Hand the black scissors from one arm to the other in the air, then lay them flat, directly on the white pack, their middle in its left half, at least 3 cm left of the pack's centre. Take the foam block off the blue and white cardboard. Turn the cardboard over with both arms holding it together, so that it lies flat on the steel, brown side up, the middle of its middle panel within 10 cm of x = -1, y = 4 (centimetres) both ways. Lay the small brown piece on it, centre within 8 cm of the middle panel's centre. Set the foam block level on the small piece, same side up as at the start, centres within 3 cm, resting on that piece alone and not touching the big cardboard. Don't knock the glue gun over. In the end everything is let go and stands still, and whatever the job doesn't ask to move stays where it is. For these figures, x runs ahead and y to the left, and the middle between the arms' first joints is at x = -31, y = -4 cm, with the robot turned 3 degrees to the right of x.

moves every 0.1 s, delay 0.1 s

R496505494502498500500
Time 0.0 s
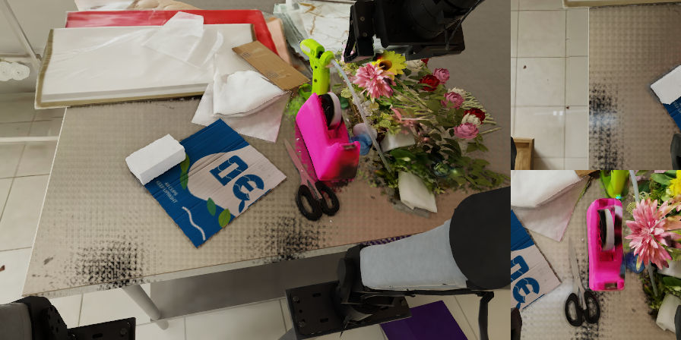C554 R553563352492588548598499519098 L418562325488587548597501522098

R493510488505495501500
R490528480505493501500
R488541474505491501500
R485555471502490501500
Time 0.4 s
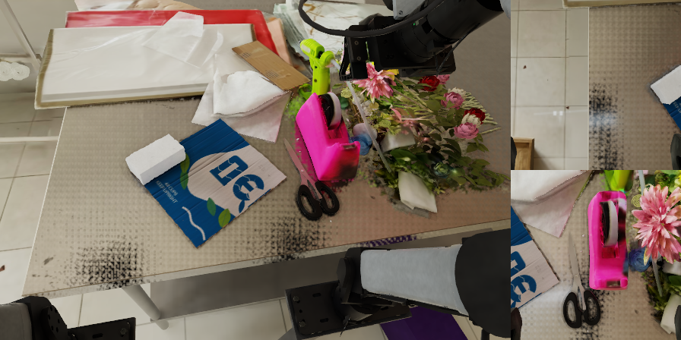C554 R552573347490586550597498522098 L418562325488587548597501522098

R484560472500489501500
R485563474500488501500
R486563477501488501500
R490564484501492501500
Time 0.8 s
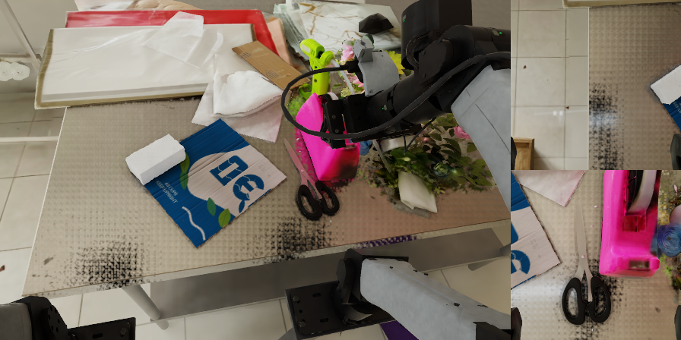C554 R549596338486587548595498531098 L418562325488587548597501522098

R493565491501497500500
R495557496498499500500
R497549496496499500500
R498527498
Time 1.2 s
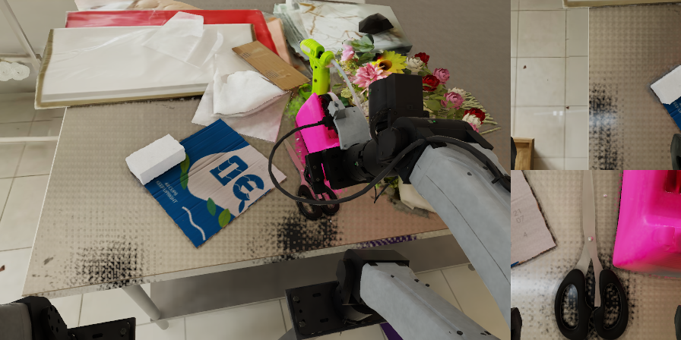C554 R548615335484587547594498534098 L418562325488587548597501522098

R498512497498499501500
R498501500
R498498502
R498498502
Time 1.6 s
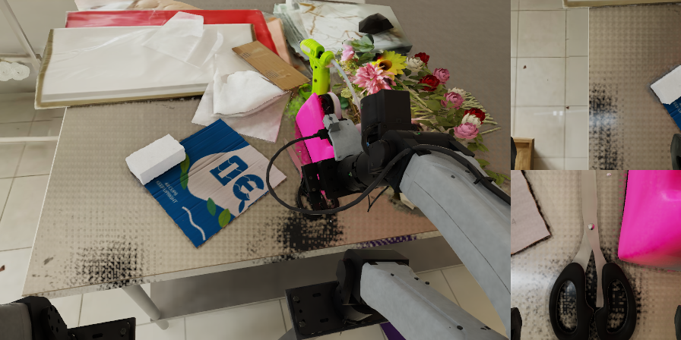C554 R548620334484588544594499534098 L418562325488587548597501522098

R498498502
R498498502
R498498502
R498498502
R498499501
R499499501
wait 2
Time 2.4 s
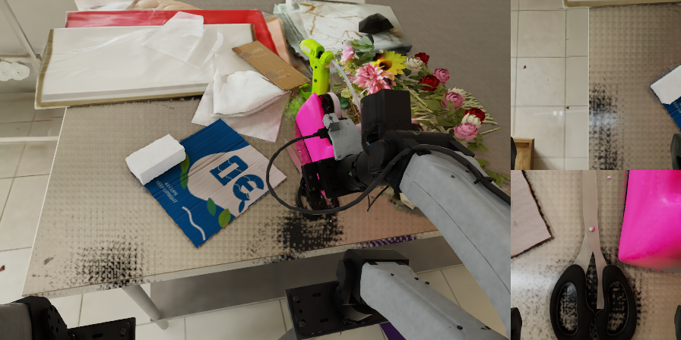C554 R548620334484588544594500535098 L418562325488587548597501522098

R499512500
R500524500501501499500
R499536494
R499540491497501499500
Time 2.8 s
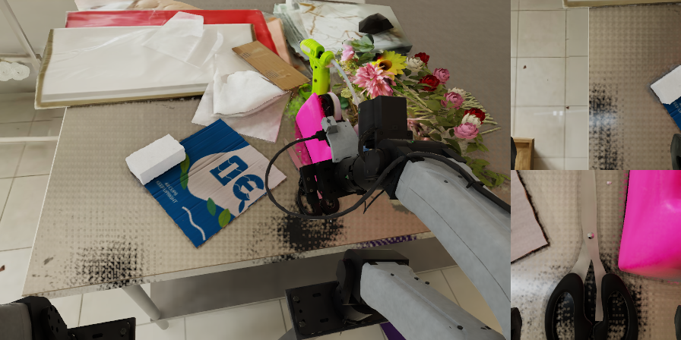C554 R547626335483586547594499535098 L418562325488587548597501522098

R501532493497502499500
R503524494497502499500
R503518496 L505497500503504500500
R503517496 L510494499506508500500
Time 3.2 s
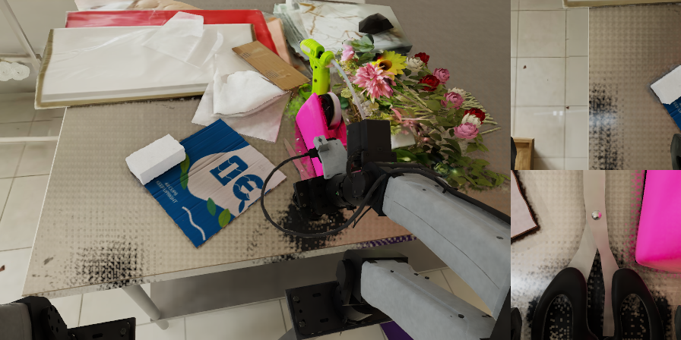C554 R546634334483587546594500535098 L418562325488587548597501522098

R503512496499502498462 L516496501507515500495
R503509495498502498462 L520497504508520499500
R501488496499502499477 L524502506508525498494
R499467499502501499477 L527506509508529497500
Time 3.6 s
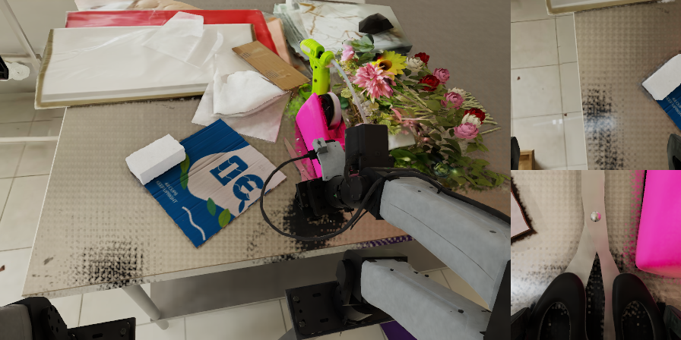C554 R546635335483586547594499535084 L423564325497585553600499507092

R493442502504501499477 L529509511508532496494
R488424509506502499490 L530510512508534496495
R477429515506490501490 L532511513508535495493
R469445515503478501490 L533512514508536494495
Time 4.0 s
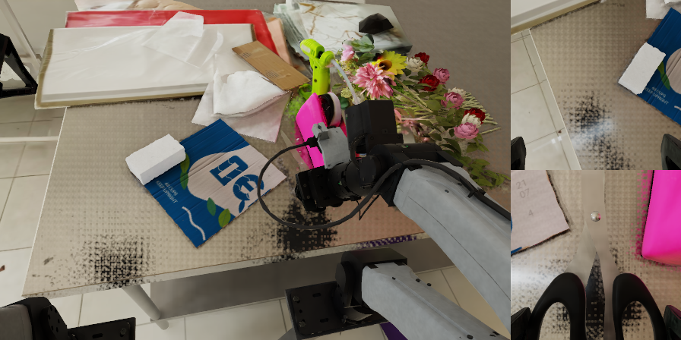C554 R543620332482588545592500539084 L429568328515583554598495480085

R461461514501467500490 L534512514509536494494
R452468513501459500490 L534510513510536494500
R448466514504456501490 L536508510510536494494
R446463514505455502490 L537508508510536493495
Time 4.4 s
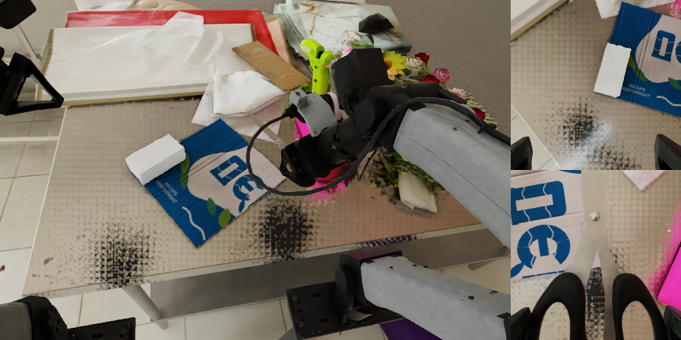C554 R531609337469589534576501565084 L437574331537579549586491450077

R446464514505454502490 L536505509511536494493
R446467513505454502490 L535500511513536494495
R446473512505453503490 L534499512514535494494
R446478511505453504490 L532498512514534494500
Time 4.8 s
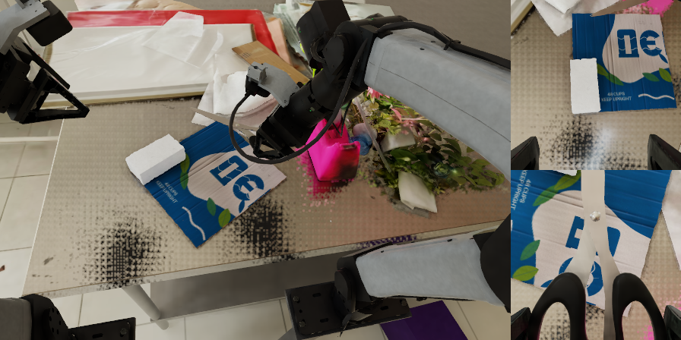C554 R515600342457589516540503592084 L446579334556574537564490424068

R448489509505454504490 L529496512515531494495
R449497508505454504490 L526496511514528495500
R458500505505461504490 L522494510513523495500
R466501504504467505490 L518492509512519495500
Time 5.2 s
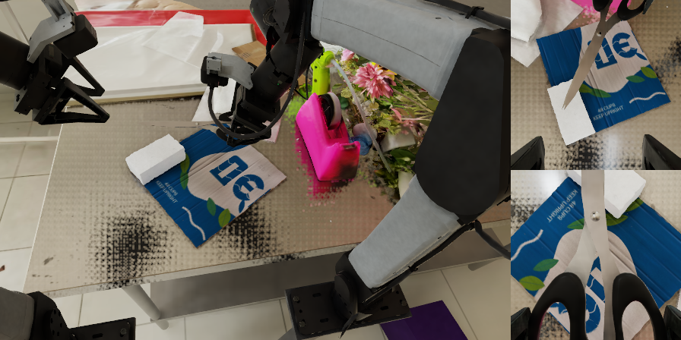C554 R500600346453588495496503600084 L454582337568569523538493408062

R482501500503480503490 L511495506508511496500
R493503498501489502490 L506499503504506497500
R498500497501495501490 L505498502503503498500
R499499497500497501490 L505497502502502497500
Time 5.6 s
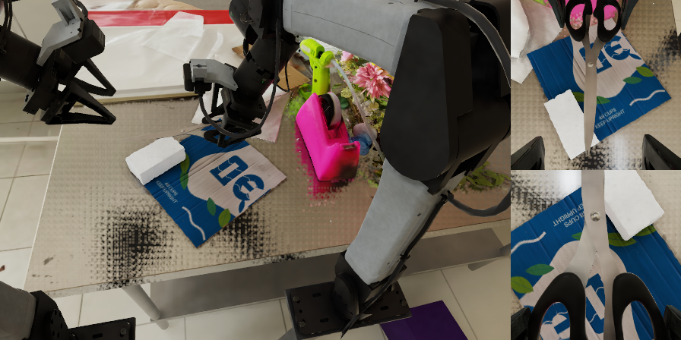C554 R495603347454588488476501597084 L456583337571568519528497404062

R499499496 L505497502502502497500
R499499497 L505497502501502497500
R499499496 L505497502501501497500
R499499497 L505497502501501497500
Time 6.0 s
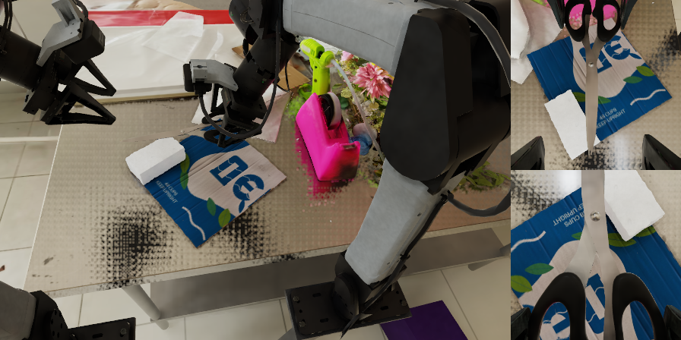C554 R495603347454588488475501597084 L456583337571568518527497404062

R499499496 L505497502501501497500
R499499497 L505497502501501497500
R499499496 L505497502501501497500
R499499496 L505497502501501497500
R499499497 L505497502501501497500
R499499496 L505497501501501497500
R499499497 L504497501
R499499497 L502498501
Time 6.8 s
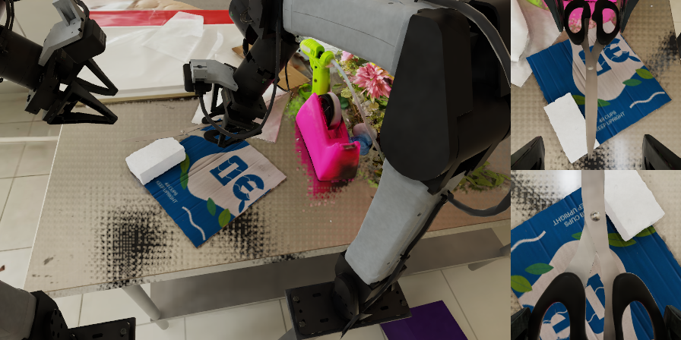C554 R495603347454588488475501597084 L457583338572566518527497404062

R499499497 L502499501
R499499496
R499499497
R499499497 L510503502502501500500
R499499497 L518507503504501501500
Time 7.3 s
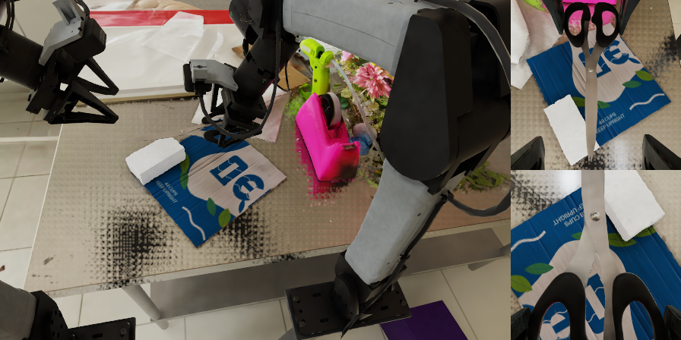C554 R495603347454588488475501597084 L457583338573566518526498404062

R499499497 L527519505
R499499497 L531525504
R499499497 L530529504497497500500
R499499498 L527532503494496500500
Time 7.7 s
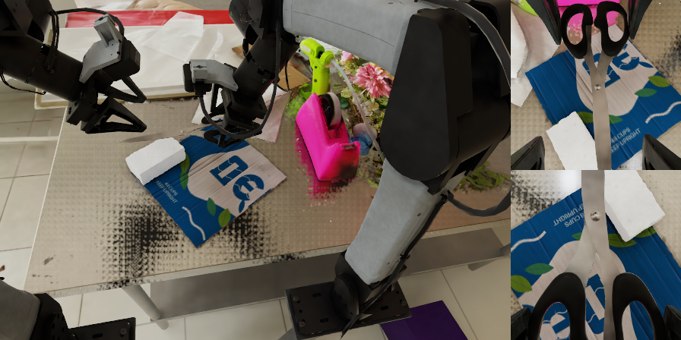C554 R494602347453588487475500597084 L467592342573565519522503403062

R499499498 L519527502493495501500
L512525501493495501500
L507523501494496501500
L506524501495496501500
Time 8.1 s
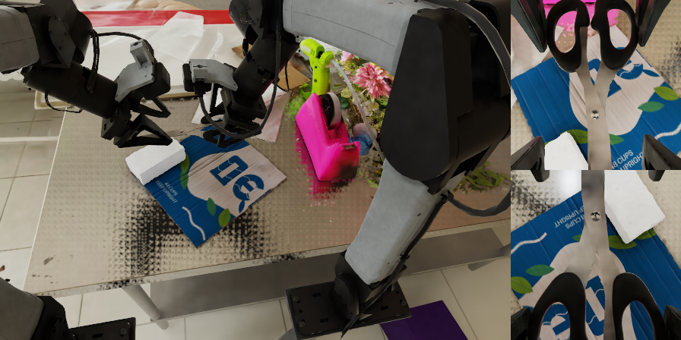C554 R494602347453587487475501597084 L474601343574565518523500403062

L503517500496497502460
L501509499497497502460
L498504500498498502460
L498504500499498502478
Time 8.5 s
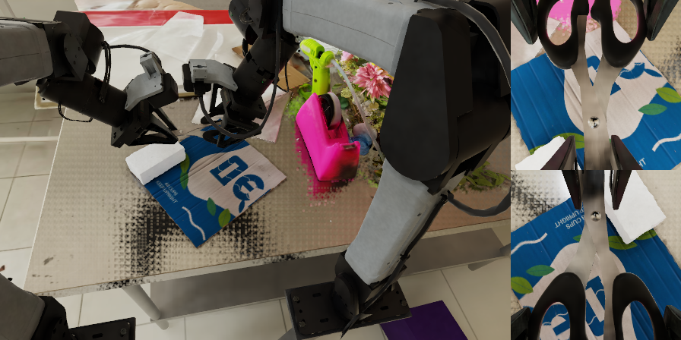C554 R494602347453587487475500597084 L476604343574566517524498403019

L497503502500498502486
L497503502499498502486
L497503502499498502486
L496502501
L497501500499498500490
L497501501
L497501501
L497501501
L497501501
L497501501
L497501500
L498501500
L498501500
L498501500
L498501500
L498501500
L498501501
L498501501
L498501501
L498501501
R499499500500500501515 L498501501
R499499500500500501515 L498501501
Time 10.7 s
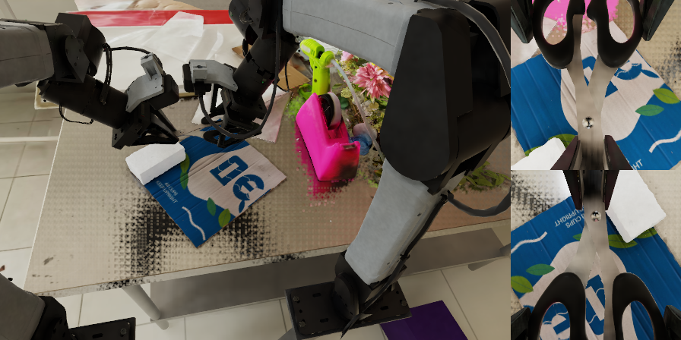C554 R494602346453587487475501597086 L476605342574565516524497403015

R499499500500500500512 L498501501
R504502503
R505503506501502496500
R506503507502503496500
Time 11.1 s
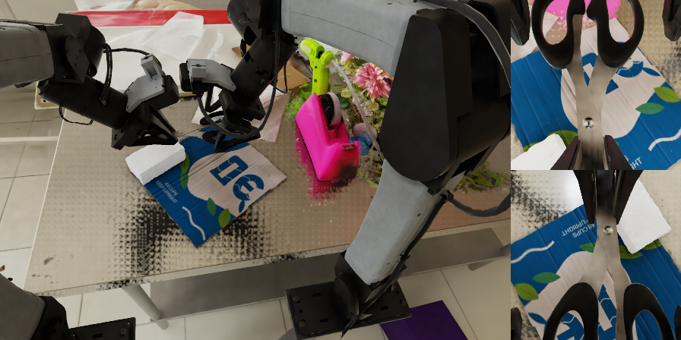C554 R493601345450585484472502596097 L476605342573566517526496403015

R510485511504503498500
R514467514506503500500
R519462522503510499493
R522465532501517497493
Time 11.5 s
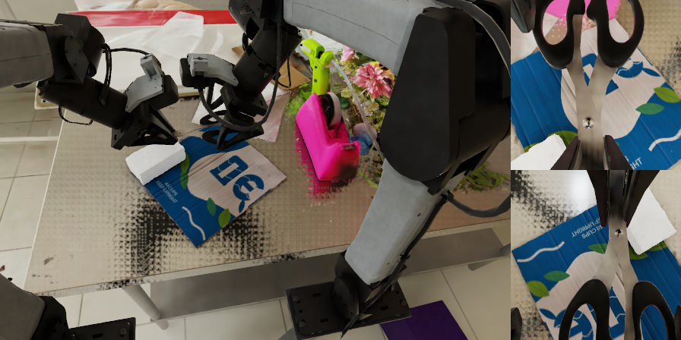C554 R494595344450584482472503596095 L476605342573566517526496403015

R521481538497528494482 L489493510503501500490
R517498541494536491486 L478487519504501499490
R514514538487542489479 L460485534505501499490
R513519540485545488485 L450484544508502499490
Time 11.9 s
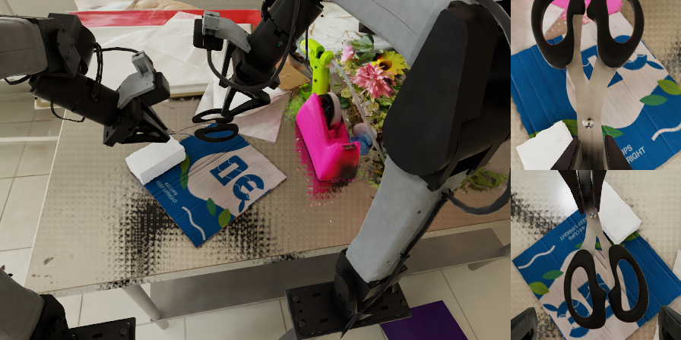C554 R497588350447584489491508599074 L470605345573567516527493404015

R514523538483547488479 L444491555509492501490
R515525537483548488485 L443496560508481503490
R516530536481546486476 L447497560505475502490
R516534535478544484482 L449497560500471500490
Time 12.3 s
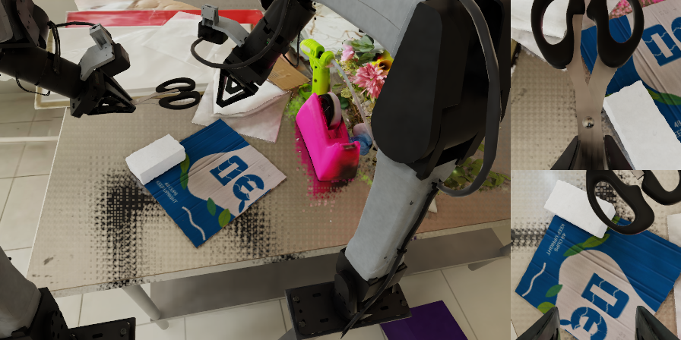C554 R497593357450586492533527590039 L448605366567566534543503410015

R513547534474538483471 L449499559497469498490
R511557530471532482479 L448501559496468497490
R510555526474525484481 L447500559496467497490
R510547522480521486490 L446500560497466497490
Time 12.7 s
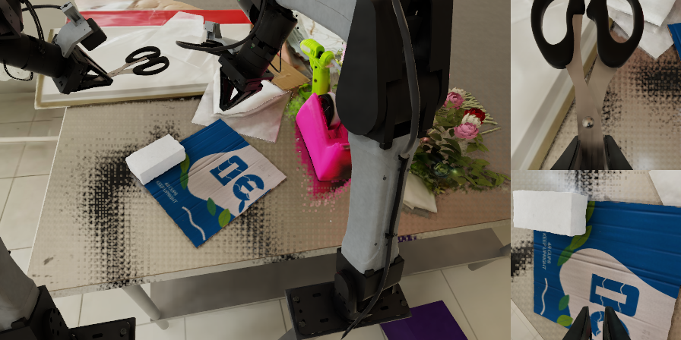C554 R496606362458588479558544569005 L433607383556565551565504424015

R511531516490514489500 L445501560497465497490
R513520511496509490500 L444502559497464497490
R513513510499506492500 L447514554496471497490
R513512510500505492500 L449525550496478498490
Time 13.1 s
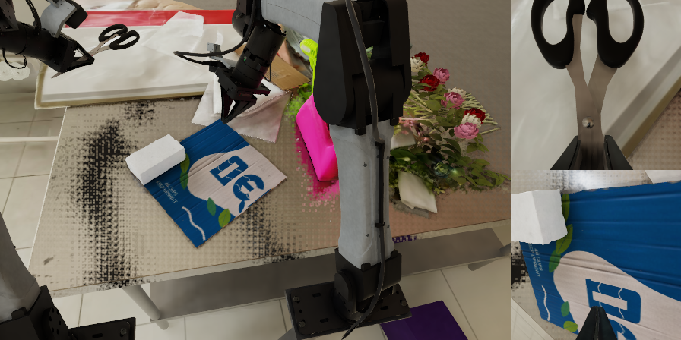C554 R496614364461587470567549556000 L414611405536565567588501452015

R513512510501505493500 L461528538498487498490
R513512511501505493500 L473527528499494499490
R513512510500504492500 L488516514499498500490
R514512509500504492500 L498505508500499501490
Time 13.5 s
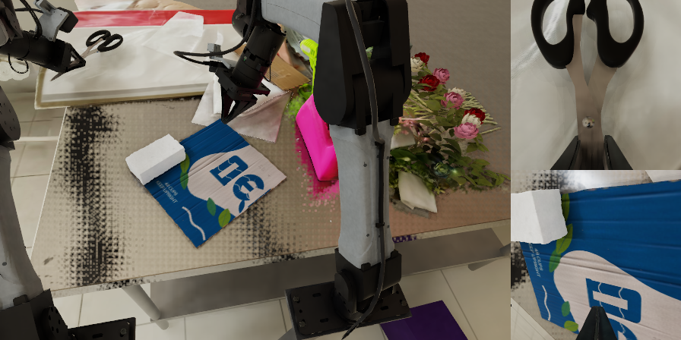C554 R496614364461587470567549556000 L404625415532567567592496460015

R513512511501504493500 L502495504
R513512511501504493500 L502490505
R513512511501505493500 L501490505
R513512511501505493500 L501490505
R513512510500505492500 L501490505
R513512510500504492500 L501491505
R513512511501504493500 L502491505
R513512511501504493500 L502491505
R513512511501504493500 L502491505
R513512511501504493500 L501491504
R513512511501504493500 L501491505
R513512511501504493500 L502491505
R513512511501504493500 L502491505
R512512510501504493500 L502491504
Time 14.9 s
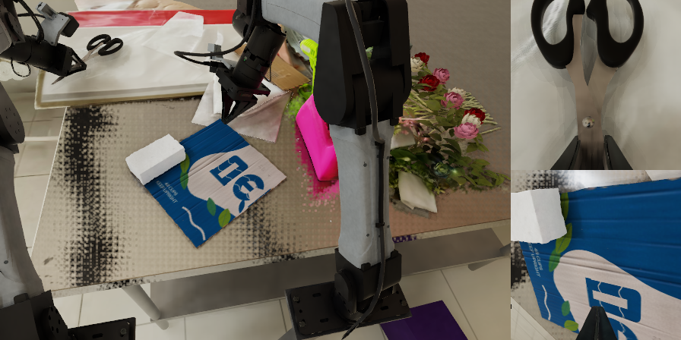C554 R497615364462587470568548555000 L404625414532568566592496460015

R510509508501503494500 L501491504
R506504505501502496500 L502491504
R503502504501501497500 L502491505
R502501504 L502492504
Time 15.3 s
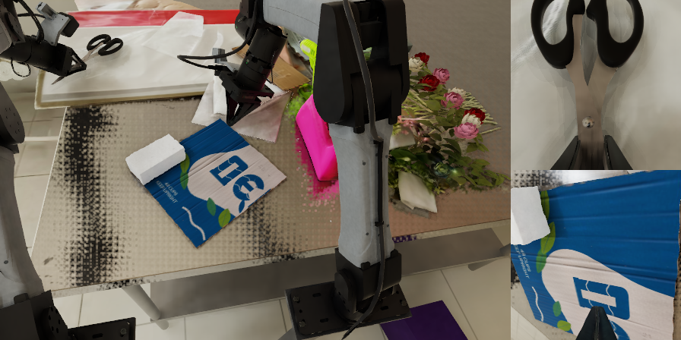C554 R499617365465589470571546553000 L404625414532568566592496460015

R502501505 L501491504
R502501505 L502491504
R501501504 L501491504
R502501504 L502491504
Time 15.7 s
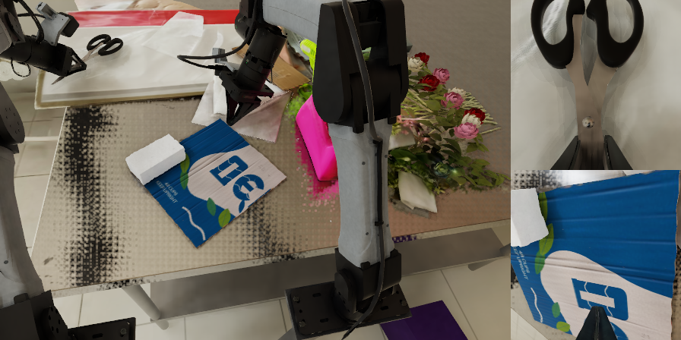C554 R499617365465589471572545553000 L404625414532568566592496460015

R502501504 L502491505
R502501504 L502492504
R502501504 L502491504
R502501504 L502492504
R502501504 L502492504
R501500503 L501491504
R501500502 L502492504
L502492504
L502492504
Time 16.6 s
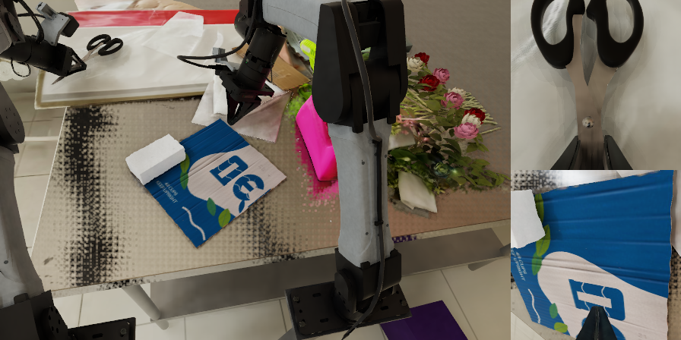C554 R499617366466590471572544553000 L404625414532568566592496460015

L502492504
L501498505
L501504506502499502490
L501512506
L503522501
L504524499
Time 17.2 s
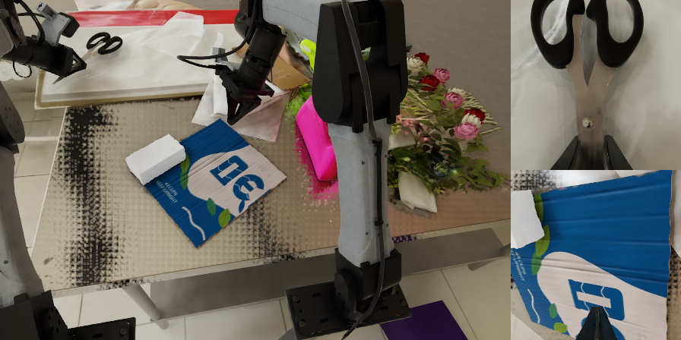C554 R499617366466590472572544553000 L403627416531566569592499460015

L504524500
L503516501499499500536
L503511501499499500536
L504510499497499500524
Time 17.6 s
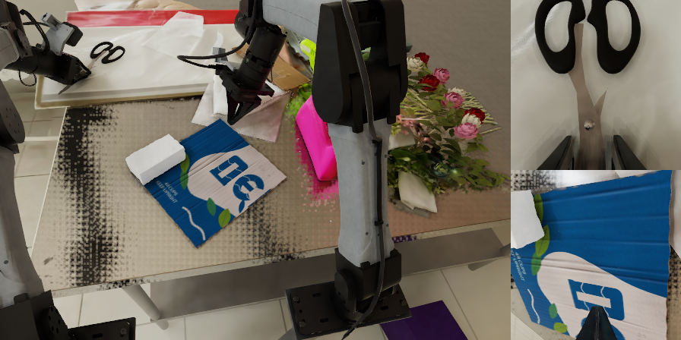C554 R499617366466590472572544553000 L403631416531565570592499460038

L504511498496499500500
L503510498497499500500
L503510498497499500500
L503489493
L502469487499500500500
L505448476499500500510
L506428470501500501510
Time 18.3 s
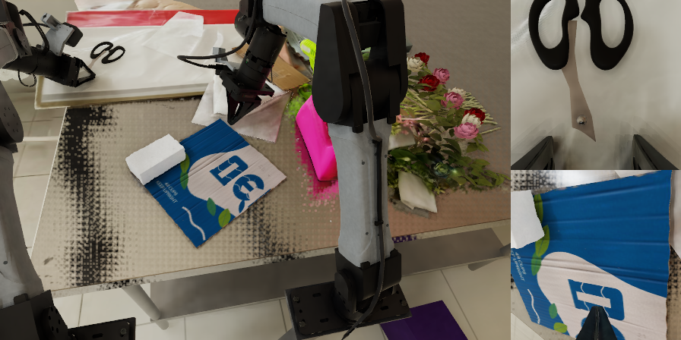C554 R499617366466590472572544553000 L405631413532567567592496460052

L521425462500504507511
L536433456497508512507
L548454450494511514508
L556472449492513515505
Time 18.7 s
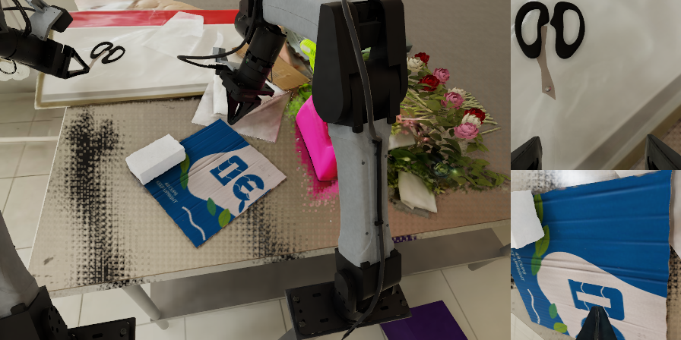C554 R499617366466590472572544553000 L413612397533572561590496456068

L559482447490514515508
L555483446490513515506
L551480446492513515508
L550478446493512515505
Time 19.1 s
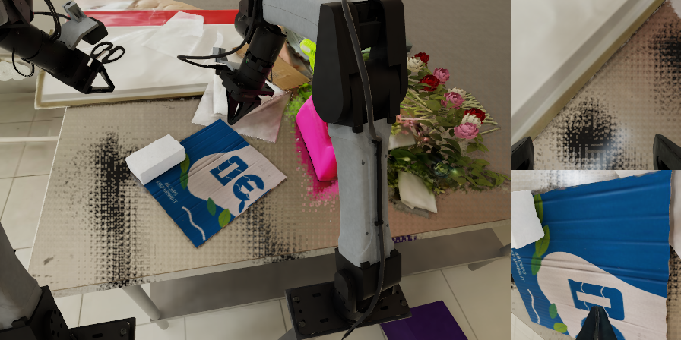C554 R499617366466590472572544553000 L431610381535582545583496444077

L551481445492512514508
L551485445491511514506
L547501451495507512500
L542516458499504510500
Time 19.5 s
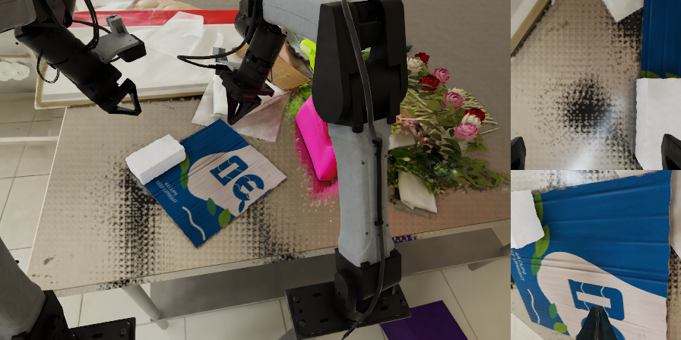C554 R499617366466590472572544553000 L450607363532590531574497432086

L530524468500500507500
L521524475499497505500
L509518484498497503500
L503512489497498503500
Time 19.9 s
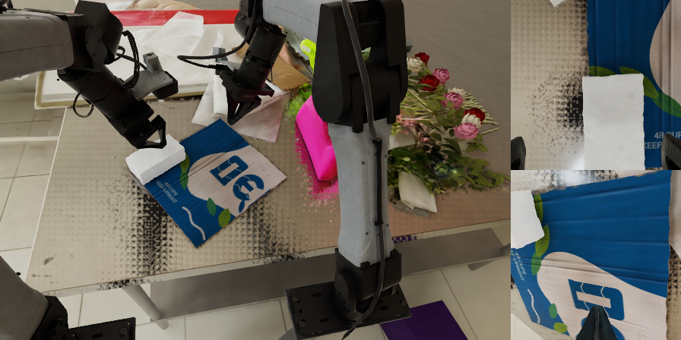C554 R499617366466590472572544553000 L462617352530592526571497429086

L500502496499498503500
L500499498
L500499498
L500499498
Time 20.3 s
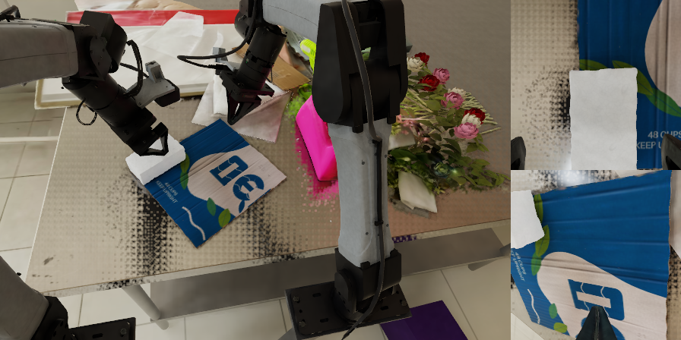C554 R499617366466590472572544553000 L462618352530592525572496430086

L500499498
L500499498
L500499498
L500498499
L500497499
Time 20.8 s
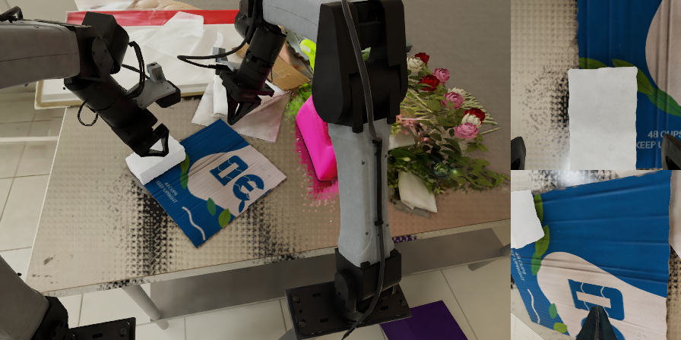C554 R499617366466590472572544553000 L462619351528593525572497431086

L499497500
L500497500
L500496500
L500496500
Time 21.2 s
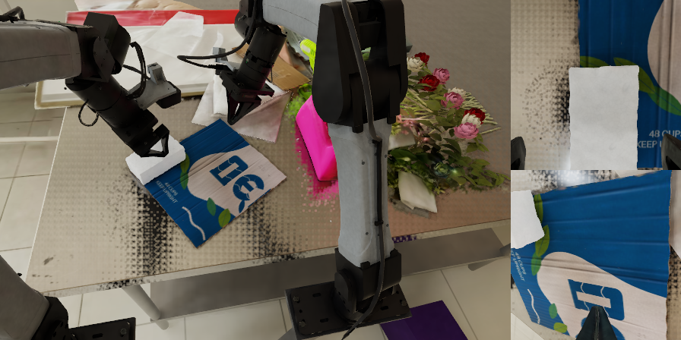C554 R499617366466590472572544553000 L462619351527593525572498431086

L502507499
L503517498502498501500
L504525495
L504528493
L502524495499498501490
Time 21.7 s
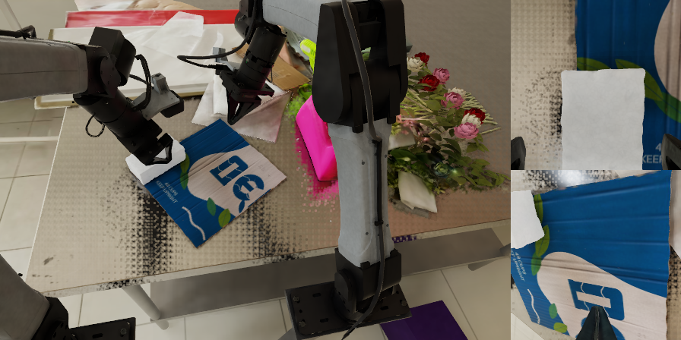C554 R499617366466590472572544553000 L463625351526592528573500431086

L501524496498498501490
L500518497497499501460
L499513497497499500461
L500508498498500500481
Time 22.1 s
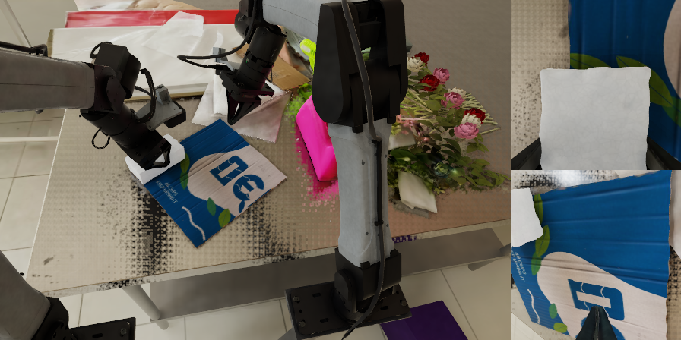C554 R499617366466590472572544553000 L463630351525592529574501433054

L500507498498500500489
L500507497497500500489
L500507497497500500490
L497484503500501499490
L494460508503502499490
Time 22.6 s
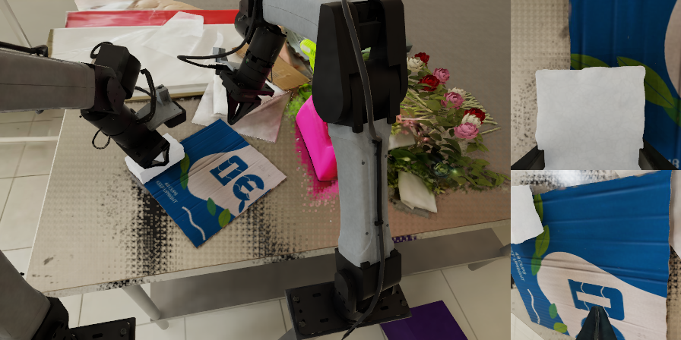C554 R499617366466590472572544553000 L463630351525592529574501433050

L482449519503505498490
L470443533505508497490
L452457545506515497490
L444480549505522498490
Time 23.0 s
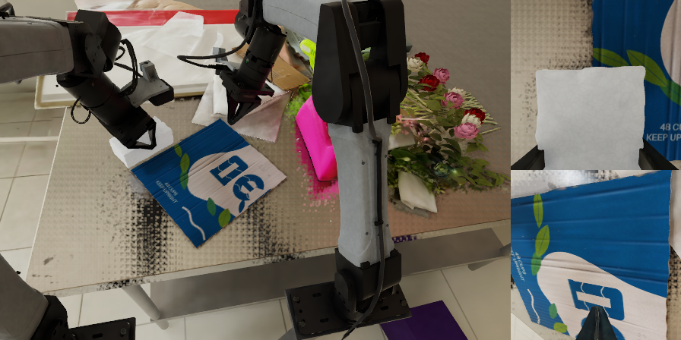C554 R499617366466590472572544553000 L454614356527593526572498430049

L438499548503527499490
L438502547504529499490
L440504549507529499490
L441508548509527499490
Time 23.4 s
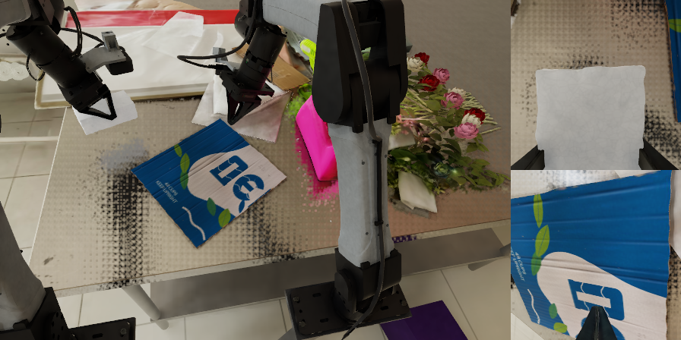C554 R499617366466590472572544553000 L434615369532593517558495419049

L455519536508520499490
L467527526507514499490
L485522510502508499490
L496516502499505498490
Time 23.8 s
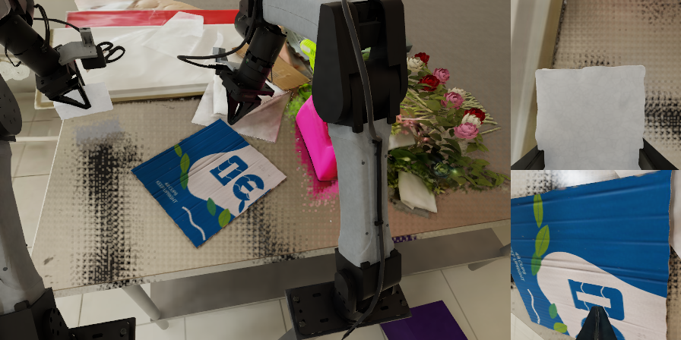C554 R499617366466590472572544553000 L419622380534593516544499410049

L499507500499503498490
L499504501
L499503502
L499504501
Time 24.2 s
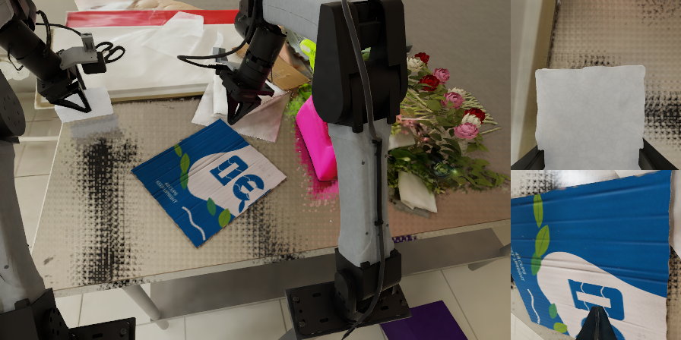C554 R499617366466590472572544553000 L419624380535593514542498409049

L499504501
L499504501
L499504501
L499504501
L499504501
L499504501
L499503501
L499504501
L499503501
L499502501
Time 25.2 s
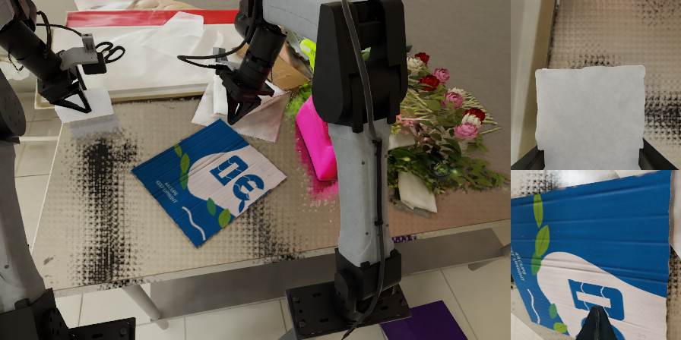C554 R499617366466590472572544553000 L419624380535593514541498409049

L499501501
L499502501
L499502501
L499502501
L499502501
L499502501
L499502501
L499502501
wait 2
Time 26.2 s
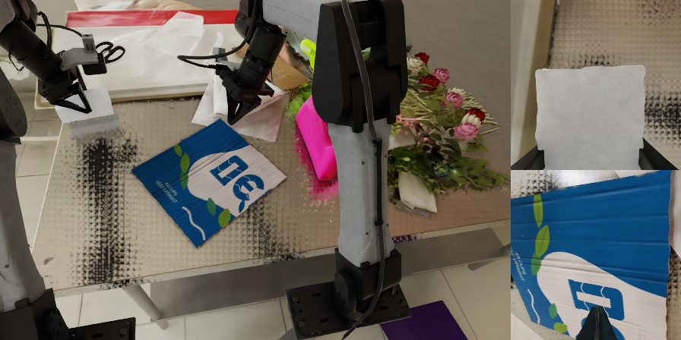C554 R499617366466590472572544553000 L419625380535593514541498409049

hold
hold
hold
hold
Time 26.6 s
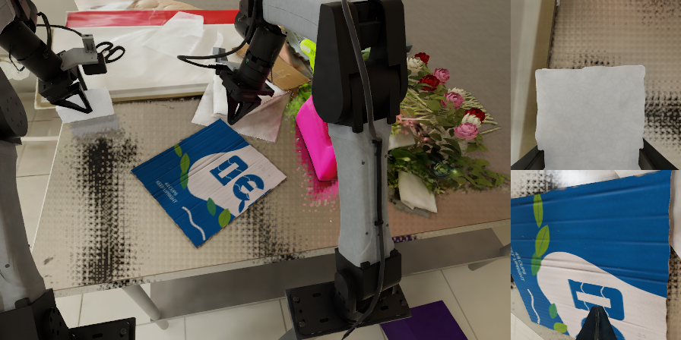C554 R499617366466590472572544553000 L419625380536592514541498409049

hold
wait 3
L499501502502500501490
L498502504505500502490
L499511501503500501490
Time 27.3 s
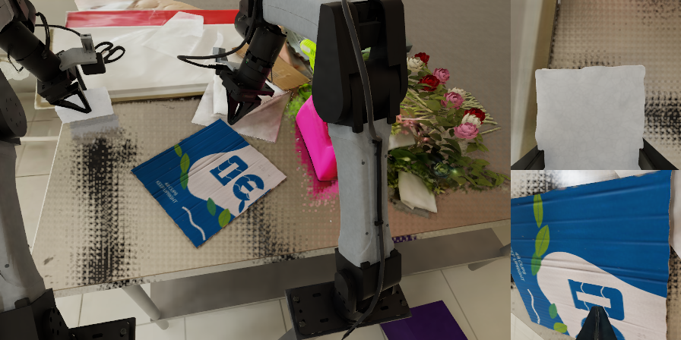C554 R499617366466590472572544553000 L419626381536592515541499409049

L501513497
L500500498502500501526
L500497498502500501525
L501495497501500501515
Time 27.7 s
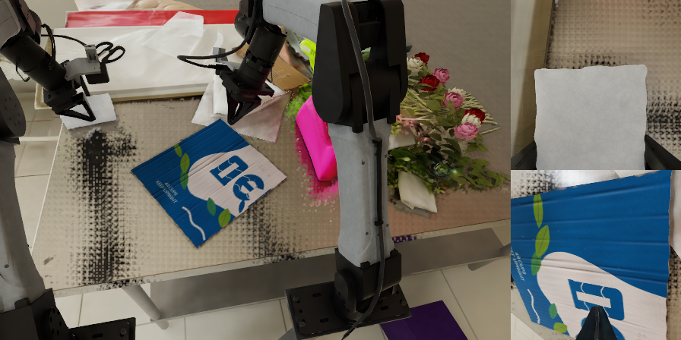C554 R499617366466590472572544553000 L419632381537592515541499409074

L500492499
L500491499
L500491499
L498474498503500502500
L497457497504500502500
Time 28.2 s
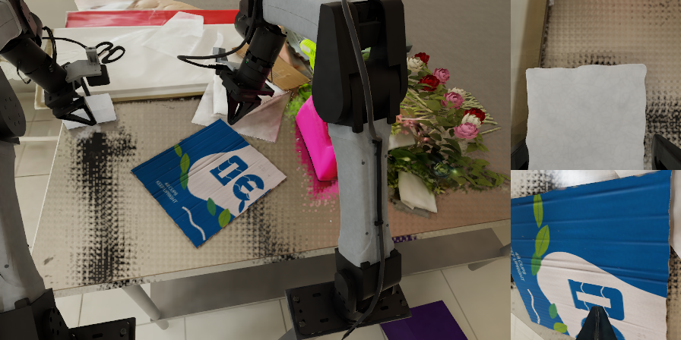C554 R499617366466590472572544553000 L419632381537592515541499409074

L501437493504498503500
L504423491506496504500
L510437487503483504500
L514455486500471504500
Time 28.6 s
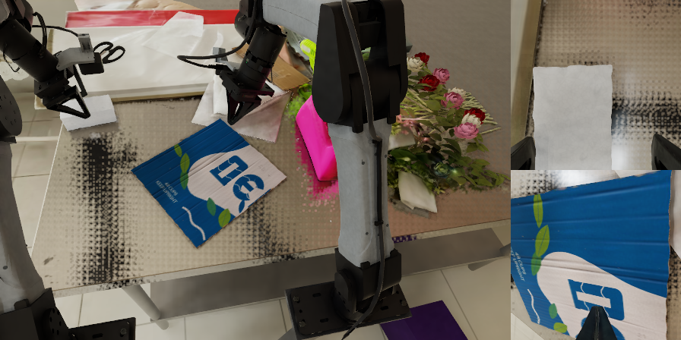C554 R499617366466590472572544553000 L420620377537592513543496410074

L520474477494462502493
L527487472489458499493
L529492471488455499493
L528489472489454499500
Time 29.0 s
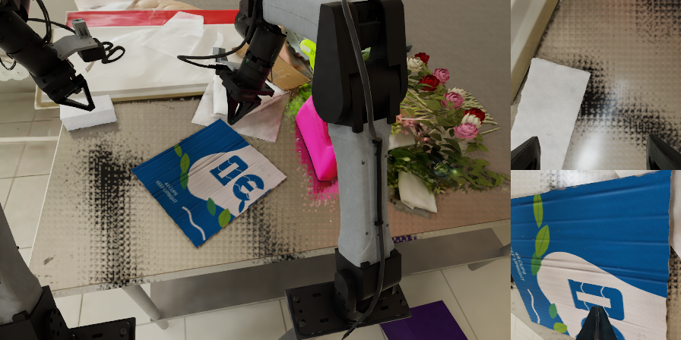C554 R499617366466590472572544553000 L427614370530593520574491433066

L526487471490453500495
L525487471491452500500
L524489471491452501495
L524490471491451501500
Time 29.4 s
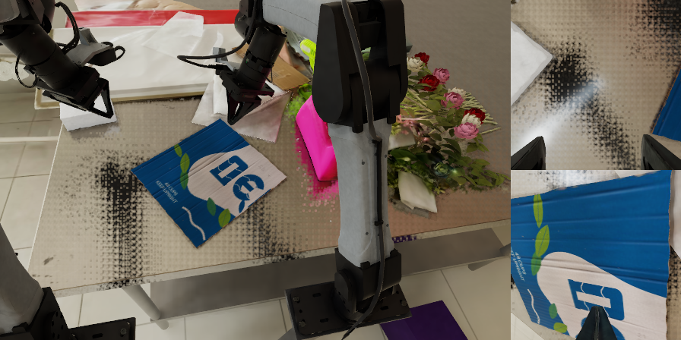C554 R499617366466590472572544553000 L436613361522596519594484471059

R490497493502500502500 L523492471491451501495
R479495486503501504500 L522492470491451501500
R469504471502501503500 L521493469491451502495
R458506458501500503500 L521493468491451502500
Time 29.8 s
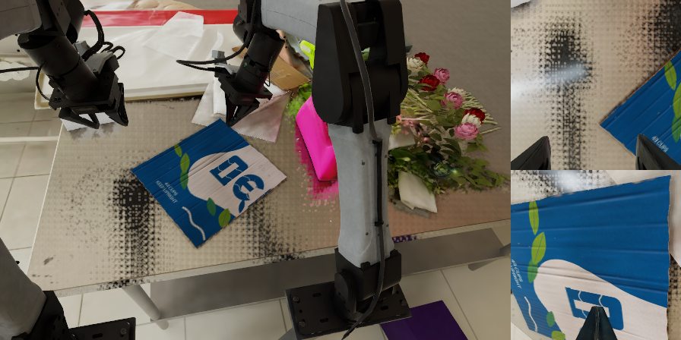C554 R496621365466590474573543553000 L445612353515598515597483517053

R464515460498500502500 L520496468491451502494
R477525469496501501500 L518498470491451503500
R493519482496502499500 L522509469494460503500
R502509489497501498500 L526518468498469503500
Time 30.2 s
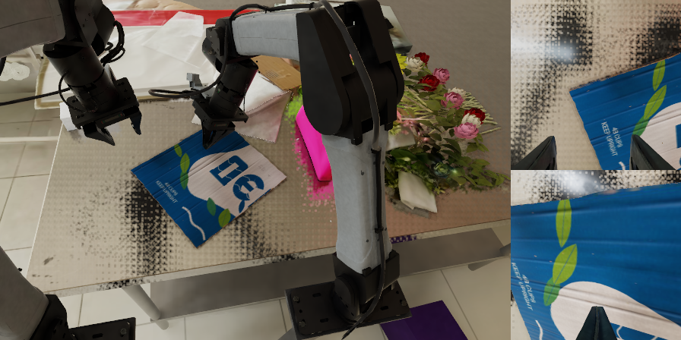C554 R487628356465590474572543555000 L452613345511599509584486553047

R502503493 L523523469501479503500
R502503493 L518523474502486503500
R502503493 L507517480499491504500
R502503493 L500513485497495504500
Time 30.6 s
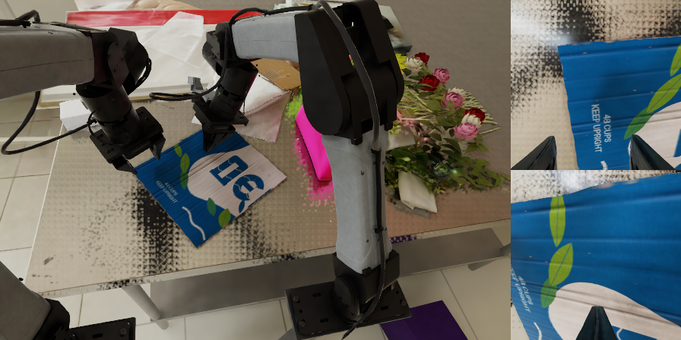C554 R487628355466590473572544554000 L462622336509599507572489568047

R502503493 L497506492499497504500
R502503493 L496505493499498504500
R501501496 L496505493500498504500
R499498498 L496505493500499504500
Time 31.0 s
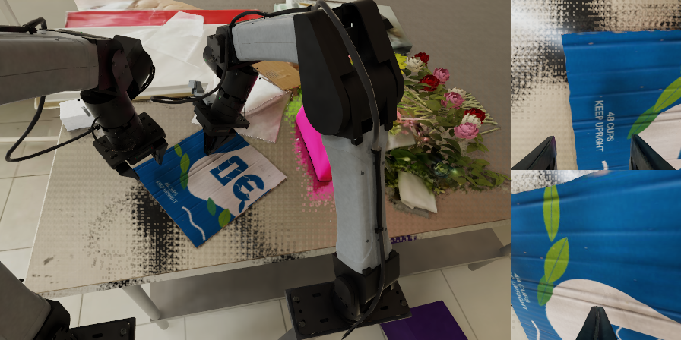C554 R488630354467590472573544553000 L462623336509599506571489570047

R498498499 L496505493500499504500
R499497500 L497504494500499504500
R499498500 L497504494500499504500
R498497500 L497504494500499504500
R498497499 L497504494500499504500
R498497500 L497504494500499504500
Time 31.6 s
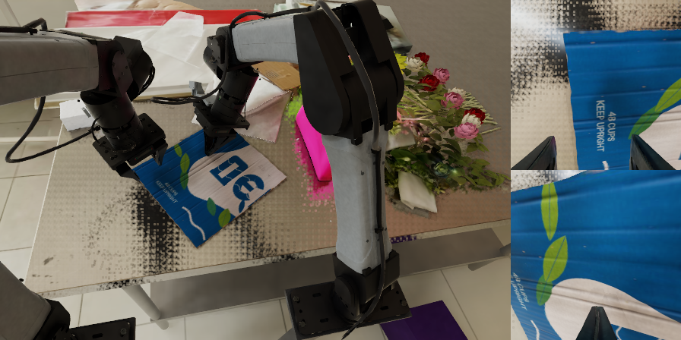C554 R488630354467590471573544552000 L461623335509599506571490570047

R498497500 L497503496501499503500
R498497499 L497502497501500503500
R498497500 L497501497501500503500
R498497500 L497501497501500503500
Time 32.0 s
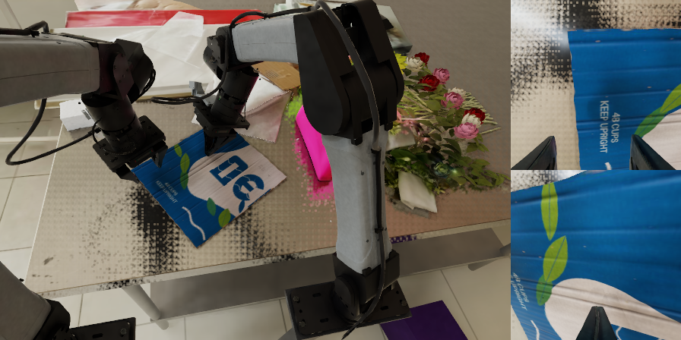C554 R488630354467590471573544552000 L461624335508600505570490570047

R498497500 L497501497501500503500
R498497499 L497501497501500503500
R498497500 L497501497501500503500
R498498499 L497501497501500503500
R498497500 L498500498
R499497500 L499498499
R499497499 L500497500
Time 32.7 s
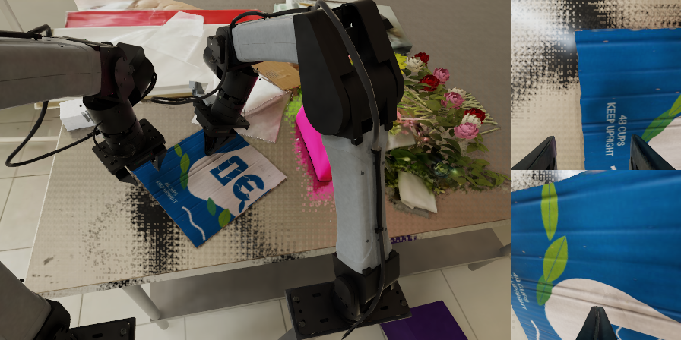C554 R488630354467590472573544552000 L461625334506600505571493570047

R498498499 L500496501
R498497499 L500496501
R499497499 L501496501
R498502500 L503506503
R497507501502499501500 L505516505502499500500
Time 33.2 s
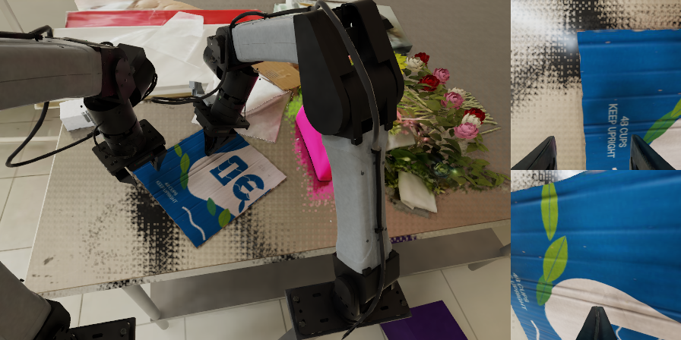C554 R488630354467590472573544553000 L461625334505600506571492570047

R498510500 L504522502
R499512498 L502526498
R499512497 L500526497497499500500
R499513497 L500524497497499500500
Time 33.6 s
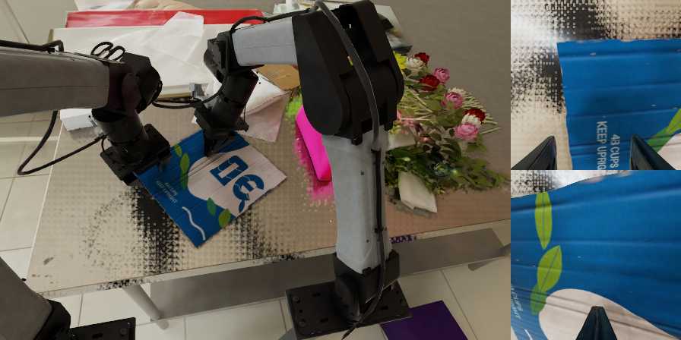C554 R487632355465590474572543554000 L462631336506599509570489570047

R500515497 L500522497
R500517496 L500522497497500500500
R500518496 L501516499
R500518496 L502511500498500500500
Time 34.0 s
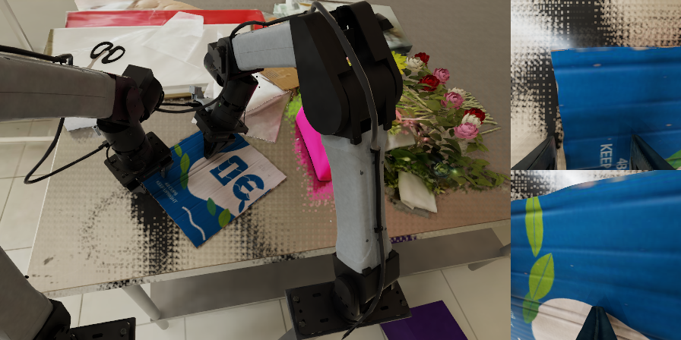C554 R487634355465590475572543554000 L462635336506599510570489571047

R500516496 L504509506
R501516495498499498500 L506507511500500500500
R501516495497499498500 L509508514
R502516495497499498500 L511509513
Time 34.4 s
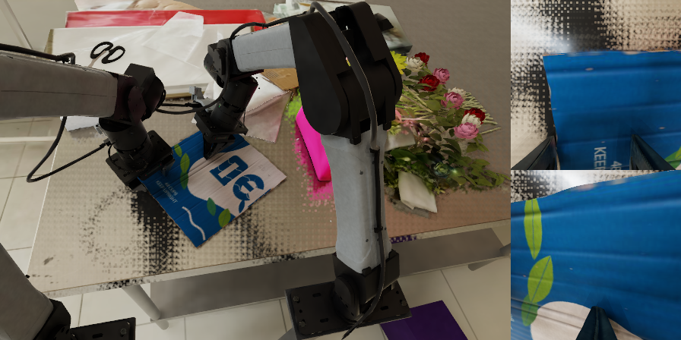C554 R487635355464590475572544554000 L462635337505599511570489571047

R501516495497499498500 L512509512498500500500
R501516495497499498500 L515509513
R502516495497499498500 L517508516
R502516495497499498500 L520506518500501497500
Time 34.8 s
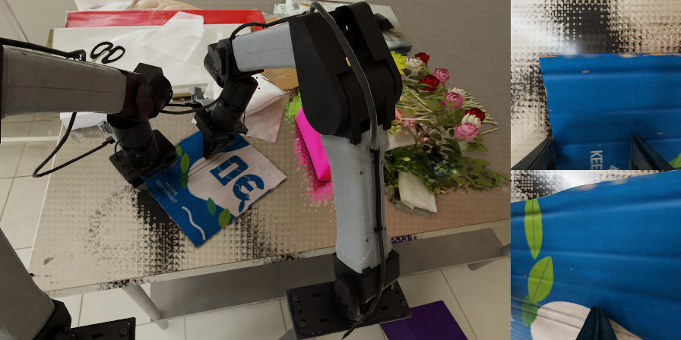C554 R487635355464590475572544554000 L463635338500600509570494571047

R502516495497499498500 L521496519502501495500
R501516494497499497500 L521486519504501494500
R501516493497499497500 L521479517504501493500
R501516493497499497500 L521473517504501492500
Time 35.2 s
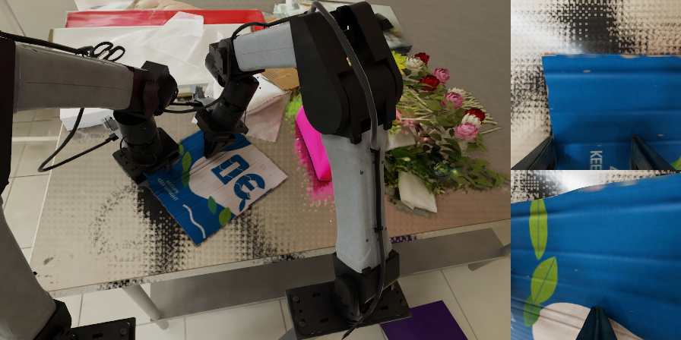C554 R487635356463590475572544554000 L463634339498600508570496571047

R501516493497498497500 L522468518505501492500
R501516492497498497500 L523463519506501492500
R501516493497498497500 L525463520505501492500
R501516493497499497500 L526464521505501491500
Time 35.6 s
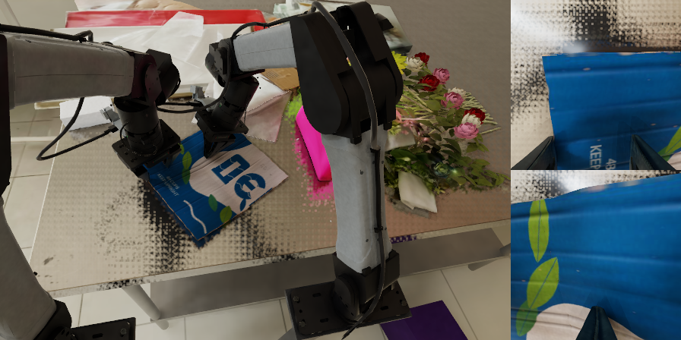C554 R487635356463590475572544554000 L464628340497600505570499572047

R501516493497499497500 L526471521505501491500
R501516492497499497500 L525479520504501492500
R501516492497498497500 L520479510504502489500
R501516492497498497500 L515479502504503487500
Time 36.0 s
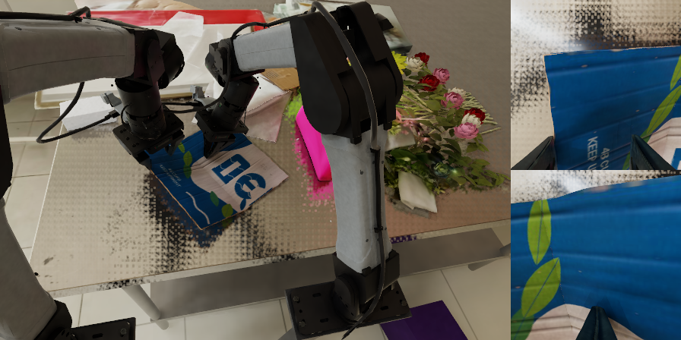C554 R487635356463590476572544554000 L466622342497600506570498572047

R501516492497498497500 L508474494506503485500
R501516492497499497500 L502468489507503484500
R499502496499499498500 L498476490508503483504
R497487500501499500500 L496488497509504482500
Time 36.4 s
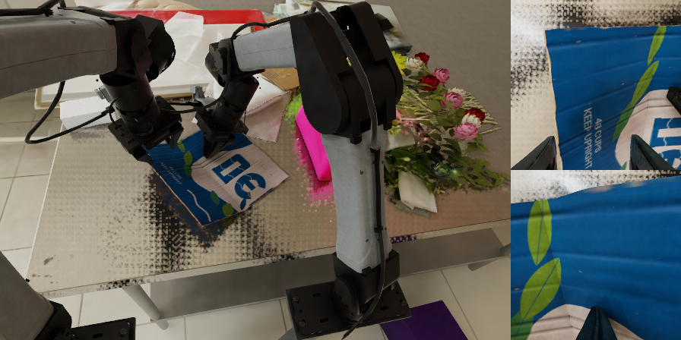C554 R487635356463590476572544554000 L467615340508599513570485570048

R497484500 L496497495509506476506
R496480501 L496500491510509470500
R495476505503499501500 L498500489510512466500
R494473507504499502500 L503499489510516463500
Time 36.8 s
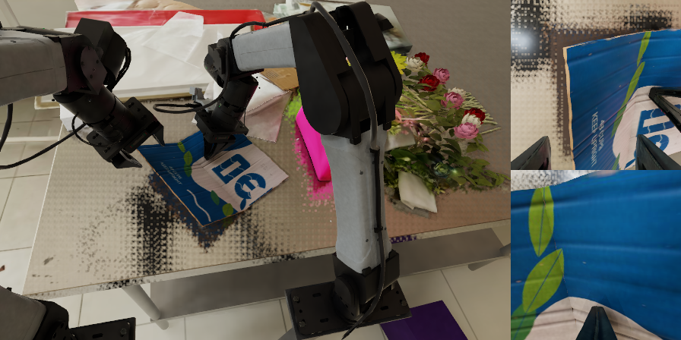C554 R487634354465590473572544553000 L463616339529593524564463567054

R499474501505499499514 L507497492509520462500
R505476493505500496510 L508494496510523461500
R506471491507500495515 L510496498510525461500
R506468491507500495508 L510495499512525460500
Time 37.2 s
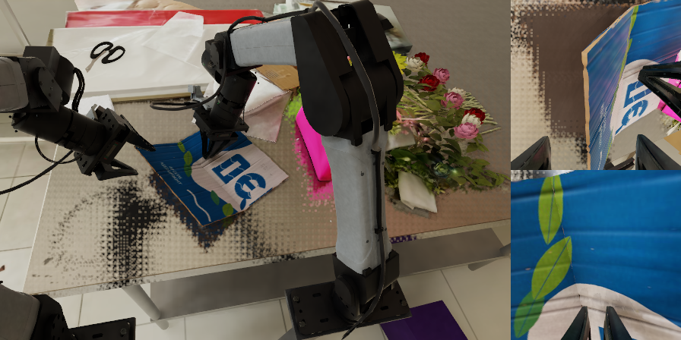C554 R488631353469591473573541554013 L461619336562576521555440558054

R506468492508500495515 L511491511516521466500
R507470492507500495511 L511491520519517472500
R510473490509500494524 L515495524516514479500
R512475488510499492519 L517500525512512484500
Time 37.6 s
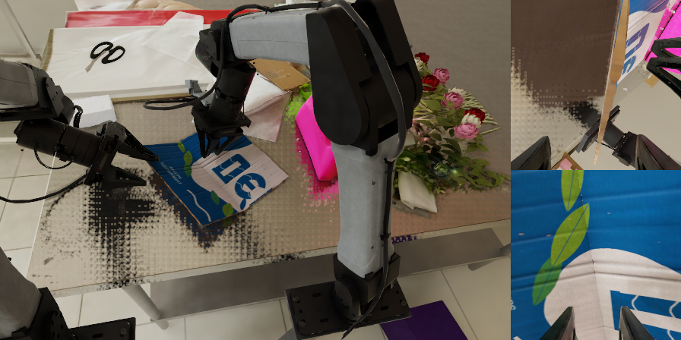C554 R490624349476594478575533557040 L464622336586551504543423546054

R513477486511499491527 L516500523505508492464
R514479486511499490519 L515498519499505499464
R515480486511500490528 L508495514499502500465
R516480486511500489520 L503497509498499500481
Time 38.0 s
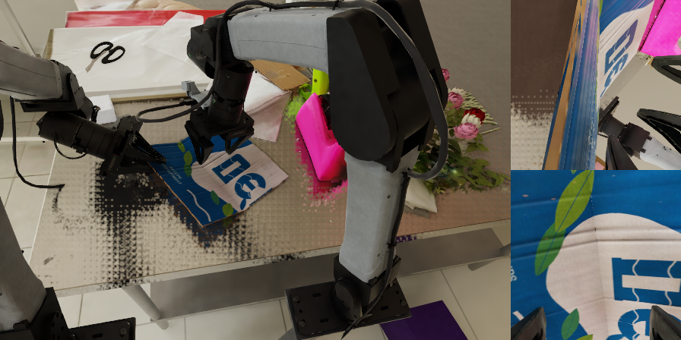C554 R493621344484598485576522561072 L469623340588548498545420540011

R512486492510501493510 L500499506498498499500
R508493499509501497500 L500501505
R508499501506502499500 L500501505
R505500501505501500500 L500500504
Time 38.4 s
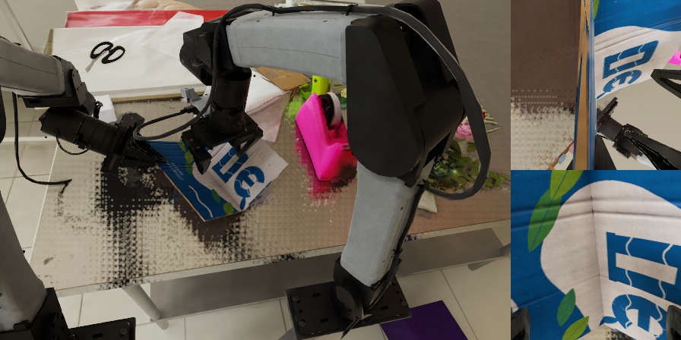C554 R496620340492599490577512563087 L469622341587548498545421541003

R505498500504501500500 L490503490498501498499
R504497500505501501500 L479505477497503498499
R503499499503500501500 L470506468499505498499
R503500498500500500500 L464507467502506498499
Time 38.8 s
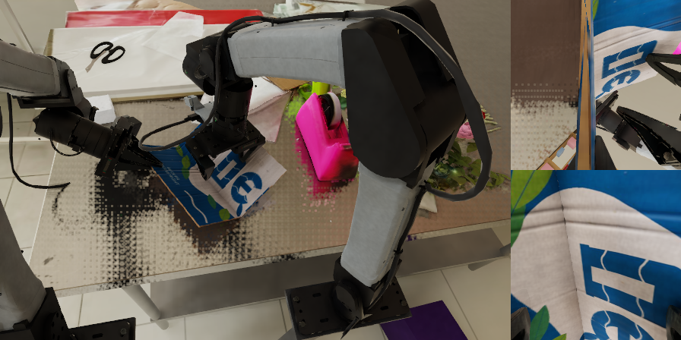C554 R498624339494599491577510562087 L465621335588547494545422544003

R501497499 L465508467503508499499
R500496501 L468508469503509499499
R500496501 L480508481503506499498
R501496501 L491507491503503498498
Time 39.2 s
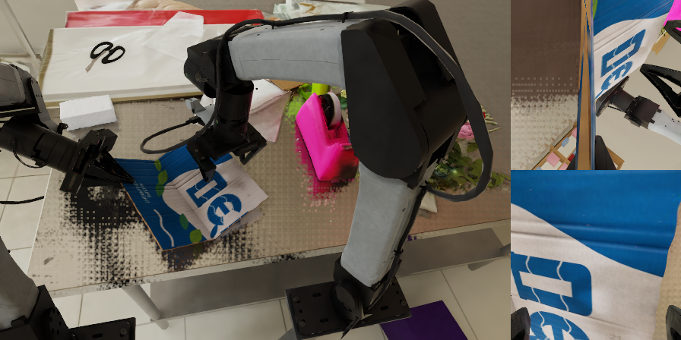C554 R498624339494599491578510562087 L456621326588547490547422541003

R501496501 L498505496
R501496501 L499504498
R501496501 L499503499
R501496501 L498503500499499497498
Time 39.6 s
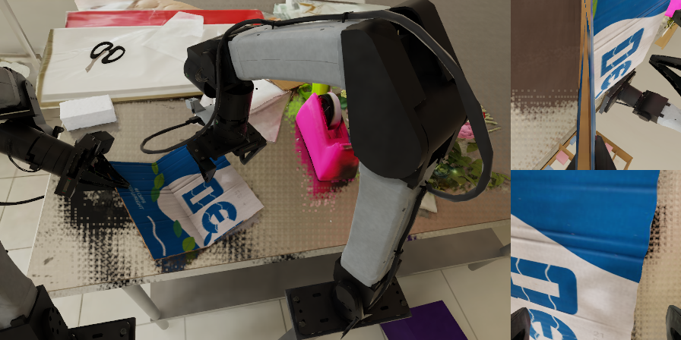C554 R498624339494599491578510562087 L455622325587548489548421537003

R501496501 L499503500498499498498
R500496501 L499503500
R500496501 L499502500498498498498
R500496501 L499502500498498498498
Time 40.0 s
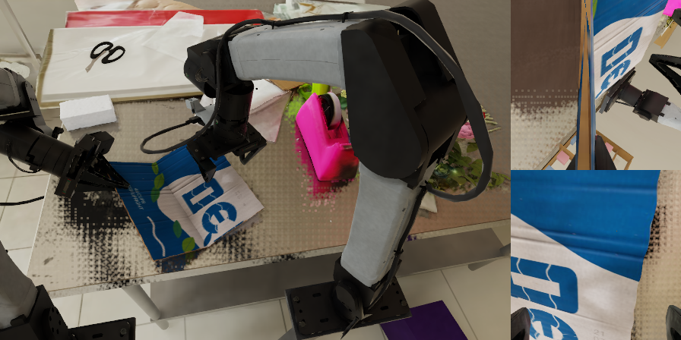C554 R498624339494599491578510562087 L455622325587547489548420537003

R500496501 L499502500498499498498
R500496501 L499502500498499498498
R500497501 L499502500498498498498
R500497501 L499502500498498499498
R500497501 L499502500498498499498
R500497500 L499502500498498498498
R499497500 L499502500498498498498
R499497501 L499502500498498499498
R501504500502503502500 L499502500498498499498
R501511499503505503500 L499502500498498498498
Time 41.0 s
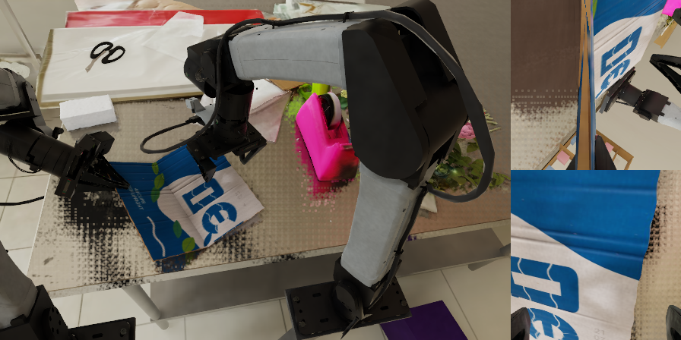C554 R498624339494599491577510562087 L455622325588547489548420536003

R502521497501505501500 L499502500498498498498
R502526496499504499500 L499502500498498499498
R501525497498502498500 L499502500498498499498
R500525496498501498500 L499502500498498498499
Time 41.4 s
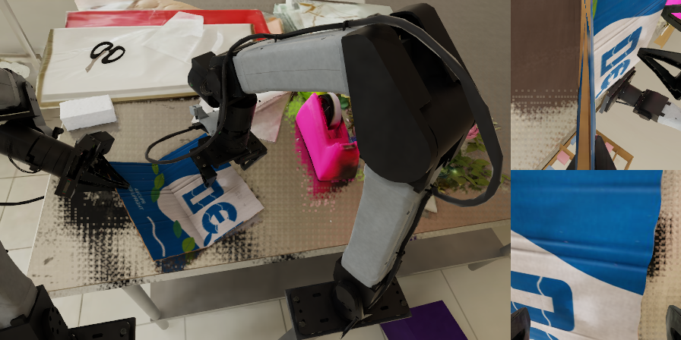C554 R498629338491599494579511560087 L455622325588547489548420536003

R500526496497501498500 L499502500498498498498
R500527495497500498500 L499502500498498499498
R499521495497500498500 L499502500498498499498
R499515495498500498500 L499502500498498499498
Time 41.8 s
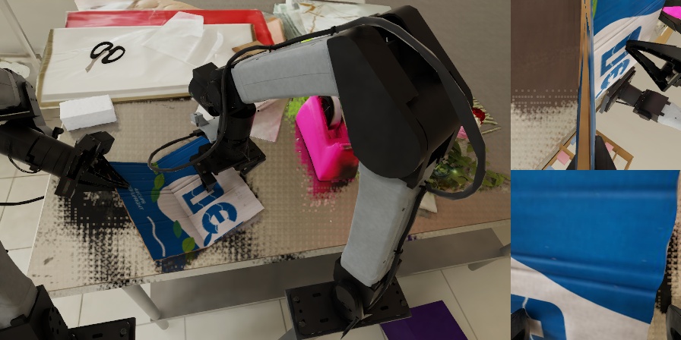C554 R498634339491599494580511560087 L455622325588547489548420536003

R498512494498500498500 L499502500498498499498
R496513492498500498500 L499502500498498499498
R492512491 L499502500498498499498
R488512489 L499502500498498499498
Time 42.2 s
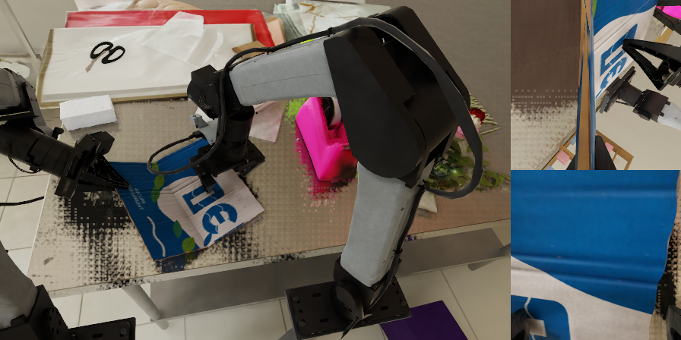C554 R498635338492600495580509560087 L455622325588547489548420536003

R483509490498500500500 L499502500498498499498
R480506493499501501500 L499502500
R483506493499501499500 L499502500
R486505493499501498500 L499502500
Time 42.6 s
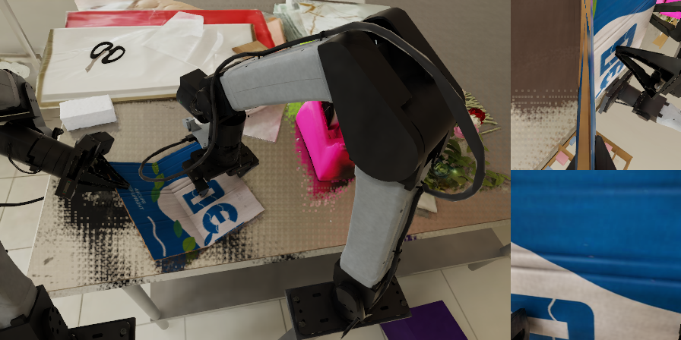C554 R495635336493600497580507560087 L455622325588547489547420537003

R486502493502500493500
R485499492505500489500
R484498493508500487500
R484498493509501487500
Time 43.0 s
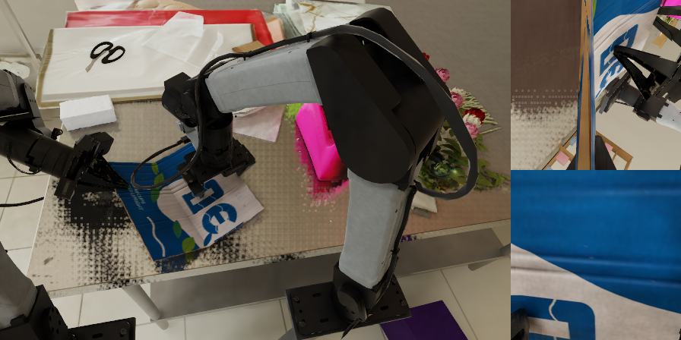C554 R495634336505600504580494560088 L455623325588546489547420536002

R484490493507501493500
R483482494505501499500
R483478494498500506494
R483476494493499512494
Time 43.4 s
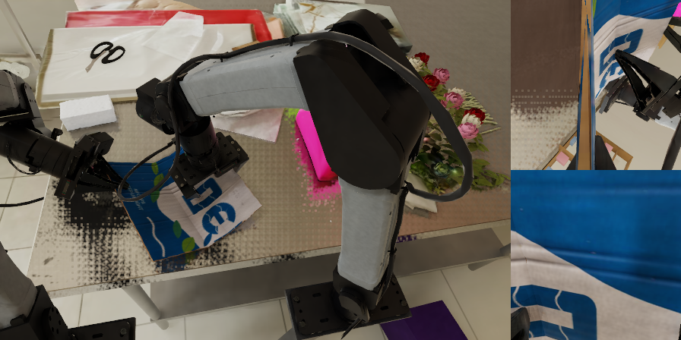C554 R494629335516598512578479558085 L455623325588546489547419536002

R486476493489498517489
R489477492486498520492
R496481494484498520489
R503484496484497519492
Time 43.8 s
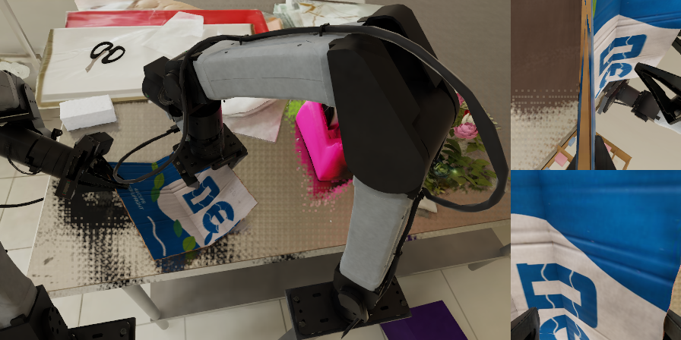C554 R492623335503600504581495559073 L455623325588546490546419537002

R508478505486496520489
R510472511488495522493 L499502498
R507482509489495522500 L499502498
R502492505489495522500 L499502498
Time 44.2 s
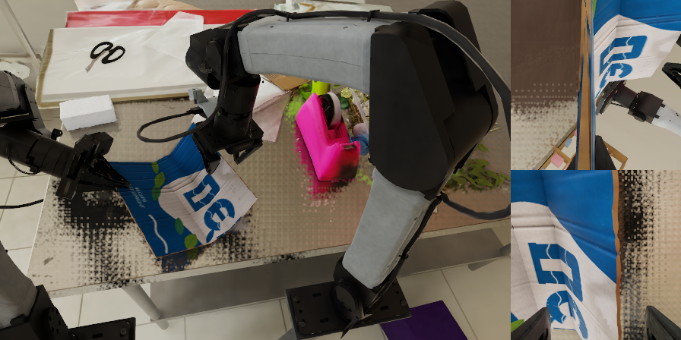C554 R498618338486598490581517556060 L455622325589545491545419538002

R502503502485495526500 L499501498
R506511501480496529500 L499502498
R503510504477494531500 L499502499
R498507505475490532500 L499501498
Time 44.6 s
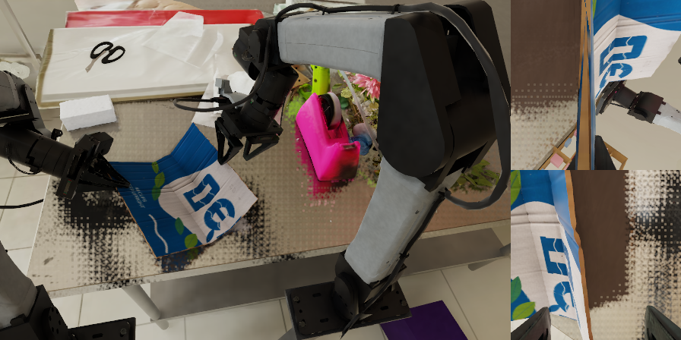C554 R504618341461588473573547549060 L455622325589545491545419538002

R492503505475488533500 L499501498
R488500511480489535500 L499502498
R483504507487491530500 L499502499
R479509503492492524500 L499502498
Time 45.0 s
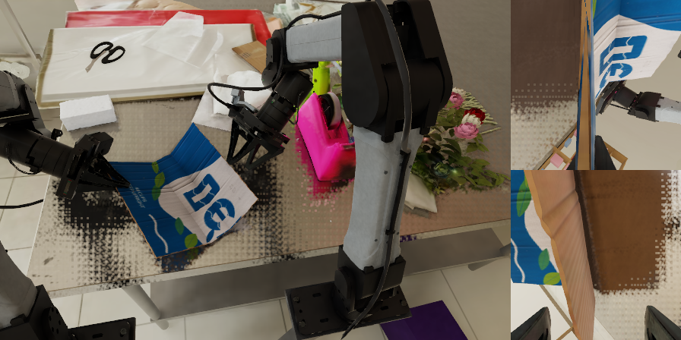C554 R505621341446563444555577534060 L455622325589545491545419538002

R477512497495494516500 L499502498
R476517493496495509500 L499502498
R478511489500495502460 L499502498
R483505489505496496460 L499501498
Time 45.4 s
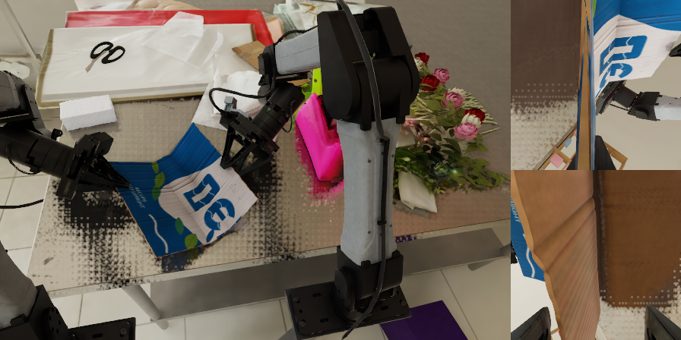C554 R500624339444556439545583534050 L455622325589545491545419538002

R491501492503499495462 L499501499
R497497495501500496479 L499502499
R498497499 L499502499
R498498499 L499501499
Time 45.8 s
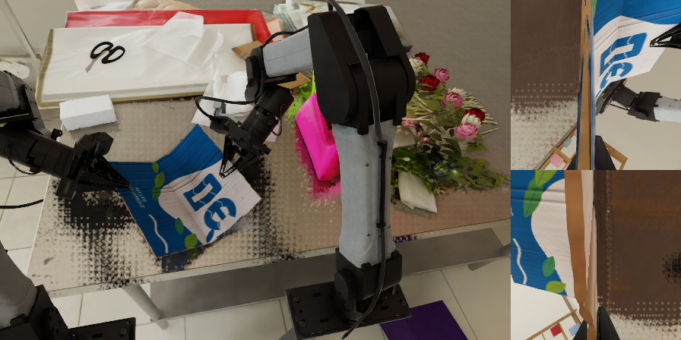C554 R497626337448560439547580537002 L455622325589545491545419538002

R498498499 L499501499
R498499499 L499501499
R498502498498501500499 L499501499
R498505497496501500499 L499501499
R498505497496501501499 L499501499
R498504498497501501499 L499501499
R498504497497501501499 L499501499
R498504497497501501499 L499501499
R498504497497501500499 L499501499
R498504497496501500499 L499501499
R498505497496501501499 L499501499
R498504498497501501499 L499501499
R498504497497501501499 L499501499
R498504497497501501499 L499501499
R498504497497501501499 L499501499
R498505497497501500499 L499501499
R498504497497501500499
R498504497497501500499
R498504497497501500499
R498495501503501506499 L499489500506503503499
R497486505509501512499 L500477501513504506499
R496478506513500516499 L497469501519504508499
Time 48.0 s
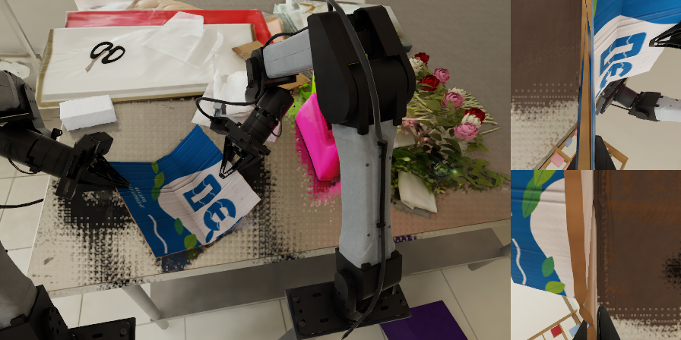C554 R497626337446559439547581537002 L455622325588546490546420538002

R496472508517499518499 L495463502525503509499
R497471510520499519499 L496460502530504508499
R498473509521499520499 L496461500531505507499
R497474509522498520499 L496462498533506507499
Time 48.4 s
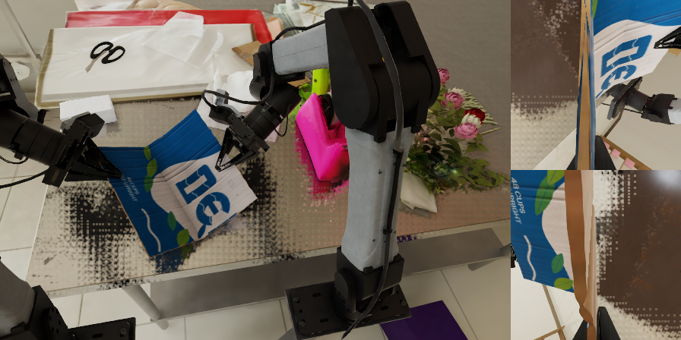C554 R495618337435556449532581548002 L453612326581558498557421521002

R497474510523497521499 L496463497534507508499
R496475511525496522499 L496464496536508508499
R496476512526496523499 L496466496537509509499
R495477512528495523499 L496468496539510509499
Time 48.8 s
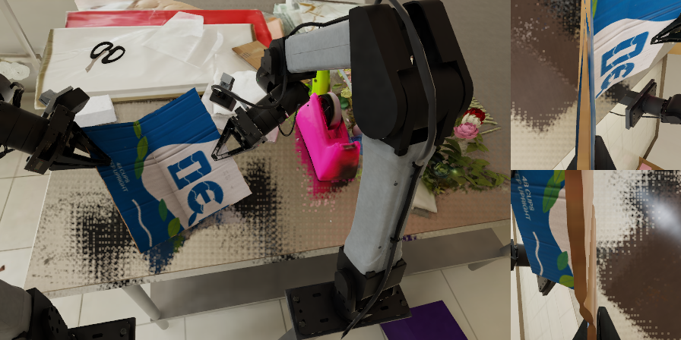C554 R493612339425551459515574565002 L450603326575564514565424497003

R494476513529494523499 L497468496540510509499
R492476514530493523499 L497469495541511509499
R492476515531492523499 L498470495542512510499
R490483516531491523499 L498474495542513512499
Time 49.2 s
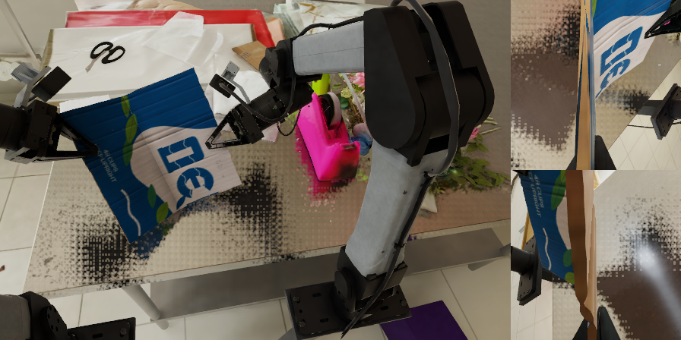C554 R490608342417544466498559581002 L448597326569566530572436473003

R488490516530490523499 L497478495542513514499
R486496515530489523499 L497485495541514516499
R485502514530489523499 L496491494540514518499
R483507514531489522499 L495498494539514520499
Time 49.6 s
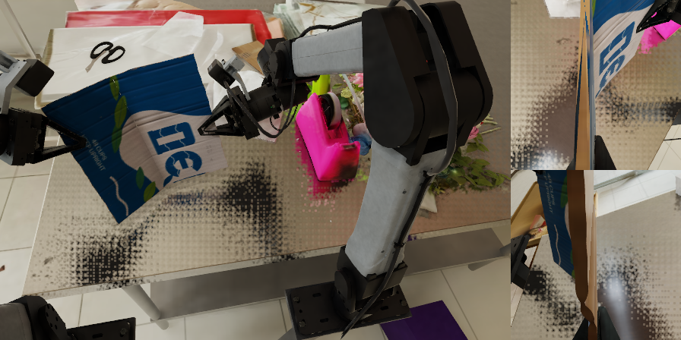C554 R485606348410533470478526594002 L444593326561560551577467446003

R484508513531490522499 L495501494538514522499
R484510512531490521499 L495504494536514523498
R484510511530490520499 L495506494535513523498
R483506513532490519499 L494509494534513524498
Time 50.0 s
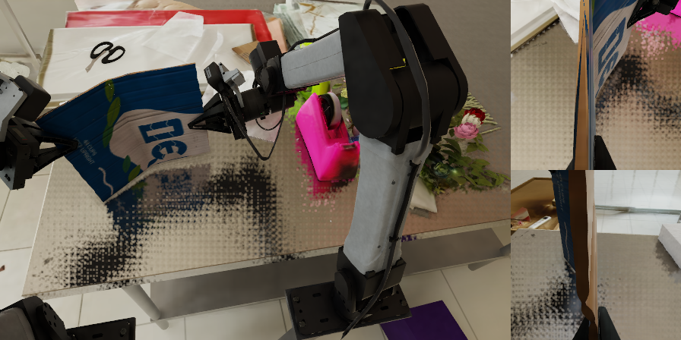C554 R480609353407522471468488594002 L440596327554551567576504435003

R482501516534491518499 L493510493533512524498
R481504515534491517499 L492515493531512525498
R481507513533491516499 L492518492529511526498
R483511511531491515499 L492524492526510524498
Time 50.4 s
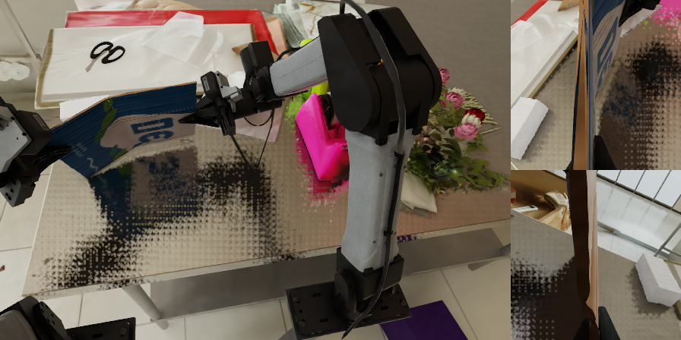C554 R475610357406516470466457584002 L437598327551540576567537436003

R483513509530492514499 L492529492523508523498
R484514508529492513499 L493530492522507523498
R486516505527492512499 L493529491520506522498
R486517505525493511499 L494529491517505521498
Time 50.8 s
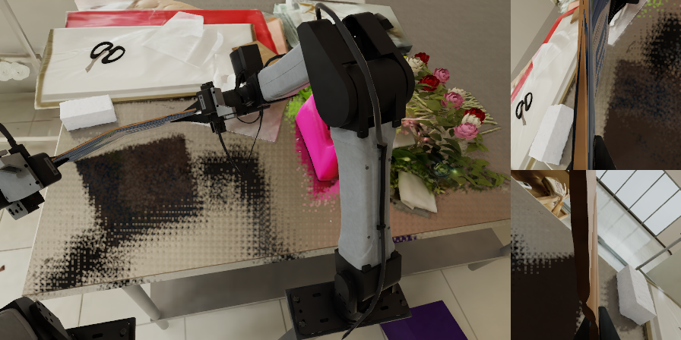C554 R470614360407514467467430564002 L433606327548529582552566446003

R487518504524495510499 L494527491516504520498
R489518504521496508499 L495524491514503518499
R490517504519497506499 L497521491513503516499
R494512504514498504514 L500514492508502511514
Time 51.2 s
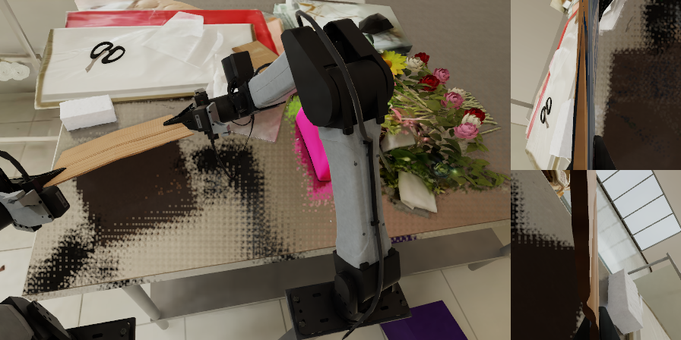C554 R466620361407514466471414543002 L430614326546523586535584459002

R496508505509499503513 L501508493504501507513
R497504505505499502508 L504501495504502505508
R497504505 L510492496508506504500
R497505504 L513489495509508503500
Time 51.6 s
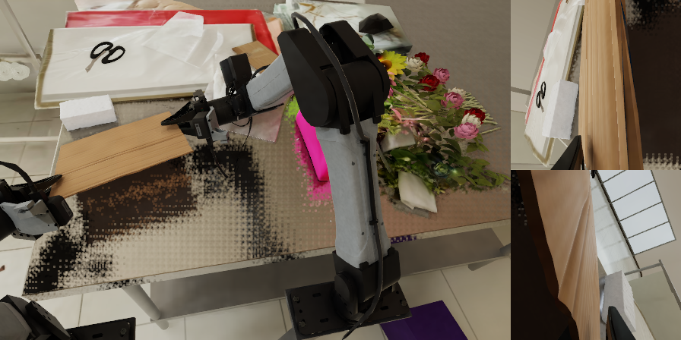C554 R466621361407515466473411536014 L427620325539529587534584457015

R498506503 L514487495510509502500
R498502501502505496522 L509488500505508501522
R498498499504510492522 L504489506500507500522
R497496498507515488537 L499489510498506499537
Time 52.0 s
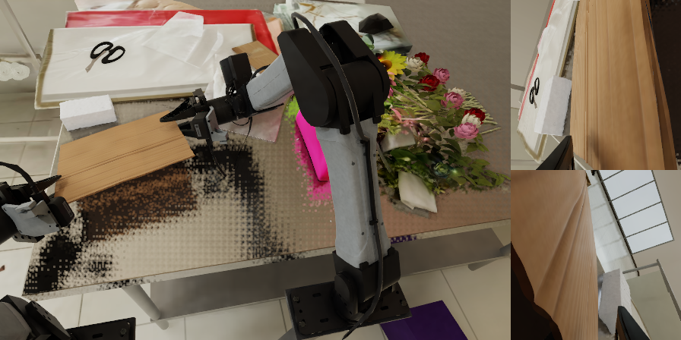C554 R466622361406517469473410534031 L427622324538533586537580453031

R493488501511517487527 L497487513498505499527
R492488505512518487535 L502489511497506497534
R493493506511519487523 L503489510497506496522
R499498514508516487510 L501485509500505501510
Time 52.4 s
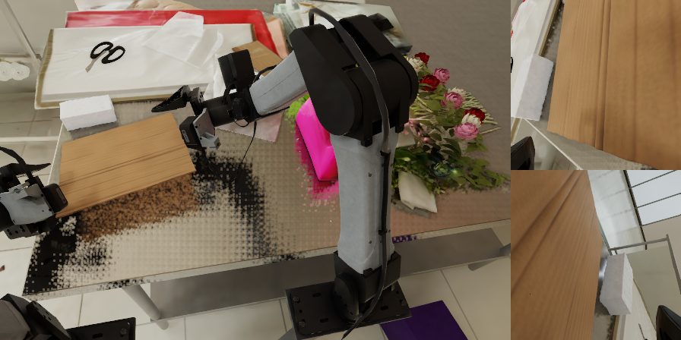C554 R465619360406531485466410528080 L423625326537545581545568442080

R503498521505512487500 L501482508501504506500
R508500523502510486500 L499484505499502507500
R508496526505508487500 L495484504498500508500
R512493526504510488500 L487482501498497508500
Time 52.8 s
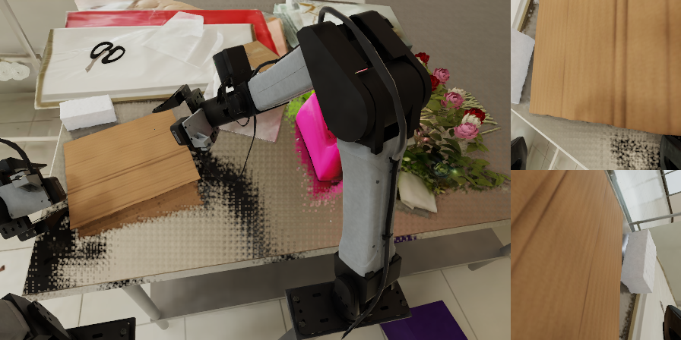C554 R467623362413549495452419535085 L420628326531559575549558435085

R516491528503513489500 L482480498499496507500
R520489530502514490500 L481478498500496507500
R520487530502514491500 L481478498501497506500
R513497518500509493500 L495484500504502503500
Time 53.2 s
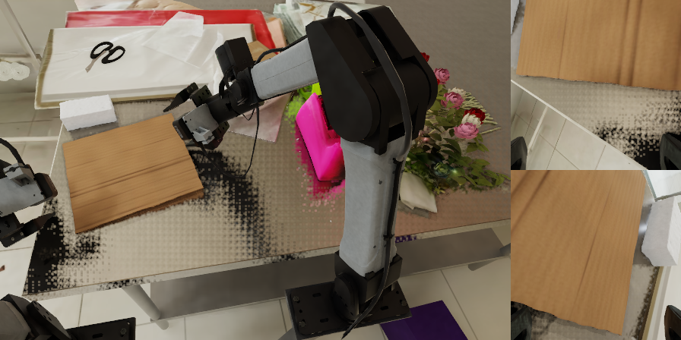C554 R473625367421561503445428542085 L413629322520571568555549433085

R506508505498504496500 L508491502507506500500
R502507501498502498500 L514490505509509499500
R501505501 L515489505509509499500
R501505501 L515489505509509499500
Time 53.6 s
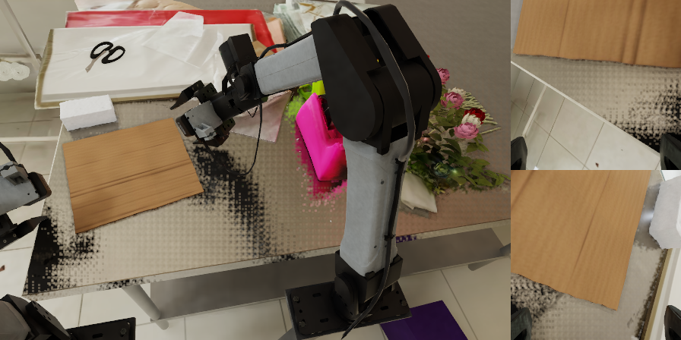C554 R475626368423564505444430544085 L411629321517572567557548433085

R501504501 L515489505509509499500
R500504501 L515489505509510499500
R500504501 L515489505509510499500
R501504501 L515489505509510499500
R501504501 L515489505509510499500
R501504501 L515489505509510499500
R500504501 L515489505509510499500
R500504501 L515489505509510499500
R500504501 L514489505509510499500
R500504501 L513489505509508498500
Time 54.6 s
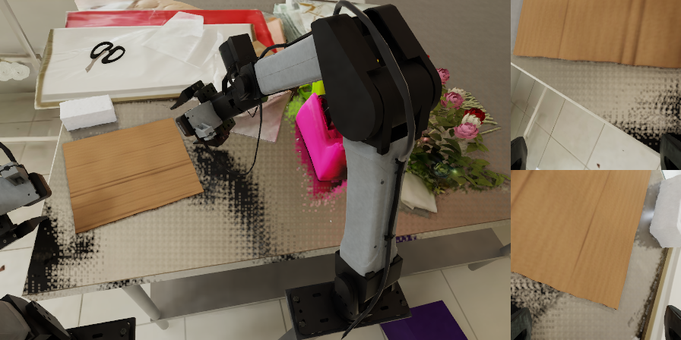C554 R475626368423564505444430544085 L412629321519572567555549432085

R500504501 L511490505508506498500
R500504501 L509490505507505498500
R500504501 L508490505507505499500
R500503501 L507490505507504499500
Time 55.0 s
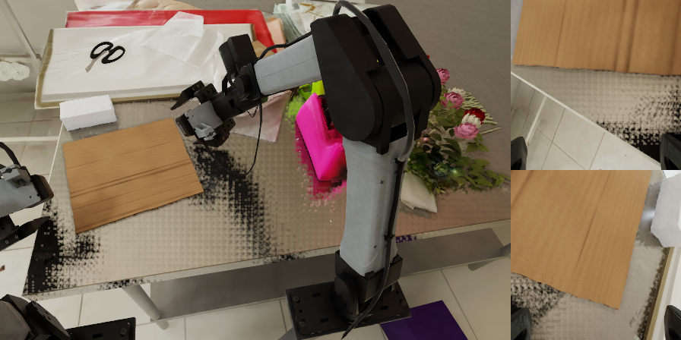C554 R475626368424564505444430545085 L413629321520571568554550432085

L507490505506504499500
L507490505506504499500
R499498501 L507490505506504499500
R499498501 L507490505506504499500
R499498501 L507490505506504499500
R499498501 L507490505506504499500
R499498501 L506490504506504499500
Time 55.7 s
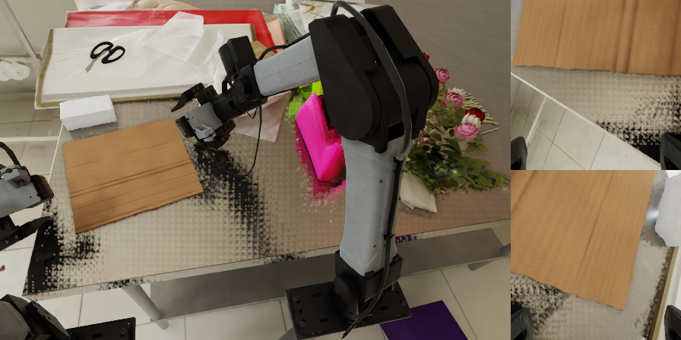C554 R475627368424565504444431546085 L413629321521570568553550432085

R500498501 L506491504506503499500
R500498501 L505493503505503499500
R499498501 L504495502503502499500
R499498501 L503495503503502499500
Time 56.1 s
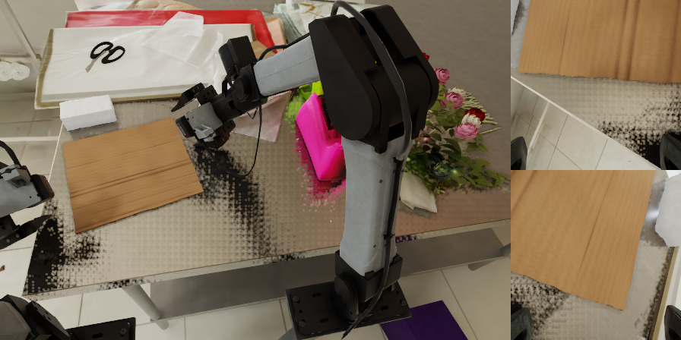C554 R475627368424565504444431546085 L414628322522568569553551432085

R499498501 L502495502503502499500
R500498501 L502495502503502500500
R499498501 L502495502503501500500
R499498501 L502496502
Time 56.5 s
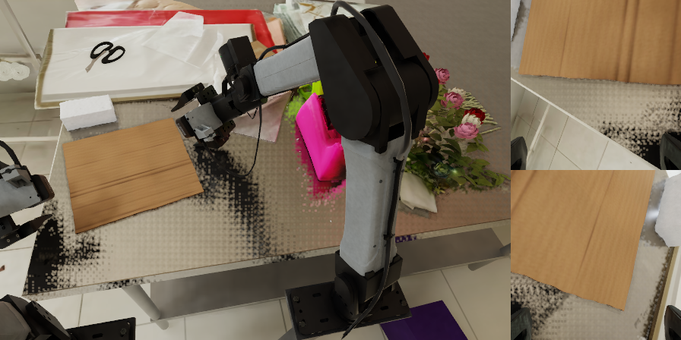C554 R475627368424565504444431546085 L414628322523568570552552432085

R500498501 L502496502
R500498501 L501496503
L501495503
R499498501 L501495503
R499498501 L501495503
R498473506500504499513 L495475505501496500500
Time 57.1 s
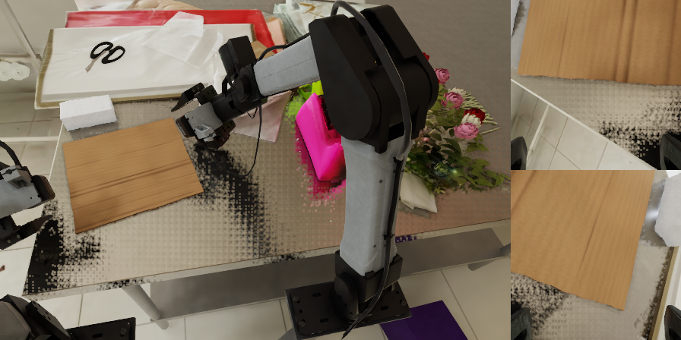C554 R475627368424565505444431546085 L415628321523568570552552432085

R497448511499508498513 L489454506499491501500
R505434522494515498506 L485443521492486499500
R514426528491521500500 L484442535486484496500
R518442529485524507500 L492462554481488494500
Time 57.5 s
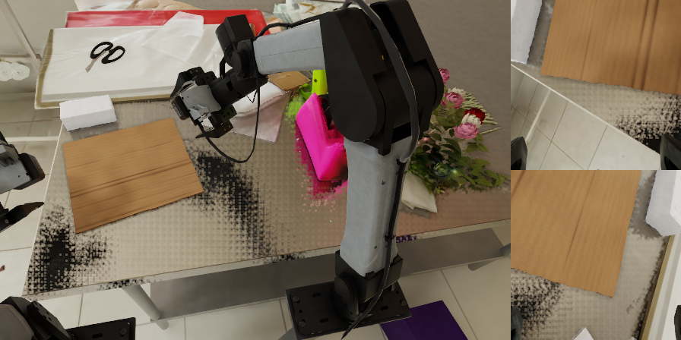C554 R476617371429570504445440558097 L414616324521572567558546432085

R522461530480527513500 L495481567480492495500
R525480526473529515500 L500493574479496496500
R524487524469529516500 L501494575480497498500
R523487525469529517500 L500492577482499499500
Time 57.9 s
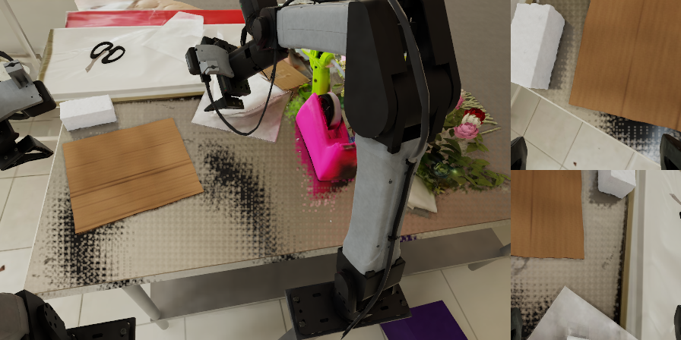C554 R485607382425565513474454585097 L416609348527585545561522424085

R523487526469529518500 L501492579483501500500
R522488526469529518500 L502506577489509500500
R521488527469528518500 L504519576495517500500
R519489529469528518500 L502528557499519500500
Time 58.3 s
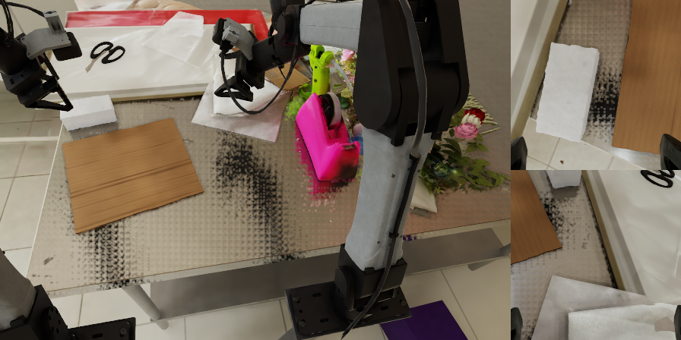C554 R494605392422559520510480598097 L417609373532591527555505417085

R519490531469529518500 L501530544502519501500
R522494541478531512500 L500521522502513501500
R525496552487533506500 L499515511502508501500
R522501564499533498500 L501507504501504501500
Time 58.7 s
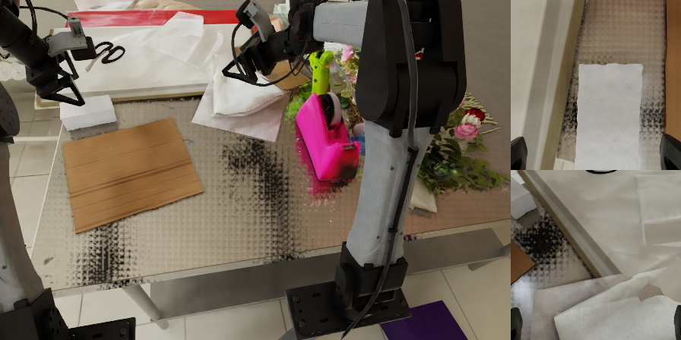C554 R500603402422555530538503593097 L416617382535591521544504410085

R519505573507532492500 L501505503
R519511578511532488500 L502505502
R520513581513532486500 L502505502
R517521576512528487500 L502505502
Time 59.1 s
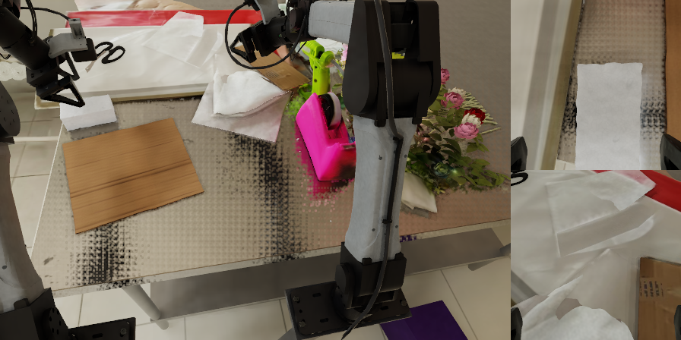C554 R505605427439555557565493576097 L416618382535591521543504410085

R515527572511524488500 L502505502
R516532553506515491500 L502505502
R516534537502508494500 L502505502
R511526517500504496500 L502505502
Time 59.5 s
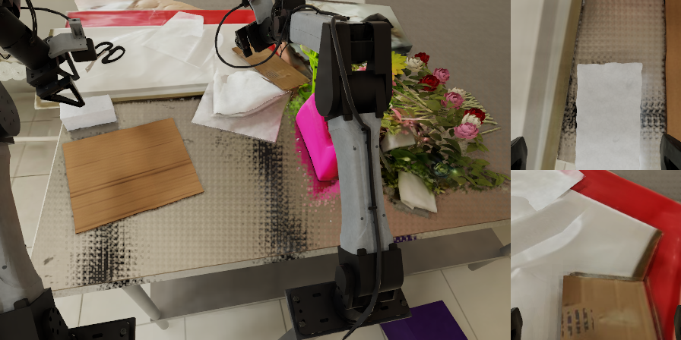C554 R509616448459556572577479560097 L416618382535591521543504410085

R506517506500502497500 L502505502
R506506503 L501504502
R505502502 L500502502
R505502502 L499500502
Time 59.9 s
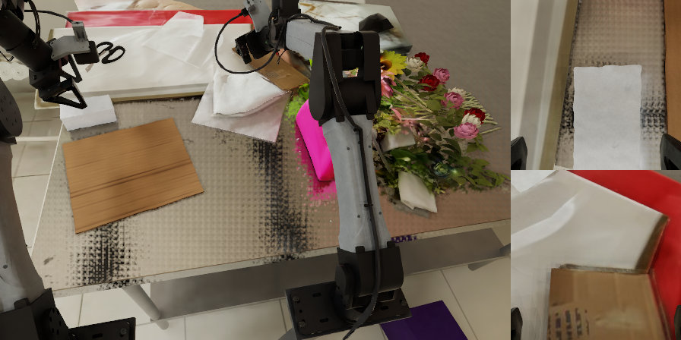C554 R509621449461558572578479559097 L417619382536591520542503409085

R505502502 L499497502
R505502502 L499497501
R504502502 L499497501
R504502502 L499497501
R505502502 L499497501
R504502502 L499497501
R504502502 L499497501
R504502502 L499497501
R504502502 L499497501
R504502502 L499497501
R504503501 L499497501
R504503501 L499497501
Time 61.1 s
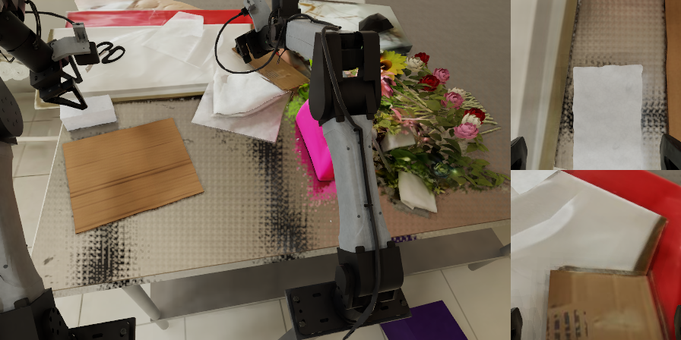C554 R509621450461557572578479559097 L417620382536591520541503409085

R503504500 L499497501
R502505499 L499497501
R502505499 L499497501
R502505499 L499497501
R493512498499499501500 L499497501
R484519498498499502500 L499497501
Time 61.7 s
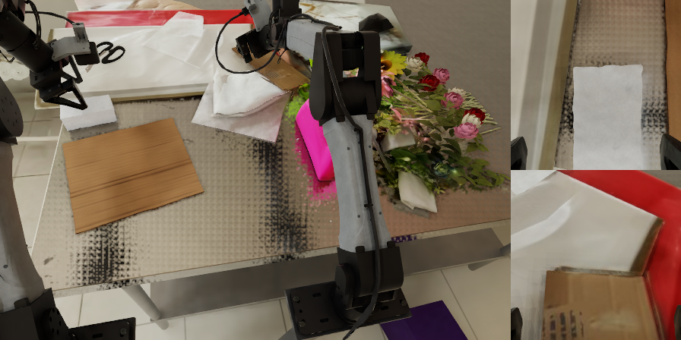C554 R510620450461556573578478559097 L417620382536591520541503409085

R482527496497498503500 L499497501
R485531495496498503500 L499497501
R487528495496498503500 L499497501
R489526495496498503500 L499497501
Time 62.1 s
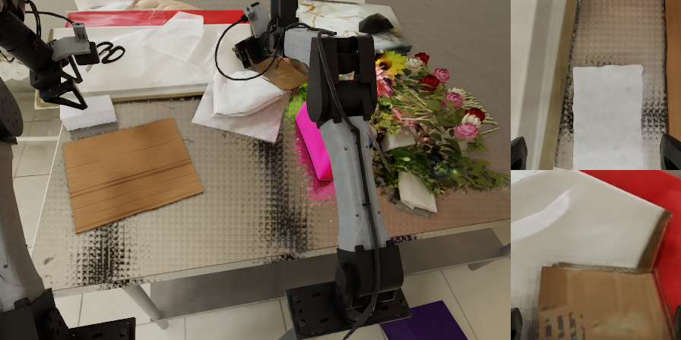C554 R509626451461556573578478558097 L417620382536591520541503409085

R493515500499498503500 L499497501
R497504504501498503500 L499497501
R500506504499498501500 L499497501
R502508503498498500500 L499498501
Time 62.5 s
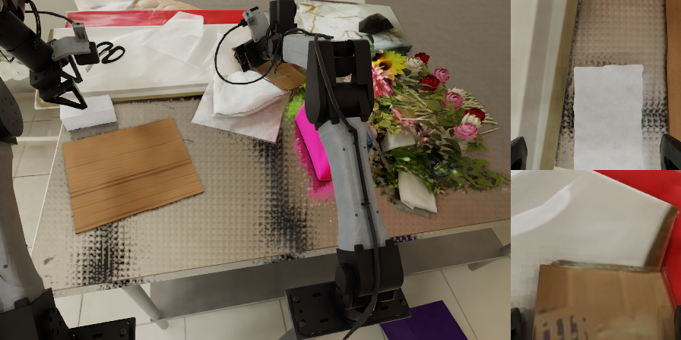C554 R509629452460554574578479558097 L417619382536591520541504409085

R504508503498498500500
R507507505
R509508505497500501500
R510508505496502503500
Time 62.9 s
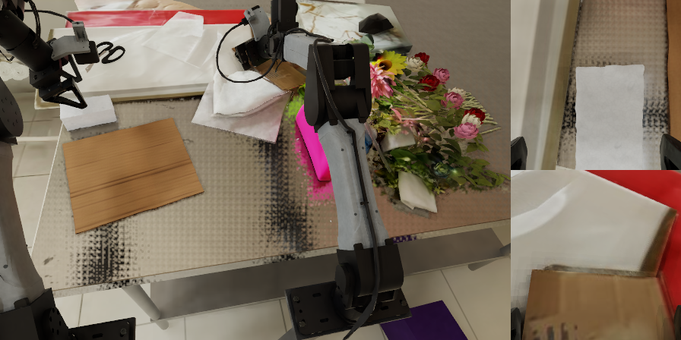C554 R510629454459554573578480559097 L417619383535591520541504409085

R508511503493503507500
R506512501491503510500
R504514500490502512500
R502515499490501513500
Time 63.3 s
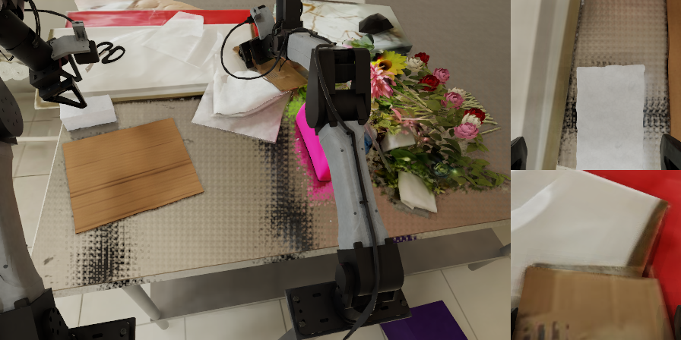C554 R512629455458555572580486558097 L417619383535591520541504409085

R501515498491500511500
R500514497491500510500
R500512497493500507500
R499511497495500504500
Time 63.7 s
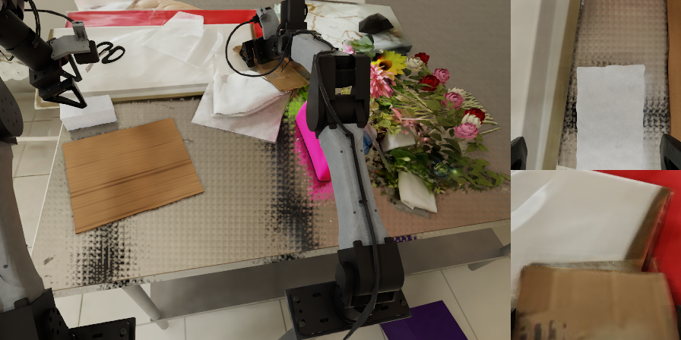C554 R513631456453555569582498558097 L417619383535591520541504409085

R499510497496499503473
R499510497496499502473
R499510498496499502476
R499510498497500501476
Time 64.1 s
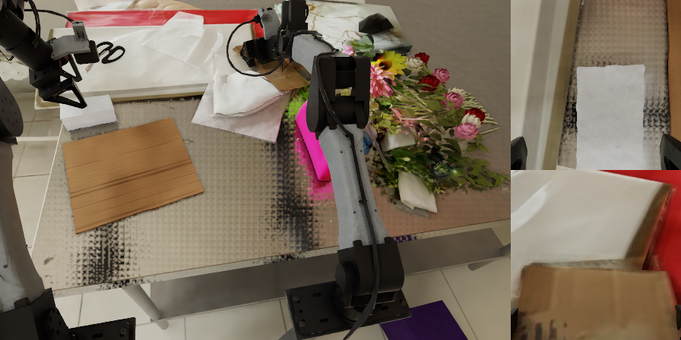C554 R513631456452555568582501558095 L417619383535591520541504409085

R499510497497500501476
R497490498500501499490
R494470499503502497490
R492460498504502496490 L500503499501502501500
R491450497504502495490 L501506498502503503500
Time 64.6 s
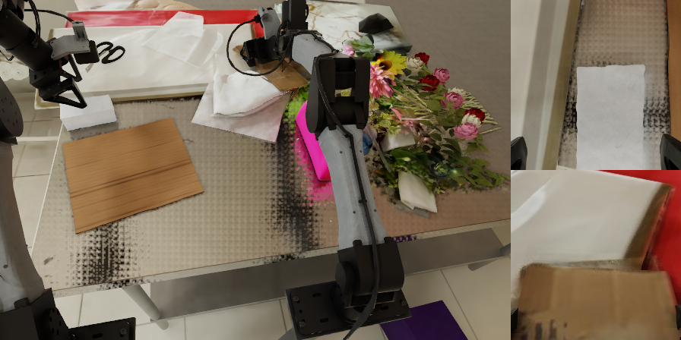C554 R513631456453556568582500557095 L417619383535591521541505409085

R477444496506502496490 L503517495499503502500
R464438496508501498490 L505519490497503501500
R453439490507500499490 L505513494499503501491
R449442484506500500490 L505512495500502501491
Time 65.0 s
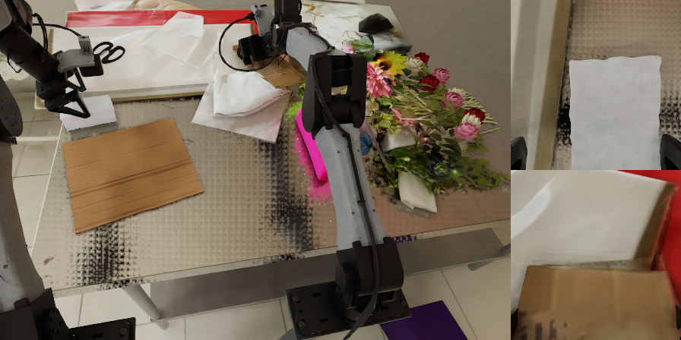C554 R509629454458561568583496555095 L416627383534592519540504408083

R444434476507501503490 L504503496501502501460
R441430468507501505490 L505496495500502500462
R438437452505491505490 L502479497501501500482
R439447440504482505490 L500467497501501500490
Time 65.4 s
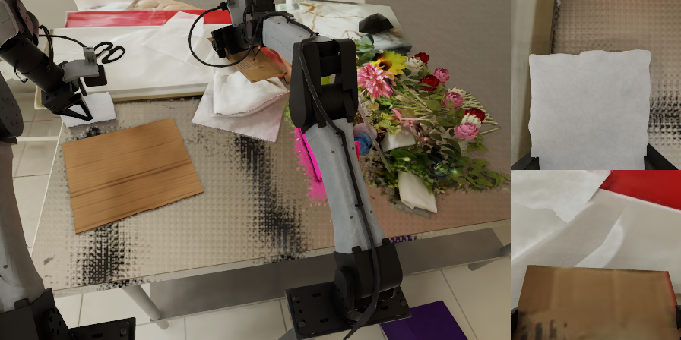C554 R491619445456559568582495557095 L417632382535592517539503408049

R446461431502477504490 L494447496502497500490
R449470427502473504490 L488437493502494499490
R449474423502472503490 L480441482503483497490
R447474421502470503490 L470450475504471495490
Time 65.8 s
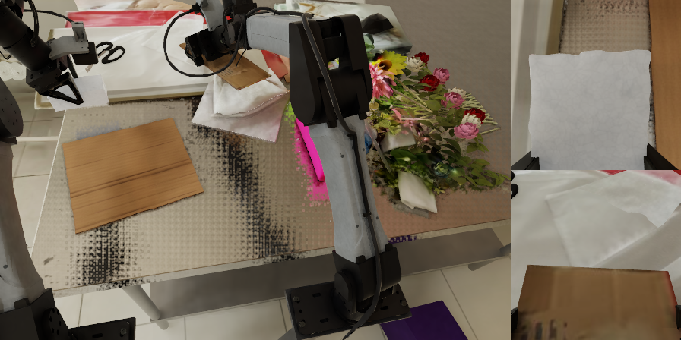C554 R476614425443559557569497572095 L416615380535592518540503409049

R446471420502470504490 L470465467500469493490
R446469420503470505490 L477465469500471493490
R449471419502470505490 L491482481499482495490
R451474417501470504490 L501501488495491495490
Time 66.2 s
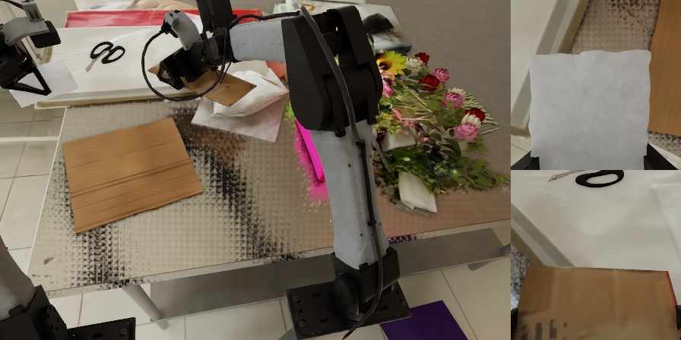C554 R461614402429560538547500588095 L406606372530591528564503423049

R453476417501470504490 L504507493496496496490
R454477416500470504490 L503506494497497497490
R455489417499470504490 L503506494497498497490
R456500417497470503490 L503504495497498497490
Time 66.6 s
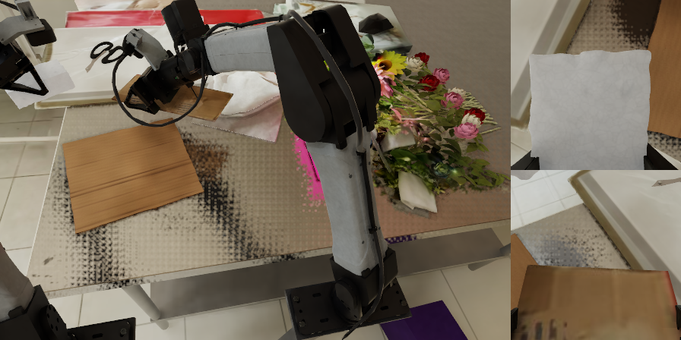C554 R445614375421560512517503599095 L406605370530591528567500426049

R462506424499480504490 L503504496498498497490
R466511432502489505490 L502504496498499497490
R477524444499496502490 L503504496498499497490
R485526458497500499490 L503504496498499497490
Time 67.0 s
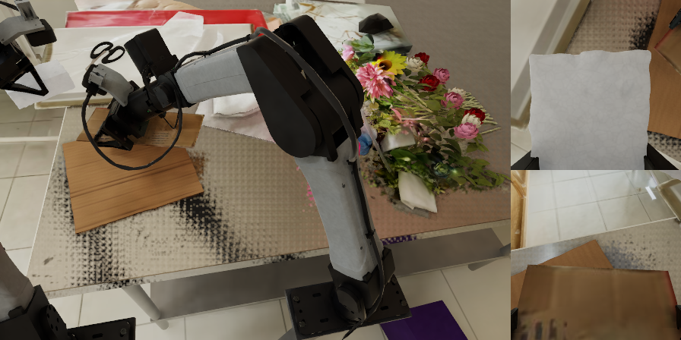C554 R434621356418558499500501600095 L406605370530591528567500426049

R494513477497501499490 L503504496498499497490
R500506489497501499490 L503504496498499497490
R501502494 L503504496498499497490
R500500494 L503504496498499498490
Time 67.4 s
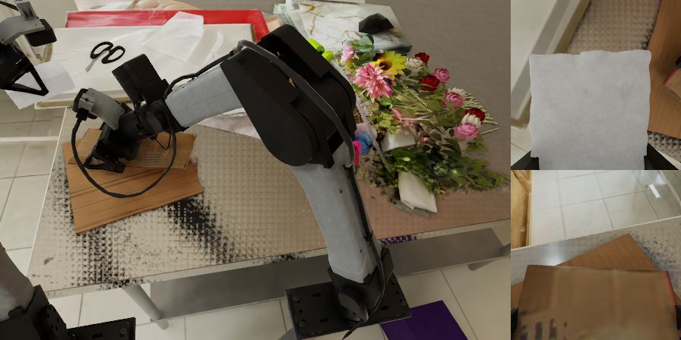C554 R432626349419558498499502600095 L406605371531591528567500426049

R499499494 L502504496
R500500494 L501502497
R500499494 L501500498
R499499494
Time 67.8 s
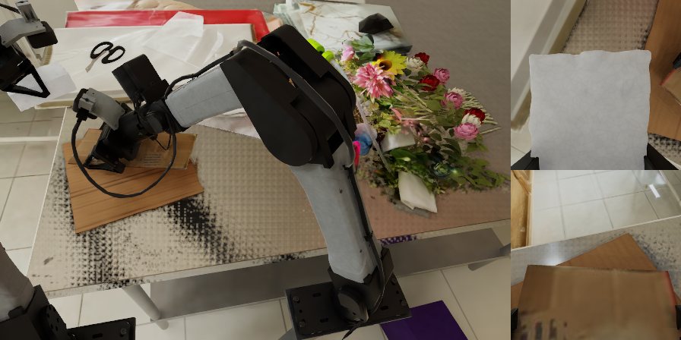C554 R432626349419558498500503600095 L406606370531591527568499427049

R499499494
R499499494
R499499494
R499499494
R499499494
R499498495
R499498496
R499497497
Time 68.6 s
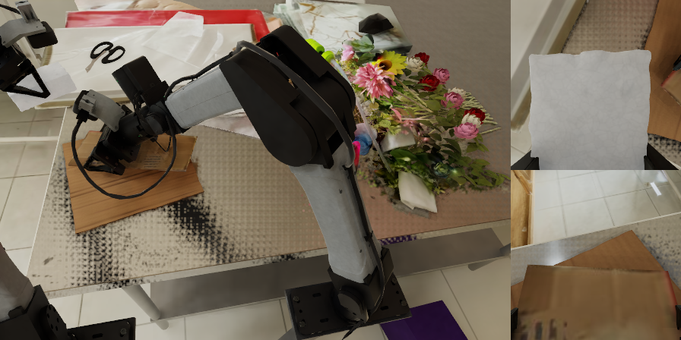C554 R432626348419559498500504600095 L407606370532591527568498427049

R499496498
R499496498
R499496498
R499496498
R499496498
R498501499
R498507499
R498515499
R500523498
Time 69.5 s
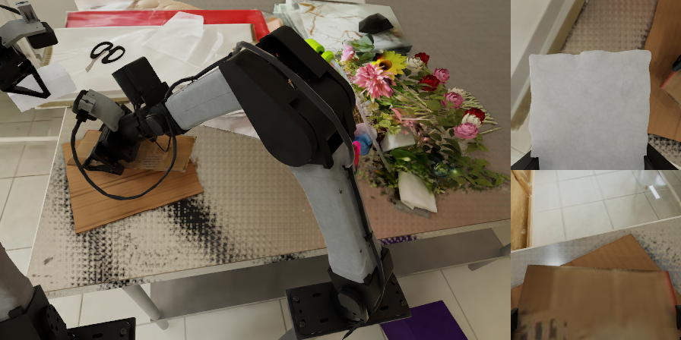C554 R432626348418557499500503600095 L407607370532591527568498427049

R501530497
R502530496
R501522497499499499514
R501514497499499499505
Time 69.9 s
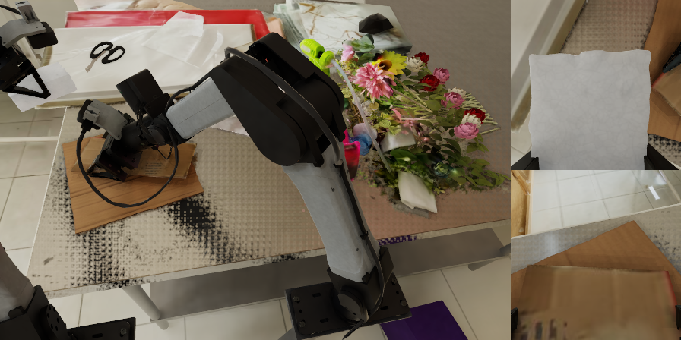C554 R432632348418557498500503600095 L407607370532591527568498427049

R501508497
R500507497
R500507497
R500506498
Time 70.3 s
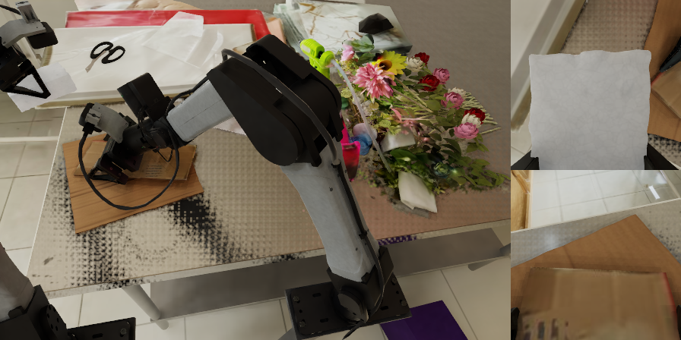C554 R432634348418557498500503600098 L407607370532591527568498427049

R497487500501499501500
R493468503502499503500
R494457503503499503500
R494446503503499504500
R507443502505501503500
R521445501505503501500
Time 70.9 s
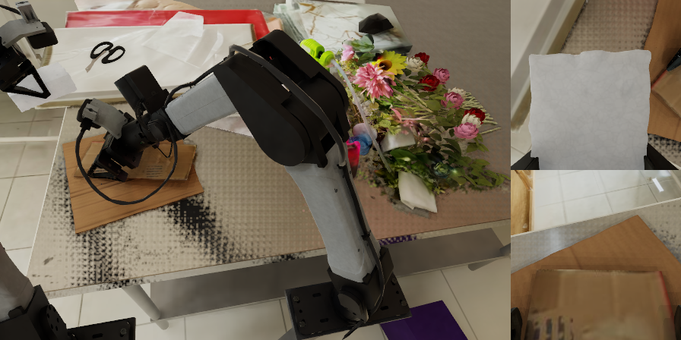C554 R433628347420559497500505600098 L407607370532591527568498427049

R545449497505507497500
R563456495505509494500
R573460496506511493500
R576460498507512494500
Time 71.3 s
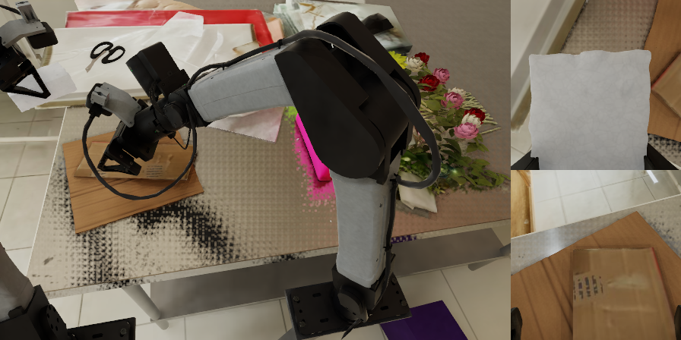C554 R450614342424565503508504600098 L407607370532591527568498427049

R577465494506515496500
R577470491504517498500
R578477488503518499500
R578482486502519500500
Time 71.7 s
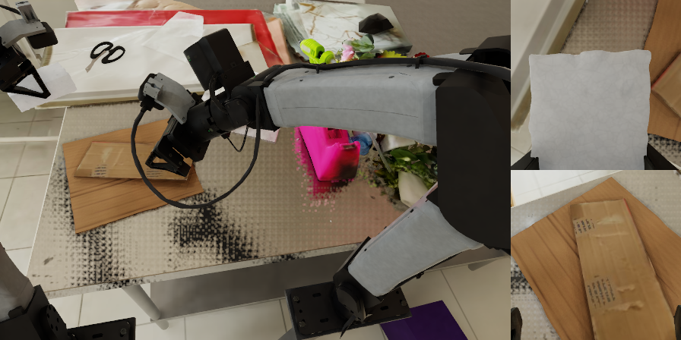C554 R473605338428567515521500598098 L407607370532591527568498427049

R578485483502519501500 L512494496502505501490
R576486481501519502500 L524488492505510503490
R573486480502517503500 L543491484505518505490
R570486480503515503500 L560494480506525506490
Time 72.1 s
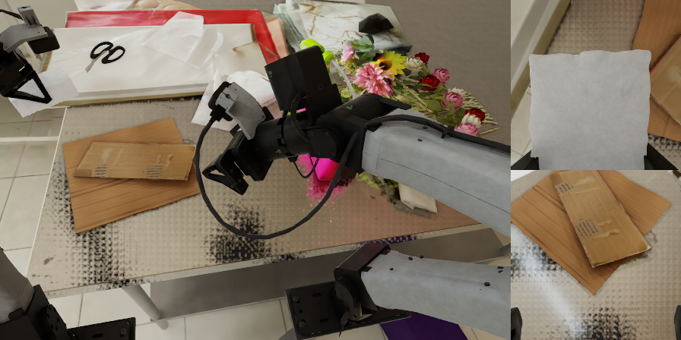C554 R500600330432567530541500591098 L410606366533591525566497425049

R553487484503510503500 L572502475504530505490
R537487487504505502500 L573508473503532505490
R517496493502501501500 L568517472502525505490
R505502498500499500500 L564523472502518504490
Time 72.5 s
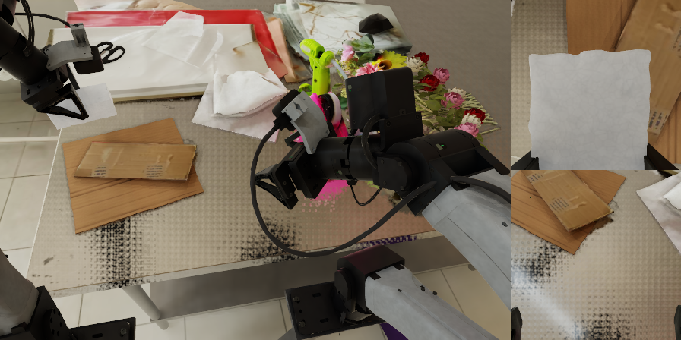C554 R519597325437565543556499583098 L436607356537591518539503408049

R500503499 L550525475501510503490
R500503500 L537523479500504502490
L519520488497500501490
L509517493494500500490
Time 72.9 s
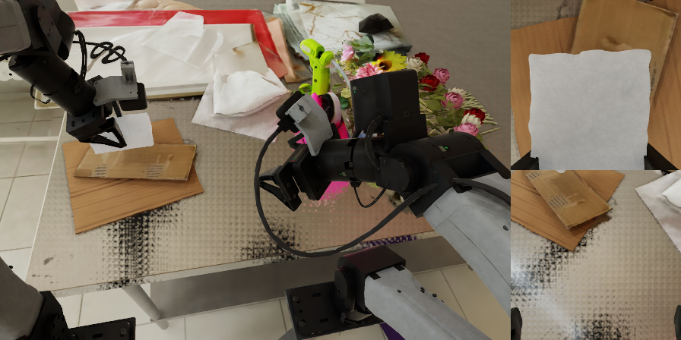C554 R519597325437565543556500583098 L450614348538591516530504405049

L503511500496500501490
L503510501
L503510501
L503510501
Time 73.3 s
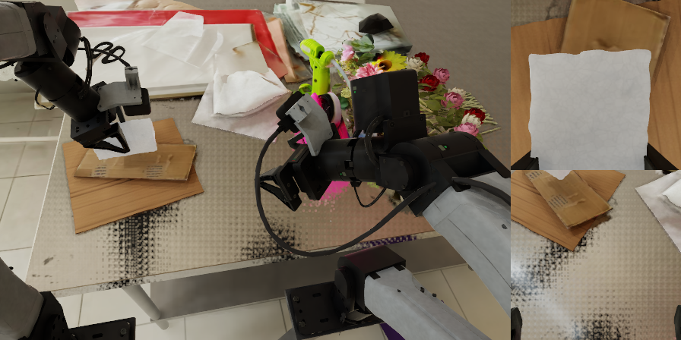C554 R519597325437565542555500583098 L451615347538591515531503405049

L503510501
L503510501
L502509501
L500506501
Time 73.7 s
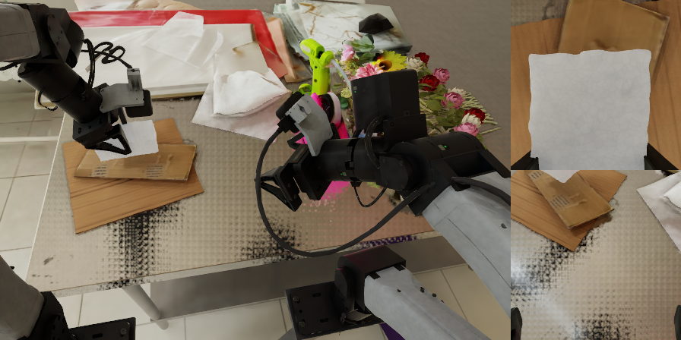C554 R519597325436565542555500584098 L451616347538592513530501405049

L500502502
L500501502
L500501502
L500501502
L500501502
L500501502
L500501502
L500500502
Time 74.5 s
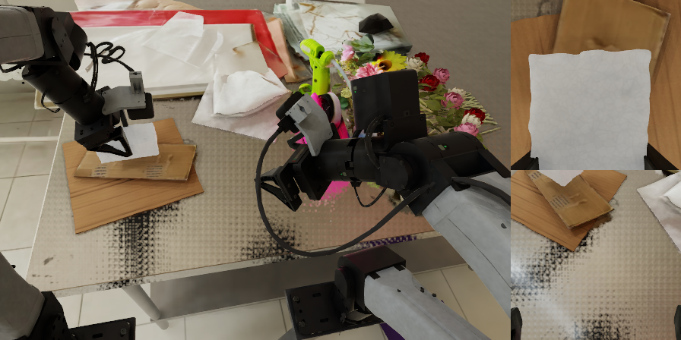C554 R519597325436565542555500584098 L451618347537592512530500405049

L500499502
L500499502
L500499502
L502508505
L505516509502499501490
L506524507
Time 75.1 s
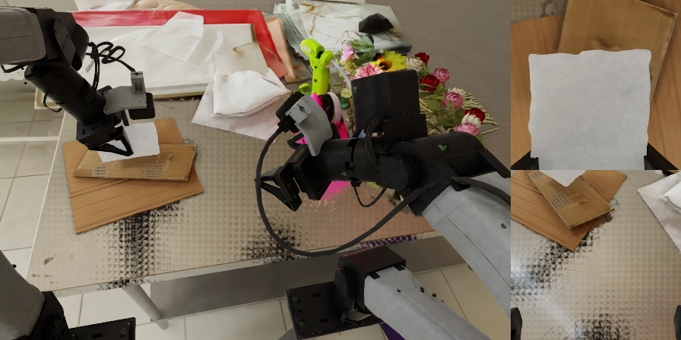C554 R519597325436565542555500584098 L452619350537592515530504405049

L505528501497498501490
L502525497496498500490
L500522496497498500490
L500513496498499500536
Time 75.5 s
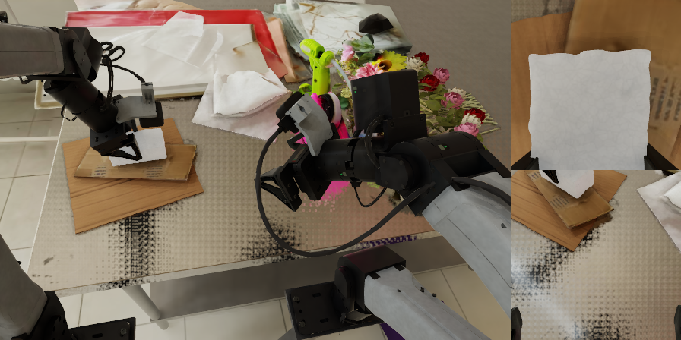C554 R519597325436565542555500584098 L453627351536592515531503405049

L500507495498499500536
L500504496499500500520
L500503496
L500503496
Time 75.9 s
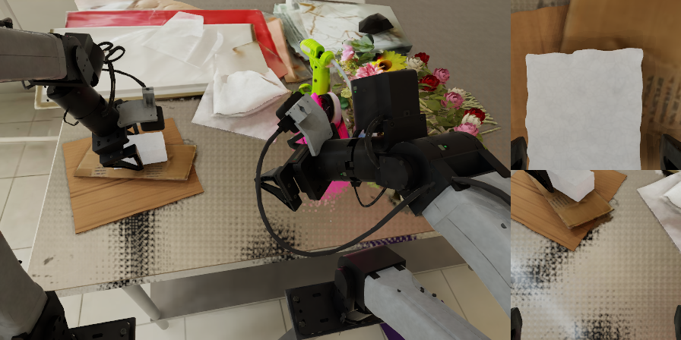C554 R519597325436565542555500584098 L453628351536592514531503405084

L500502496
L497481500502500500500
L493460503505501500500
L489437501506501500500
L487418502510501499500
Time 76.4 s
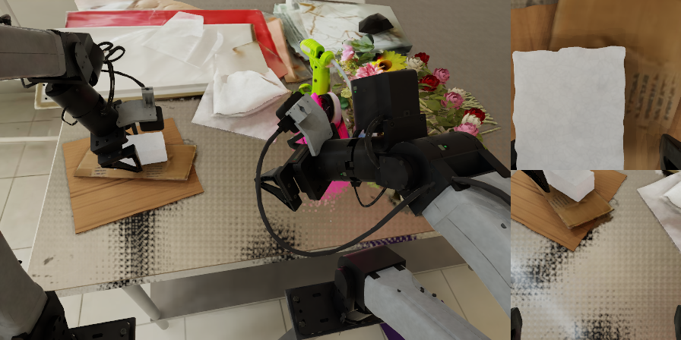C554 R519597325436565542555500584098 L453626349536593510531498405084

L473427485508491501500
L462445466505482502500
L455462451501477502500
L452473444498474501500
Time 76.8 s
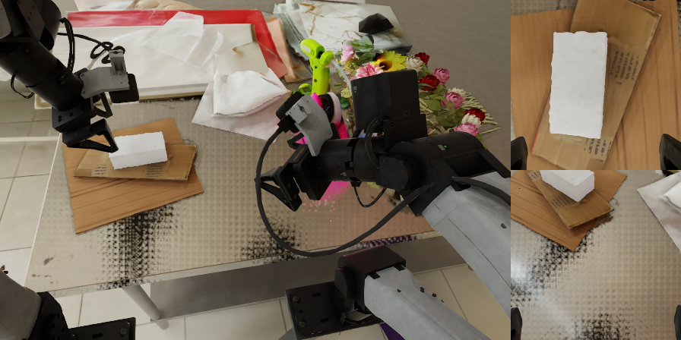C554 R519597325436565542555500584098 L443604340533593518544502410084

L453478445498475502505
L455479446499477502505
L465482456500482502500
L474486465500487502500
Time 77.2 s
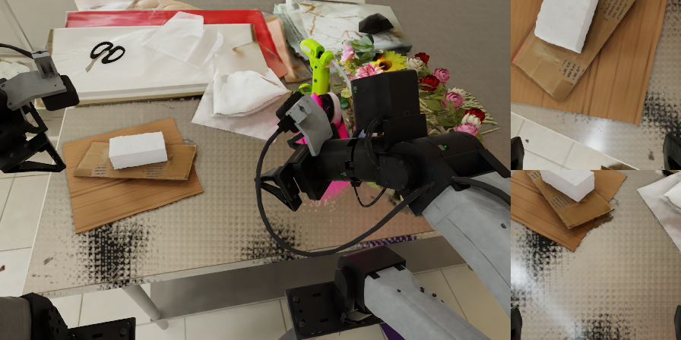C554 R519597325436565542555500584098 L430598325527593523564500423089

L488496481499494500500
L496503492499497498500
L500504496
L501503495
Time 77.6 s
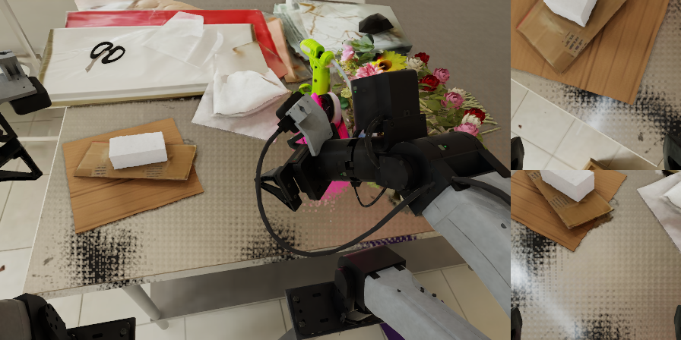C554 R519597325436565542555500584098 L425596320525594524571500429089

L500502495
L500501495
L500501495
L500501496
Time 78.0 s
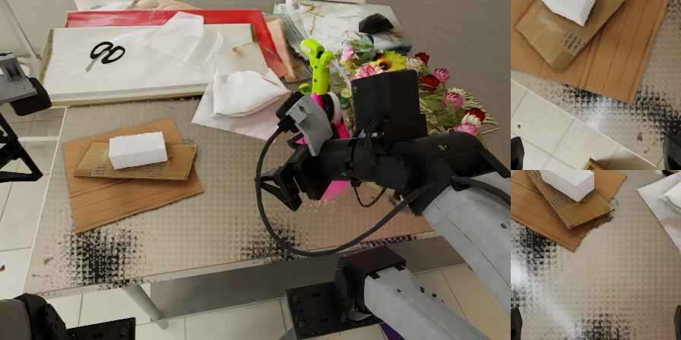C554 R519597325436565542555500584098 L425596320525594524571500429089

L501501495
L501501495
L500501495
L501501496
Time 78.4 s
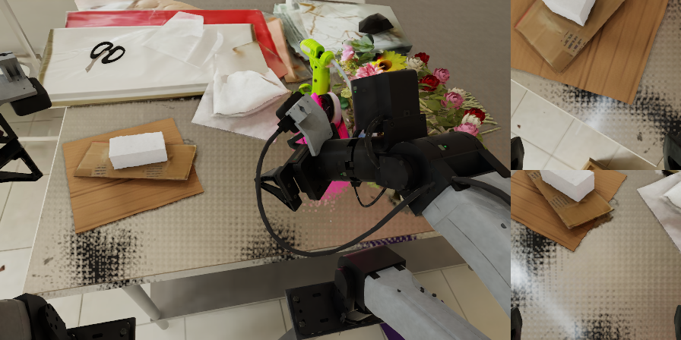C554 R519597325436565542555500584098 L425596320525594524571500429089

L501501496
L500501495
L501501495
L501501496
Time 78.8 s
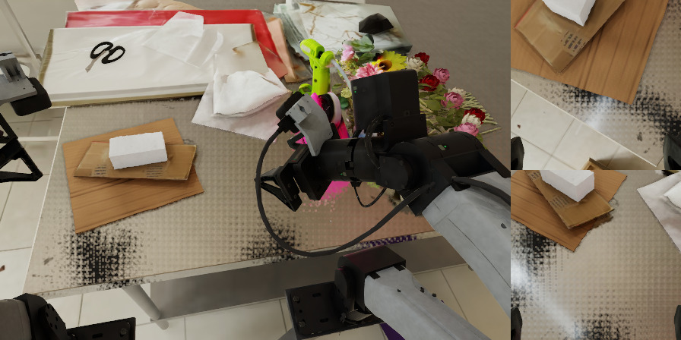C554 R519597325436565542555500584098 L425596320525594524571500429089

L501501496
L501501495
L501501496
L501501496
L501501495
L501501495
L501501496
L501501496
L501501495
done
